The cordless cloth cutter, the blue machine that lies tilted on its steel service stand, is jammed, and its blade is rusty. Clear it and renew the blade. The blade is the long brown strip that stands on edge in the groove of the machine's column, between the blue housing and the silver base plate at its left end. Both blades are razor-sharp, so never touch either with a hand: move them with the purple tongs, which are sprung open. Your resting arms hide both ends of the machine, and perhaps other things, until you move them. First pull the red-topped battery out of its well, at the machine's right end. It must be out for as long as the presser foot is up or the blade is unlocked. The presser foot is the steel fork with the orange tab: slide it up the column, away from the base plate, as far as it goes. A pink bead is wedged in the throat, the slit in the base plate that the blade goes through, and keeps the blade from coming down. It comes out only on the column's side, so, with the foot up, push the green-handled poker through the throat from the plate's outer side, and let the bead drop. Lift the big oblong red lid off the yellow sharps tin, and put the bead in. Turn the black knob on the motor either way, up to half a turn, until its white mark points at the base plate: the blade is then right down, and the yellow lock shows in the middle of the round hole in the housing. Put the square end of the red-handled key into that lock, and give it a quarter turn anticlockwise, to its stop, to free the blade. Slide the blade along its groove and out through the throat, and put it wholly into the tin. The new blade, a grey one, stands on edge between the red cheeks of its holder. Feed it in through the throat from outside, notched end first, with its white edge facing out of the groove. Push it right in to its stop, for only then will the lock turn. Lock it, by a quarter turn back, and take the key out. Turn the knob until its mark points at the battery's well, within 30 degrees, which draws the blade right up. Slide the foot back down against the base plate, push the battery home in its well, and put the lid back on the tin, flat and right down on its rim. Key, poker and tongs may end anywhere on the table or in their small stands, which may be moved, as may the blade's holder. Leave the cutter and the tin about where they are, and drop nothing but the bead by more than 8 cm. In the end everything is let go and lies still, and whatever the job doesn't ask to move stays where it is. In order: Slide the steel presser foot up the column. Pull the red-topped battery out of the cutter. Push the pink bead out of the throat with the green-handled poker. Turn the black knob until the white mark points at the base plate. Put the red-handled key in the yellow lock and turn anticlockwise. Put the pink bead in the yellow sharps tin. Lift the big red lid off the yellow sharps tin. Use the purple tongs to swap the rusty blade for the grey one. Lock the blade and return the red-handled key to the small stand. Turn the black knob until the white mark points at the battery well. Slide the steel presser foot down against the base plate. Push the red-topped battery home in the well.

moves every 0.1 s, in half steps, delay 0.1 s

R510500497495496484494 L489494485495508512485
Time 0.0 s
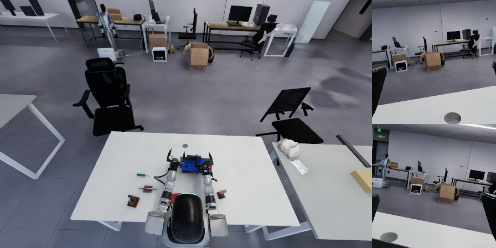C546 R536718390485465593598483510084e548739299 L493715393518469593598508484085e473738303

R519500493492492470494 L479490468492514526485
R526500489488488459491 L472482456490520534476
R527500491488488459494 L476478454490522534484
R531500489488488459491 L477484453488522535476
R533500490486490460493 L474490451489522537483
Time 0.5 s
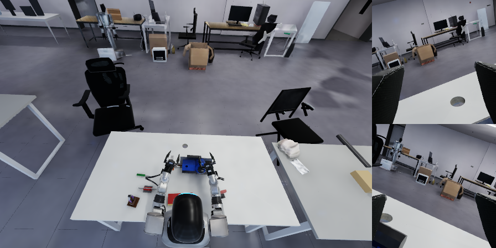C546 R540718388468479592588458521072e557738297 L488713385537482591590530469049e463739299

R534502487486490460490 L473500453489518537487
R534504487486490460493 L475504457491516536495
R534510483488490459490 L477512460492514535500
R535512480489490460493 L475514461494512534500
R534518475489490458495 L475518461495512535500
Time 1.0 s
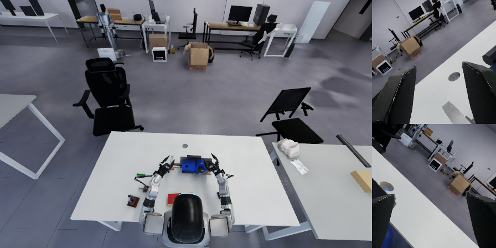C546 R545720385456498590571438534058e567733296 L484714376551499586575549456037e451736295

R533520474489490458500 L475520461496512537500
R533524469491490457500 L477524465497510539500
R531526466491488457500 L479522468499508538500
R531530461491488457500 L482522473500508539500
R530532460491488457500 L482524476498506540500
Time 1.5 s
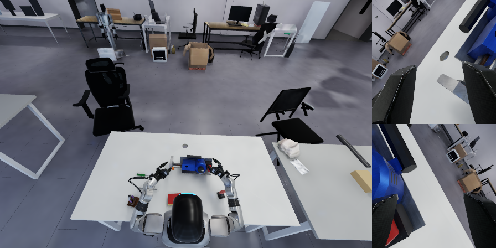C546 R549727377448524582541422548055e576728291 L481720367557519580552567447037e442732290

R529536458491488457500 L485528481497506543500
R530534460491488457500 L488532484497504543500
R524520474495494471500 L489524493499502531500
R522516478497496474500 L492526498499500531500
R522518478498496476500 L492528502498500533500
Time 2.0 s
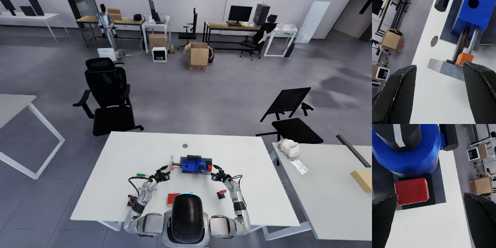C546 R552734369449542575517419556055e581723286 L480725364555534576531576444037e437728288

R522514483497498479500 L492522502498498529500
R520506491500498484500 L493520504500498528500
R519500496500500488500 L494522506500498528500
R520502498501502490500 L493522508501498530500
R521500500500504493500 L490514506499496519500
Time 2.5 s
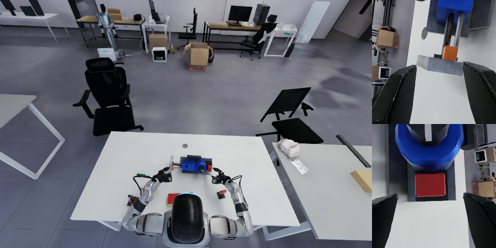C546 R553738365450549571504419559055e583722284 L482731364548547574512581442037e435725292

R519498501501504495500 L490512506501496518500
R517496502501504495500 L490510506501496518500
R517496502501504495500 L491512508501498522500
R518494503501506497500 L488508507500496516500
R520496502501506497500 L488506507501496513500
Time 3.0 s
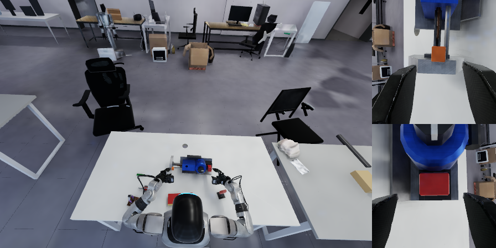C546 R553738365451550571503419559055e583721284 L483734364543553573501581441037e435724294

R518494503501506497500 L488504507502496511500
R518494503502506496500 L488502507503496510500
R519492505502506496500 L486500508502496508500
R519492505502506496500 L484496509503494505500
R519494505502506496500 L484494509504494502500
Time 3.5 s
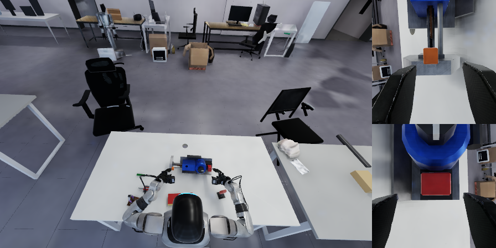C546 R553738364451551571503420560055e583721284 L483736364541555573497580441037e435724295

R519494505503506498500 L484496509504494502500
R519492505 L486494508504496502500
R519492505 L486494508504494502500
R519492505 L486494508503494501500
R519492505 L484494509503494501500
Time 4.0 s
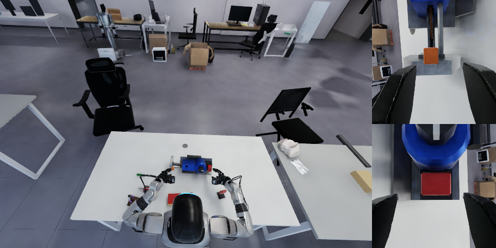C546 R553738364451551571503420559055e583721284 L483736364540555573497581441037e435724296

R519492505501506497500 L488494507
R519492505501506497500 L488494507
R519492505501506497500 L486494508
R517492506503504498500 L486494508
R517492506503504498500 L486494508
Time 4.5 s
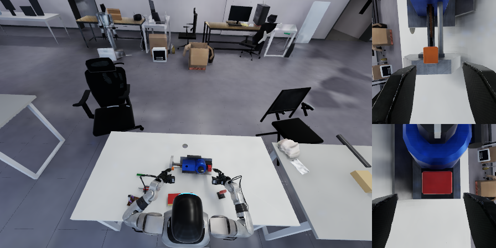C546 R553739364451551571503420560055e583721284 L483736364540555573497581441037e435724296

R517492506503504498500 L486494508
R517492506503506498500 L486494508
R517492506503506498500 L487496505
R519492505503506498500 L489496504
R517492506503506498500 L489496504
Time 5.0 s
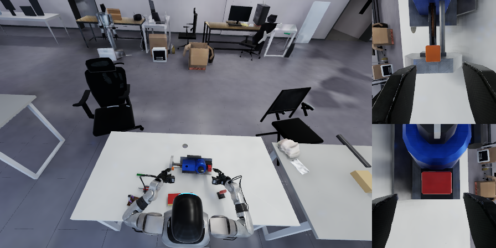C546 R553739364451551571502420560055e583721284 L483736364540555574497581441037e435724296

R517492506503506498500 L491498505
R517492506503506498500 L490496506
R516492504 L491498505
R516492504 L491498505
R516492504 L491496505
R515492505 L490496506
R514494504 L491496505
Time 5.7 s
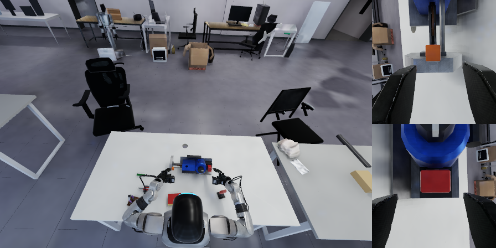C546 R554738365451550571503419559055e583721283 L482736364540555574497581441037e435724295

R514494504 L491496505
R514494504 L491498505
R514494504 L491496505
R514494504 L491496505
R514494504 L491498505
R511496503 L491496505
R508498502 L491496505
R505500501 L491496505
R503500501 L491498505
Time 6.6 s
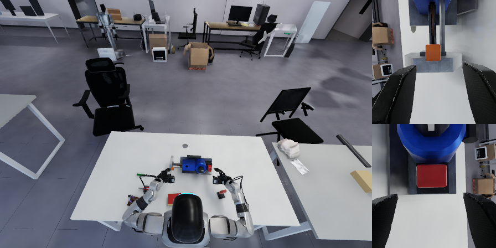C546 R555738365453550573504419558055e583721284 L482736364540555574497581441037e436724296

L491498505
L491496505
L491496505
R488510519 L506506522
R479520531 L517516537
R478524529 L517518534501500502500
R484528523 L506522527
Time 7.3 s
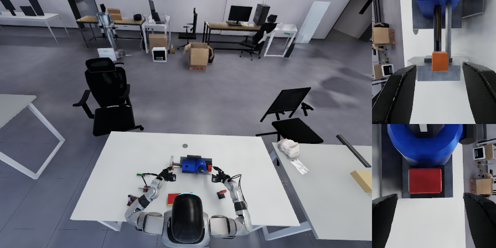C546 R553739369453549573504418557055e582723287 L485737368540554574498581441037e437725299

R484524523 L504516523
R484522523 L504512523
R485520518 L502510520
R487516514 L500504512
R487514514 L498500508
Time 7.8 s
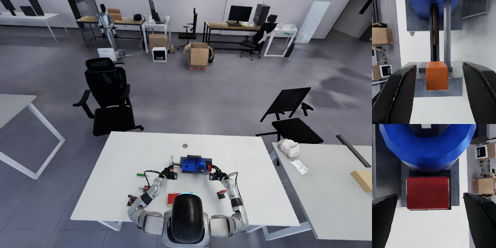C546 R551743373454550573504419558055e579724291 L486740372540555573497581441037e440725301

R489512513 L499496505
R489512513 L499494505
R491512512 L498494504
R492508509 L496494505
R491504505 L496494505
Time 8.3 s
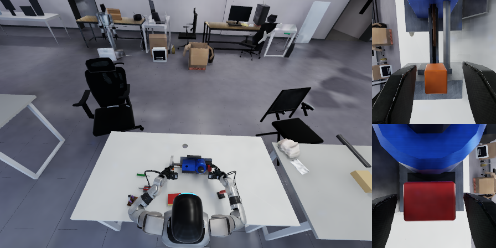C546 R550745376454551573504419559055e578725294 L487741372540555573497581441037e440726302

R492500502 L496496505
R491498501 L496496505503498501471
R491498501 L496494505503498501471
R491498501 L496496505501498502484
R491498501 L497500502499498503494
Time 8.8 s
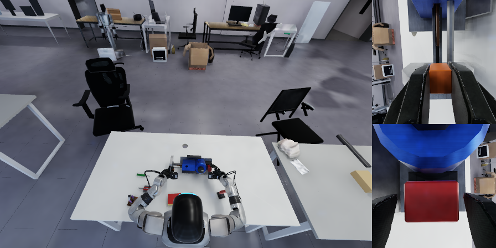C546 R550746376454551573503419559055e578725294 L487740372540554574497582442014e440726302

R491498501 L497498502501498502494
R491498501 L497498502501498502494
R494496501500498500465
R494498501500498500465
R497498499500498500478
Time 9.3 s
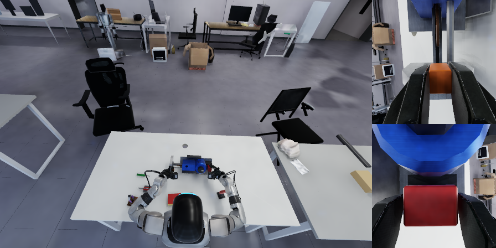C546 R549745377453551573503419558038e578725295 L487740372540554574497582442014e440726302

R497500499498500501487
R497500499498500501487
R498500501500500500487
hold
hold
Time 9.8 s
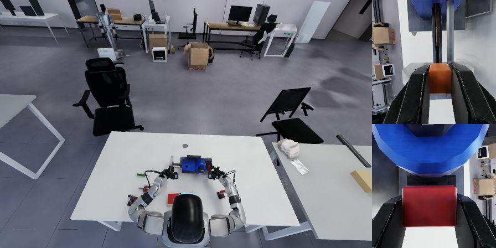C546 R549745377453551573503419559034e578725294 L487740372539554574497582442014e440726302

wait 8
R499486478
R498470457
R499460443497498502490
R502460443492498507490
R514478460487496517490
R521482476485496525490
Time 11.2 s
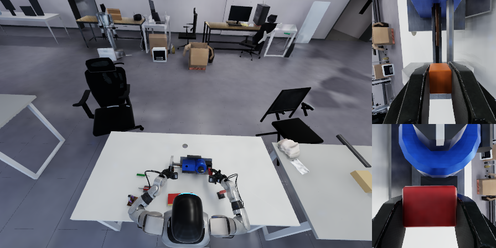C546 R550740367452553570504422562034e581723288 L487740372539554574497582442014e440726302

R528498484476494530490
R530508485469496530490
R519510482465498523490
R509512479462500518490
R496512477461502509490
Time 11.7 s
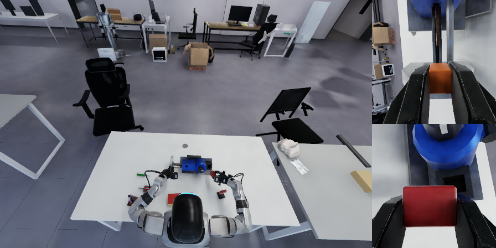C546 R554742363440557556514439578034e582721289 L487740372539554574497581442014e440726302

R490512478464504505490
R484512480462504499490
R480512477461504497490
R477514476458504495490
R474518471457504493490
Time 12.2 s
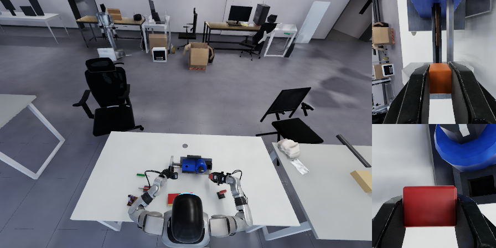C546 R551745360442570542516459590034e583719292 L487740372539554574497581442014e440726302

R471518470456504491490
R475522468453506490490
R476522470455506489490
R476524470457506490490
R485518479471504494490
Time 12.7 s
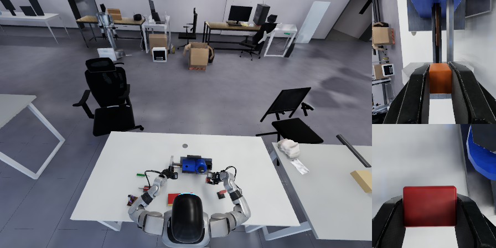C546 R543748354447583517516491598034e582715300 L487740372539554574497581442014e440726302

R495522484478504494490e500484516
R498522489485504495490e502486511
R497520490485504497490
R496518493491502501490
R499516498
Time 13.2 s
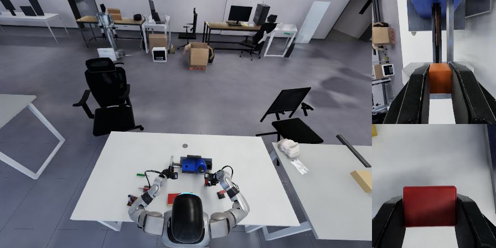C546 R542752352451587508517501598034e581714304 L487740372539554574497581442014e440726302

R500516500
R500512500
R500508500
R503506501e504492500
R503506501e504490500
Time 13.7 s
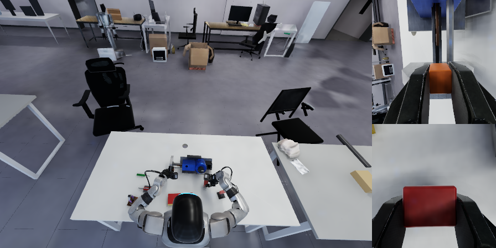C546 R542754352451587508517501599034e580715304 L487740372539554574497581442014e440726302

hold
hold
hold
R501496502
hold
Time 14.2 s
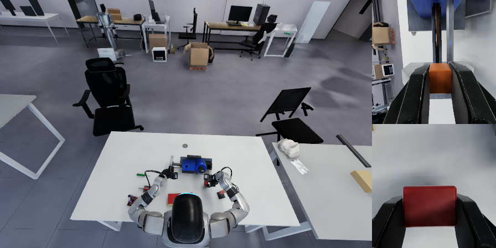C546 R542755351451587507517501599034e581714304 L487740372539554574497581442014e440726302

hold
hold
hold
R500498500500500500522 L515500498
R500500500500500500522 L530500499
R502500499500500500516 L542500497
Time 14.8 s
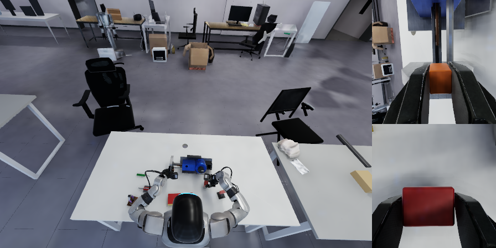C546 R542755352451587508517501598045e581714304 L487740372538555574497581442015e441726303

L549500497
L551500496
L551502496
L546500496
L542500497
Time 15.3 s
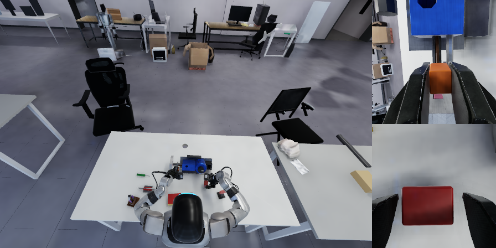C546 R542755352451587508517501598054e581713304 L496740372538555574497581441015e446728307

R503470501 L533500497
R507440500500502500500 L526500497
R506448499 L520500498
R501462502509508504500 L517500497
R498468508520514507500 L515500498
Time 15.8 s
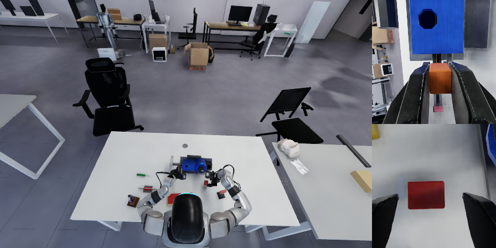C546 R543747352451586510519500598054e583710303 L499740372537555574497581441015e449729309

R498466517530520508500 L515500498
R498468520535522508500e512502470 L513500499
R497472523537522508505e510510469 L512500497
R497474523537524508505 L512500497
R493474525538524510500 L512500497
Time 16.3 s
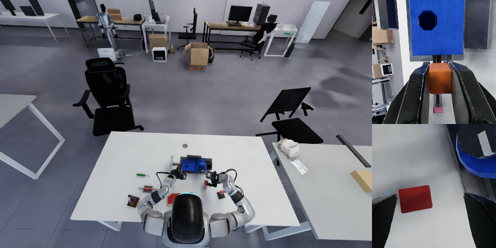C546 R543742355450579534533481592057e585712297 L500740372537555574497581441015e449729309

R493474525538526510500 L512500497
R492476523539526512500 L512500497
R491478524539526512500 L512500497
R490480522539526512500 L509502499
R491482524541528511500 L506502499
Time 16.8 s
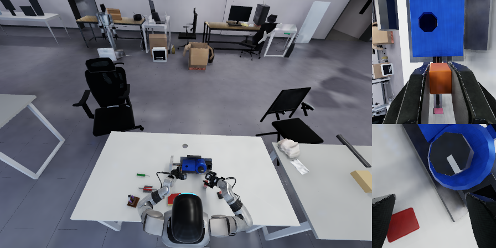C546 R540738359453559565554461575058e582721290 L500740372538555575497581442015e450729309

R487486521539528512500 L506500499
R482486520539526512500 L504500500
R479492515535524512500 L504502500
R479494512529520511500 L504502500
R480496509524516509500 L504502500
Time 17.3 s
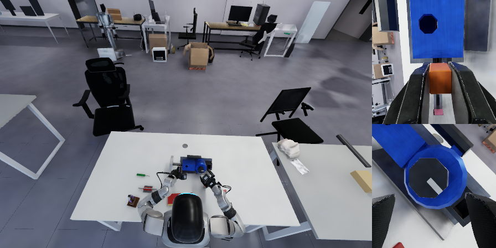C546 R537736363463535586572452550058e574731284 L500740372538555575497581442014e450729309

R481498507522514506500 L504502500
R480502505520514507500 L504500500
R481502504517510506500 L504500500
R485502502512506505500 L503502498
R488502500509504504500 L504502500
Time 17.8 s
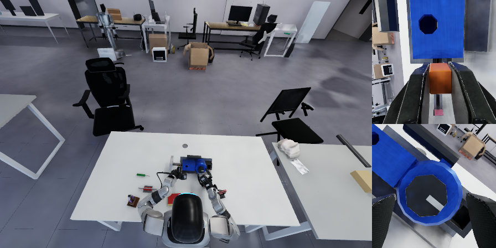C546 R535735365471520594579450535058e569735282 L500740372538555575497581442014e450729309

R487502498505502501500 L504500500
R488502495 L504500500
R490504494 L503502498
R491502496 L503502498
R491502496 L504500500
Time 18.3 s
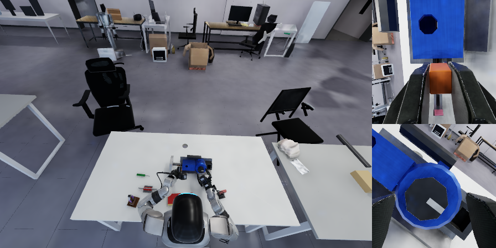C546 R534735365473518595580450533058e568736281 L500740372538555575497581442014e450729309

R491502496 L504500500
R491502496 L503502498
R491502496 L504500500
R491502496 L504500500
R491502496 L503502498
R493502495 L503502498
R495502496 L504500500
L504500500
L503502498
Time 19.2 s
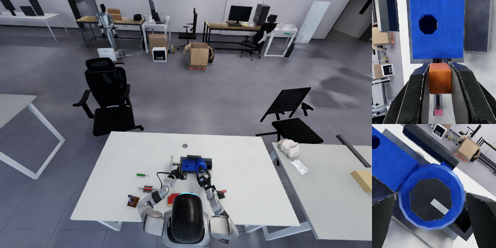C546 R534736365472518594580450533058e568736281 L500740372538555575497581442014e450729309

L504502500
L504500500499502498522
L503500498499502498522
L503502498497502499515
L502504496
L502506496
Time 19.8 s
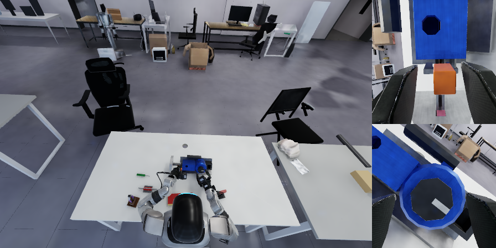C546 R533736365472518594580450533058e568736281 L501739372538554575497582443035e449729309

L502506496
L502506496
L489492474
L477478453
L451480455490498506500
L433494472482494513500
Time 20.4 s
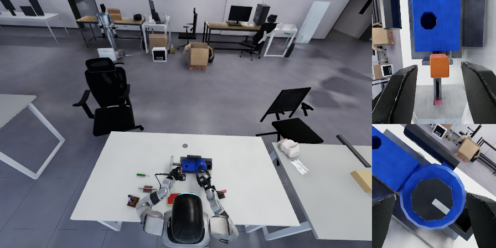C546 R533736365472518594580450533058e568736281 L497737367538556574496581441035e446727307

L443506485481494511500
L443516489478496510500
L434522494475494512500
L429526497474494515500
L427528498472492516500
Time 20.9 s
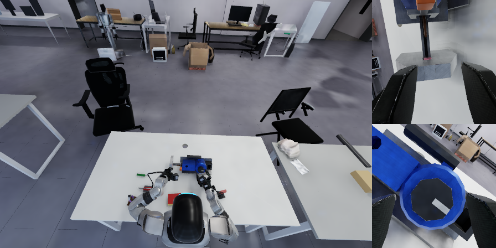C546 R533736365472518594580450533058e568736281 L483738366528568568492572431035e439722305

L425526497472492516500
L427524498474492515500
L425524497473492513500
L422524497472492516500
L425522497474492515500
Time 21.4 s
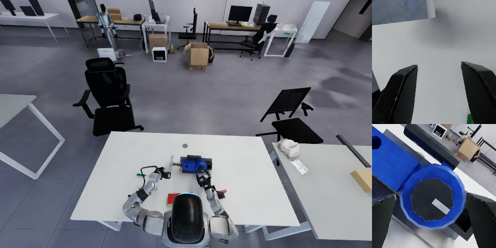C546 R533736365472518594580450533058e568736281 L466743366513583554487556418035e434716304

L425522497474492515500
L420524498472490516500
L423522498474490515500
L423524494472490516500
L422526492472492516500
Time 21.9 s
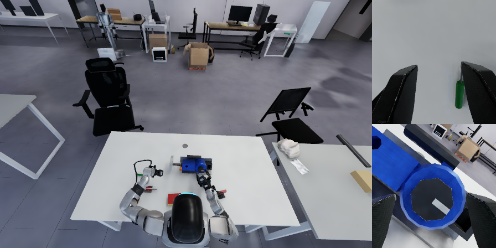C546 R533736365472518594580450533058e568736281 L452746367501591542487541410035e432711305

L424524493474492515500
L448518493480494509500e496474509
L457514493483494507500e498476508
L458514492485494506500
L460518491485494506500
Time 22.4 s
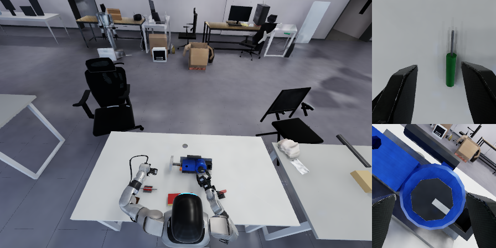C546 R533736365472518594580450533058e568736281 L439749367490595528486527405035e432706308

L464512493487494505500
L471510494489494504500
L478508494490496503500
L478508494492496502500
L478506494492496502500
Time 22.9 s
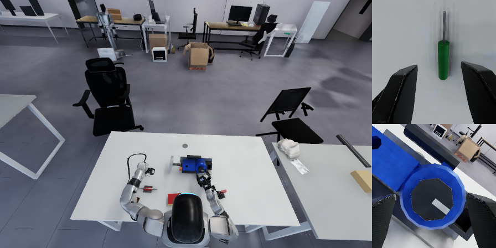C546 R533736365472518594580450533058e568736281 L435751367486597522488521403035e433705309

L476506495492496502500e500484507
L484504496495498503500e499484505
L487506494
L491508492496496500500
L490504494
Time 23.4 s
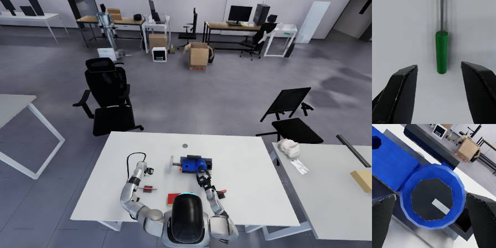C546 R533736365472518594580450533058e568736281 L432752367483597519487517402035e433704311

L491502496
L494500497
L495500496
L497500495
L497500495
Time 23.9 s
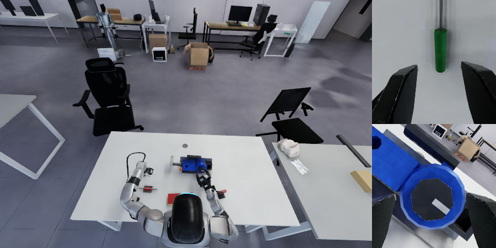C546 R533736365472518594580450533058e568736281 L431752367483597519488517402035e433704311

L497500495
L495502496
L495502496
L495502496
L497502495
L498502497
L498502497
L497502495
L498502497
L498502497
L497502495
L498502497
L498502497
L498502497
L498502497
L497502495
L498502497
L496500498
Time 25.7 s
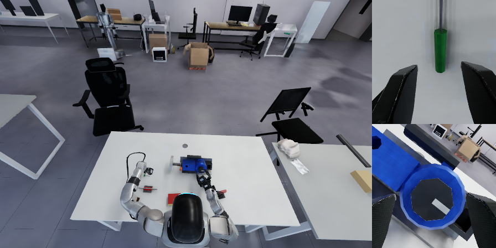C546 R533736365472518594580450533058e568736281 L432752367483597519489517402035e433704311

L496500498
L491522501499500498500
L488538503499502498500
L486544504
L485538502
L488532503
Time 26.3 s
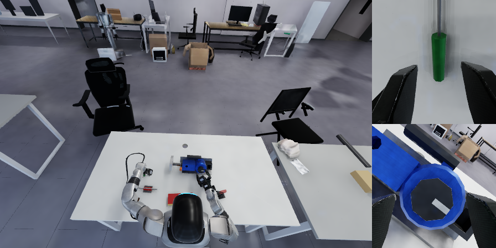C546 R533736365472518594580450533058e568736281 L430758368485597518488517402035e434706312

L489528502498502501500
L489524502
L491516501
L493514500
L494514501
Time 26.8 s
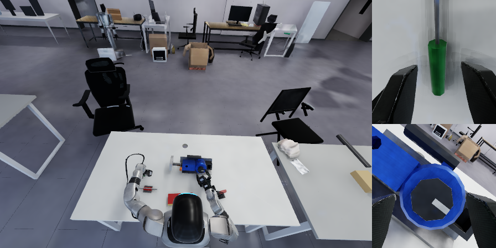C546 R533736365472518594580450533058e568736281 L429762368486597518488516402035e436707313

L495518503
L494518501
L494510501
L496502500
L497502499
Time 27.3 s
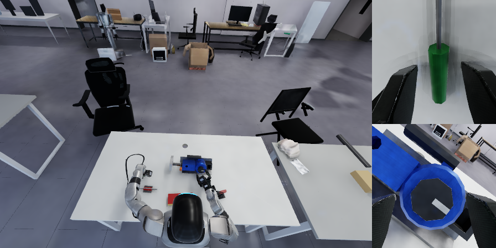C546 R533736365472518594580450533058e568736281 L428764369486597518488517402035e437708314

L497502499
L497502499499502503473
L497502499499502503473
L497502499499502503484
L499502498501500502494
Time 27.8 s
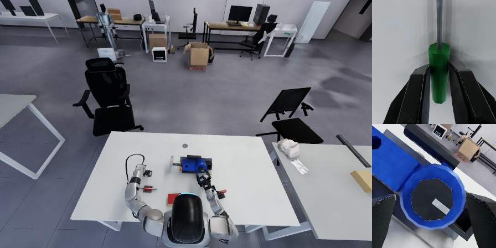C546 R533736365472518594580450533058e568736281 L428764369485597518488516402014e437708314

L499502498501500502494
L499502498500500500494
hold
L496502498
hold
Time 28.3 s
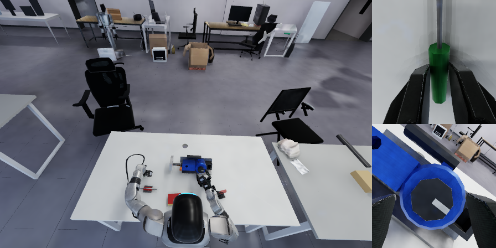C546 R533736365472518594580450533058e568736281 L429764369485597518487517402014e437708313

hold
L501472502
L506444503503500501490
L530434515512500500490
L555442528521498497490
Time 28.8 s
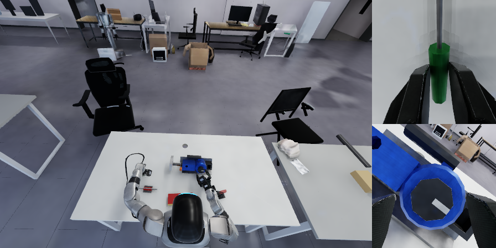C546 R533736365472518594580450533058e568736281 L429758369483597519488517402014e436707313

L569450536526498497490
L568454537529494497490
L570458538530496496490
L565462536529496497490
L563466537531496498490
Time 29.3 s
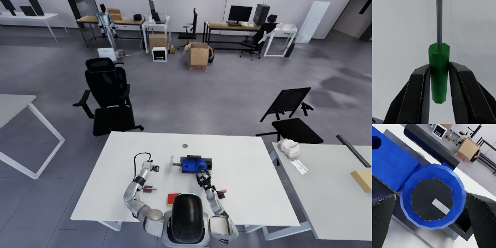C546 R533736365472518594580450533058e568736281 L443751375486593534490533406014e436707313

L559474535531496498490
L553478532529496497490
L542484524525496499490
L526490517516498500490
L523492512513498502490
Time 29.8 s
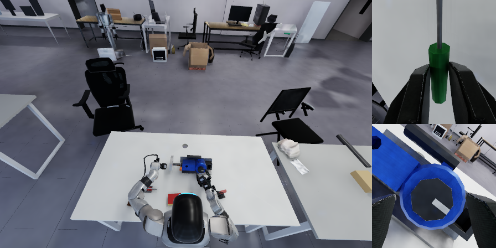C546 R533736365472518594580450533058e568736281 L455747381487586550494549413014e440710316

L522494506508498502490
L525494507507500500490
L520492507507500500490
L520492507507500500490
L515492505505502501490
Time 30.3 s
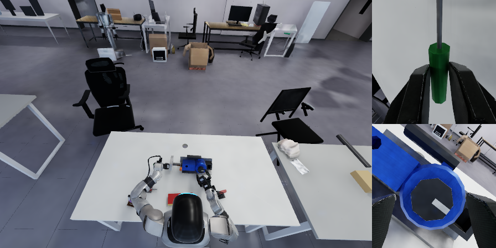C546 R533736365472518594580450533058e568736281 L459748382487584553495553415014e442712317

L515492505505502501490
L516492507505502501490
L513492506507500500490
L510492506
L505492504
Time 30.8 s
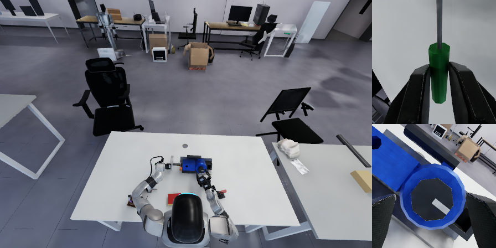C546 R533736365472518594580450533058e568736281 L461747382486583554496554416014e444712318

L505494504
L505492504
L505492504
L505494504
L505492504
L505492504
L505492504
L505492504
L505492504
L505492504
L505492504
L502494503
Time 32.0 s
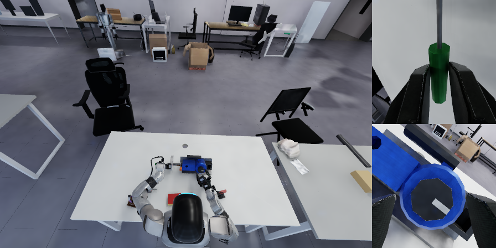C546 R533736365472518594580450533058e568736281 L462747382486582555495555417014e444712319

L501496502
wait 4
L505498501
L512498500
L513500499
L515502498499498498490
L515502498
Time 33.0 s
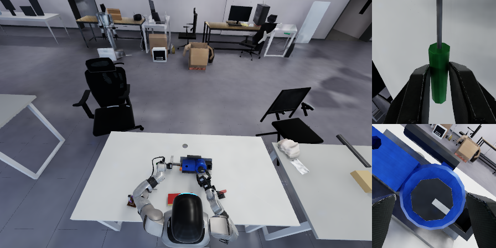C546 R533736365472518594580450533058e568736281 L464746383487582556495556417014e445713319

L513500499
L513502499
L515502498
L515502498
L512498500
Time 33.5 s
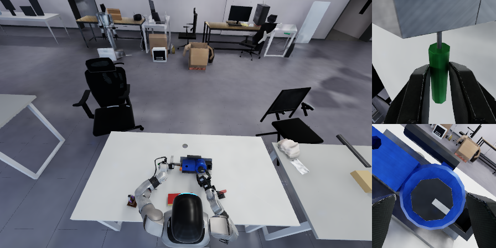C546 R533736365472518594580450533058e568736281 L468747382487582556496556417014e447713321

L516498500
L514500501
L514500501
L514500501
L512500500
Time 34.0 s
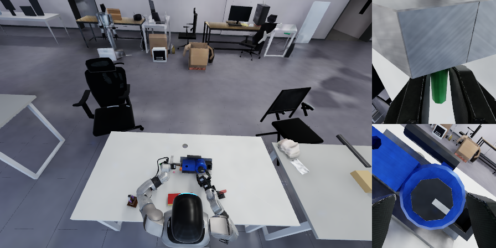C546 R533736365472518594580450533058e568736281 L471746382487582556496556417014e449713322

L507500500
hold
hold
hold
hold
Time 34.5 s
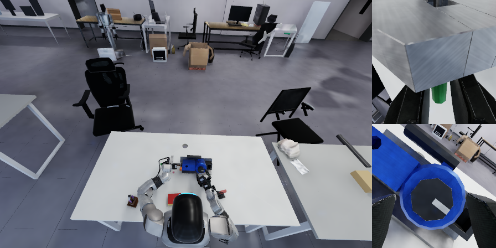C546 R533736365472518594580450533058e568736281 L472746382487582556496556417014e449713322

hold
R500508516501496495500 L471500503
R501518530500492488500 L445500504
R501526538500492488500 L433502497495510503490
R503530537499496494500 L445504488491522505490
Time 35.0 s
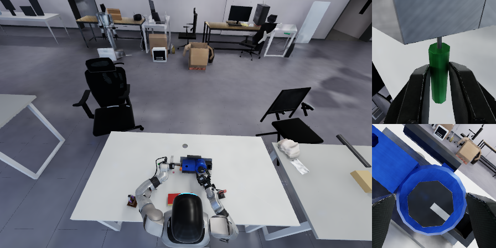C546 R533738369469519593576446536058e568736283 L464746383485582556495556417014e445712319

R502520524 L457508478485534511490
R502510511 L466512473482540513490
L467514471479540512490
L465518467475538510490
R499500503502500499470 L461524465471532510490
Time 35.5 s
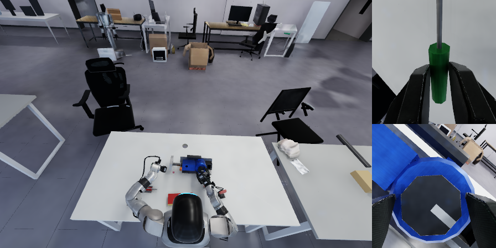C546 R533740371469519593576446536058e568736286 L454747379488586550470545416014e437708314

R499498503502500499470 L457528462468528509490
R501498502502500499481 L452534456463522508490
R498500501500498500489 L445538453457516506490
R498500501500498500489 L447540452456510507490
R498500501500500500489 L451538455459506505490
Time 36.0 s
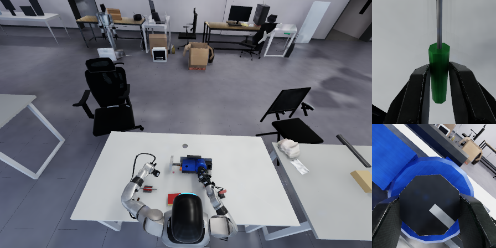C546 R534740372470519593576446536040e568736286 L444753371488594531452521415014e434704312

L461534460465504504490
L473532469473502502490
L480530477479500500490
L485526481486500499490
L487520485490498499490
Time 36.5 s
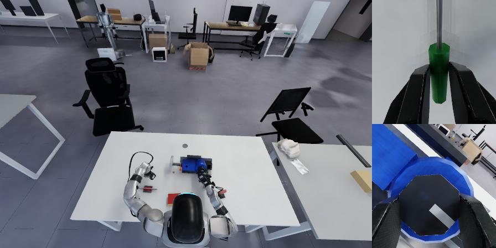C546 R534740372470519593576446536040e568736286 L437760365485598511448502415014e436704315

L491518489495498499490
L498518492
L499520494
L498518492
L496518493
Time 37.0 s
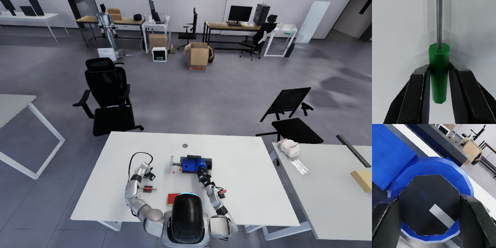C546 R534740372470519593576446536040e568736286 L436762365485598509448500415014e437705315

L498516492
L498514492
L497510490
L498508492
L498508492
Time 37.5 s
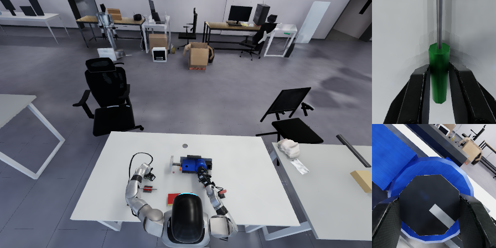C546 R534740372470519593576446536040e568736286 L436763365485598509448500415014e437705315

L496506493
L496506493
L498506492
L498506492
L498506492
L496506493
L496506493
L496506493
L499506494
L499506494
L499506494
L498504492
L499504494
L499504494
L497504495
L497504495
L497504495
L499504494
L499504494
L499504494
L497502495
L497502495
L497502495
R498500501499490487490 L497502495
R497500499499482475490 L497502495
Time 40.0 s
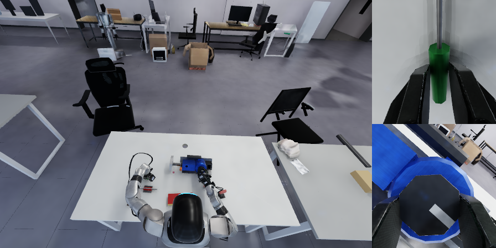C546 R534740372469519593575445536040e569735286 L436764364485599509448500414014e437705315

R497502499499476466490 L498502497
R497502499497476467490
R497502499497476467490
R499502498497476467490
R499500498499476466490
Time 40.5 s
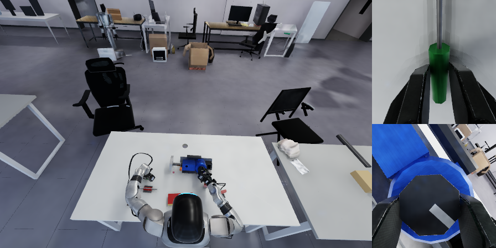C546 R533741372459530586551429549040e575729290 L436764364485599508448500414014e437705315

R499500498499476466490
R500500500499476466490
R500502500499474466490
R499502498499474466490
R499502498499474466490
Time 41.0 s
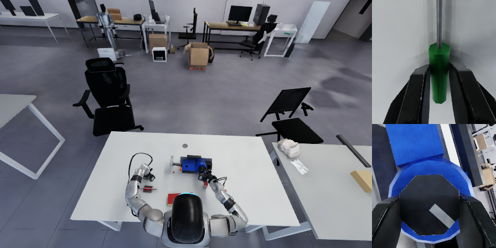C546 R533741371453541578525421556040e580723294 L436764364485599508449500414014e437705315

R499502498499476466490
R499502498498476464490
R499502498498476464490
R500502500496474465490
R499502498497474467490
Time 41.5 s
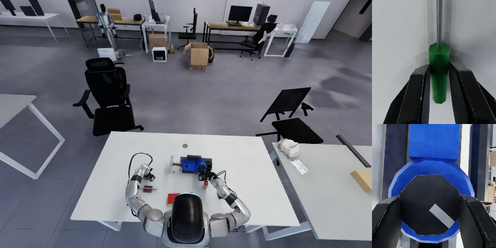C546 R533741371453556568490420559040e582716299 L436764364485599508449500414014e437705315

R499502498497474467490
R500502500497476467490
R499502498499474466490
R500502500497476467490
R500500500497476467490
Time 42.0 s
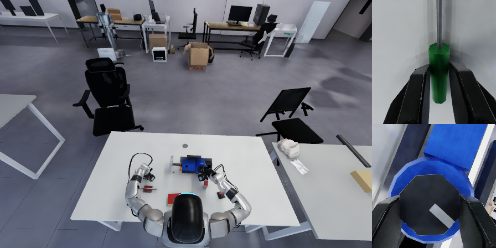C546 R533741371456567559462426556040e582711304 L436764364485599508449500414014e437705315

R502502499497476467490
R502500499499476466490
R502500499499474466490
R500500500499474466490
R499502498497474467490
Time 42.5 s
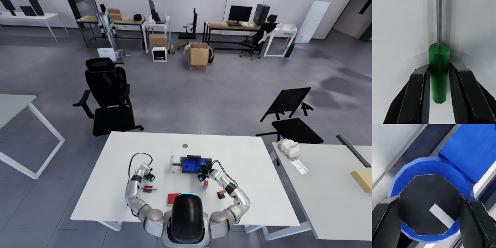C546 R533742371465578551435440547040e580706309 L436764364485599508449500414014e437705315

R500500500497476467490
R500500500497476467490
R502500499497476467490
R502500499499476466490
R502500499499474466490
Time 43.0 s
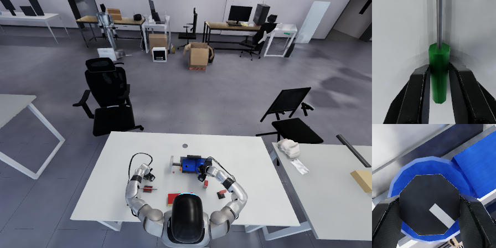C546 R533742371479587544413463532040e577702315 L436764364485599508449500414014e437705315

R502500499499474466490
R503500501496474465490
R503500501496476465490
R503500501497476467490
R503500501497476467490
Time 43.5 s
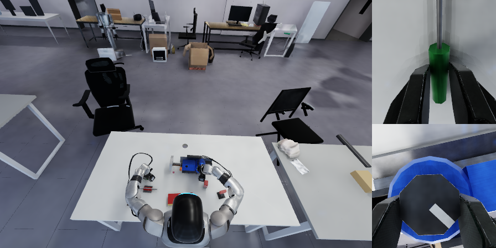C546 R534742370495591541402488514040e572698320 L436764364485599508449500414014e437705315

R503500501497476467490
R503500501497476467490
R503498501497476467490
R503498501497476467490
R501498502497476467490
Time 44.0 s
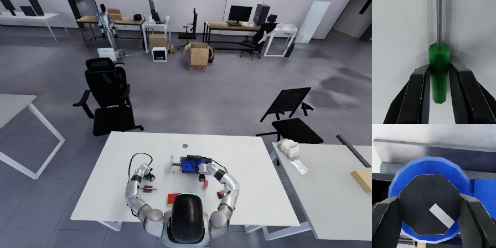C546 R534742370510591540401511498040e567695324 L436764364485599508449500414014e437705315

R501498502497476467490
R501498502497476467490
R501498502498478469490
R501498502498478469490
R501498502497478467490e468476512
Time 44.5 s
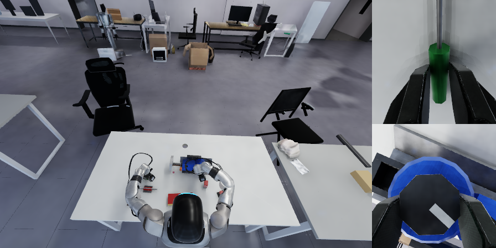C546 R534742370527586542410539478040e560692328 L436764364485599508449500414014e437705315

R501498502497476467490e465472511
R501498502497480471490
R501498502498484476490
R501498502497488483490
R501498502498492489490
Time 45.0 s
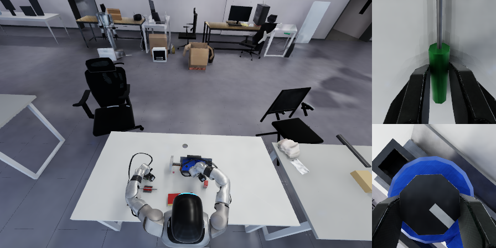C546 R534742370538580546425556465040e554689329 L436764364485599508449500414014e437705315

hold
Re491484501
Re493484500
hold
hold
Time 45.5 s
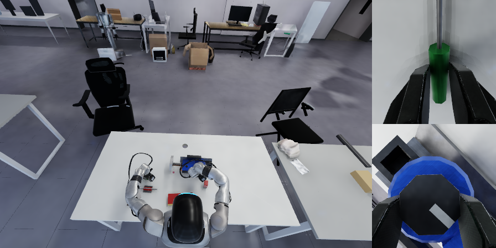C546 R535742370540578548429559462040e552688330 L436764364486599508449500414014e437705315

hold
hold
hold
hold
hold
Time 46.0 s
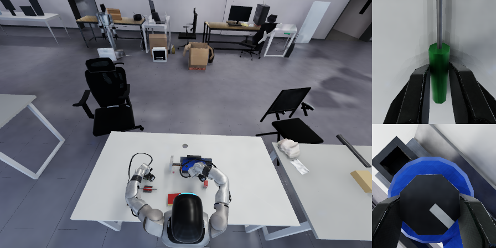C546 R535742370539579547428558463040e552687330 L436764364486599508449500414014e437705315

hold
R498498501500500500522 L500500500500500500522
R498498501500500500522 L500500500500500500522
R499496503502500499516 L500500500500500500517
R500494504
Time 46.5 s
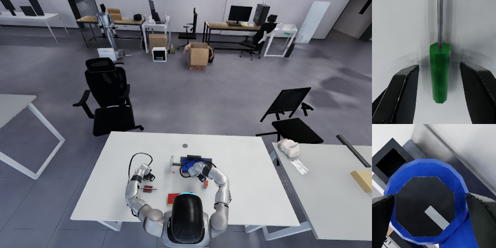C546 R534743370538580545427557461061e552687330 L436764364486599508449500414035e437705315

R500494504
R500494504
R500494504
R500494504
R500494504
R500494504
R500496504
R500496504
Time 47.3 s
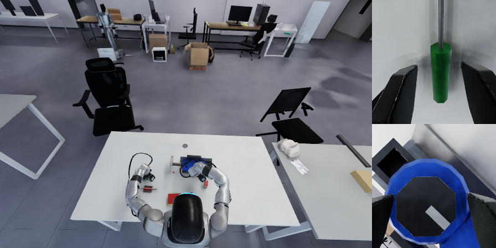C546 R534742370539580546428557461061e553687330 L436764364486599508449500414035e437705315

R499496503
R500480479503502501500 L502476499502496496500
R500464456501504502500 L502452496504490491500
R500466452497512511500 L510452497509484483500
R500476461496518516500e521460485 L517470497511482480500
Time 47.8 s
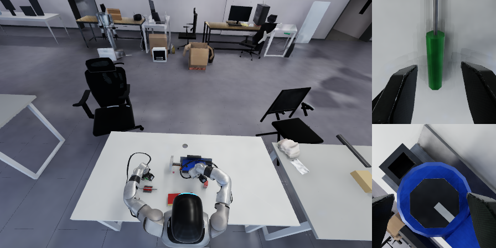C546 R535738365539580545426557464061e556684328 L435759363488599510453503412035e435704313

R506484474496524521496e519462485 L517486497513480479500
R510490478494528522500 L516488500513480479500
R512498481491530524494 L514488501515480478500
R512494484492532526500 L514488501515478478500
R511490487493532527495e522478483 L516490500515476475500
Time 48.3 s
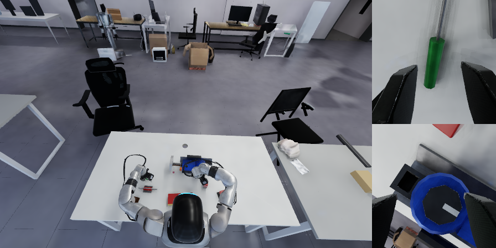C546 R537735361535587536413545477055e560679325 L437758361500599515467514407035e431703308

R509488488495534528500e523476480 L519490501517474474500
R510492485494534526495 L520490502518472471500
R512496484493534527500 L524488505518470471500
R510494485493532527495 L527488507520466470500
R511492487493532527500 L529488506520464470500
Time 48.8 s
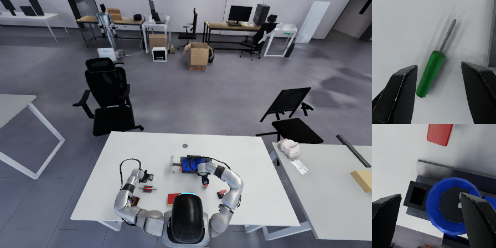C546 R540732358525593525404526499048e566676321 L440758360514596526491527404035e428704301

R508492486494532526500 L533486509518464471500
R508494486493532525500e522490478 L536486509518464471500
R508494486493530525494e518490480 L534486510515466475500
R511496487492530523494 L530488508513470479500
R516498484492534523500 L529488511512472481500
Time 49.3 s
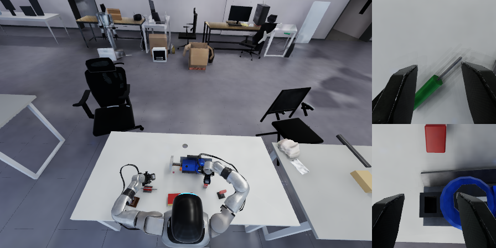C546 R543730356513598516403510522042e572674316 L446757360523588541523536409035e427705296

R516498484492536526500 L532492507511472480500
R519498482492540526500 L535492508511472480500
R518500480489540525500 L535492508511470480500
R520500479490540522500 L536492509511470480500
R520502479490540522500 L536492507511470480500
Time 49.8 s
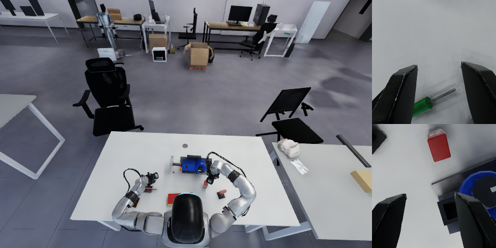C546 R548729352499600509412495548041e577675310 L453757362526582552547536419035e427709294

R523506480489538520500 L537492508511468480500
R523508480488538519500 L537492508511468480500
R523508480488536516500 L539494507509468479500
R523508480488538516500 L537494508510468481500
R525512479487538514500 L539494507510466481500
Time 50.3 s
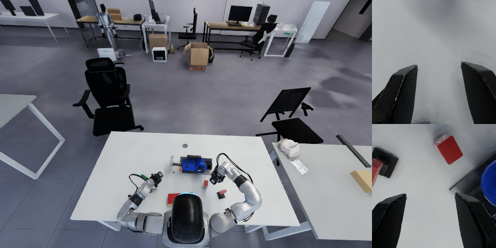C546 R554730348488599504431488572041e582676304 L462756363525574563570532436035e432718294

R525516479487538514500 L536494507510466481500
R528518477486540512500 L535494505510466481500
R528520477488542511500 L535494505510468481500
R529524474487542510500 L537496504510468481500
R529526474486540508500 L535496505510468481500
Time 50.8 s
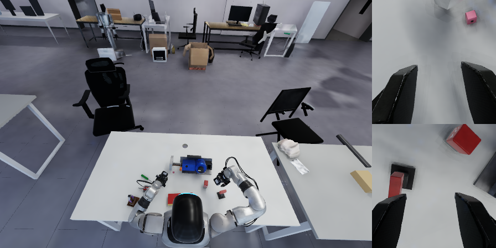C546 R560733343480598501457490590041e585677297 L472756365519566573588522457035e442730295

R531528473485540506500 L538496506510468481500
R530528476485540506500 L535494505509468483500
R520522484489528504500 L523494503506478490500
R515518487490522503500 L517496502507480492500
R515514489492518502500 L518496503507480492500
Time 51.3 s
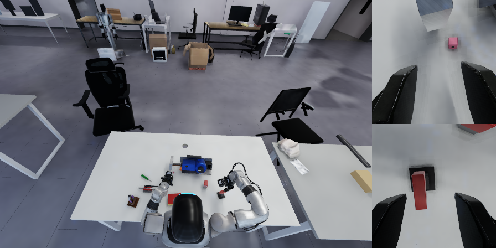C546 R566738339476597498483497598041e587679293 L479756367510560579597511480035e457739294

R516514488492520502500 L529496502509480488500
R511510491497514502500 L517496502506488494500
R508508493497510502500 L516498500504492495500
R506508494497506502500 L521498500503492494500
R504508495496506500500 L525496499507490492500
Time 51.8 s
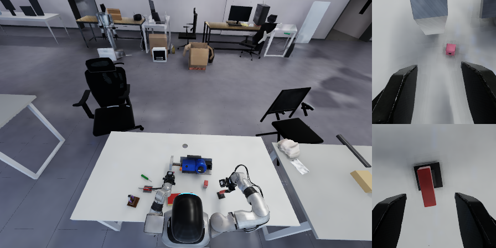C546 R568739337474597498492500600041e587679292 L482756368504557582600505491035e463741293

R504508495 L522496499505490493500
R504506495 L519496501504492495500
R502506496 L519496501504494495500
R502506496 L516494500505496497500
R502504496 L515494498
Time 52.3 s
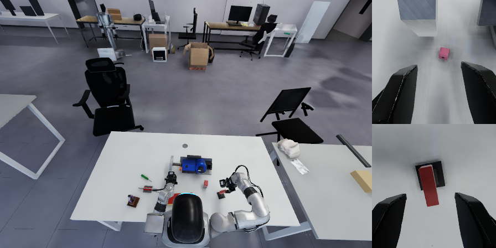C546 R569739337475597498494501600041e587679291 L484756368500556583600501499035e467742292

R501504497 L514496496
R502504499 L513496495
R501504497 L513496495
R502504499 L513496495
R502504499 L512494497
R501504497 L512494497
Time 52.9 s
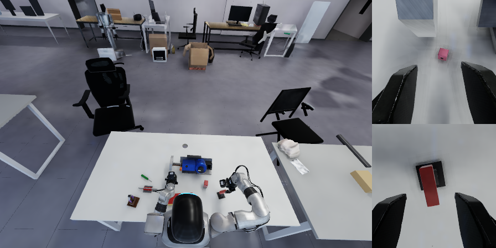C546 R569739337475597498494501600041e587679291 L484756368500555583600501500035e467742291

R501504497 L511494498
R501504497 L508494498
R502504499 L508494498
R502504499 L508494498
R502504499 L509494499
R501504497 L508494498
R501504497 L508494498
L508494498
L506494499
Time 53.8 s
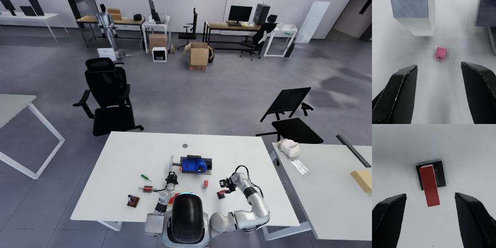C546 R569740337475597498494501600041e587679291 L485756368500555583600501500035e468742291

L509494499
L506496499
L506496499
L504496500
L504496500
L504496500
L504496500
L504496500
L504496500
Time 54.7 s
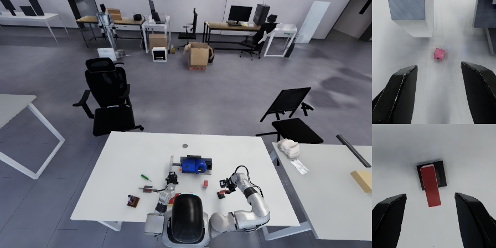C546 R569740336474597497494501600041e587679291 L485755368500555584600500499035e468742291

hold
hold
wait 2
R500510500500488500500 L500516516
R498520501500478500500 L498528529
R501520502500478500500 L499532531
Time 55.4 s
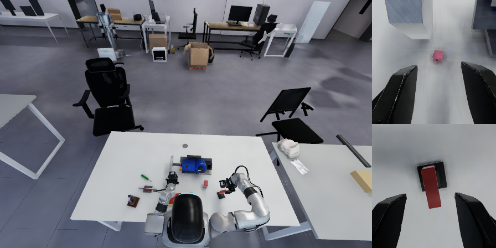C546 R568741336473596495489502599041e587679292 L486757370501554584600500499035e468742292

R502524499500480500500 L497530527
R502526499502482499500 L498526524
R502526499501484497500 L497522523
R504522500501490497500 L497516518
R504518500 L498512513
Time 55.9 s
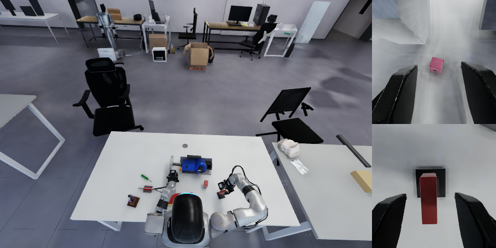C546 R567746336474596492476501597041e586681296 L486762375501555584600500499035e468741295

R506518499 L497508511
R504518500 L497508511
R504520500 L497506511
R504516500 L498506508
R506510499 L499504505
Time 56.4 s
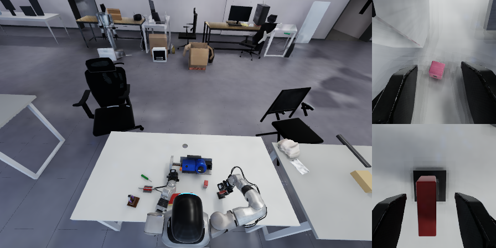C546 R567750336474596492476501597041e586682298 L486764376501555583600500499035e468741296

R506504499 L498502504
R505502497 L498500504
R505502497 L498498504
R505502497499500498465 L498498504500500500472
R505502497499500498465 L498498504500500500472
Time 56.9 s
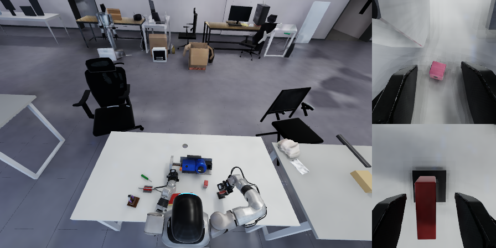C546 R567750337474596492476501597027e586682298 L486764377501555584600500499023e468741296

R505502497499500498479 L498500501500500500484
R505502497499500498493 L498500501500500500495
R505502497499500498493 L497500502500500500495
R503502498499500498493
R503502498
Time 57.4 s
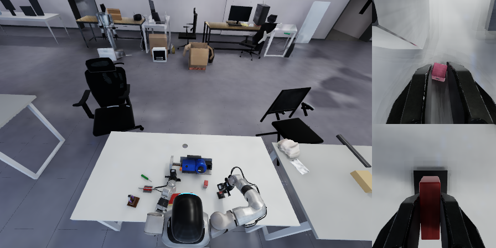C546 R567750336474596492475501597014e586682298 L486764377501555584600500499012e468741296

R503502498
R504502500
R503502498
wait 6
R502474499500518500490 L498480480
R503448501500534500490 L498460460500502500490
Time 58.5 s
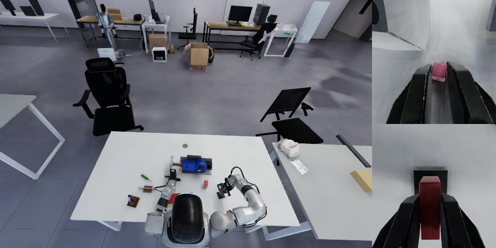C546 R568750336475597493477502597014e586681297 L486764376501555583600500499012e466741295

R479432508504532500490 L481452444499514498490
R450434513506522499490 L465456439499526498490
R452454509503510498490 L468470454499524498490
R444464511504504495490 L479474459498524497490
R432468518508496493490 L475480461498526497490
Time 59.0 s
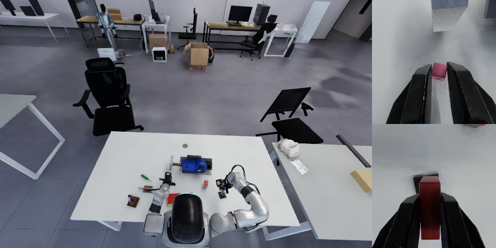C546 R564739338479598500495499600014e586678294 L479756367510555583599501487012e458740289

R416464523511492491490 L461480453497528499490
R442474515509494495490 L476484467499520498490
R441478518515498498490 L477482469498518497490
R433476525521498500490 L473482465498520497490
R415472529527496498490 L459480457497524499490
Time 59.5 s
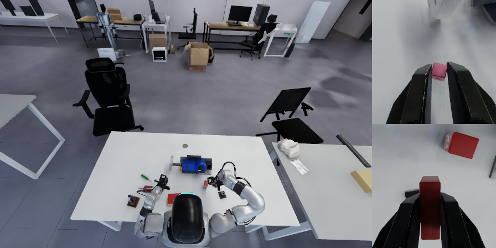C546 R550734342485599508490491599014e583675301 L472753358525557578595501469012e447736283

R438478520521498500490 L473480469501518497490
R446484518523500503490 L469476470501520497490
R448486521526500506490 L465476463501524497490
R436486525532500507490 L460478467500520500490
R434486526535502508490e476512542 L475480480503514498490
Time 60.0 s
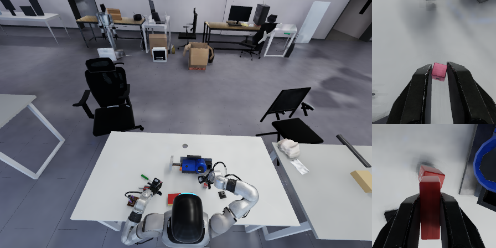C546 R537732347486596526489473596014e577674310 L466749349539558571588500452012e437728275

R433488527537502508490e471520547 L482486492
R432484530541502511490 L483494494
R431482533545502511490 L485498497
R432484530546504512490 L487500498
R432486530546504512490 L487502498
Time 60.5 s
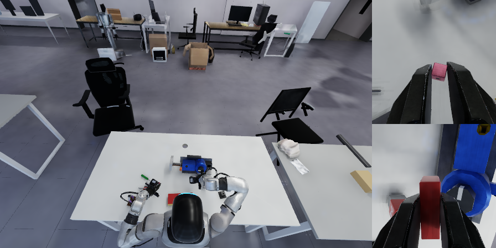C546 R523732353481583552492446584014e569678320 L465747348543556570586499449012e435725272

R436484533545506513490 L487502498
R457484522531506510490e462502522 L487502498
R464486521527506510490e467492515 L488500500
R467490519526504508490 L488502500
R462498515523504508490 L491502501
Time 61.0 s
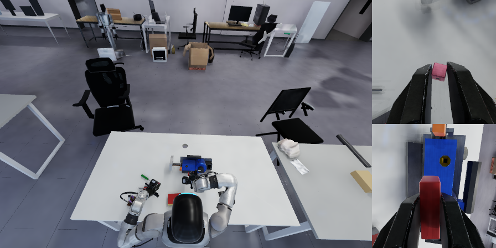C546 R514730357478567571497427569014e561683326 L464747348543556571586499449012e435725272

R473494513518504508490 L490502499
R483498514510502506490 L493502500e492490498
R488500516507502505490 L493500500
R488500519507500505490 L495502499
R486498520507500505490 L496504498
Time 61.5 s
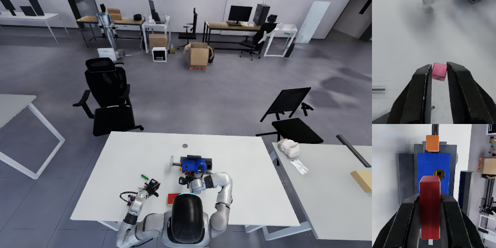C546 R510732360478561577500422562014e556686329 L464747348542557571586500449012e434724272

R488494516507500505490 L495504499
R487494514506500503490 L495504499
R488496511506500503490 L495502499
R490496510505498504490 L495502499
R491494508505498504490 L495502499
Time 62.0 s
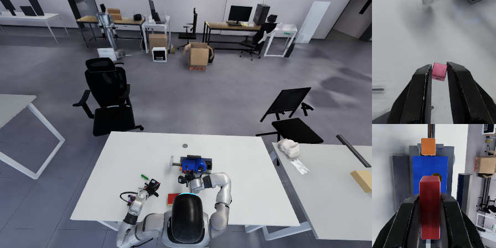C546 R509733362479558578500420560014e555688329 L464747348543557571586499449012e434724272

R491490505503498505490 L495502499
R490490503 L495502499
R492492502 L495502499
R492490502 L495502499
R492490502 L495502499
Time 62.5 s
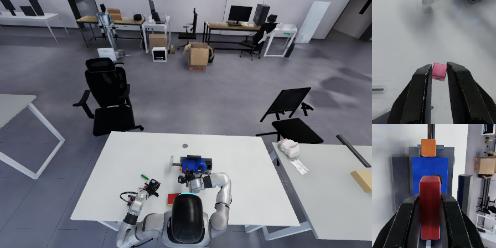C546 R509733363478558578501420560014e555688329 L464747348543557571586499449012e434724272

R492490502 L495502499
R492490502 L495502499
R492490502 L495502499
R492490502 L495502499
R492490502 L495502499
R492490502 L496500500
R494490501 L497500502
R494492501 L497500502
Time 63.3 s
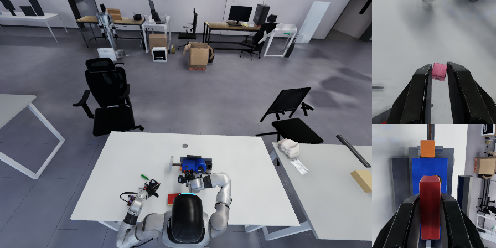C546 R508733363477558578501420560014e555688329 L464747348542557570586499449012e434724272

R497494502
R498494501
R498496501
R498496501
R498496501
R498496501
R498496501
R498496501
R498496501
R498496501
R498496501
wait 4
R499504505
R496506509502502499490
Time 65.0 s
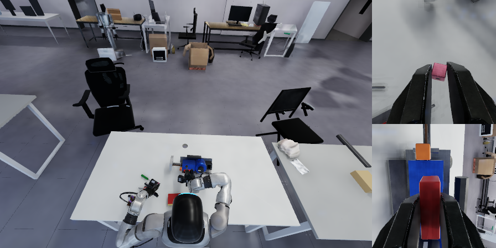C546 R508732363476557579502419559014e555688329 L463747348542557571586499450012e434724272

R496506509
R498510508
R500512512
R498512508498502497490
R499510505
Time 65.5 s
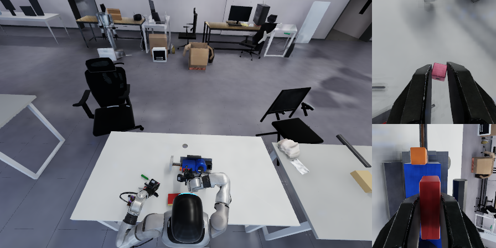C546 R507732366477556580502418558014e554688329 L463747348542557571586499450012e434724272

R501508502
R503506501
R502504499
hold
hold
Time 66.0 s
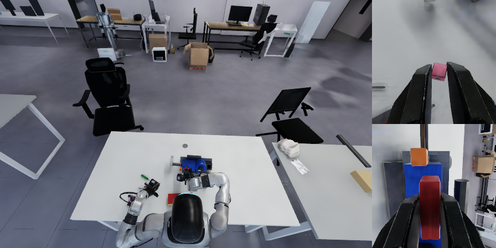C546 R507733366478557580502419558014e553688330 L463747348542557571586499450012e434724272

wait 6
R500504504
R501508509
R500508512
R500510512
R500510512
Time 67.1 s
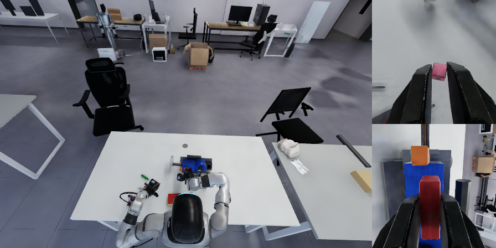C546 R507734367479557580501419558014e553689330 L463747348542557571586499450012e434724272

R500510512
R500510512
R500510512
R500508512
R500506507
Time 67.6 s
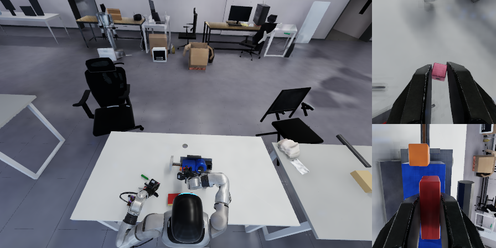C546 R507736370479557580501419558014e553689330 L463747348542557571586499450012e434724272

R498504504
hold
R500500500
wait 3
R500502500499492487490
R500502500499482475490
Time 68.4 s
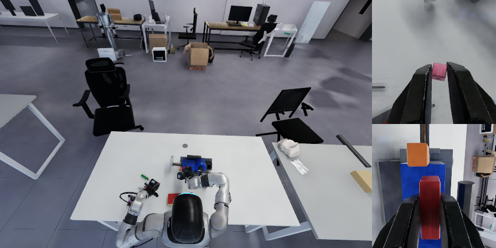C546 R507737370479557579499419559014e552688330 L463747348542557571586499450012e434724272

R502504499498476464490
R502502499498474464490
R502502499500474463490
R502502499500474463490
R503504501500474463490
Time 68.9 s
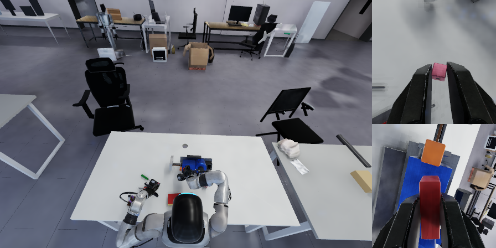C546 R507737370481564574468424557014e548680329 L463747348542557571586499450012e434724272

R503504501500474463490
R503504501500474463490
R503502501500474463490
R504502502500474463490
R504502502500474463490
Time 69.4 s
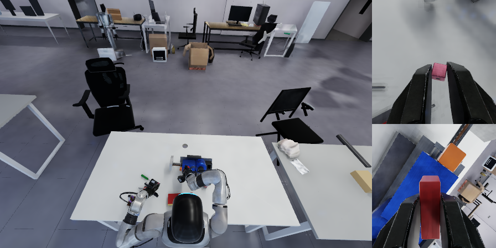C546 R507737369485570570438438549014e542673327 L463747348542557571586499450012e434724272

R504504502500474463490
R505502504500474463490
R505502504498474464490
R505502504498474464490
R504502502500474463490
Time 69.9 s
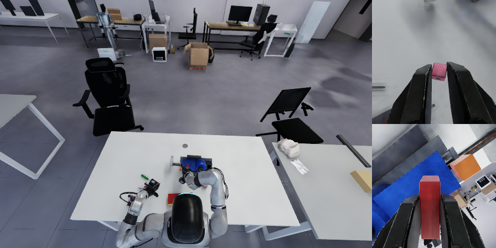C546 R508737369490574566418456537014e537668324 L463747348542557571586499450012e434724272

R505502504500474463490
R505502504500474463490e485494495
R505502504498474464490e491496496
R505502504500474463490
R505500504500474463490
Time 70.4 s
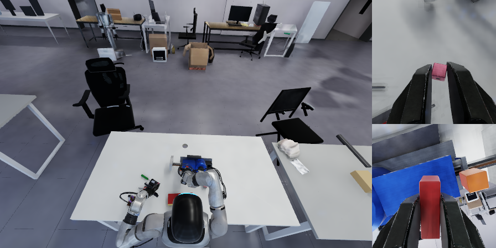C546 R508738369499577564403484518014e533665322 L463747348542557571586499450012e434724272

R505502504499474462490
R505500504497474463490
R505500504498474464490e497504502
R506500506498474464490e503506505
R503500505500482477490
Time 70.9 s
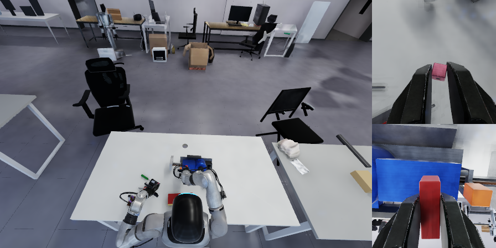C546 R508738369507577563401511498014e529664320 L463747348542557571586499450012e434724272

R503500505502492487490
R501500506
R501500506
R501500506
R501500506
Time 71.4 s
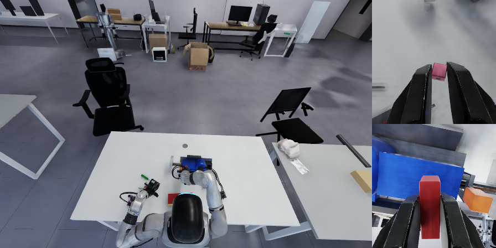C546 R509738369509577563402517494014e529665321 L463747348542557571586499450012e434724272

R501500506
R503500505
R503500505
R503500505500500500521
R501500506500500500521
R505500504500502500516
R506498506
R507500505
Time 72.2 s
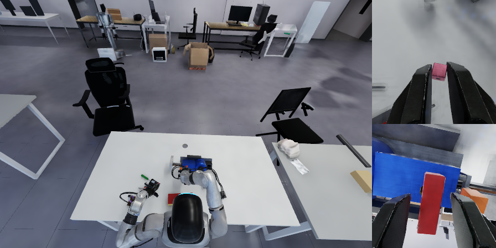C546 R508738369508577563402516493033e529664320 L463747348542557571586499450012e434724272

R508500507
R508498507
R506482483
R506468459
R503476441489504502500
R501494435476508502500
R494512434465508504508e527494503
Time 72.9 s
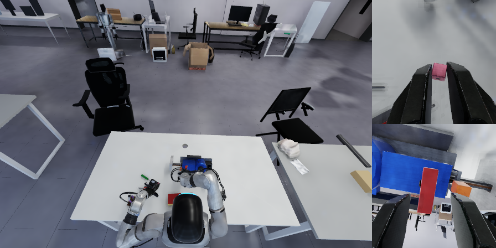C546 R507734362506578562402515491033e530661318 L463747348542557571586499450012e434724272

R491520433461508504508e524502509
R487524434457508506509
R485522435457508506505
R487522434456508507507
R487522434456508507505
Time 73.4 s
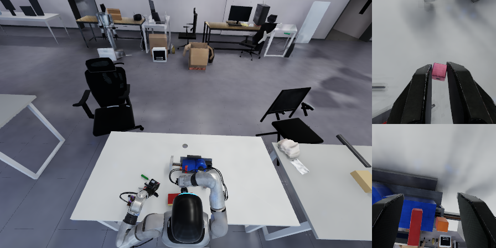C546 R503739346505594533401509490046e534661319 L463747348542557571586499450012e434724272

R491514457470508504500
R491512461474508503505
R491510464474506503500
R489514458472506504500
R493508472481506504500
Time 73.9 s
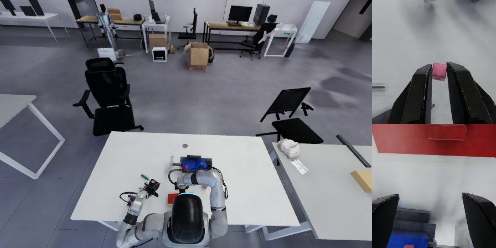C546 R501742336503599513400504491053e535664321 L463747348542557571586499450012e434724272

R495506475485506502500
R495506480485504502500
R494506478485504502500
R495506480487504501500
R496504481487506501500
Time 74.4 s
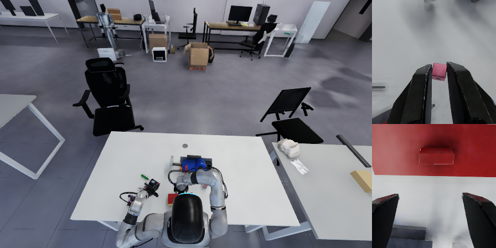C546 R500743332502600504400502492053e536666323 L463747348542557571586499450012e434724272

R496504481488506503500
R494504482488506503500
R496504486489504502500
R497502490491504501500
R500500496
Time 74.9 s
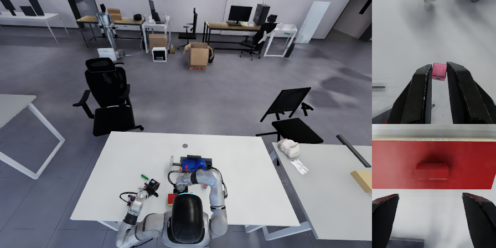C546 R499744330501600497400501493053e536667324 L463747348542557571586499450012e434724272

hold
hold
hold
hold
hold
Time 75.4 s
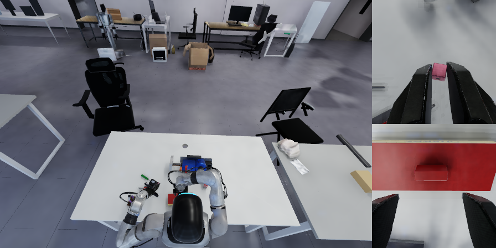C546 R499744329501600496400501493053e536667324 L463747348542557571586499450012e434724272

hold
hold
hold
R499520498
R500534496
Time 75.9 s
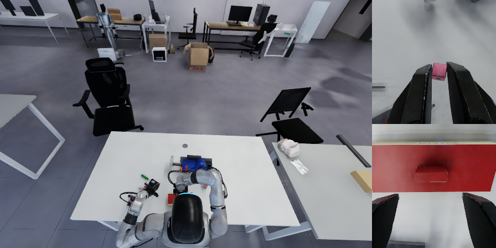C546 R499745329501600495400501494053e536667324 L463747348542557571586499450012e434724272

R500542496502502499500
R502536499
R502524499
R503520501
R503518501
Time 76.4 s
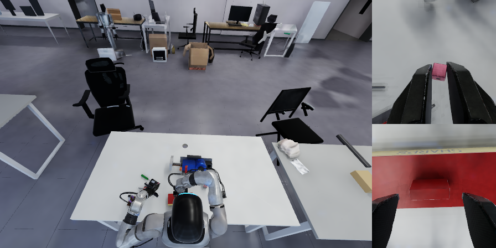C546 R499752328501600495400501497053e533671326 L463747348542557571586499450012e434724272

R502520499
R501518502
R499518503
R500518504
R502514503
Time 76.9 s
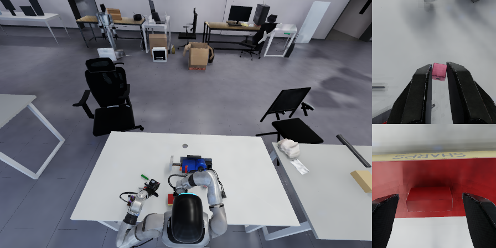C546 R499755327501600494400501497053e532674326 L463747348542557571586499450011e434724272

R502508503
R501504502
hold
hold
R500502500501498502471
R500502500501498502471
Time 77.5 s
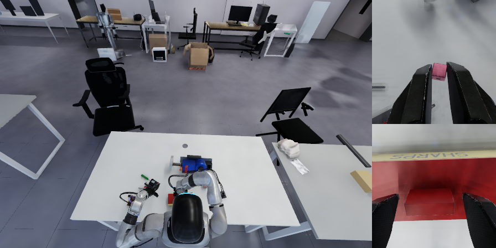C546 R499756328501600495400501497042e532674327 L463747348542557571586499450011e434724272

R502502499500498500483
R502502499500498500490
R502502499500498500490
R502502499500498500490
hold
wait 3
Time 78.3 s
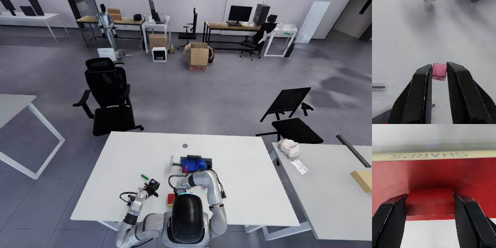C546 R499756328501600495400501496036e533674326 L463747348542557571586499450011e434724272

R501482502
R503464501
R528444500500494500490
R552438498500488500490
R572446497497484499490
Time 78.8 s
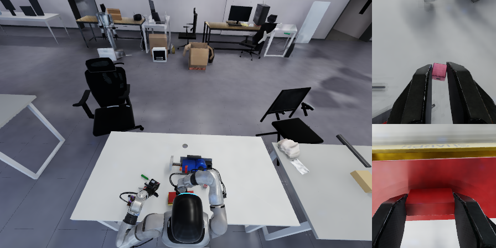C546 R502750329500600496400499495036e536670325 L463747348542557571586499450011e434724272

R579458496498480497490
R580464498498480497490
R554476497500486496490
R555484498500486496490
R564486500501484497490
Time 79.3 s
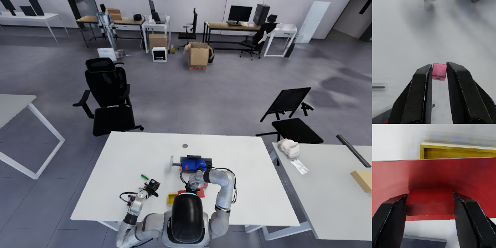C546 R517741329501600495401500484036e553663320 L463747348542557571586499450011e434724272

R576482504502482499490e568502474
R580494502501480497490e568510477
R582504501500478496490
R578508503500478496490
R557506502501484497490
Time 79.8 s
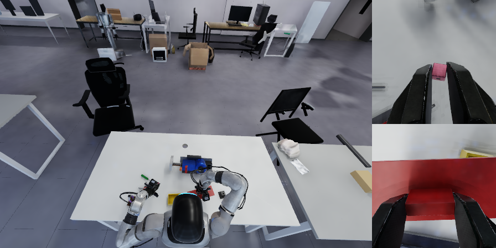C546 R534740330501600495404500473036e565664315 L463747348542557571586499450011e434724272

R546506503501488497490
R540508505501490497490
R540510505501490497490
R533508504502490499490
R527504503502492499490
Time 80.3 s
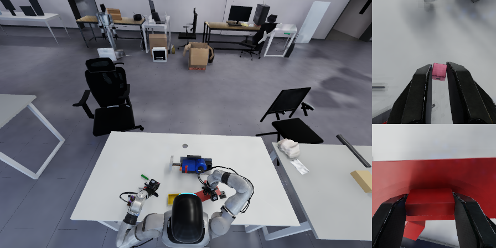C546 R544742330502600495406500467036e570667312 L463747348542557571586499450011e434724272

R519502505502494499490
R515502505
R512502505500496500490
R512500505500494500490
R512500505
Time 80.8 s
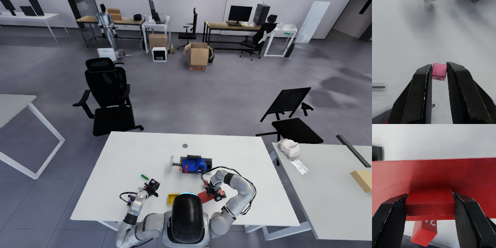C546 R547743330502600494407500464036e573668311 L463747348542557571586499450011e434724272

R507498505e511510496
R505498504
R501496506
R500496507
R499496505
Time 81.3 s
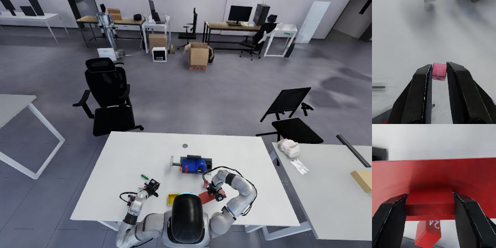C546 R549744330502600494407500463036e574670311 L463747348542557571586499450011e434724272

R498496504
R496496505
R496496505
R496496505
R495496503
R495496503
R496496505
R496496505
R496496505
R495496503
R495496503
R497498502
R497498502
R497498502
R497498502
R497498502
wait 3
L514502488498516501490
L526504478496532505490
L537506467495542507490
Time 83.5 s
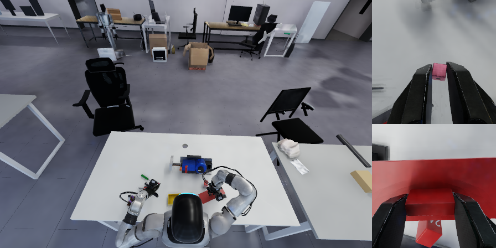C546 R549744331502600495407500463036e574670311 L465747347547558567582499443011e433722272

L538508466495544507490
L540508465497544506490
L540510465497544506490
L538510466497544506490
L538508466497546506490
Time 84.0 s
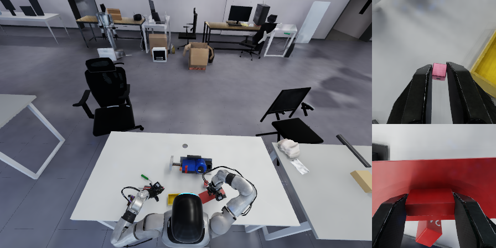C546 R549744331502600495407500463036e574670311 L474748339563562547559502419011e430717274

L537510465494546506490
L537510465494544506490
L536512463495544507490
L536512463495544507490
L535512464495544507490
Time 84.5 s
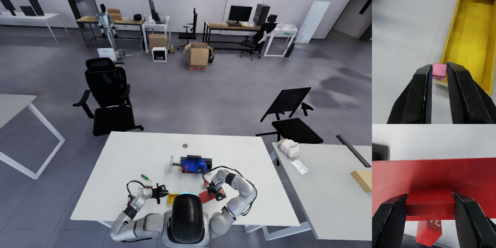C546 R549744331502600495407500463036e574670311 L481749333571566525532502405011e428715280

L534512462493544508490
L528520465493540508490
L522526471494532506490
L514524480495520503490
L507522489497510502490
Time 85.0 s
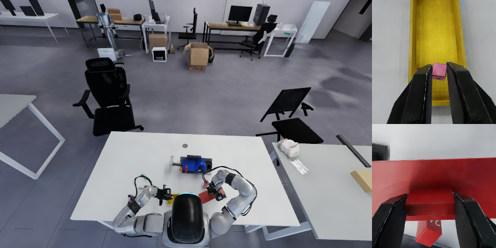C546 R549744331502600495407500463036e574670311 L488752326572569501502500400011e428716287

L502520496
L502520499
L500520500
L500518500
L502516499
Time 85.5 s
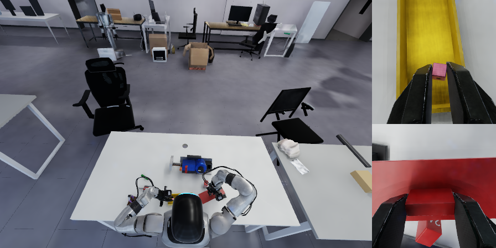C546 R549744331502600495407500463036e574670311 L488756326571570499500499400011e429717287

L502516499
L502512499
L500508500
L500504500
hold
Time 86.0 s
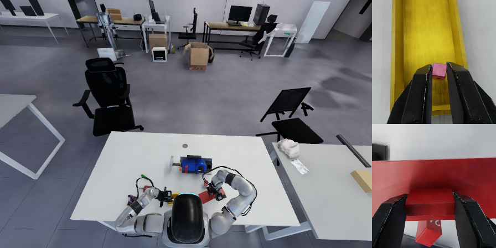C546 R549744331502600495407500463036e574670311 L489758326571570499500499400011e430718287

hold
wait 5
L502500499500502500514
L503500501500502500510
L500500500500500500507
hold
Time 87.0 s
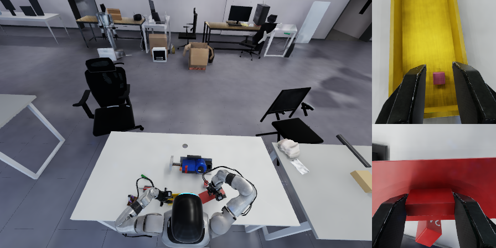C546 R549744331502600495407500463036e574670311 L489759325572570499499499400021e430718287

hold
hold
L495472503502502503500
L493444504501502506500
L482446506502502515506
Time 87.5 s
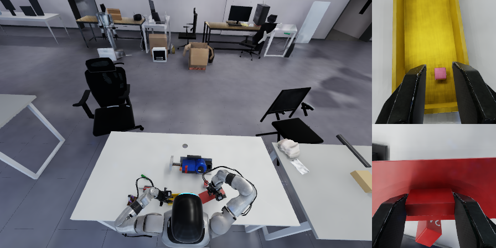C546 R549744331502600495407500463036e574670311 L487755326569572500499500400021e429716288

L474462503501504522506
L460480507501506534510
L454486508502506540507
L448494507502506543510
L444498507502504543507
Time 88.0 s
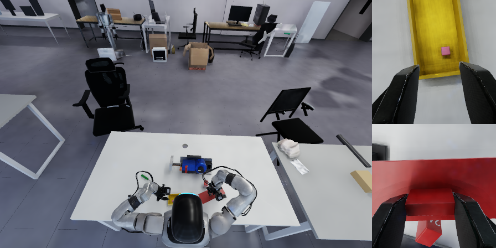C546 R549743331502600495407500463036e574670311 L481749328554584499495502400033e427709293

L441496506503504545510
L439494506503504545507
L432494502503506545510
L428494500503504545506
L425494497505504545500
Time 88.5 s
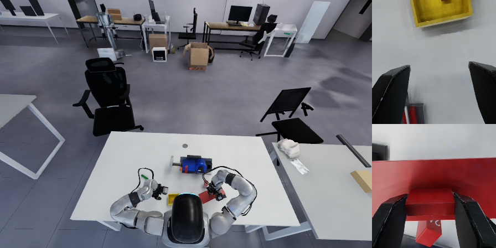C546 R549743331502600495407500463036e574670311 L467747329521598500488502401050e426699296

L424492496504506544500
L420490493504506544500
L420486493506506543500
L416486491507506544500
L413486490506506543500
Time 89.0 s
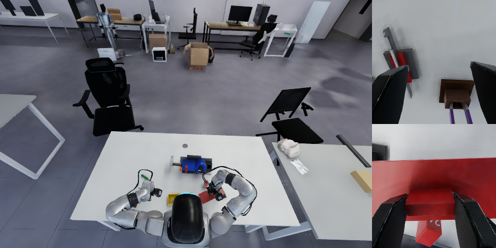C546 R549743331502600495407500463036e574670311 L452746328492600503484502401050e425692293

L440492493505504529500e502464480
L448492493503504526500
L449492492503504526500
L440494488502504527500
L461494497504504519500
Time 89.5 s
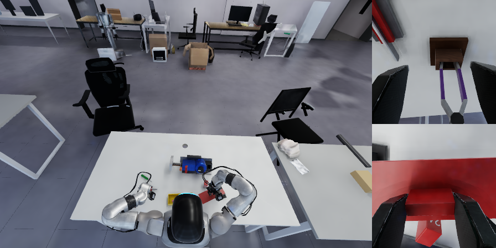C546 R549743331502600495407500463036e574670311 L437743325467594507479499402050e425684288

L468496497504502514500
L471496498504502514500
L467494496502500515500
L472494500503502512500
L474496499503500512500
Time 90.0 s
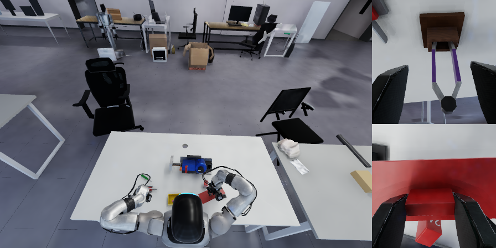C546 R549743331502600495407500463036e574670311 L432742324459591509477499403050e426681286

L478496499503500510500
L479496500503500510500
L478496499502500508500
L481498499501500509500
L483496498501498506500
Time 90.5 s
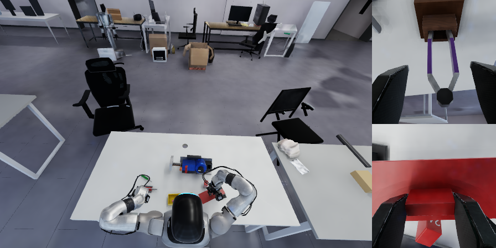C546 R549743331502600495407500463036e574670311 L429742323455589510475499403050e426680285

L488498500
L490498499
L492500498
L492500498
L494500497
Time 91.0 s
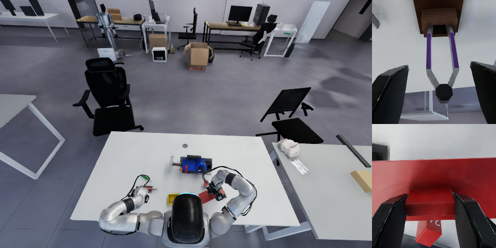C546 R549743331502600495407500463036e574670311 L428742324454588512475499403050e427680285

L495500499
L495500499
L492500498
L495500499
L495500499
L495500499
L493500500
L495502499
L495502499
L495500499
L495500499
L495500499
L495500499
L495500499
L495500499
L493500500
L493500500
L495500499
L495500499
L495500499
L495500499
L486518499
L478530499
L475534501
L475526505
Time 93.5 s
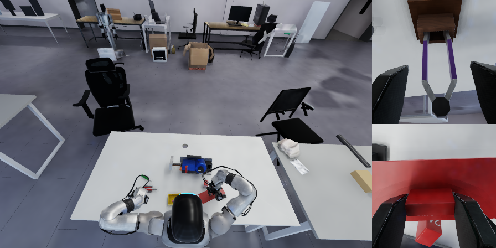C546 R549743331502600495407500463036e574670311 L427745323455589510475498403050e426681285

L477522504
L480520502
L483514503
L483514503
L483512503
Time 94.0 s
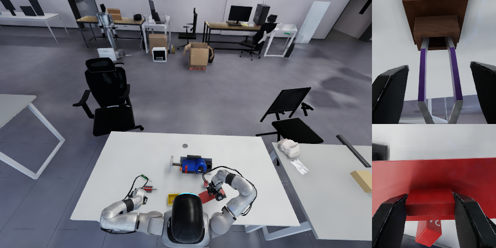C546 R549743331502600495407500463036e574670311 L424750324454588511476499403050e426683286

L483514503
L485512502
L487506501
L491502501
L492500502
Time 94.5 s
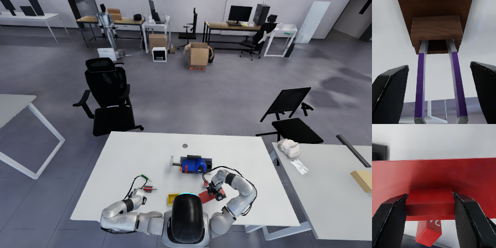C546 R549743331502600495407500463036e574670311 L423752324454588510476499403050e425684287

L491500501
L491500501500500504475
L493500500500500504475
L493500500500498504486
L492498498
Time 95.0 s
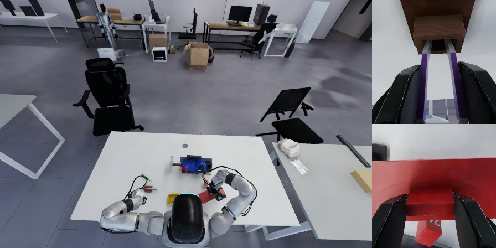C546 R549743331502600495407500463036e574670311 L423752324454588511475499403030e425684287

L491498501
L493498500
L493498500499498503506
L493498500
L491498501
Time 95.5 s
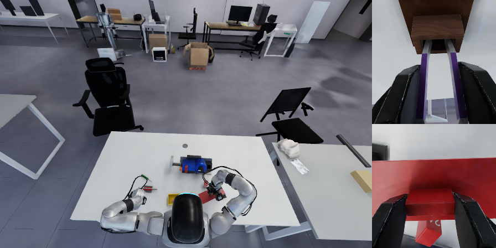C546 R549743331502600495407500463036e574670311 L423752324454588511476499403030e425685287

L494498501
L494498501
L494498501
L494498501
L494498501
L494498501
L496498500
L494498501
L494498501
L494498501
L496498500
L496498500
L496500500
L496500500
L496500500
L496498500
L496498500
L496500500
L496500500
L496498500
L496498500
L496500500
L496480500
L496460500
L498446501
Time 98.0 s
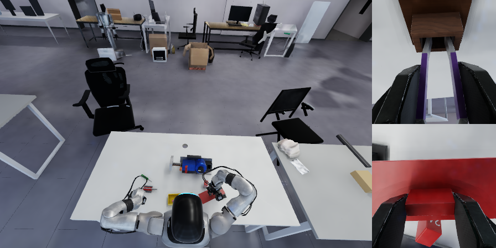C546 R549743331502600495407500463036e574670311 L421749324452587511476499403029e426683286

L503448501
L522460522509502492500
L541468543516502488500
L546480547518502487500
L545482550521500488500
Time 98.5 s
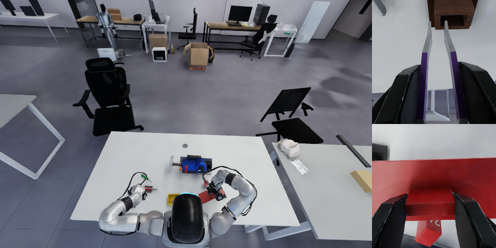C546 R549743331502600495407500463036e574670311 L427741330457589518474507404029e427680285

L545480555524500489500
L552478567527502487500
L533480548521500492500
L532482546521500492500
L537480552524500489500
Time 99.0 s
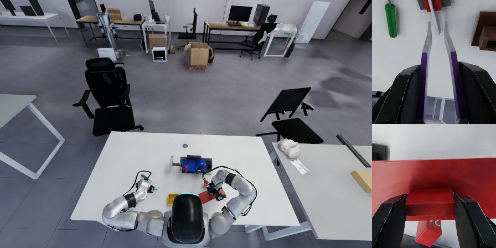C546 R549743331502600495407500463036e574670311 L436739340465589529475521406029e425687292

L552478567529502486500
L551476565530502485500
L557478562531502482500
L551484552527502482500
L558484552527504480500
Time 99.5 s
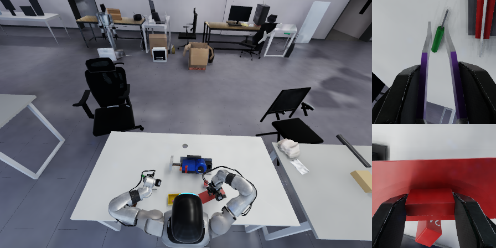C546 R549743331502600495407500463036e574670311 L449736351478586545475540412029e426694299

L561484550530504476500
L543486535522504483500
L545486530524504482500
L555488531526506478500
L576488532530510469500
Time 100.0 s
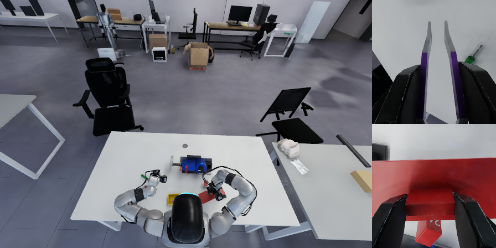C546 R549743331502600495407500463036e574670311 L462736359495580560480558421029e430702305

L579488528531512466500
L580486526533512465500
L573486522532512468500
L550482519525508479500
L541484518521504485500
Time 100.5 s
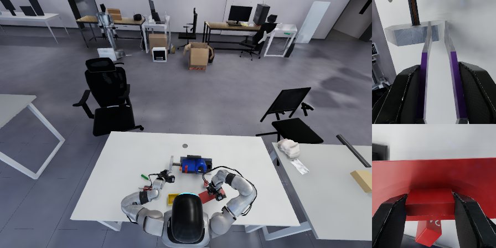C546 R549743331502600495407500463036e574670311 L477737362516568571490573432029e433712307

L537486520519500489500
L535494517516498491500
L525494515512498493500
L518494515509494499500
L514496517507490505500
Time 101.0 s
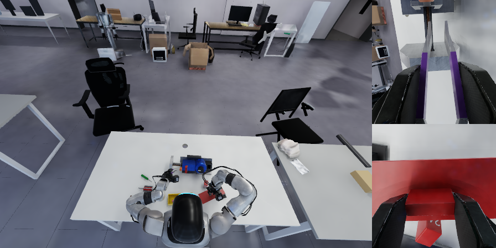C546 R549743331502600495407500463036e574670311 L484737365521560577496579439029e439717310

L512498516507488508500
L507504512505486509500e534510527
L506502510504488507500e530510520
L507496512506490506500
L502492511505494504500
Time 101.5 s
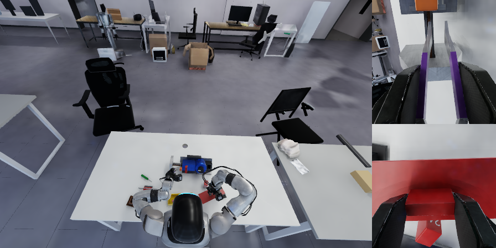C546 R549743331502600495407500463036e574670311 L487738367512561579495579439029e444718315

L504492507505496501500
L503490505
L505488504e507508500
L505488504e503506498
L505486504
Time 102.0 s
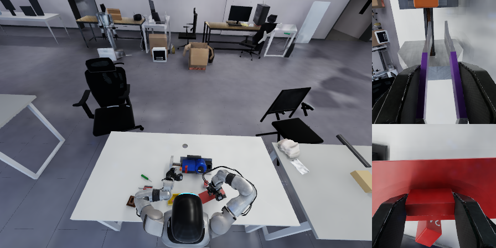C546 R549743331502600495407500463036e574670311 L486739368508561579496580439029e446719316

L506486506
L505486504
L506486503
L505488504
L505488504
L506486503
L505488504
L506488503
L506488503
L505488504
L506488503
L506488503
L505488504
L506488503
L506488503
L505488504
L506488503
L506488503
L505488504
L506488503
L506488503
L505488504e507522489
L506488503e516546472
L504482507506500499500e525560460
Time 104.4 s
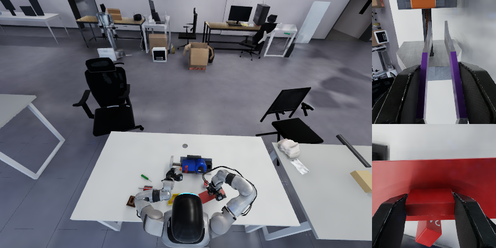C546 R549743331502600495407500463036e574670311 L487741367509562578496578438029e447722313

L500474512510500501500e533558460
L498474513510500501500e536550463
L497476511508500502500
L496478509508500502500
L499484505505500501500
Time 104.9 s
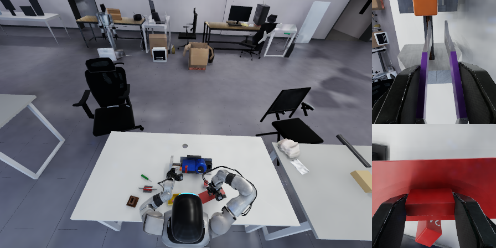C546 R549743331502600495407500463036e574670311 L487739368509560579496580440029e452732306

L504488502
L504490502
L504490502
L505490501
L505490501
L505490501
L505490501
L505490501
L505490501
L505490501
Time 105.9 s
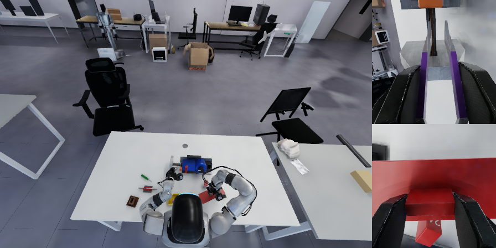C546 R549743331502600495407500463036e574670311 L486738368508560579496580440029e452732306

L505492501
L504494500
hold
hold
hold
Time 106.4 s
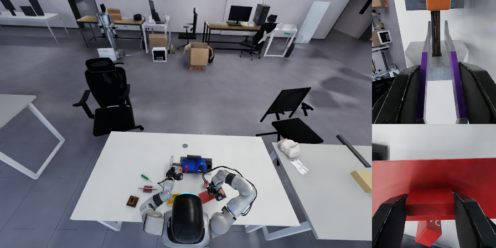C546 R549743331502600495407500463036e574670311 L487737369509559580496581441029e454732307

hold
L509504504503492505509
L514506508504484511500
L510508510503480512500
L502512511503482512500
L502512511501486509500
L502512508501492506500
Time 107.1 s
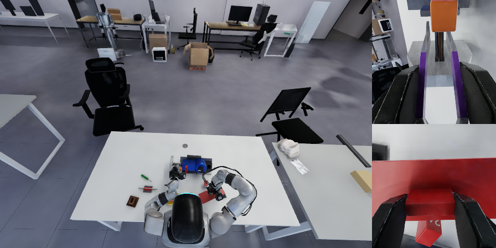C546 R549743331502600495407500463036e574670311 L489738371497557582496582443030e459733309

L502510511500496504500
L503512512
L501510509
L502508503
Le495494507
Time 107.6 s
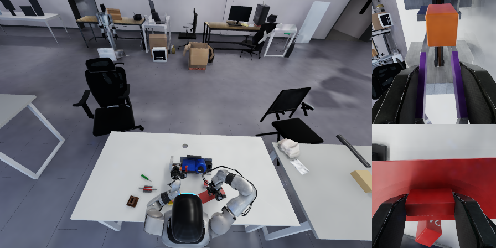C546 R549743331502600495407500463036e574670311 L490740372494556582496582443030e462733310

Le495494507
L503504501
L500506500
L500504500
L500504500
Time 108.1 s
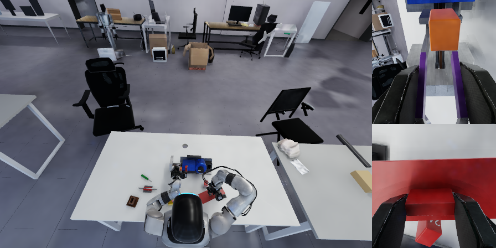C546 R549743331502600495407500463036e574670311 L491740372495557582496582443030e461732311

L500504500
L500504500
L500504500
hold
L498504501
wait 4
L500500500500500500490
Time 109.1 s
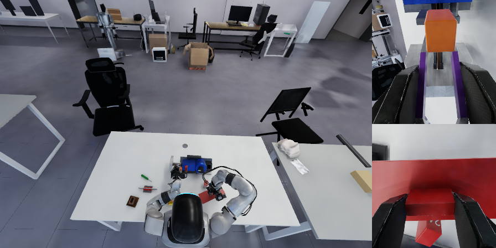C546 R549743331502600495407500463036e574670311 L491740372495557582496582443030e461732311

hold
L500500500500500500481
L500500500500500500483
L500500500500500500483
L500500500500500500484
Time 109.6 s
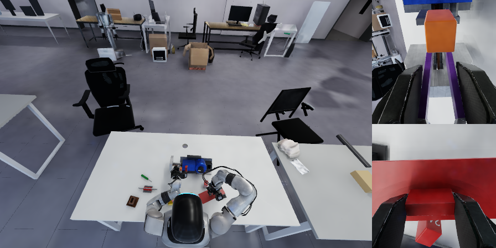C546 R549743331502600495407500463036e574670311 L491740372495557582496582443027e461732311

hold
hold
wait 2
L491500501
L482500501
L478500501
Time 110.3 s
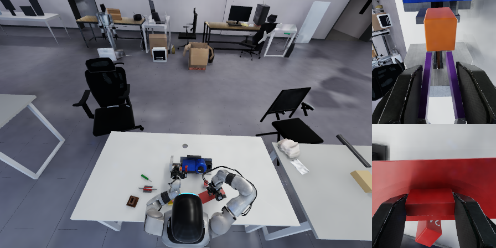C546 R549743331502600495407500463036e574670311 L489740373494557582496582443027e460732311

L479500500
L484500500
L484500500
L484500500
L481500499
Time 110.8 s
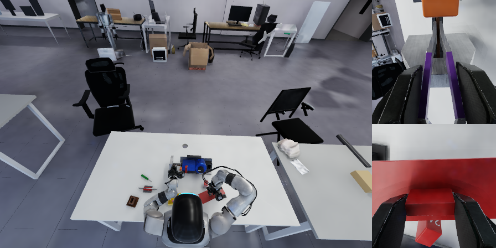C546 R549743331502600495407500463036e574670311 L486740373495557582496582443027e457732310

L488500500
L495498499
L499500498499500498507
hold
hold
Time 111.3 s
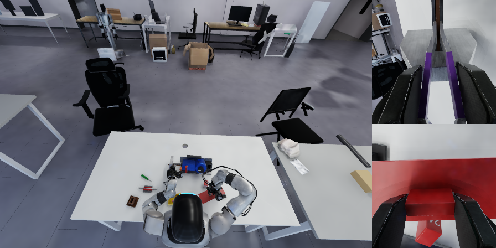C546 R549743331502600495407500463036e574670311 L484740373495557582496582443027e456732309

hold
hold
hold
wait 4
L500500500500500500509
hold
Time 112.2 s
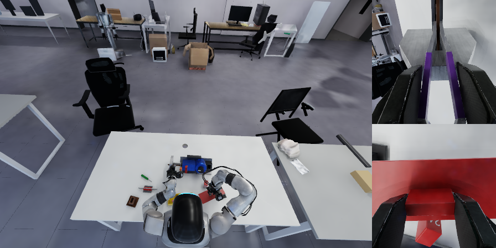C546 R549743331502600495407500463036e574670311 L484740373495557582497582442028e456732309

hold
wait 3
L502490487
L504482475
L500458461503510494500
L498446453501520486500
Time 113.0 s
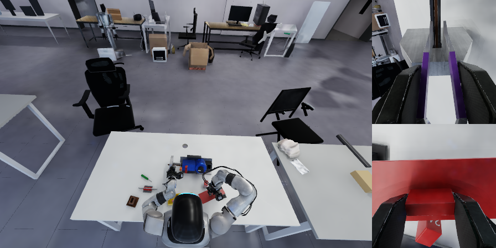C546 R549743331502600495407500463036e574670311 L484738370496558581496581442029e454731308

L479460464501526481500
L472482479500526479500
L466498490499522482500
L477496500500520484500
L480496505502514487500
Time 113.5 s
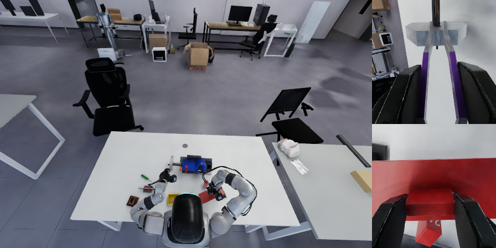C546 R549743331502600495407500463036e574670311 L477734364516558580497581442029e441727300

L483498507501510490500
L483500507500508493500
L482502508501506495500
L485502506
L487502505501502497500
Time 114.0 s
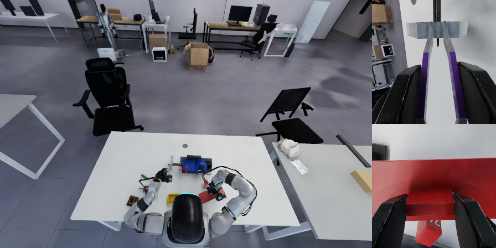C546 R549743331502600495407500463036e574670311 L474734365524556579497582442029e436725294

L484502505501504497500
L483504503
L488502503
L491500505
L490502503
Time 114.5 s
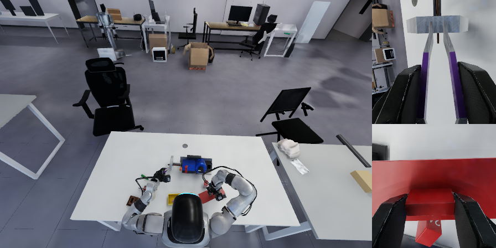C546 R549743331502600495407500463036e574670311 L472734365527555579497582443029e435725292

L492502502
L494502501
L494502501
L494502501
L494502501
L494502501
L494502501
L495502503
hold
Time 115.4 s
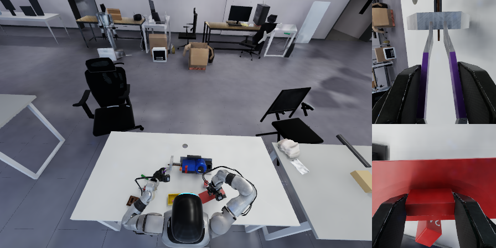C546 R549743331502600495407500463036e574670311 L471734366526556579497582443029e435725292

hold
hold
hold
L490504506499494503500
L480508509500488507500
L487518521501486509500
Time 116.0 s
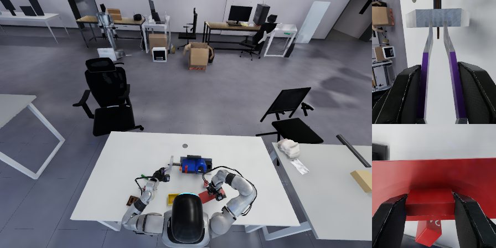C546 R549743331502600495407500463036e574670311 L470735366524556579498582443029e435725293

L497522527501488509500
L505522525500492507500
L505520520500494507500
L504516519501494506500
L506514518500496504500
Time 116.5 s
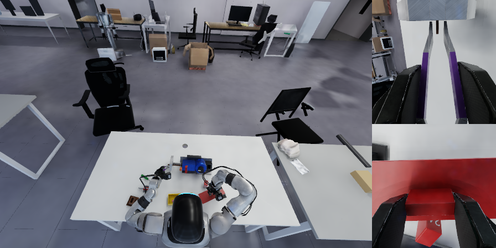C546 R549743331502600495407500463036e574670311 L470739371517557580497582442029e438726297

L505512516
L503506510
L503506510
L504504511
L506506515
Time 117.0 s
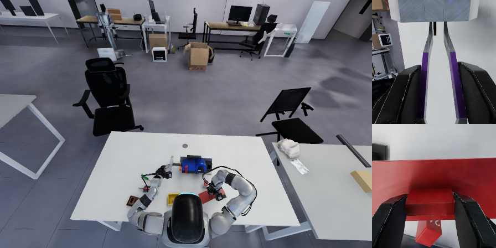C546 R549743331502600495407500463036e574670311 L470741374514558580498581442029e439727299

L506504510
L506502506
L505498501
L505498501
L505496501
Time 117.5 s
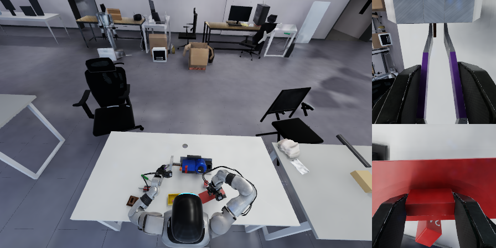C546 R549743331502600495407500463036e574670311 L471742375514558580498581442029e440727299

L505496501
L505496501
L505496501
L505496501
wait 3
L502500499500498500490
hold
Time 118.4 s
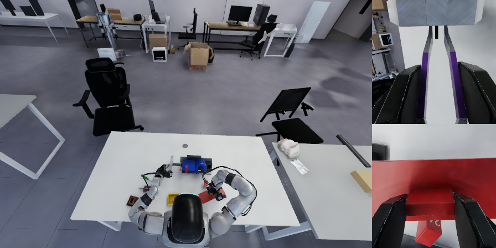C546 R549743331502600495407500463036e574670311 L471742375514558581498582442028e440727300

L502498499500500500482
L500502500500500500483
L499502498500500500484
L499502498500500500484
L496500498
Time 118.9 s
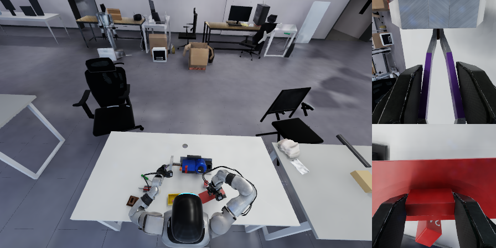C546 R549743331502600495407500463036e574670311 L471742375514557581498582443027e440727300

L494498497
L484500496
L477500497
L477500500
L479500500
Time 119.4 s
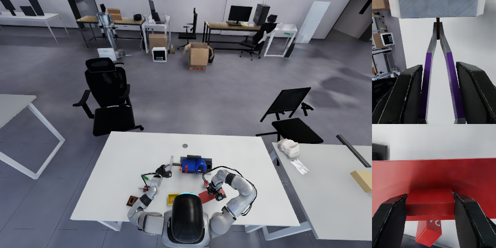C546 R549743331502600495407500463036e574670311 L469741375514557581497582443027e439727299

L478502501
L475502501
L475502501
L482502501
L488502500
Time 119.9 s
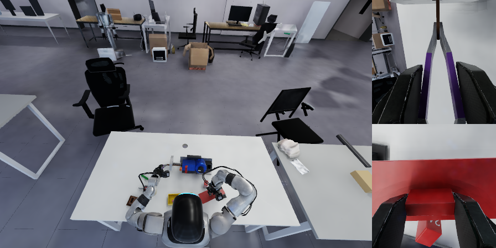C546 R549743331502600495407500463036e574670311 L466741375514557581497582443027e438726297

L493502500
L493502500500498500507
L493502500
L493502500
L493502500
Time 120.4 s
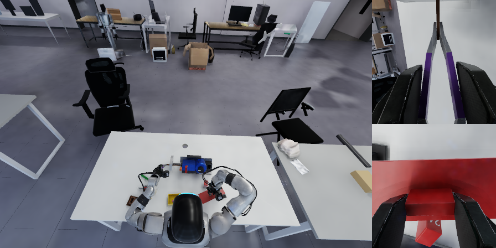C546 R549743331502600495407500463036e574670311 L466741375514556581497582443027e438726297

L493502500
L495502499
L495502499
L495502499
L496502500
L495502499
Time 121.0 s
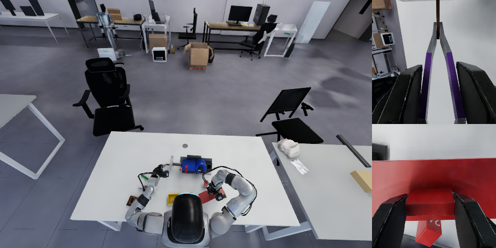C546 R549743331502600495407500463036e574670311 L465741375514557581497582443027e437726297

L496500500
L496500500
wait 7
L500500500500500500509
hold
hold
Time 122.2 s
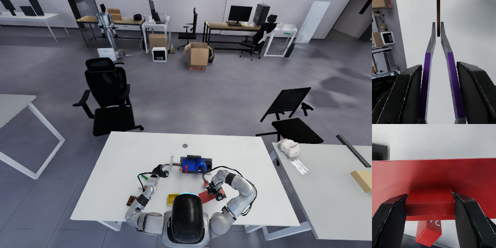C546 R549743331502600495407500463036e574670311 L465741375513556581497582443029e437725297

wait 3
L503494489
L507486480
L520486479
L528490488
L531498494
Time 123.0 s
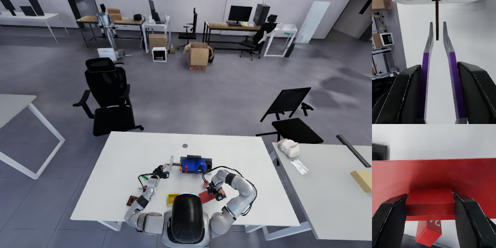C546 R549743331502600495407500463036e574670311 L467740372514557581498582443029e437726296

L523498496
L515502503
L514504508
L512506509
L508508509
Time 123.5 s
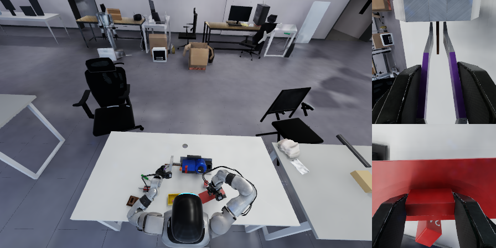C546 R549743331502600495407500463036e574670311 L471740373514557581497582443029e439727298

L504510511
L504510514
L506506510
L507504505
L507500500
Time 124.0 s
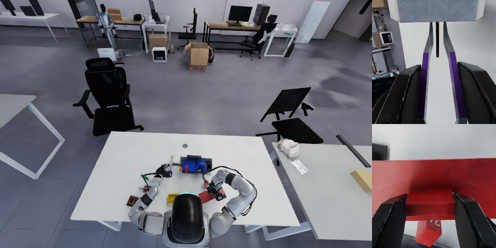C546 R549743331502600495407500463036e574670311 L470742375513557581498582443029e440727299

L504500500
L506500499
L507500500
L506500499
L504500500
L504500500
L504500500
L504500500
L504500500
L504500500
L504500500
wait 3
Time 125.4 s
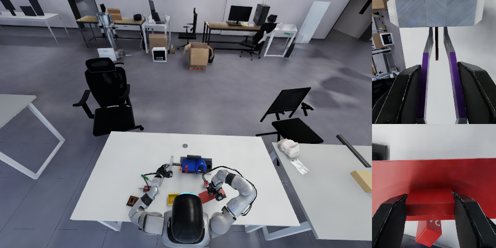C546 R549743331502600495407500463036e574670311 L471742375513557581497582443029e441727300

hold
L500498500500500500490
hold
L500500500500500500482
L500502500500500500483
L500500500500500500484
L500500500500500500484
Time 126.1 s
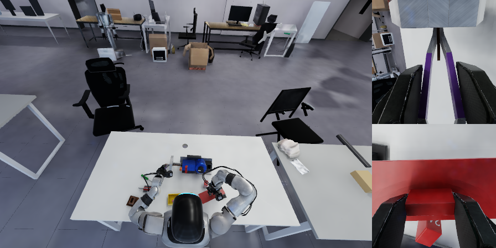C546 R549743331502600495407500463036e574670311 L471742375513557581497582443027e441727300

hold
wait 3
L500498496499496503490
L499496494500490507490
L485496495500492507490
L470498496500494504490
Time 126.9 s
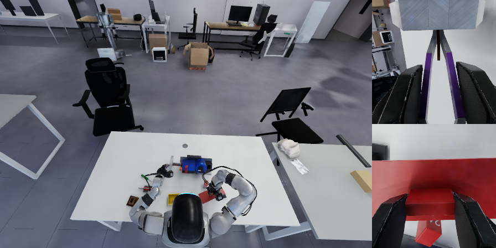C546 R549743331502600495407500463036e574670311 L471741375510557581497582443027e440727300

L452500500
L445500502
L435500503
L427500505
L423500507
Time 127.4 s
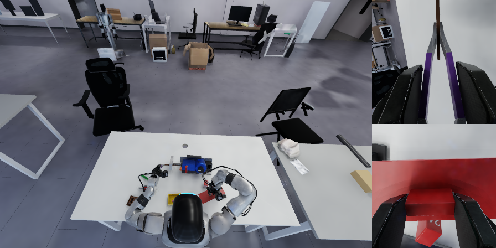C546 R549743331502600495407500463036e574670311 L461741375508557582496582443027e436725296

L423500507
L430498499495498491490
L435498491490496487490
L450494481482492476490
L459494473476490470490
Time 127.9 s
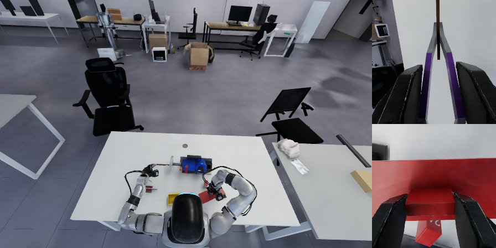C546 R549743331502600495407500463036e574670311 L446742374510561579502579439027e431719291

L464492465471488466490
L465492463470488464490
L469492462470488464490
L473492462470490464490
L482492462469490470490
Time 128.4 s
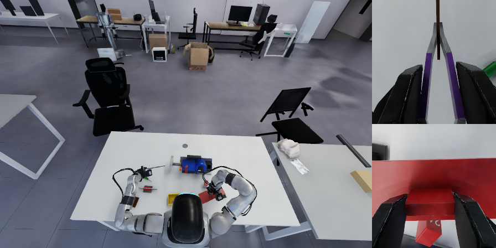C546 R549743331502600495407500463036e574670311 L440741367522573564524560424027e429716290

L489494460469492474490
L502494460470494480490
L510492457469496483490
L534490450465500492490
L551490448463504496490
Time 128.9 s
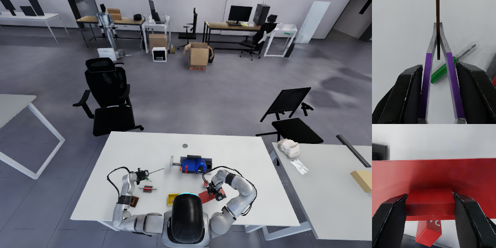C546 R549743331502600495407500463036e574670311 L442740358531583546533536413027e427712291

L566496446464508505490
L569502448466508508490e493458525
L562504452469508511490e494456526
L563510450469508511490
L568514449468510512490
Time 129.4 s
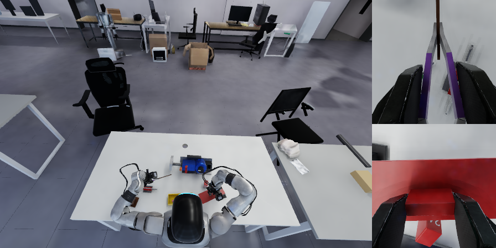C546 R549743331502600495407500463036e574670311 L457738349528593526523519405027e427705297

L565512449469508514490
L561514451468508516490
L560516449468506516490e531468570
L557514451468506516490e538464570
L554518446465506516490
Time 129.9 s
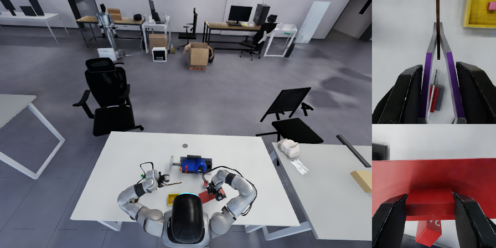C546 R549743331502600495407500463036e574670311 L473737340520598506511504401027e433700311

L548518451467506515490
L540512461473504513490
L530508469479500512490
L522506478484498509490
L514512485488496507490
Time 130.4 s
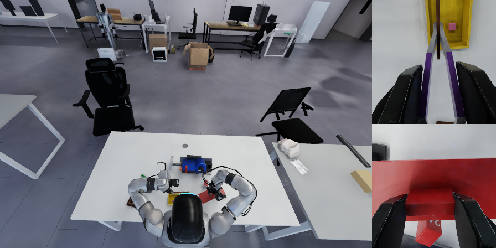C546 R549743331502600495407500463036e574670311 L483738333511599490503489401027e442695322

L510518485490496503490e515480510
L509520483489496502490
L507518489491496501490
L507514496494498501490
L505514497
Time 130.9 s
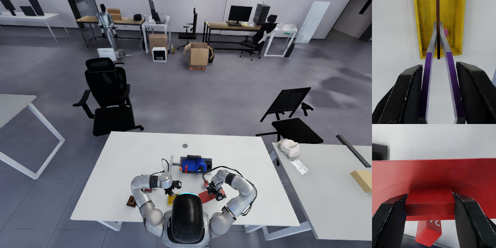C546 R549743331502600495407500463036e574670311 L485741331509599486504486401027e445693324

L505514497
L505510497
L503506498496496500490
hold
hold
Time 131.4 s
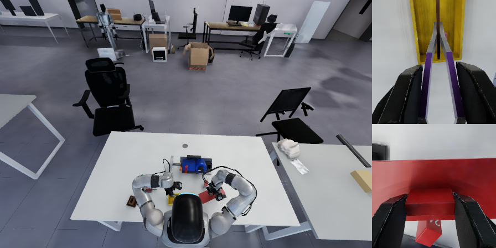C546 R549743331502600495407500463036e574670311 L486744330508598485503484401027e446694325

hold
hold
hold
hold
hold
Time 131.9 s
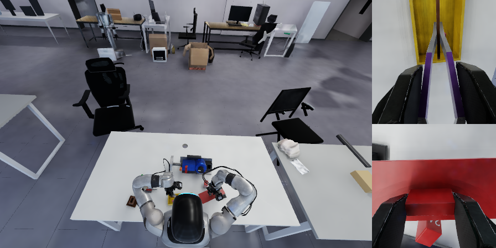C546 R549743331502600495407500463036e574670311 L486744330508598483505483402027e447692325

Le499468498
Le500440496
L499502491e504422491
L499508487491498501490e505446493
L496510486491498501490
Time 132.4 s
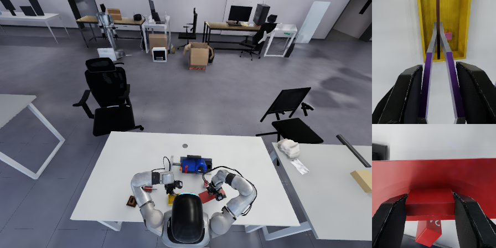C546 R549743331502600495407500463036e574670311 L486742332507599487504486401027e447684325

L497510490494498501490
L498504497
hold
hold
hold
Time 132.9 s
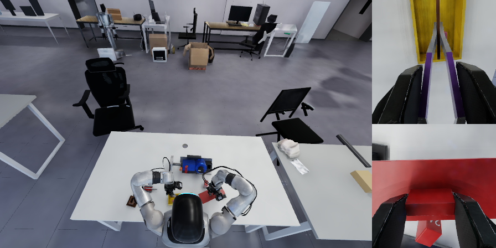C546 R549743331502600495407500463036e574670311 L486744331507598484504483401027e448682324

hold
L501514502499498498490
L501524502
L501524502
L501520502
L500520504
L499520503
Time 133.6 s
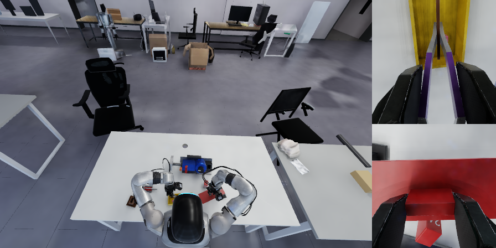C546 R549743331502600495407500463036e574670311 L486748330508598482505482402027e448684325

L499518503
L498518501
L500518500
L500514500
L501508502
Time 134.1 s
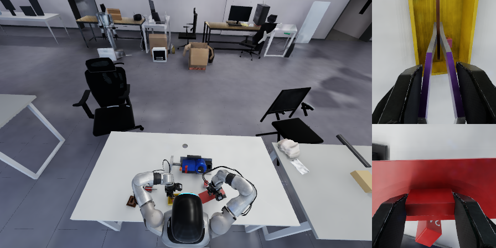C546 R549743331502600495407500463036e574670311 L486751330508598483505482402027e448686326

L499504503
hold
hold
L499502498500500500508
hold
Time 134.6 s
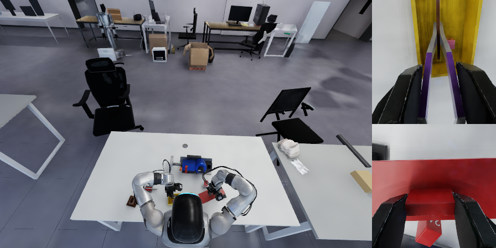C546 R549743331502600495407500463036e574670311 L486752331508598483506483402027e448687326

hold
hold
hold
hold
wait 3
L500500500500500500509
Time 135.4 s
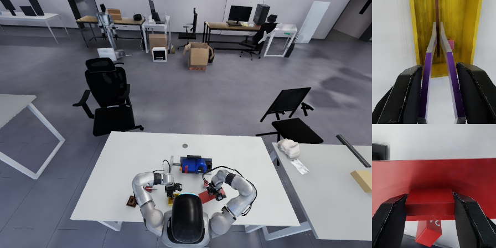C546 R549743331502600495407500463036e574670311 L486752331508598483506482402028e448687326

hold
hold
hold
hold
hold
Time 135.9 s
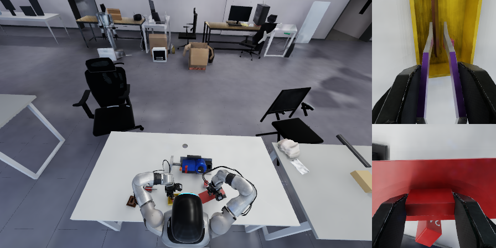C546 R549743331502600495407500463036e574670311 L486752331508598483506482402029e448686325

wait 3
L500480500
L500460500
L492450502
L486452499
L459468510501502497500
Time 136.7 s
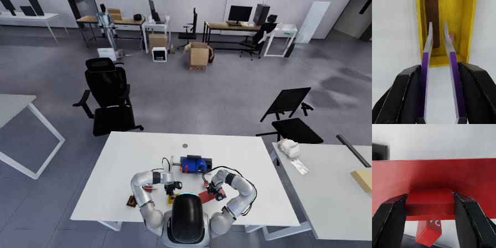C546 R549743331502600495407500463036e574670311 L485746332508598484506483402029e446683324

L437484518505504497500
L421496523508506498500
L449500516506508499500
L449500516504510500500
L439500519506510499500
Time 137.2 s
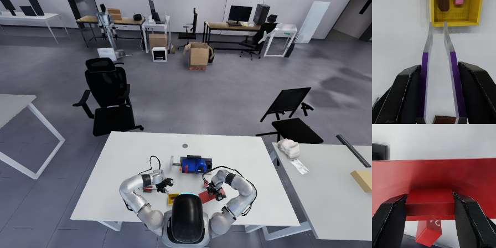C546 R549743331502600495407500463036e574670311 L473743334511598486504486401029e436679313

L420498526509508499500
L446500518504506500500
L445504513504506500500
L435506515503506498500
L417506520506506499500
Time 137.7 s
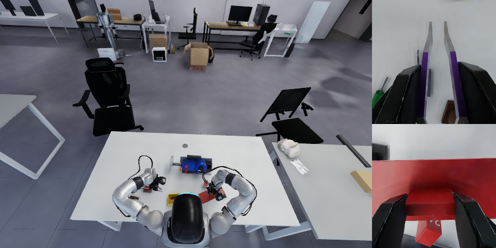C546 R549743331502600495407500463036e574670311 L460742338513599491501490400029e432679306

L445506516504506500500
L444506514506506499500
L435510512505506497500
L421512516506506499500
L443508512504506500500
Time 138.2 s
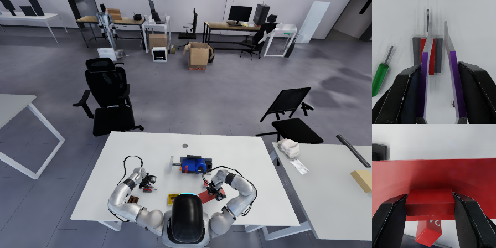C546 R549743331502600495407500463036e574670311 L446744342515599495498495400029e429681301

L450506510504504500500
L456506507503504498500
L456506507
L462504506503502498500
L470504504
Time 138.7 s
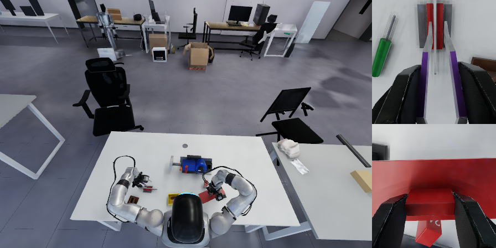C546 R549743331502600495407500463036e574670311 L435745344516599498495499400029e428682300

L478504501
L480504502
L483504503500502500500
L480504502
L484504500
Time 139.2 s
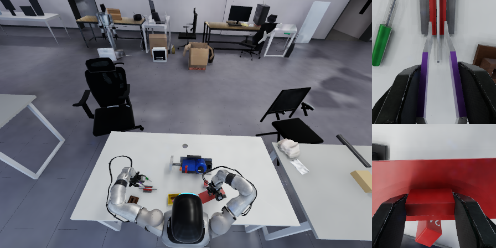C546 R549743331502600495407500463036e574670311 L431746345516599499494500400029e428683301

L487502501502500499500
L491502501
L495502499
hold
hold
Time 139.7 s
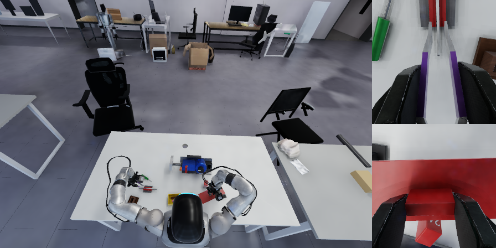C546 R549743331502600495407500463036e574670311 L429746345516599499493500400029e428684301

hold
R471502498501506502490 L493508500499498510500
R441506497500512500490 L487514501499498519500
R425508495501514502490 L484516500501500525500
R423508491499518503490 L487516501501502518500
R422506492499520503490 L491516501502502511500
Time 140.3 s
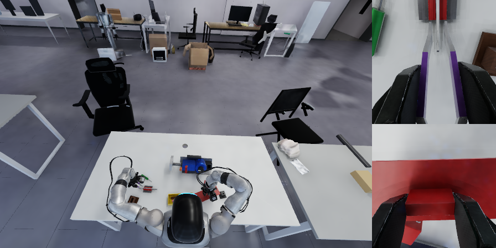C546 R539745330503600496405501467036e568669316 L428749345507600500493500400029e428684302

R423506494499520503490 L494514501501500506500
R422506497501520502490 L497516499
R421506495501520502490 L500516500
R425506495499520503490 L498516501
R424506496499520503490 L498508501
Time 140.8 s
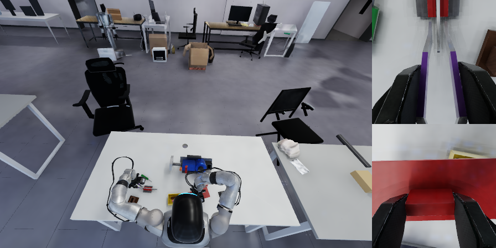C546 R522747329502600496402501478036e556670323 L428752345505600500493500400029e428684302

R420506498499522503490 L496502500
R423504498501520502490e450522522 L496498500
R433504500501520502490e459522517 L496498500
R441502502502516503490 L496498500
R448502502502514503490 L496498500
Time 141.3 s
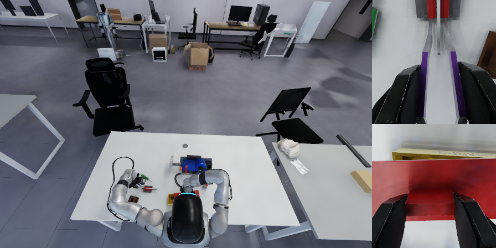C546 R508749328502600495401501488036e546673327 L428752345505600500493500400029e429685302

R458500503499512503490 L496498500
R466500501499510503490 L496498500
R473500502499508503490
R485504502
R489510502
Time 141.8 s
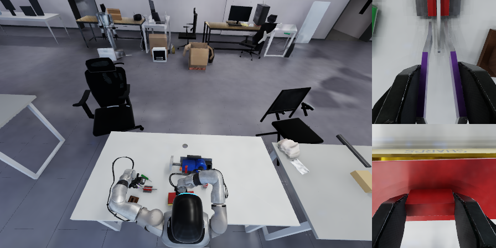C546 R500750327501600495400501494036e540675328 L427752345505600500493501400029e428684302

R494512501
R495512503
R496512505 L500500500500500500490
R496510505
R499506505 L500500500500500500482
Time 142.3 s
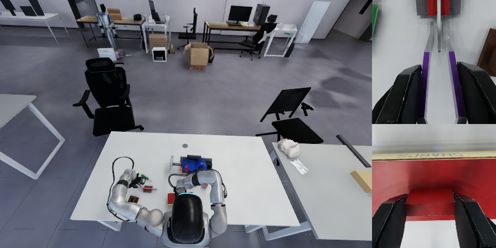C546 R499753327501600494400501496036e539677329 L427752345504600500493501400027e428684302

R499504505 L500500500500500500483
R499502505 L500500500500500500483
R499500505 L500500500500500500484
R500500504
hold
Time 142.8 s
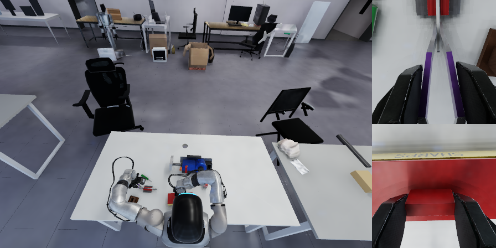C546 R499753327501600494400501496036e538678329 L427752345504600500493501400027e428684302

hold
hold
hold
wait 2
R501504502
R501510502
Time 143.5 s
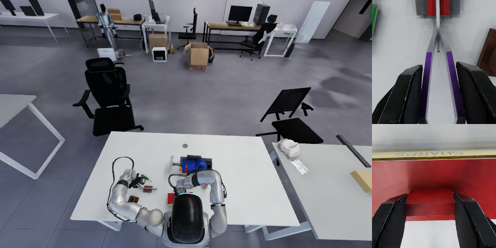C546 R499753327500600495400500496036e538678329 L427752345504600500493501400027e428684302

R501512502
R499512503
R498512501
R498512501
R498508501
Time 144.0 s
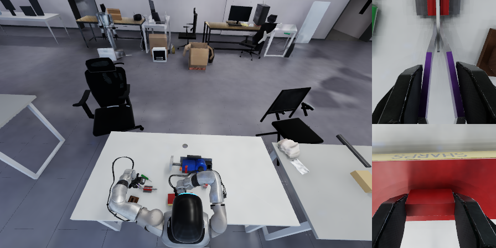C546 R499756327500600494400500496036e538679329 L427752345504600500493501400027e428684302

R499504503
hold
hold
hold
R500502500502502499523 L500492500
R500502500502502499523 L500486500
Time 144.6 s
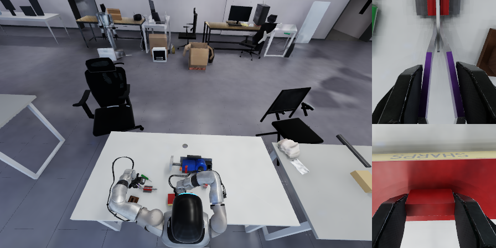C546 R499756328500600495400500496041e538680329 L427752345504600500493501400027e428684302

R501500497500500500516 L503470501
L504460500
L509460511509502499490
L512466521518502499490
L519480537530502496490
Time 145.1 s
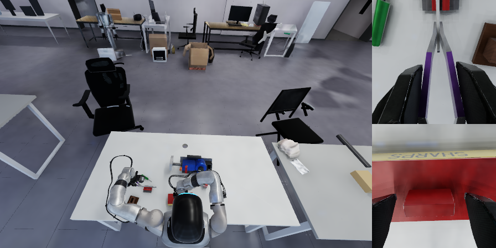C546 R499757328500600495400500496057e538679329 L427744346504600505494505400027e428682299

L522488550541502495490
R502470503 L526494557546502496490
R502442508503500501500 L525496555546502496490
R508432526513498506500 L527496554546502496490
R515440538522494510500 L525496555546502496490
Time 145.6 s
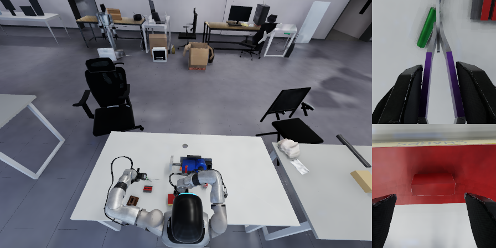C546 R500749331499600500400499496057e541675328 L431743357506593536495536407027e427682296

R514464531519494510500 L519496537533502497490
R516468539523492512492 L519496537530502496490
R520466551528492512492 L521494541535502496490
R519468549527494510495 L518496536529502497490
R518470547527492510495 L521496536531502498490
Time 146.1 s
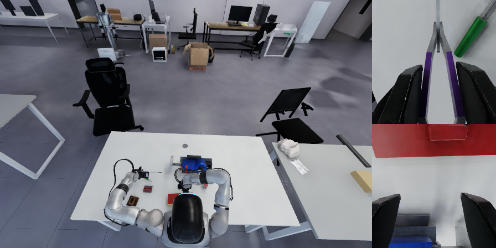C546 R504741339491598515401492492050e549669325 L433742365508582557496557418027e427683296

R522466554530492512500 L521496541536502498490
R519468549525494511500 L519498533529502497490
R517470546526492508500 L519496533529502497490
R514470545524492509500 L520496530526502497490
R519468549527494510500e536502486 L519498528526502497490
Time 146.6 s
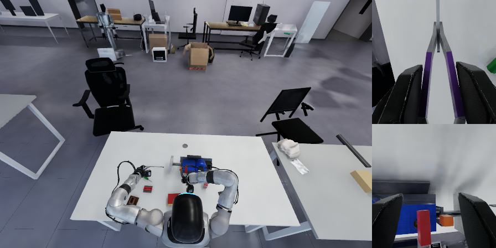C546 R508734349482593533402486486046e556666321 L436741372509567573497574432027e427684298

R511480531517496506500 L514496520518502499490
R506482527515496505492 L515496510511500498490
R502482524515494505492 L519498505506500499490
R506480527515496505495 L524500502
R507484524512498505500 L525500504
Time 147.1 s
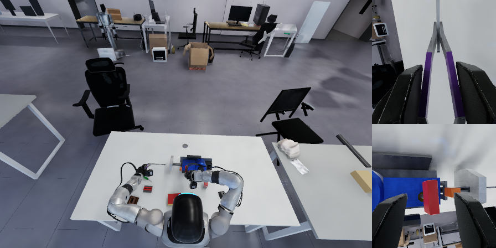C546 R511730357475586544404483480038e562666319 L439741375509560580497580440027e428686300

R507488519509498504500 L521498504503502498490
R503490517508498502500 L519496505
R502490515508498502500 L519496505
R505490516508500502500 L520498502
R505488516506500503500 L518496503
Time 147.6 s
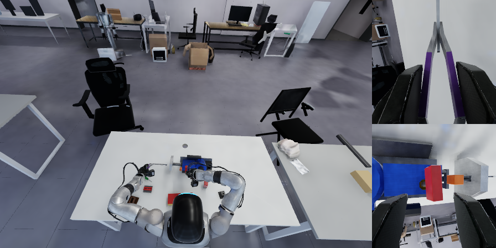C546 R512728359473583548404482478038e563666318 L441742376509559580497581441027e428686301

R503490512505500501500 L516496504503502498490
R502494511 L516496504
R500494507 L514496504
R500494507 L513496502
R499496505 L511496503
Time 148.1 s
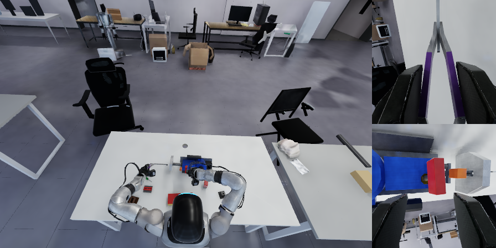C546 R513727360472582549404482477038e564666317 L442742376509559581497581442027e428686301

R499496505 L511496503
R498496504 L511496503
R499496505 L509496504
R499496505 L511496503
R499496505 L511496503
R498496504 L509496504
R498496504 L511496503
R499496503 L509496504
R499496503 L509496504
R499496503 L508496502
R498496504 L508496502
R499496503 L508496502
R498496504 L508496502
R499498503 L508496502
R499498503 L508496502
L508498502
L505498501
L505498501
L505498501
L505498501
L505498501
L505498501
L505498501
L510498501
L515498498
L521498500
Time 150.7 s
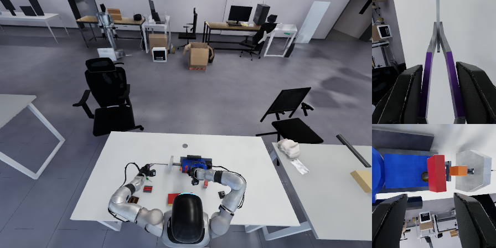C546 R513727361472582550404482478038e564666317 L443741376508558581496581442027e428686302

L525496499
L524496502
L523498500
L519498501
L521496500
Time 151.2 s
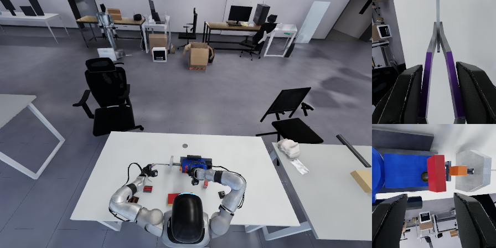C546 R513727361472582550404482477038e564666317 L446742375509558581497581442027e428686302

L522496501
L519498501
L514498501
L510498501
L510498501
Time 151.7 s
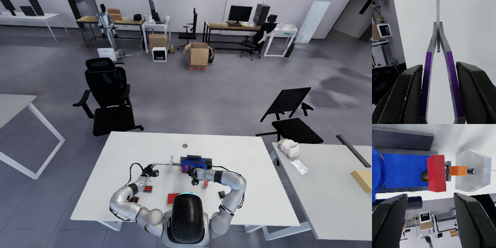C546 R513727361472582550404482477038e564666317 L448741375508558581497581442027e428686303

L510498501
L510498501
L510498501
L510498501
L508498502
L505498501
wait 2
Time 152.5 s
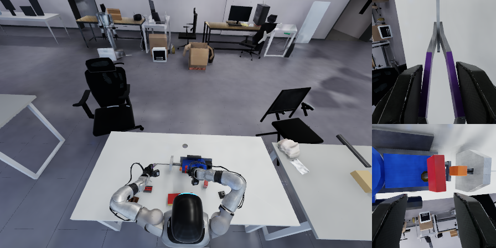C546 R513727361472582550404482477038e564666317 L449741376509558581497582442027e429686303

hold
L511500498500498500490
L521500497
L530500496502496503490
L530498496502496503490
L529498497500494504490
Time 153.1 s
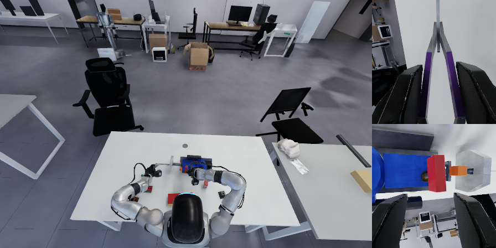C546 R513727361472582550404482477038e564666317 L453741375509557581497582443027e429687305

L528498496500494504490
L528500496500494504490
L529500495
L535500496
L537500497
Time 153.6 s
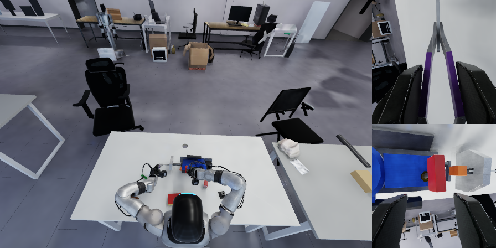C546 R513727361472582550404482477038e564666317 L461741374504558582497582442027e432688311

L537502497
L530502496500500500490
L523502496
L514502496
L511502496
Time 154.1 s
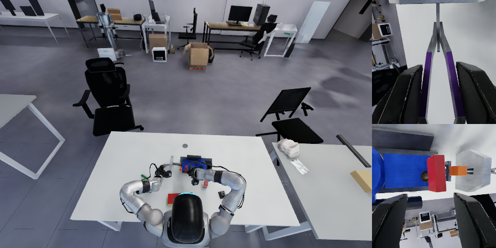C546 R513727361472582550404482477038e564666317 L468741374505558582498582443027e435690315

L512502497
L515504498
L517504497
L514504496500502500490
L508504498
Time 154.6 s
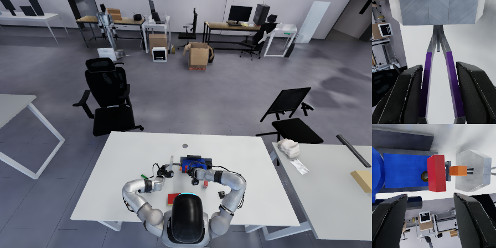C546 R513727361472582550404482477038e564666317 L471741374505557582497582443027e437691317

L505504497
L503504498
L501504497498500501508
L501504497
L501504497
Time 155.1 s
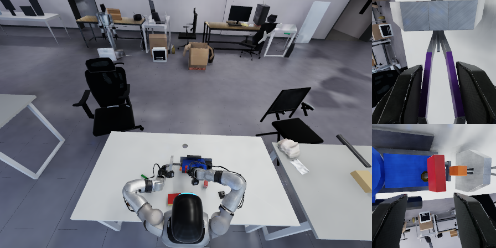C546 R513727361472582550404482477038e564666317 L472741374505557582497582443027e437691318

hold
hold
hold
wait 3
R529500495 L499502498500500500509
R559500491
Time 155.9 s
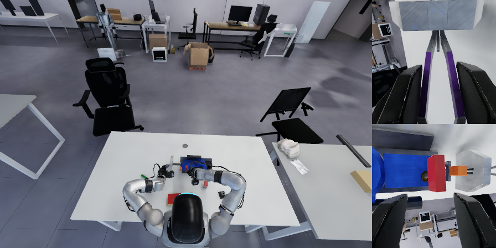C546 R513726361472582550404481478038e565666317 L472741374505558582497582442028e437691318

R554504490
R548510486
R548508486
R547506489
R532508488499496498500
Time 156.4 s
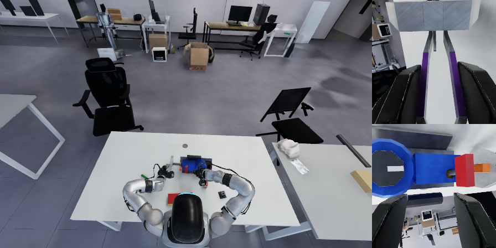C546 R525726360472581552404481479038e572667311 L472741373505558581497581442029e437691317

R516508491 L495488487
R510506494 L490478471
R504504495 L480478454492508502500
R502504496 L473484446486518504500
R502504496 L480494445481526504500
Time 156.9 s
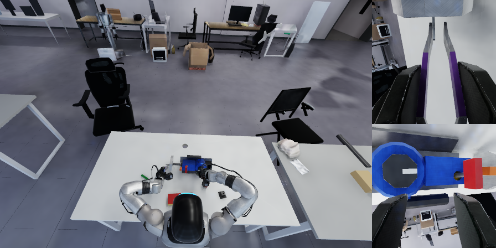C546 R528726359472581551405481477038e575668308 L467737368506560580495580440029e434688313

R501504497 L496506445480530502500
R501504497 L536504470492524493500
R501504497 L561498494501516486500
R501504497 L559496505505508485500
R501504497 L542494513506498487500
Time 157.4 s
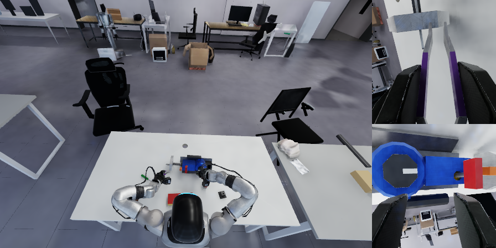C546 R528726359472581551405481477038e575668308 L474737362523563575490578438029e431684307

R501504497 L534496515507492492500
R501504497 L537496516505492493500
L525496515507490496500
L518496515505492497500
L510498510503494498500
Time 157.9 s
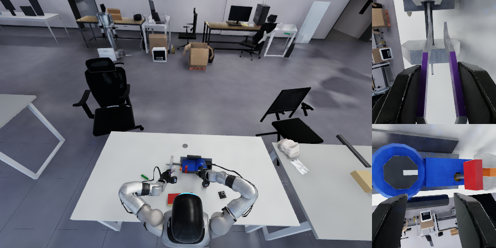C546 R528727359472581551405481477038e575668308 L483736364524558578495581441029e436688315

L504500511504490502500
L504504511501486506500
L504506514501484509500
L498504513501484509500
L497504511501486509500
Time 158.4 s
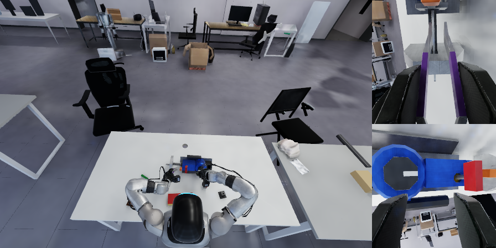C546 R528727359472582550405481477038e575668308 L485737366518558580496581442029e440691320

L496502509500488507500e525502520
L495500507500490504500e518494515
L496502505500494504500
L496506500
hold
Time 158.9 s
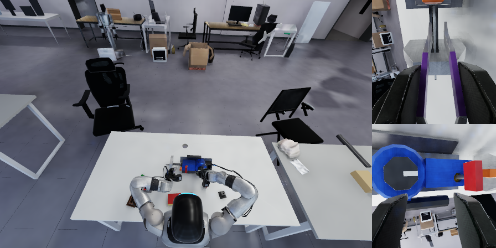C546 R528727359472582551405481477038e575668308 L486737367511558581497582442029e444692324

L497498502
L497498502
L497498502
hold
hold
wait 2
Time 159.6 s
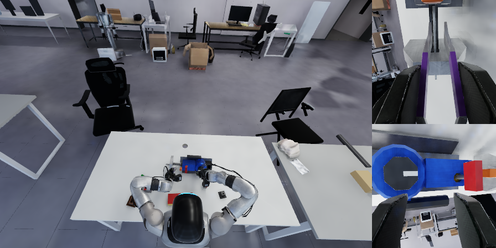C546 R528727359472582551405481477038e575668308 L485737367511558581496582442029e445691324

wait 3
Le509472504
Le517444506
L499506498e529428506
L494518494495496499500e535432505
L493522492493496500500e537446504
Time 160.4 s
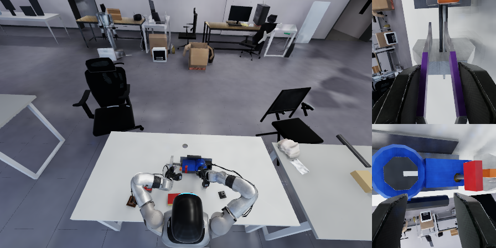C546 R528727359472582551405481477038e575668308 L486735368511556582495583445029e448682325

L491520492493496500500
L490516494495496499500
L494508497
hold
hold
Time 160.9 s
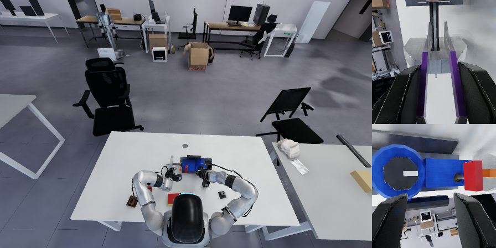C546 R528727359472582551405481477038e575668308 L485737367510558581497581442029e453676326

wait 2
L498504508501490506500
L497506515501484513500
L496506516501482513500
L493506516501486509500
L493506516500488504500
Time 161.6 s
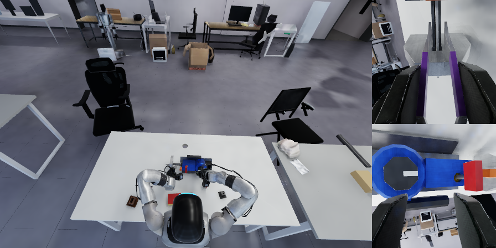C546 R528727359472582551405481477038e575668308 L485738370500557582497582443029e457677328

L498506513499492503500
L500506512
L500508512
L501508509
L501504506
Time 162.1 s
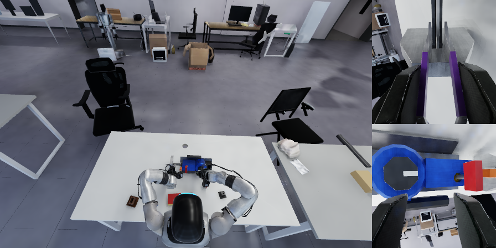C546 R528727359472582551405481477038e575668308 L484739372495558581498581442029e459678329

hold
hold
hold
L503502501501502502490
hold
L500500500501500502482
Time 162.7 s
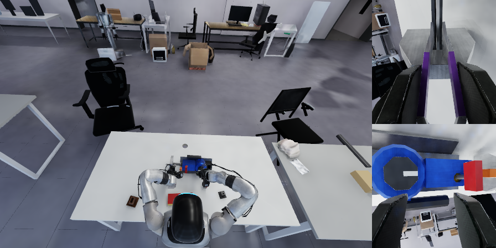C546 R528727359472582551405481477038e575668308 L484740372496558581497581442028e459679329

L500500500500500500483
L500500500500500500483
L500500500500500500483
L506500499
L515500498
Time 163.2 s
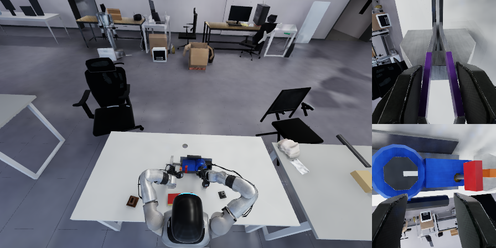C546 R528727359472582551405481477038e575668308 L484740372496557582497582442027e460679329

L515500498
L516500500
L513500499
L516498500
L515498498
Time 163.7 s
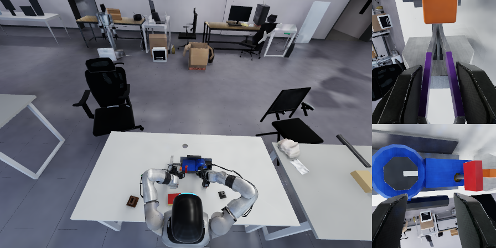C546 R528727359472582551405481477038e575668308 L488740372496557582496582443027e462680330

L516498500
L518498499
L512498500
L506498499
L502498499499498498507
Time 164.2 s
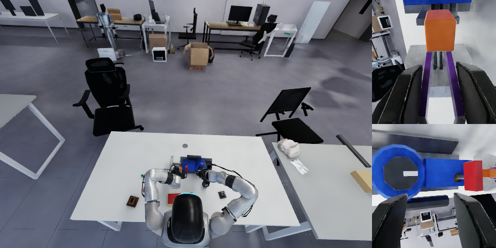C546 R528727359472582551405481477038e575668308 L491740372496557582497582443027e464680330

hold
hold
hold
hold
hold
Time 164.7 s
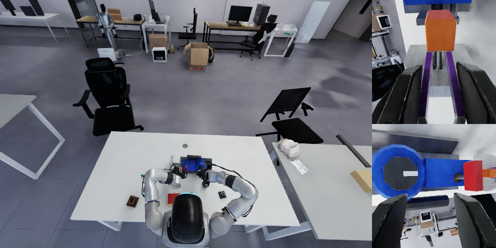C546 R528727359472582551405481477038e575668308 L491740372496558582497582442027e464680330

hold
hold
hold
L500498500501502502509
hold
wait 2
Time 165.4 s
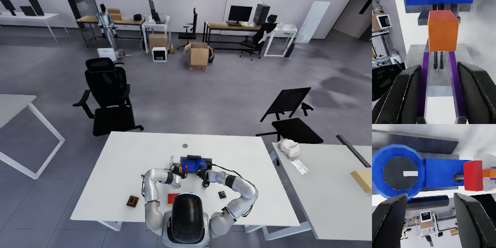C546 R528727359472582551405481477038e575668308 L491740372496557582497582442029e464680330

hold
hold
L490496494
L481492488
L482492489
L483498494
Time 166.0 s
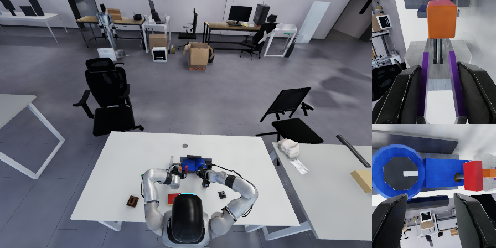C546 R528727359472582551405481477038e575668308 L489738371496557582497582443029e462679330

L482502501
L479502503
L481502504
L489502502
L494506506
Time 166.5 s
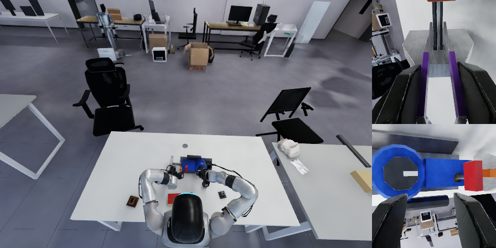C546 R528727359472582551405481477038e575668308 L485738371495557582496582442029e460678329

L496510509
L495510512
L496506509
L499502505
hold
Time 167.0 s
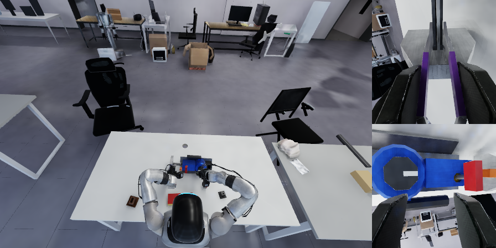C546 R528727359472582551405481477038e575668308 L484740372496558582496582442029e459679329

hold
L499502503502500499490
hold
hold
L498502501500500500483
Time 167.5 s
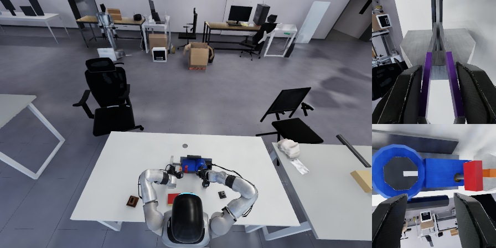C546 R528727359472582551405481477038e575668308 L484740372496558582496582442027e459679329

L498502501500500500483
L498502501500500500483
L507502500
L516500500
L515500498
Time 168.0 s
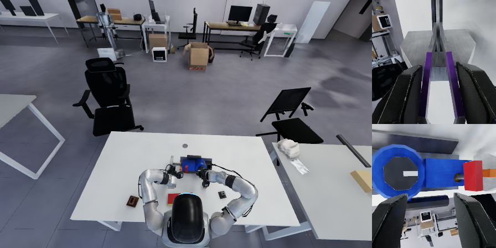C546 R528727359472582551405481477038e575668308 L486740373496557582495582443027e460679329

L515500498
L513500499
L515500498
L515500498
L517500497
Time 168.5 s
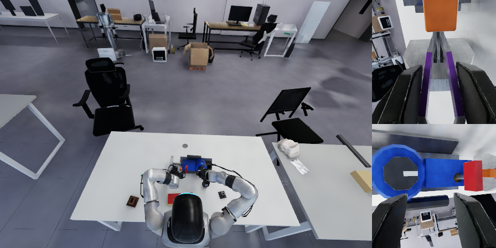C546 R528727359472582551405481477038e575668308 L488740372496557582495582443027e462680330

L520500498
L517500497
L512500497
L508500498500500496507
L506500499
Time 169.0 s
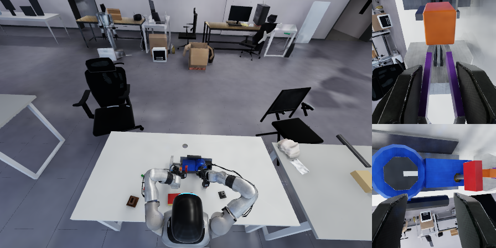C546 R528727359472582551405481477038e575668308 L490740372495557582495582443027e464680330

L506500499
hold
hold
hold
hold
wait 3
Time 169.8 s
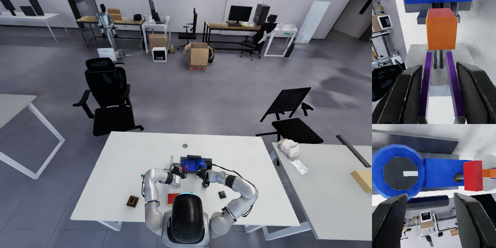C546 R528727359472582551405481477038e575668308 L491740372496557582497582443027e464680330

hold
L502500499500500500509
L502500499
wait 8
L492492486499500498500
L486482471498500497500
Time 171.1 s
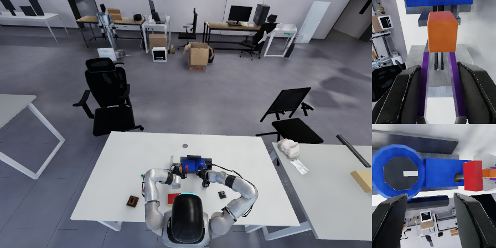C546 R528727359472582551405481477038e575668308 L491739372496557582497582443029e462679330

L483484466492502486500
L486490471487504478500
L486496476484504468500
L492496479483508463500
L492496479484508461500
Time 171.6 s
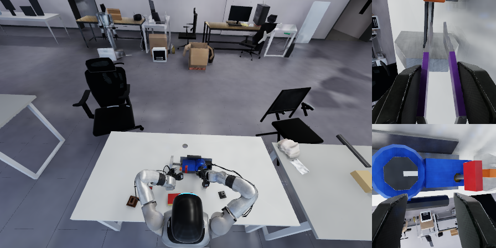C546 R528727359472582551405481477038e575668308 L485738366505565576511575435029e451677324

L493500476482510462500
L491506473482510462500
L489508469481508463500
R472506504505510493500 L487510466482508462500
R446514510510522485500 L486514464482510462500
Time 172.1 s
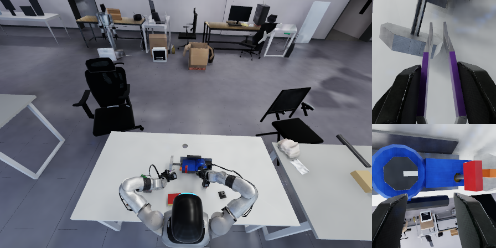C546 R528727360474581552404484478038e571668311 L480738361526570567531559426029e436678312

R424518512512530481500 L480520458482510462500
R427514514517534481500 L480522454481510460500
R438508517516534484500 L473528449481508460500
R447506517515532487500 L470532444481508460500
R468500516511526491500 L466534441482506462500
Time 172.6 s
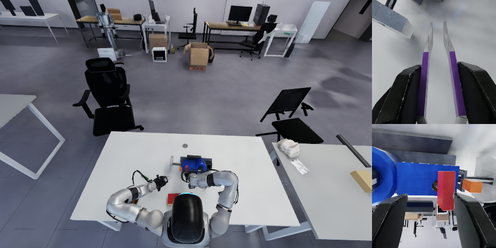C546 R512732360495579561400500492038e555669323 L474743352546568557543538418029e428681299

R480498514509518495500 L466534441483506463500
R495494512504512500500 L477524456488506472500
R497498506503506501500 L472524456488504472500
R500498504 L466530450487502470500
L468528454488502475500
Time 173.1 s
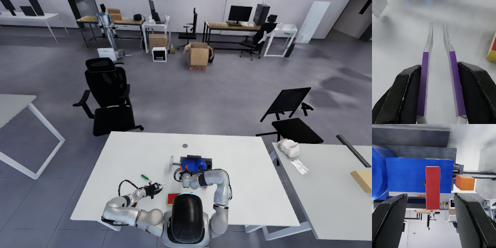C546 R508733362503576565400503501038e546671326 L466751341563562548548518414029e426685294

L472522463490500475500
L475520468491498477500
L474524467491498480500
L474516476494498485500
L481510483497498490500
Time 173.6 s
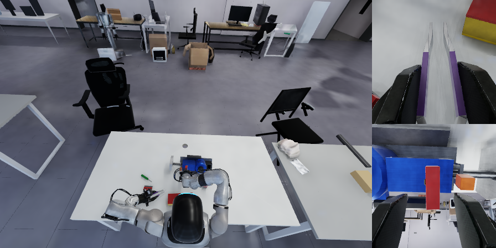C546 R508733362504576565400503502038e546671326 L461757333573553543549503413029e426692297

L486512487496498493500
L491516489
L491520489
L492520491
L493520492
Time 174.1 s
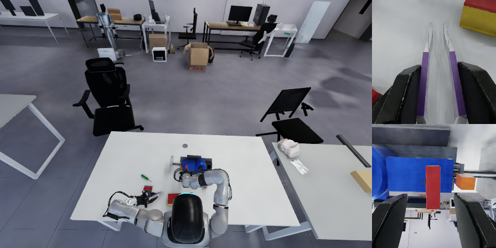C546 R508733362504576565400503502038e546671326 L460759332575551542549500413029e426696298

L494518494e499518494
L493516495e498516492
L493510495
L494506494
L495504491
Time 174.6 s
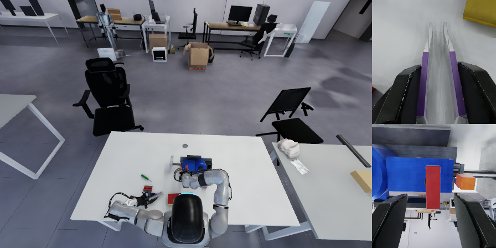C546 R508733362504576565400503502038e546671326 L459762333575550543550501413029e426699298

L496506489
L496506489
L496506489
L497504490
L497504490
L496504489
L496504489
L497504490
L497504490
L497504490
L497504490
L497504490
L497504490
L497504490
L497504490
L497502495
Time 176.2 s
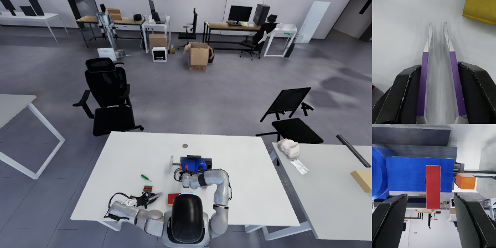C546 R508733363504576565400503502038e546671326 L459763332575551543549500413029e426699298

L497502495
L498500497
L498500497
hold
hold
L496500498
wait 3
Re479478491
Re460458479
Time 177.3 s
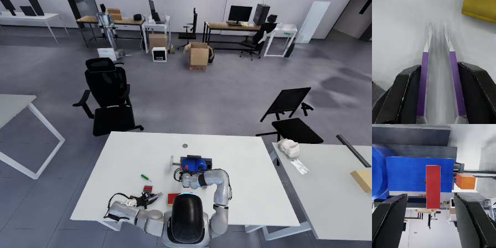C546 R508732363503576565400503502038e544669325 L459763331574552542550500413029e426699298

R503504498e444450470
R511514496496504498500e442458467
R515514498496506498500
R518514499496506498500
R514510501497506499500
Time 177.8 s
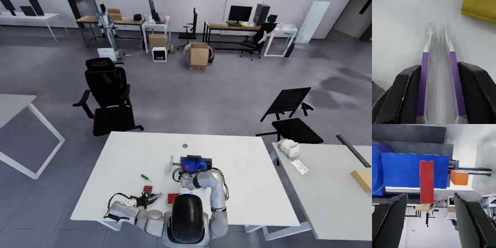C546 R507732362503576565400503501038e536661320 L459763331574552542550500413029e426699298

R510506501
R508506502
R508506502
R508506502
R507506500
R507506500
R507506500
R507506500
R507506500
R505504501
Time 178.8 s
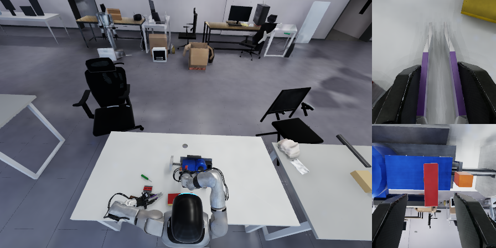C546 R508732362504576565400503503038e536662320 L459763331574552542550500413029e426699298

R503502501
hold
hold
R499512510494504497495 L500500500500500500520
R498524520488508495495 L500500500500500500520
R498524524491508496500 L500500500500500500512
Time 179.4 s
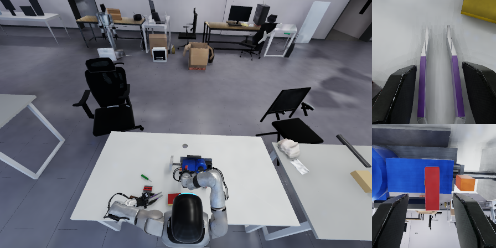C546 R507735363506578562400505504034e535663321 L459763331574552542549500413047e426699298

R500516523496504498500
R503510521
R503508521
R501508522
R500508523
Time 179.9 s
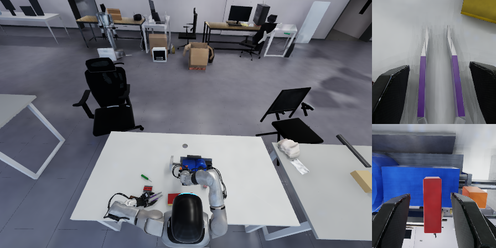C546 R508738367509580560400506507034e534667323 L459763331574552542549500413048e426698298

R501502518 L500486500
R500498512 L500476500
R499496505 L502472499
R499496505 L507484496
R499496503 L505486497
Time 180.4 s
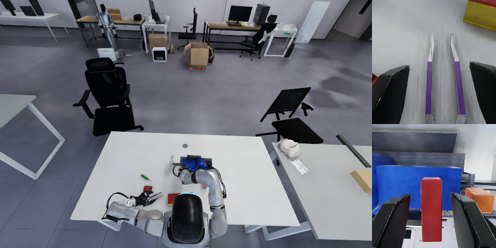C546 R508739369509580560400506507034e534668324 L458758332574551544551501414048e426695296

R498496504 L505486497
R498496504 L503484498
R499496503 L506486499
R500496504e509504504 L504490500
R500496504502500499472e509506504 L504492500
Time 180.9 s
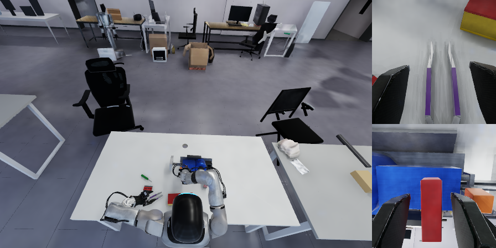C546 R508739369509580560400506507034e534668324 L458755332574552544551500414048e425692295

R498496504502500499472 L503492498
R495492503503498501484 L503492501
R496494505503498501493 L504494500
R498494504503498501493 L504498500
R499494505503498501493
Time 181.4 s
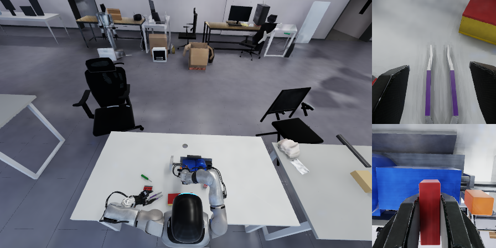C546 R508740369509580559400506507014e535669325 L458754332574552543551500414048e425691294

R499494505
R499494505
R499494505
R499494505
R499494505
R499494505
R498494504
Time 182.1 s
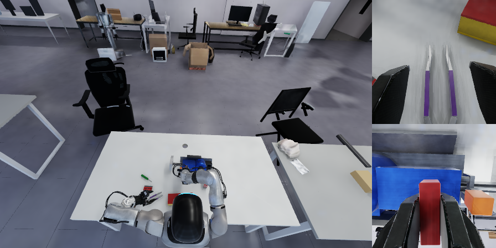C546 R508740369509580559400506506014e535669325 L458754331574552543550500413048e425691294

R498494504
R498494504
R498494504
R498494504
R498494504
R498494504
R499494505
R500494504
R500496504
R500496504
R500496504
R500496504
R500496504
R500496504
R499494503501510513490
R498492501501518525490
R498492501500524537490
R498490501500526539490
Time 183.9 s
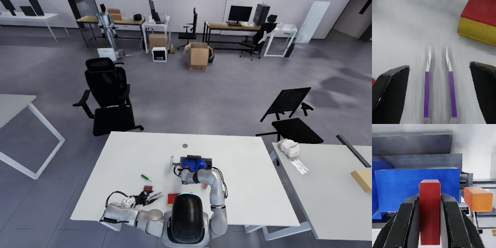C546 R508739369504581558401495513014e538669325 L459754331574552543550500413049e425691294

R498492501500526539490
R498492504500526539490
R499492503500526539490
R499492503501524541490
R499492503501524541490
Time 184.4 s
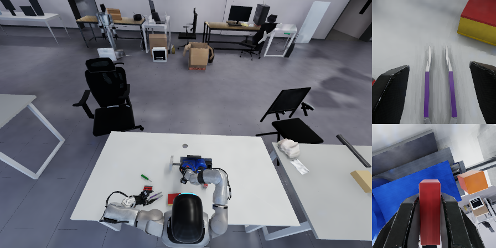C546 R507739369490581558410468529014e546672326 L459754331574552543550500413049e425691294

R499492503500526539490
R499492503501526538490
R499494503503528537490
R499494503503528537490
R499492503503528537490
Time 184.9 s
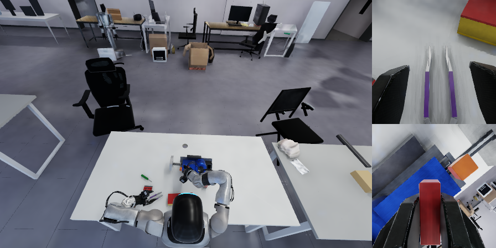C546 R507738369479576562429445544014e552677327 L459754331574552543550500413049e425691294

R498492501501528538490
R500492500501528538490
R500492500501528538490
R500492500503528537490
R498492501503528537490
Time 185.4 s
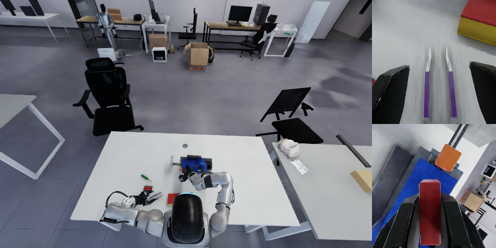C546 R507738370471568568457428554014e557686328 L459754331574552543550500413049e425691294

R500492500501528538490
R500492500500526537490
R500492500500526537490
R500492500500526537490
R500492500501526538490
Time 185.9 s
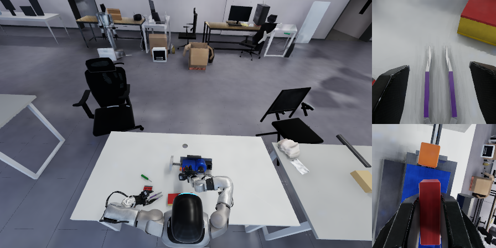C546 R507737370468559575489420559014e560698327 L459754331574552543550500413049e425691294

R500492500501526538490
R499492498503526537490
R499492498502518524490
R501492497500508512490
R500494496
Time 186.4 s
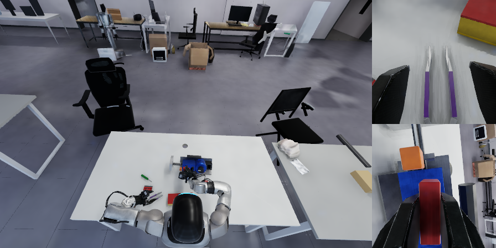C546 R507737371469551580515420557014e560708325 L459754331574552543550500413049e425691294

R500496496
R501496497
R501496497
R501496497
R501496497
R501496497
R500494493499492491490
R499490487499482478490
R497482474500480472490
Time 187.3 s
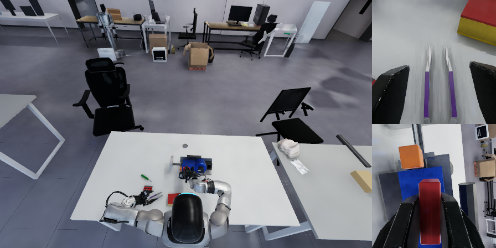C546 R507736370469554578508420559014e560705326 L459754331574552543550500413049e425691294

R497478467500482477490
R498476464499480475490
R494480462496474470490
R511484459486478480490
R520500442470480492490
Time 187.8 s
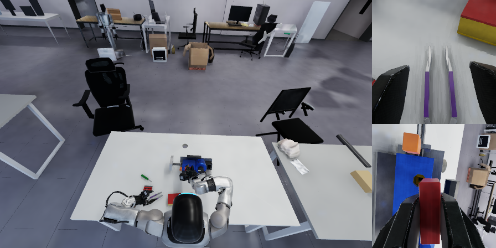C546 R510729366472560575484420558014e563693326 L459754331574552543550500413049e425691294

R539502440460490507490e569438455
R539500436453490515490e578442439
R520508447462492515490
R516510444462490515490
R523504445461488516490
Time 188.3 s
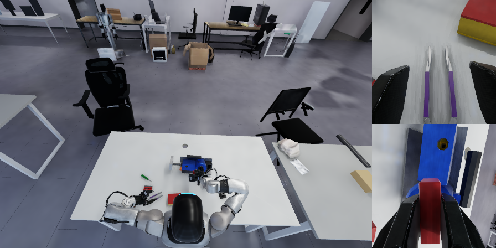C546 R522728357469575559488436575014e576682315 L459754331574552543550500413049e425691294

R524500458470492513490
R518502459472488512490
R530506455467488510490
R534504467473492509490
R532510463472486507490
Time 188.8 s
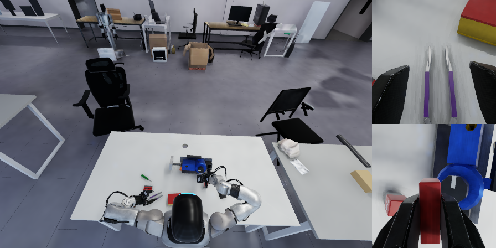C546 R535728351466584542495453588014e584680302 L459754331574552543550500413049e425691294

R538514462468484505490
R553514464470488504490
R551518464469484502490
R556522465469484499490
R562524467468482497490
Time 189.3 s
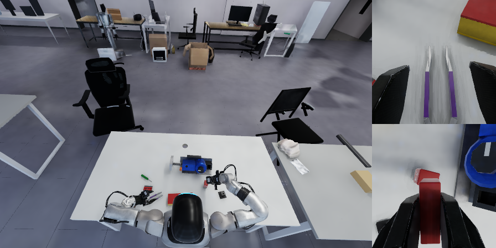C546 R546730345463590524491471595014e587680293 L459754331574552543550500413049e425691294

R539516475478486499490
R539516475479486500490
R542518473478486499490
R549520474477486500490
R540516477481486499490
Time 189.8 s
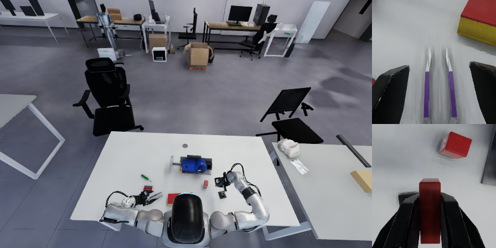C546 R559734341466594506486488598014e588681291 L459754331574552543550500413049e425691294

R524514482487488501490
R513516486489488502490
R506520487489488502490
R503520489490490503490
R501516490492490502490
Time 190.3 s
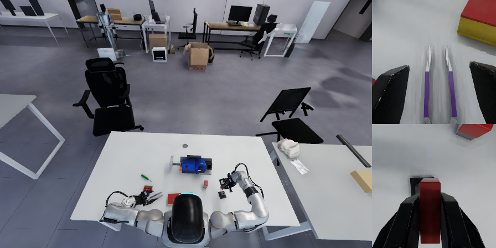C546 R566737339467595498483496598014e588682292 L459754331574552543550500413049e425691294

R499514491493492504490
R495512491495492503490
R495512491495492503490
R495512491495492503490
R495510491496492505490
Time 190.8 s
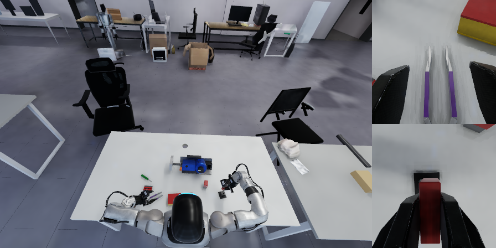C546 R569740338468595494482500598014e588683293 L459754331574552543550500413049e425691294

R492508493496492505490
R489506493496492505490
R489506493498492504490
R489504493498492504490
R487504494498494504490
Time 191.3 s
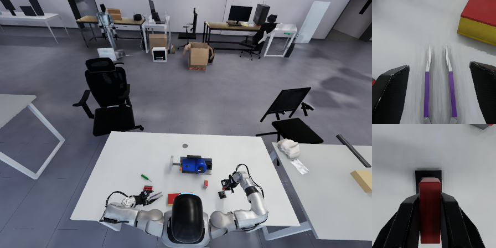C546 R570741338469595493481501598014e588683293 L459754331574552543550500413049e425691294

R487502494496494505490
R487502494499494505490
R485502495499494505490
R485502495499492505490
R485504495496492505490
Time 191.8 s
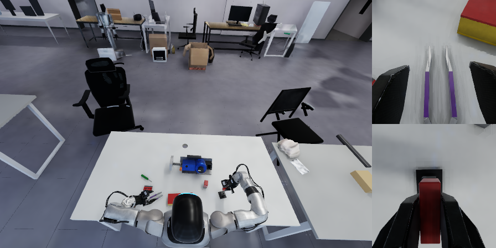C546 R570741337469595493481501598014e588683293 L459754331574552543550500413049e425691294

R485502495497492506490
R485502495499494505490
R487502494499494505490
R487502494498494504490
R487502494498494504490
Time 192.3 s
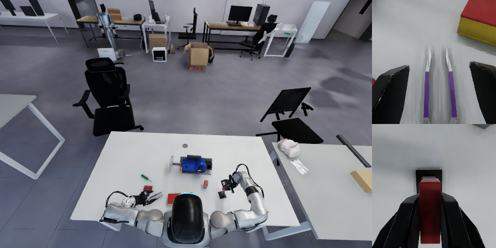C546 R570741338469595493481501598014e588683294 L459754331574552543550500413049e425691294

R487502494499494505490
R485502495499494505490
R485502495499494505490
R485502495499494505490
R485502495499494505490
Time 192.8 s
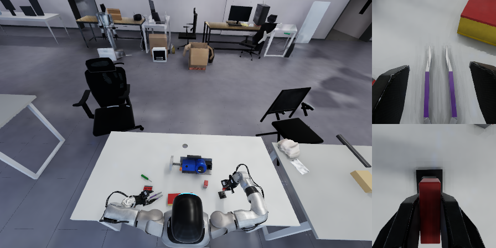C546 R570741337469595493481501598014e588683293 L459754331574552543550500413049e425691294

R487502494496494505490
R487502494496494505490
R487502494498494504490
R485502495499492505490
R485502495499492505490
R485502495499492505490
R485502495499494505490
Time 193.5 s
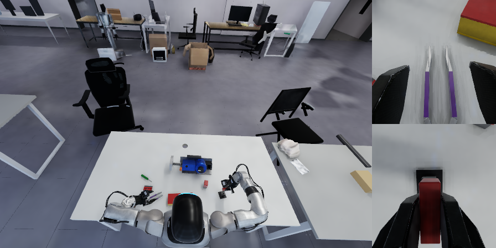C546 R570741337469595493481501598014e588683294 L459754331574552543550500413049e425691294

R485502495499494505490
R485502495499494505490
R487502494499494505490
R487502494498494504490
R487502494496494505490
R485502495497494506490
R486502496499494505490
R485502495499494505490
R485502495498494504490
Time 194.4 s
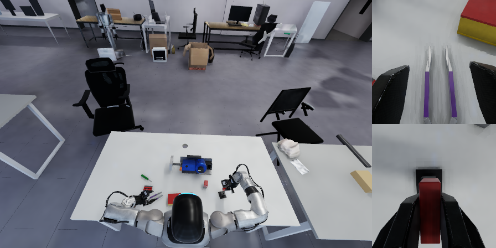C546 R570741338469595493481501598014e588683294 L459754331574552543550500413049e425691294

R485502495498492504490
R487502494499492505490
R485502495499492505490
R485502495499494505490
R487502494498494504490
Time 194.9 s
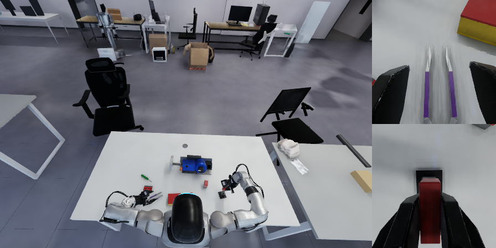C546 R570741337469595493480501598014e588683294 L459754331574552543550500413049e425691294

R487502494499494505490
R486506492497494506490
R483512491495492507490
R483514491496494509490
R481516490496492509490
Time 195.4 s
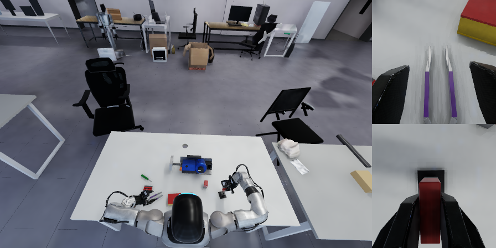C546 R570742337468595492480502598014e588683294 L459754331574552543550500413049e425691294

R483510491498494508490
R483506494498494508490
R484502496500494507490
R484502496499494505490
R484502496497494506490
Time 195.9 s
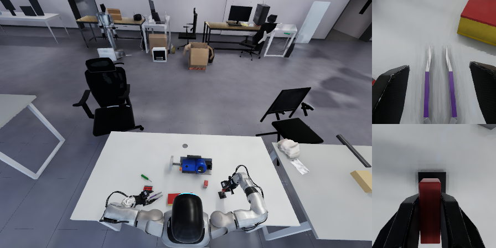C546 R570743336468594492480502598014e588684294 L459754331574552543550500413049e425691294

R484502493497494506490
R485500495497494506490
R485500495500494507490
R485500495500494507490
R483500494500494507490
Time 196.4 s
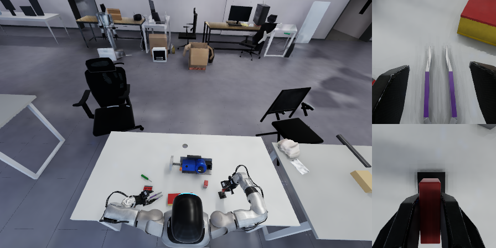C546 R570743337468594492480502598014e588684294 L459754331574552543550500413049e425691294

R484502493497494506490
R484502493497494506490
R485502495497496506490
R484502496497494506490
R484502496497494506490
R483502494499494505490
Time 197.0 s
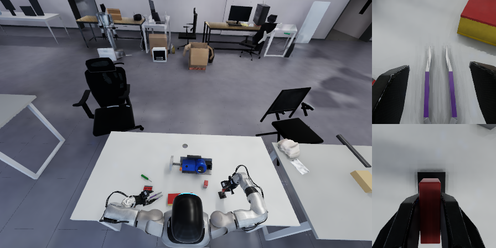C546 R570743337468594492480502598014e588684294 L459754331574552543550500413049e425691294

R482504492499494505490
R482508492499494505490
R484514493499494505490
R484518493497494506490
R484520493497494506490
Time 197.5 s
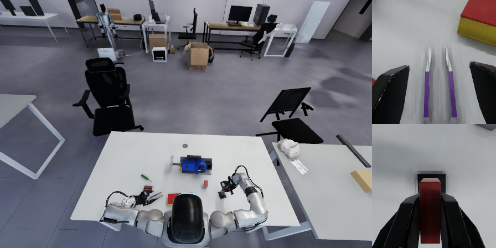C546 R569744336467594492480502598014e588684294 L459754331574552543550500413049e425691294

R485516495499494505490
R487514494499494505490
R485516495499494505490
R485514495499494505490
R485516495499494505490
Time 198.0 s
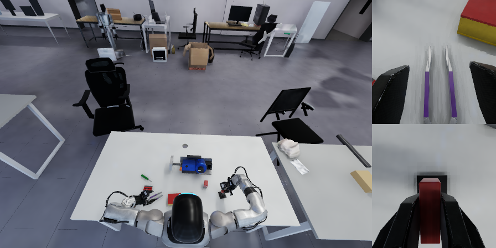C546 R569748336467594492480502598014e588685295 L459754331574552543550500413049e425691294

R485518495499494505490
R485516495497494506490
R485510495499494505490
R484506493499494505490
R484506493499494505490
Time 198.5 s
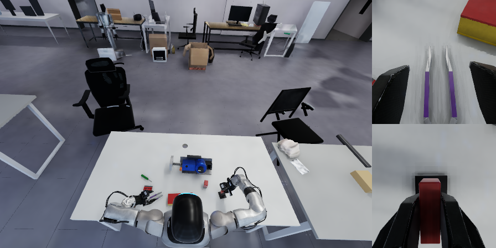C546 R569749336467594492480501598014e588686296 L459754331574552543550500413049e425691294

R486506492497494506490
R486506492496494505490
R484506493496496505490
R484506493496496505490
R484506493497496506490
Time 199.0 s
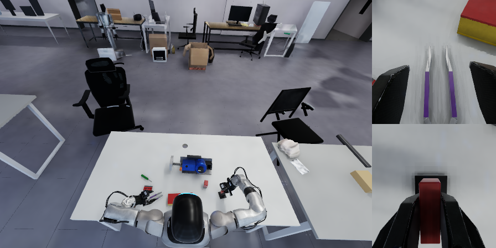C546 R569749336467594492479501598014e588686296 L459754331574552543550500413049e425691294

R484506493497494506490
R484506493497494506490
R486506492497496506525
R484506493497496506525
R484504493496496505519
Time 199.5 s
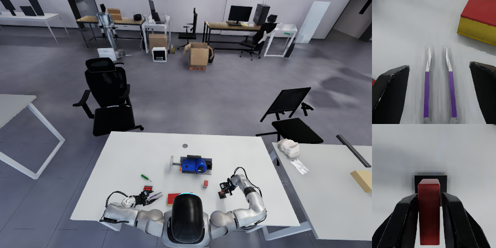C546 R569750336467594492480502598034e588686296 L459754331574552543550500413049e425691294

R484504493499494505500
R484502493499494505500
R484502493499494505500
R486502492499494505500
R485472495499494505500
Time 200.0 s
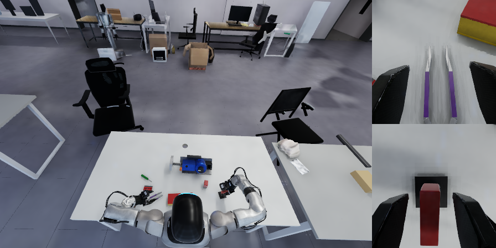C546 R569750336467594492480502598037e588685296 L459754331574552543550500413049e425691294

R484442496500492504500
R471440503504482500500
R458458508508472498500
R451478515511464491509
R451484519515458487509
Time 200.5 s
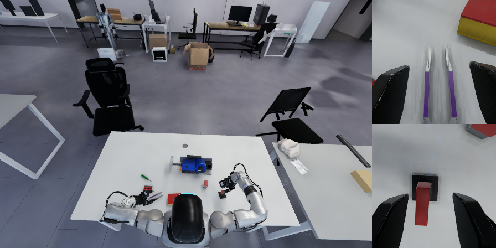C546 R566740339472596495470497595041e587683295 L459754331574552543550500413049e425691294

R450488522517456486510
R452488521517456486505
R452490521517456486507
R450490522519456485505
R450492522519454485508
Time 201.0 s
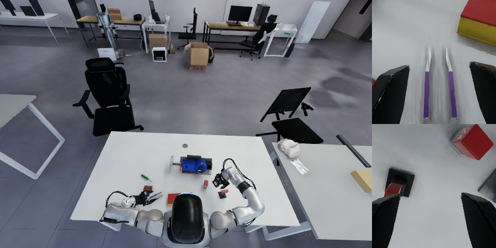C546 R558737344485599501446491584052e586682300 L459754331574552543550500413049e425691294

R450492522519454485505
R452496521518454483505
R450496522518454483500
R452500521518456483500
R452500521519456485500
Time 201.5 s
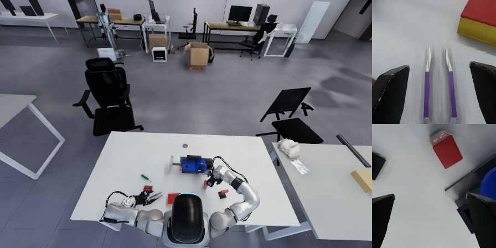C546 R550736351497599514423489563060e582682307 L459754331574552543550500413049e425691294

R452504521518456483500
R452504521518454483500e473492534
R452508521517454481500e471492533
R457512518515456482500
R469514506506470487500
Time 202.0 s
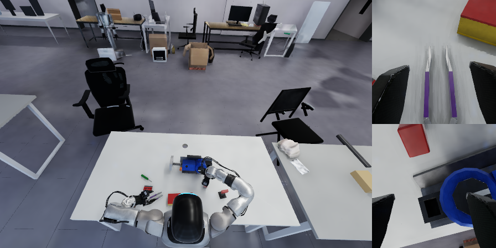C546 R540736358504595531406493534060e577681314 L459754331574552543550500413049e425691294

R472510507507472489500
R472508507507472489500
R467508507509470488500
R478506501505478493500
R479508500503482494500
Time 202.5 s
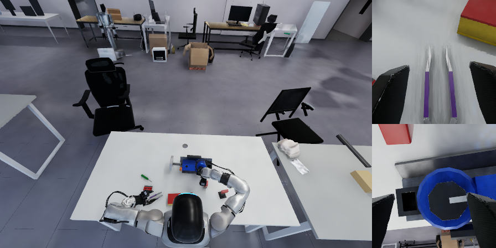C546 R536736361506592540402498519060e574681318 L459754331574552543550500413049e425691294

R478508499503482494500
R477508500502480492500
R479506500502480492500
R479508500502480492500
R483508498501484495500
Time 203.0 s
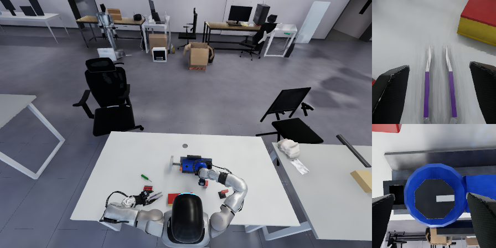C546 R533737363506589544400502510060e572682319 L459754331574552543550500413049e425691294

R485506495500486496500
R488506491498490497500
R488506491496490498500
R488506491496492498500
R490506490495492499500
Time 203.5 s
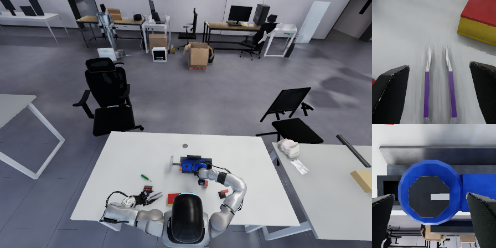C546 R533737364506588546400503507060e571682320 L459754331574552543550500413049e425691294

R490506490495494499500
R491506489496494500500
R490506487496494500500
R490506487496494500500
R490506487495494499500
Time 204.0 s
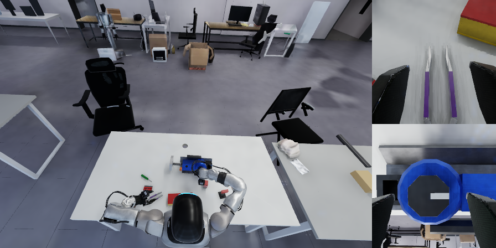C546 R533737364506588546400503507060e571682320 L459754331574552543550500413049e425691294

R491506489495494499500
R491508489495494499500
R489508488495492499500
R490508487495492499500
R490506487495494499500
R491506489495494499500
R491506489495494499500
R490506487496494500500
R490506487496494500500
R490506487496494500500
R491506489495494499500
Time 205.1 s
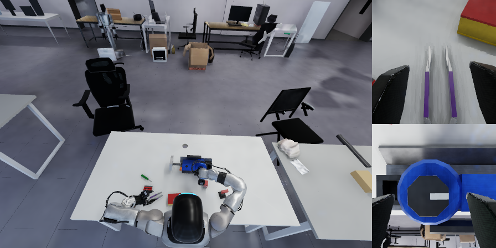C546 R533737364506588546400503507060e571682320 L459754331574552543550500413049e425691294

R491508489495494499500
R491506489495494499500
R490508487495492499500
R490508487495492499500
R489506488495492499500
R489506488495494499500
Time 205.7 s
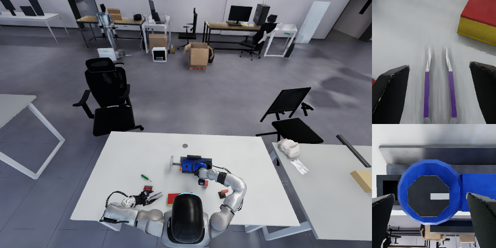C546 R533737364506588546400503507060e571682320 L459754331574552543550500413049e425691294

R493514500496492498500
R495520507496490498500
R498524513496488498500
R497522506495488496500
R495520503495490496500
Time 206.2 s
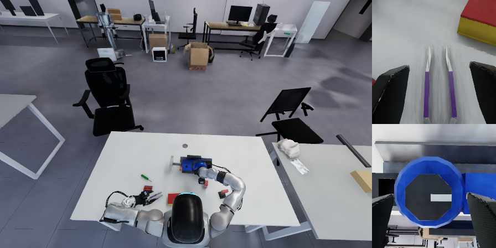C546 R533739367505588547400504504060e570682321 L459754331574552543550500413049e425691294

R492520502495492499500
R492520502495494499500
R492518502495494499500
R492518502495494499500
R492514498495494499500
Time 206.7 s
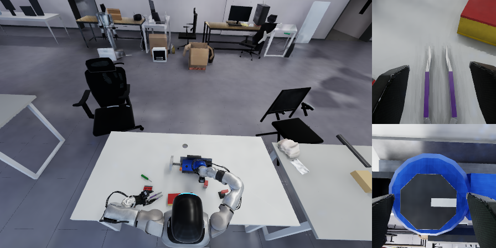C546 R533741370505588547400505503060e569684322 L459754331574552543550500413049e425691294

R491512492495494499500
R490510487493494500500
R490510487493494500500
R490510487493494500468
R488508486495494499468
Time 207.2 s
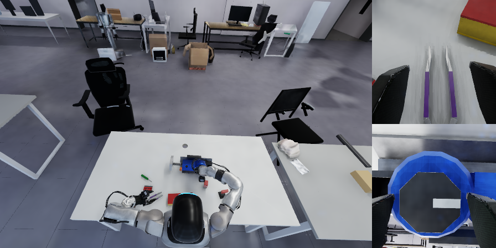C546 R534742371506588547400505503049e568684323 L459754331574552543550500413049e425691294

R488510486496494500480
R488508486494494501489
R489508488494494501489
R489508485493494500489
R489510485493494500490
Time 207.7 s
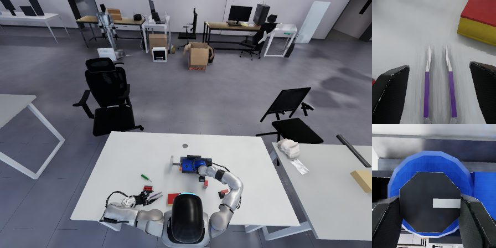C546 R534742371506588547400505503040e569684322 L459754331574552543550500413049e425691294

R489508485495494499490
R488508486495494499490
R488508486493494500490
R488508486494494501490
R488508486494494501490
R488508486495494499490
R489508485495494499490
R488510486493494500490
R488508486494494501490
R488508486494494501490
R489508488495502512490
R490506490495510524490
R490506490497518534490
R490506490498520536490
R490506490498520536490
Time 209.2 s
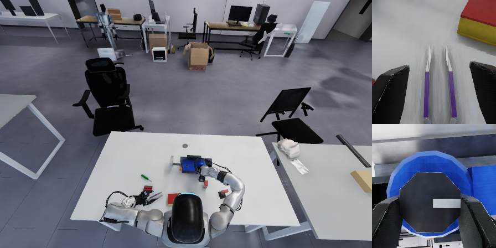C546 R534742371498588548401492511040e571685321 L459754331574552543550500413049e425691294

R488506491498520536490
R487506489496520537490
R487504489496522537490
R487506489496520537490
R487506489499520538490
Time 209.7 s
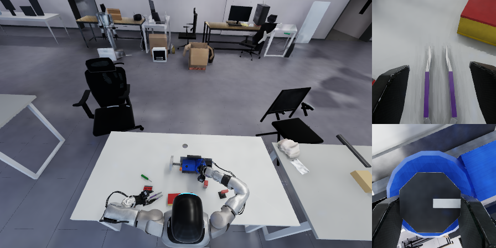C546 R534742371483584552412464530040e577689316 L459754331574552543550500413049e425691294

R487504489499520538490
R487504489499520538490
R486506487496520537490
R487504489497520539490
R487504489497520539490
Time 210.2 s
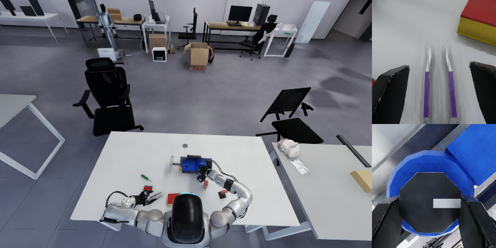C546 R534741371473577557429444542040e580692313 L459754331574552543550500413049e425691294

R487504489497520539490
R486504487499520538490
R484504488499520538490
R487504489499520538490
R487504489497520539490
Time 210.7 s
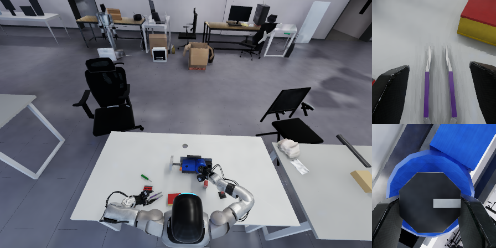C546 R534741372464567565458426553040e583696309 L459754331574552543550500413049e425691294

R487504489497520539490
R487504489497520539490
R487504489498520540490
R487504489500520539490
R487504489500520539490
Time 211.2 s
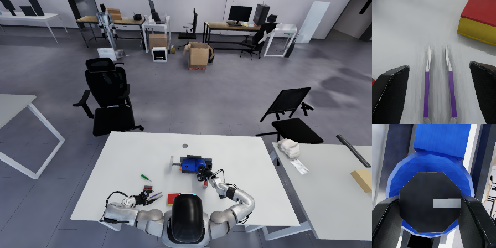C546 R534741372460555573489418556040e584700306 L459754331574552543550500413049e425691294

R487504489499520538490
R487504489498520540490e500518493
R487504489498520540490
R487504489498520540490
R487504489498520540490
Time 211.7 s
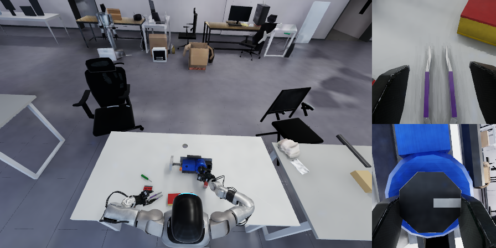C546 R534741372461543581520418553040e584705304 L459754331574552543550500413049e425691294

R487504489498520540490
R487504489498522540490
R487504489498522540490
R487504489498522540490
R487504489498520540490
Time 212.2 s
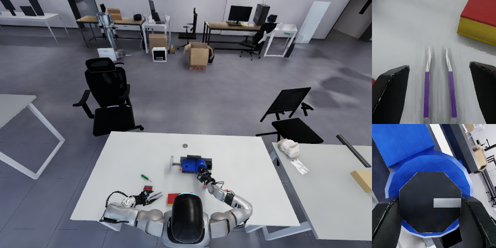C546 R534741372467532589550426545041e583711302 L459754331574552543550500413049e425691294

R487504489499520542490
R489504488499520542490
R489502488499522542490
R489504488498522540490
R490502490499522542490
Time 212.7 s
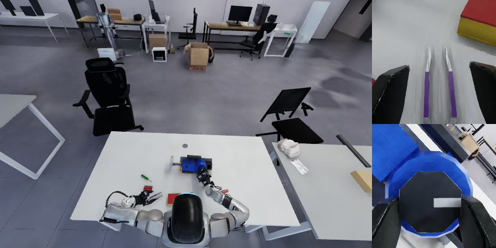C546 R534741372477523595574441532041e580719299 L459754331574552543550500413049e425691294

R490504490501520541490
R490502490501522541490
R490502490499522542490
R490502490499522542490
R490504490500518539490
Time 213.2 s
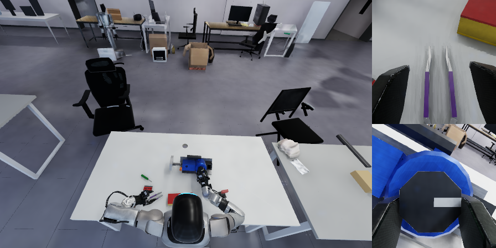C546 R534741372490516598591462516041e576726297 L459754331574552543550500413049e425691294

R490502490500516537490
R490502490500512528490
R490502490499508522490
R489504488497502515490
R487504489498500513490
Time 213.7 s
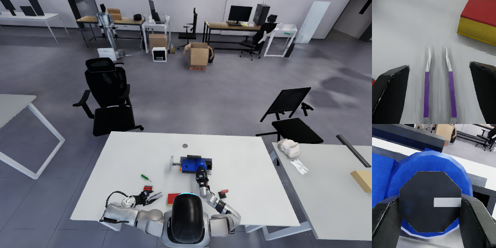C546 R535741371497514599597475507041e573730296 L459754331574552543550500413049e425691294

R487502489497500511490
R487502489497498511490
R487504489496498509490
R487502489498498508490
R487504489498498508490
R487502489498498508490
R487504489496498509490
R487504489496498509490
R487504489498498508490
R487504489498498508490
R487502489498498508490
R487504489496498509490
R487504489496498509490
R487504489498498508490
R487502489498498508490
R487504489498498508490
R487504489496498509490
R487504489496498509490
R487504489496498509490
R487502489498498508490
R487502489498498508490
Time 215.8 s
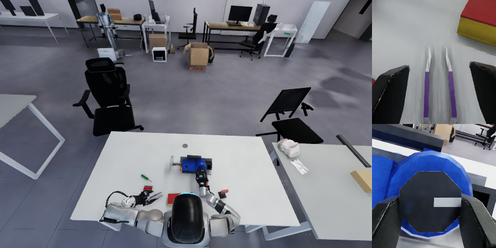C546 R535741371498514599597477505041e572730296 L459754331574552543550500413049e425690294

R488502491497496506490
R488502491497496506490
R490502490497496506522 L517490518511502512500
R490502490500496507522 L533480534522506522500
R489500493500496507516 L547474542527510531500
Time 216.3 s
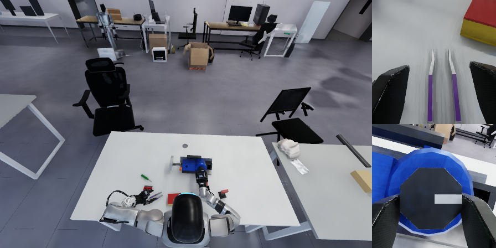C546 R535742371498516599597476506059e572730296 L461752335572553545549508413049e425689294

R485494495502496508500 L551478540526510533500
R488496495501496506500 L552478542529508534495
R488494495501496506500 L552476542530508536495
R488494495501496506500 L551474544530510536495
R488494495501496506500 L550472547530510536500
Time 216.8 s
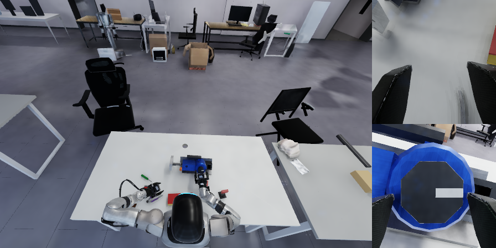C546 R535743371498516599597477506061e573730295 L471746344561559553538538415044e426685294

R487478470499494505500 L550472547532510535500
R485462446496490505500 L550470547532508535500
R487466454498492504500 L532480532523506524500
R488476468492484502500 L531478533523506524500
R495488475487478498500 L537472541527506526500
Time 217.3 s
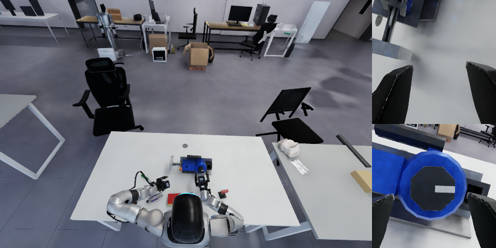C546 R534738364494518598597476510061e576727293 L479743352551561561523558422043e428684301

R497492474482472497500 L552464551532510532495
R493494476480470498500 L548464551533506534495
R493498476476466495500 L540468549531504530495
R496498477477464492500 L535468544528504525500
R496498477475462493495 L525472534522502517500
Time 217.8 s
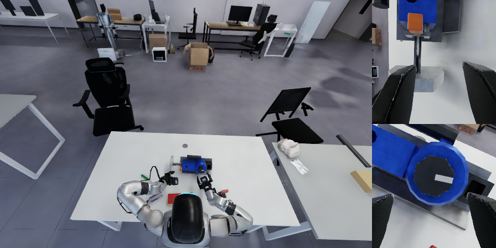C546 R536738360475535591589470535061e585715291 L490738361542558570500577436036e435683314

R497498479475462493495 L517476525516502512500
R498498480475462493495 L510480517510500506500
R501500481474464492500 L510484513508500502500
R504504484474464492500 L509484511507500500500
R507504484474466492500 L508486509506502499500
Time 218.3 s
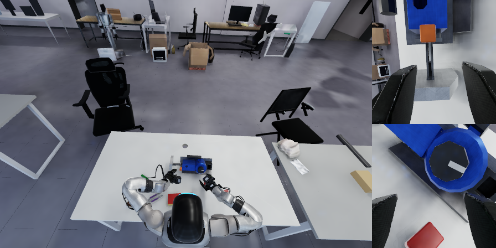C546 R537739355456554572572472564056e589702290 L492736364538557573496579439036e439683318

R511506487473466490500 L507486508506502499500
R514506488475466489500 L508486507506502499500
R516508488474466487500 L507486505
R521512488475468485500 L507486505
R524512489475468485500 L507486505
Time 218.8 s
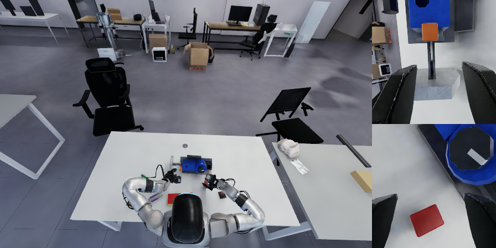C546 R540740353446570548550481584056e589697293 L491736364538557573496580440036e439683318

R522516487475466485500 L508486507
R517510493485478490500 L508486507
R516508495486480492500 L508486507
R515506494486478492500 L509486504
R514504496488478491500 L509486504
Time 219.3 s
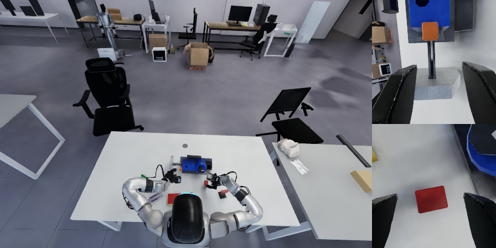C546 R542742350446579528533490594056e588696296 L491736364538557573496580440036e439683318

R515506494485478490500 L509486504
R513506495485476490500 L508486507
R508502498490484494500 L508486507
R508502498493490495500 L508486507
R504500500496492498500 L509486504
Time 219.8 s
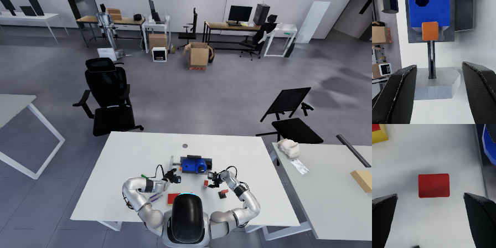C546 R546744349449585511519499598056e587697301 L491736364537557573496580440036e439683318

R501498502499492498500 L509486504
R501498502500494500500 L507488505
R499494503 L507490505
R498494504 L507490505
R496494505 L506490503
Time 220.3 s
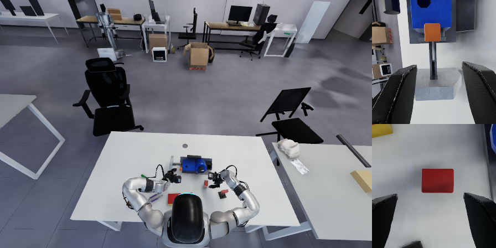C546 R546744349450586508516500599056e586697301 L492736364538556573496580440036e439683318

R495494503 L506490503
R495494503 L506490503
R496494505 L505490504
R498494504 L505490504
R498494504 L505490504
R498494504 L505490504
R498494504 L505490504
R498494504 L505490504
R498494504 L505492504
R499494505 L504494502
R498494504 L503496501
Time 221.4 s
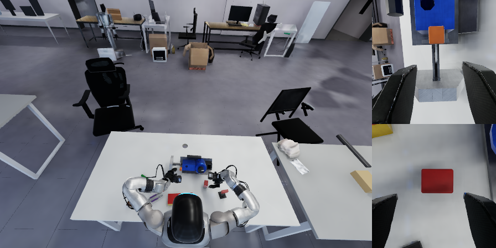C546 R546744349450586508516500599056e586697301 L492735365538556574496581441036e439683318

R498494504
R498494504
R498494504
R498494504
R498494504
R498494504
R498494504
R498494504
R498494504
R498494504
R498494504
R498494504
R499494505
R498494504
R498496504
R497496502
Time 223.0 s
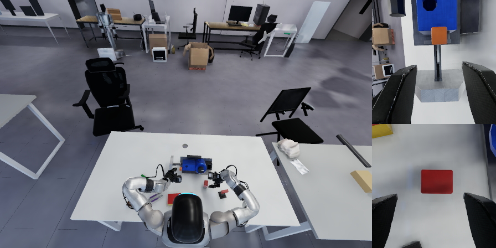C546 R546744349449586508515500599056e586697302 L492734365539555574496581442036e440683319

R499496503
R498496501
R499496503
R499496503
R499496503
R498496501
R498496501
R499496503
R499496503
R499496503
R499496503
R493516508500502500500 L514510513
R488532511 L526516522
R489542513499504498500 L528520525
R495534507 L515516521
R495526507 L509516520497498499500
R495520503 L506514518
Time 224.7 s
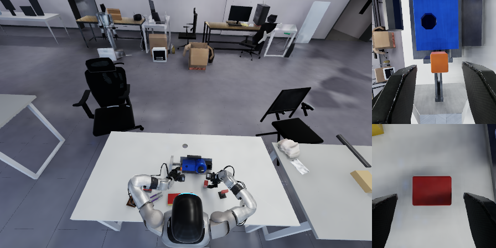C546 R544750351450586508517501599056e585700304 L498737368540555574495582442036e444685323

R493516504 L506514515
R494514501 L505514513
R492514502 L505514513
R494510501 L502510511
R495510503 L499506505
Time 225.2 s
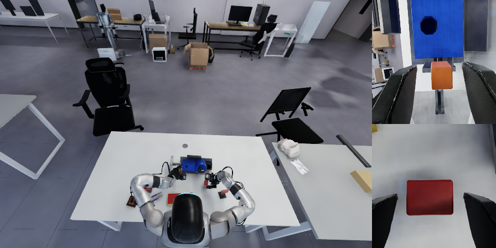C546 R543753351450586508517501599056e584702305 L500739371540555573495581442036e447687325

R495510503499500498500 L496504500
R494510501 L497504499
R496506500 L497504499
L497504499498498501472
L497504499498498501472
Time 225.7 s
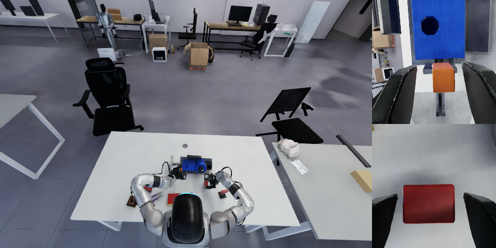C546 R542755351451587507518502598056e583703306 L500739372540555573495581442024e447687325

L497504499498498501484
L496502500500498500494
L496502500500498500494
L496502500500500500494
hold
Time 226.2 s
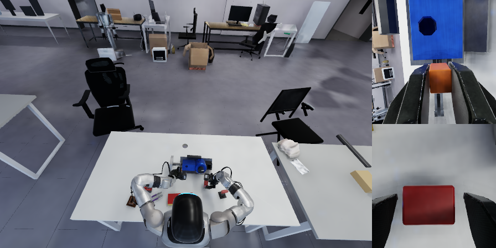C546 R542755351451587507517501598056e583703306 L500740371540555573495581442015e447687325

hold
hold
hold
hold
hold
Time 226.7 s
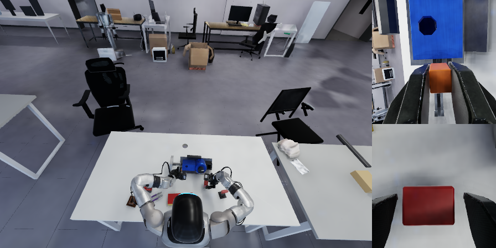C546 R542755351451587507517501599056e583703306 L500740371540555573495581442015e447687325

hold
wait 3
R500500500500500500464 L485500502
R500500500500500500464 L469500502
R500500500500500500477 L460500502
R500500500500500500487 L455500503
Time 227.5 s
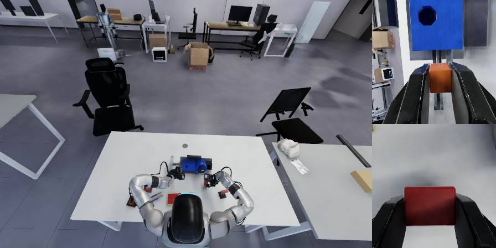C546 R542755351451587508517501599034e583703306 L496740372541555573495581442015e444686323

R500500500500500500487 L457500502
R500500500500500500487 L458500503
L463500503
L465500504
R505476504505500501490 L476500502
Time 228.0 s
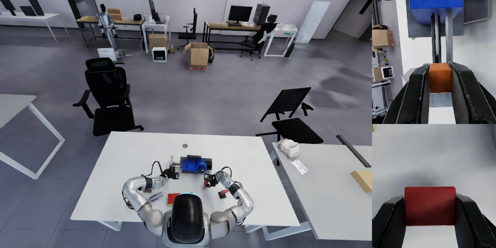C546 R542755351451587508517501599034e584702305 L487740372540555573495581442015e439685318

R507452508510498501490 L483500503
R510452517521496504490 L489500502
R509466523528494505490 L489500504
R514480529536492507490 L489500504
R518480536542490505490 L489500504
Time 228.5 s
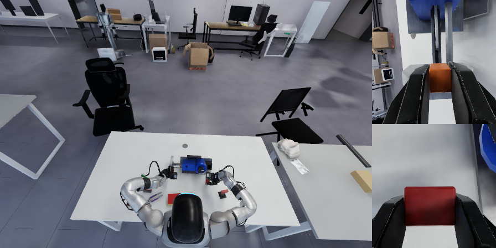C546 R544749354450585517515489598034e585700303 L487740372542555572495581442015e437685317

R521480536546490503490 L489500502
R519478537546490503490 L489500504
R517478534547490505490 L489500504
R516476532547490505490 L489500502
R516474528547490505490 L490500503
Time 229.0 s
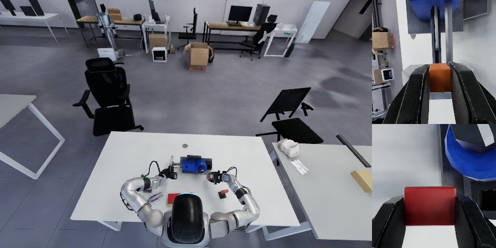C546 R548747361445574538509460591034e587701298 L487740372542555572495581442015e437685317

R514470524547490505490 L489500502
R512470521547490505490 L489500504
R512468516545490506490 L489500504
R509472516542490505490 L489500502
R507474512538490506490 L489500502
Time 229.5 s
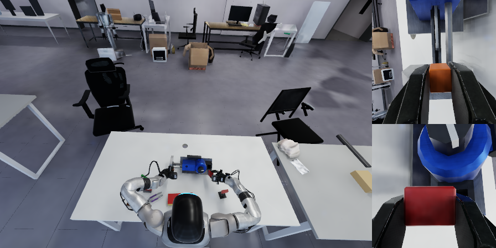C546 R550742365438555557504430572034e588703294 L487740372542555572495581442015e437685317

R505482509524494505490 L490500503
R506490510515498503490 L489500504
R504496514511500503490 L488500503
R505498516511498503490 L489500504
R506496515511498503490 L490500503
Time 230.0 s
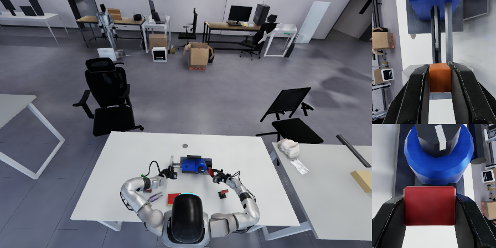C546 R550741367435546560502422562034e588705295 L487740372542555572495581442015e437685317

R507496512510500501490 L489500504
R505496509505502501490 L490500503
R504494507 L489500502
R503494505 L489500504
R505494504 L489500504
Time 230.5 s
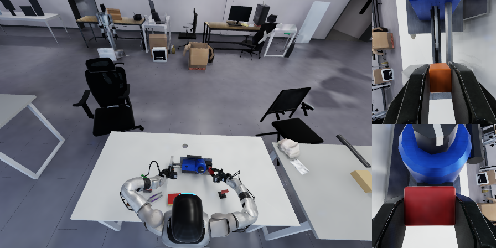C546 R551741369434544561502420559034e587707296 L487740372542555572495581442015e437685317

R502494503 L488500503
R502494503 L489500502
R501494502 L489500502
R503496501 L489500504
R503496501 L489500504
R504494502 L490500503
R504494502 L488500503
R503496501 L489500504
R503496501 L490500503
R504494502 L489500504
R504494502 L488500503
R504496502 L490500503
R503496501 L489500504
R504494502 L488500503
R503494501 L489500502
R503496501 L490500503
R503494501 L490500503
R504496502 L489500504
R504496502 L489500502
R504496502 L489500502
R504496502 L490500503
R504494502 L490500503
R504496502 L488500503
R503496505504500502490 L489500504
R503498510 L490500503
R506498510503502501490 L490500503
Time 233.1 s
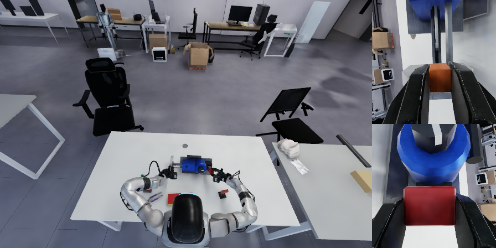C546 R550741369434543561502419559034e587707296 L487740372542555572495581442015e437685317

R510500510501506497490 L488500503
R507502508500512493490 L489500502
R501502509500518488490 L489500504
R495502507499524487490 L489500504
R493504508498526485490 L490500503
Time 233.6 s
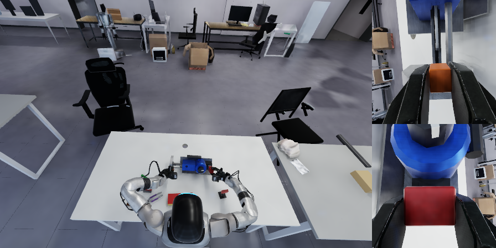C546 R551741371440546566502419558034e587707296 L487740372542555572495581442015e437685317

R494504510499522487490 L488500503
R496506514501518490490 L489500504
R497506511500512493490 L490500503
R500506512501508497490 L489500502
R501506513 L488500503
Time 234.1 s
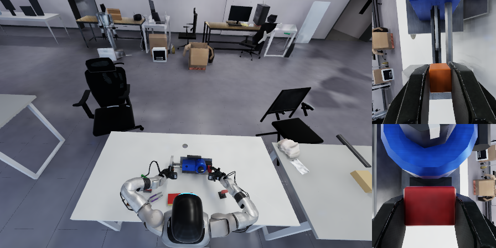C546 R549743373453551573503419558034e587706296 L487740372542555572495581442015e437685317

R503506512 L490500503
R503506512 L489500504
R501506513 L489500504
R500506512 L489500504
R501502506 L489500502
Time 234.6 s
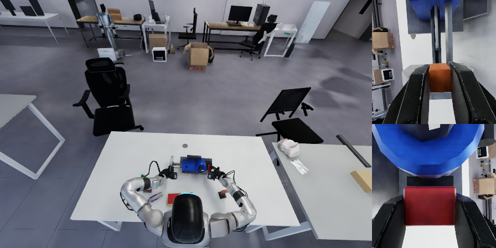C546 R549745376454551573503419558034e586708298 L487740372542555572495581442015e437685317

L489500502
R500500500 L490500503
L489500504
L489500504
L489500504
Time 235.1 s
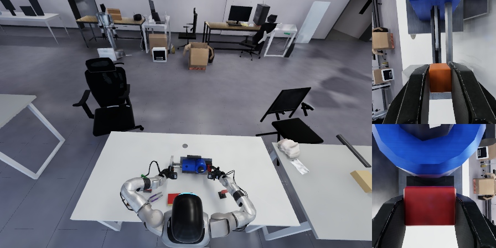C546 R549745376454551573503419558034e586708298 L487740372542555572495581442015e437685317

L490500503
R500500500500500500522 L489500502500496500522
R500500500500500500522 L489500502500496500522
R500500500500500500516 L497500502500498500515
L506500499
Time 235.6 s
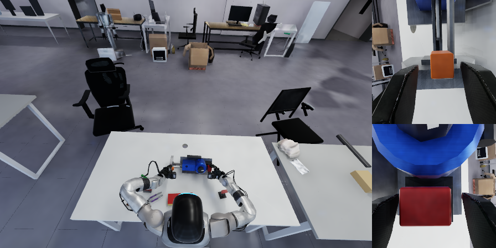C546 R549744376453550573503419558054e586708297 L484740373539555574495581442035e436685316

L504500500
L504500500
L504500500
L506498499
L506498499
L506500499
L506500499
L506498499
L506498499
R514488480 L499486482
R525476463 L489474465
R532458451 L479464452
R529448453 L477462449
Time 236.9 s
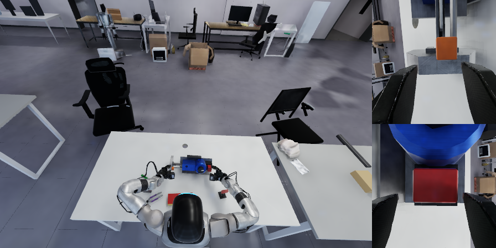C546 R554742371455552573501419559054e588703293 L480736370538555575496582442035e434682310

R534444459 L474462455
R537442467 L476462458
R527452480503498505500 L486474469496506498500
R520464486 L493484476496506498500
R510478494 L503496485
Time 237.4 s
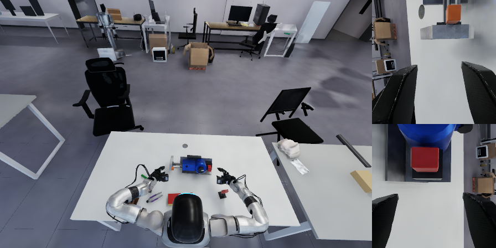C546 R560733363453551572501419558054e590692286 L473728363538555575496581442035e428679298

R511486498 L504496491
R507492500 L510500494
R507496500 L509500495
R508496502 L510502497
R506498503 L508502498
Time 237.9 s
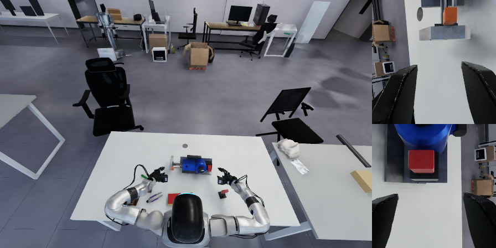C546 R561732362452550572501419558054e590691285 L472727362539555574496581442035e428679296

R506498503 L508502498
R506498503 L508502498
R506496503 L509502495
R506498503 L510502497
R505498501 L508502498
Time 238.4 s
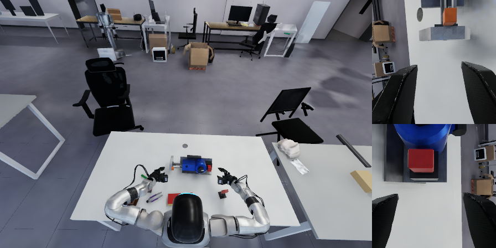C546 R561732363452550572502418558054e590691285 L473727362539555574496581442035e428679296

R505498501 L508502498
R505498501 L508502498
R505498501 L510502497
R504498500 L507502496
R503498501 L507502496
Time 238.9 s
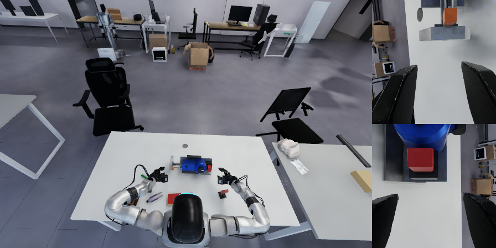C546 R561732363453550572502418558054e590691285 L473727362539555574496581442035e428679296

L508502498
R504498502 L508502498
R504498502 L508502498
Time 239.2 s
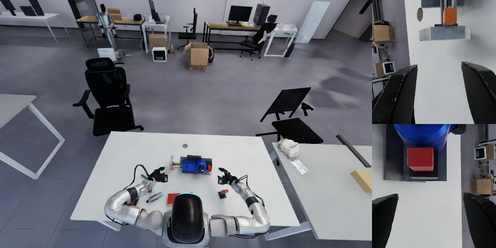C546 R561732363453550572502419558054e590691285 L472727362539555574496581442035e428679296

R503498501 L508502498
L508502498
L505502497
R504498502 L503500498
R505498501
R503498501
L503502498
L503502498
R503498501
R505498501
R503500501
done
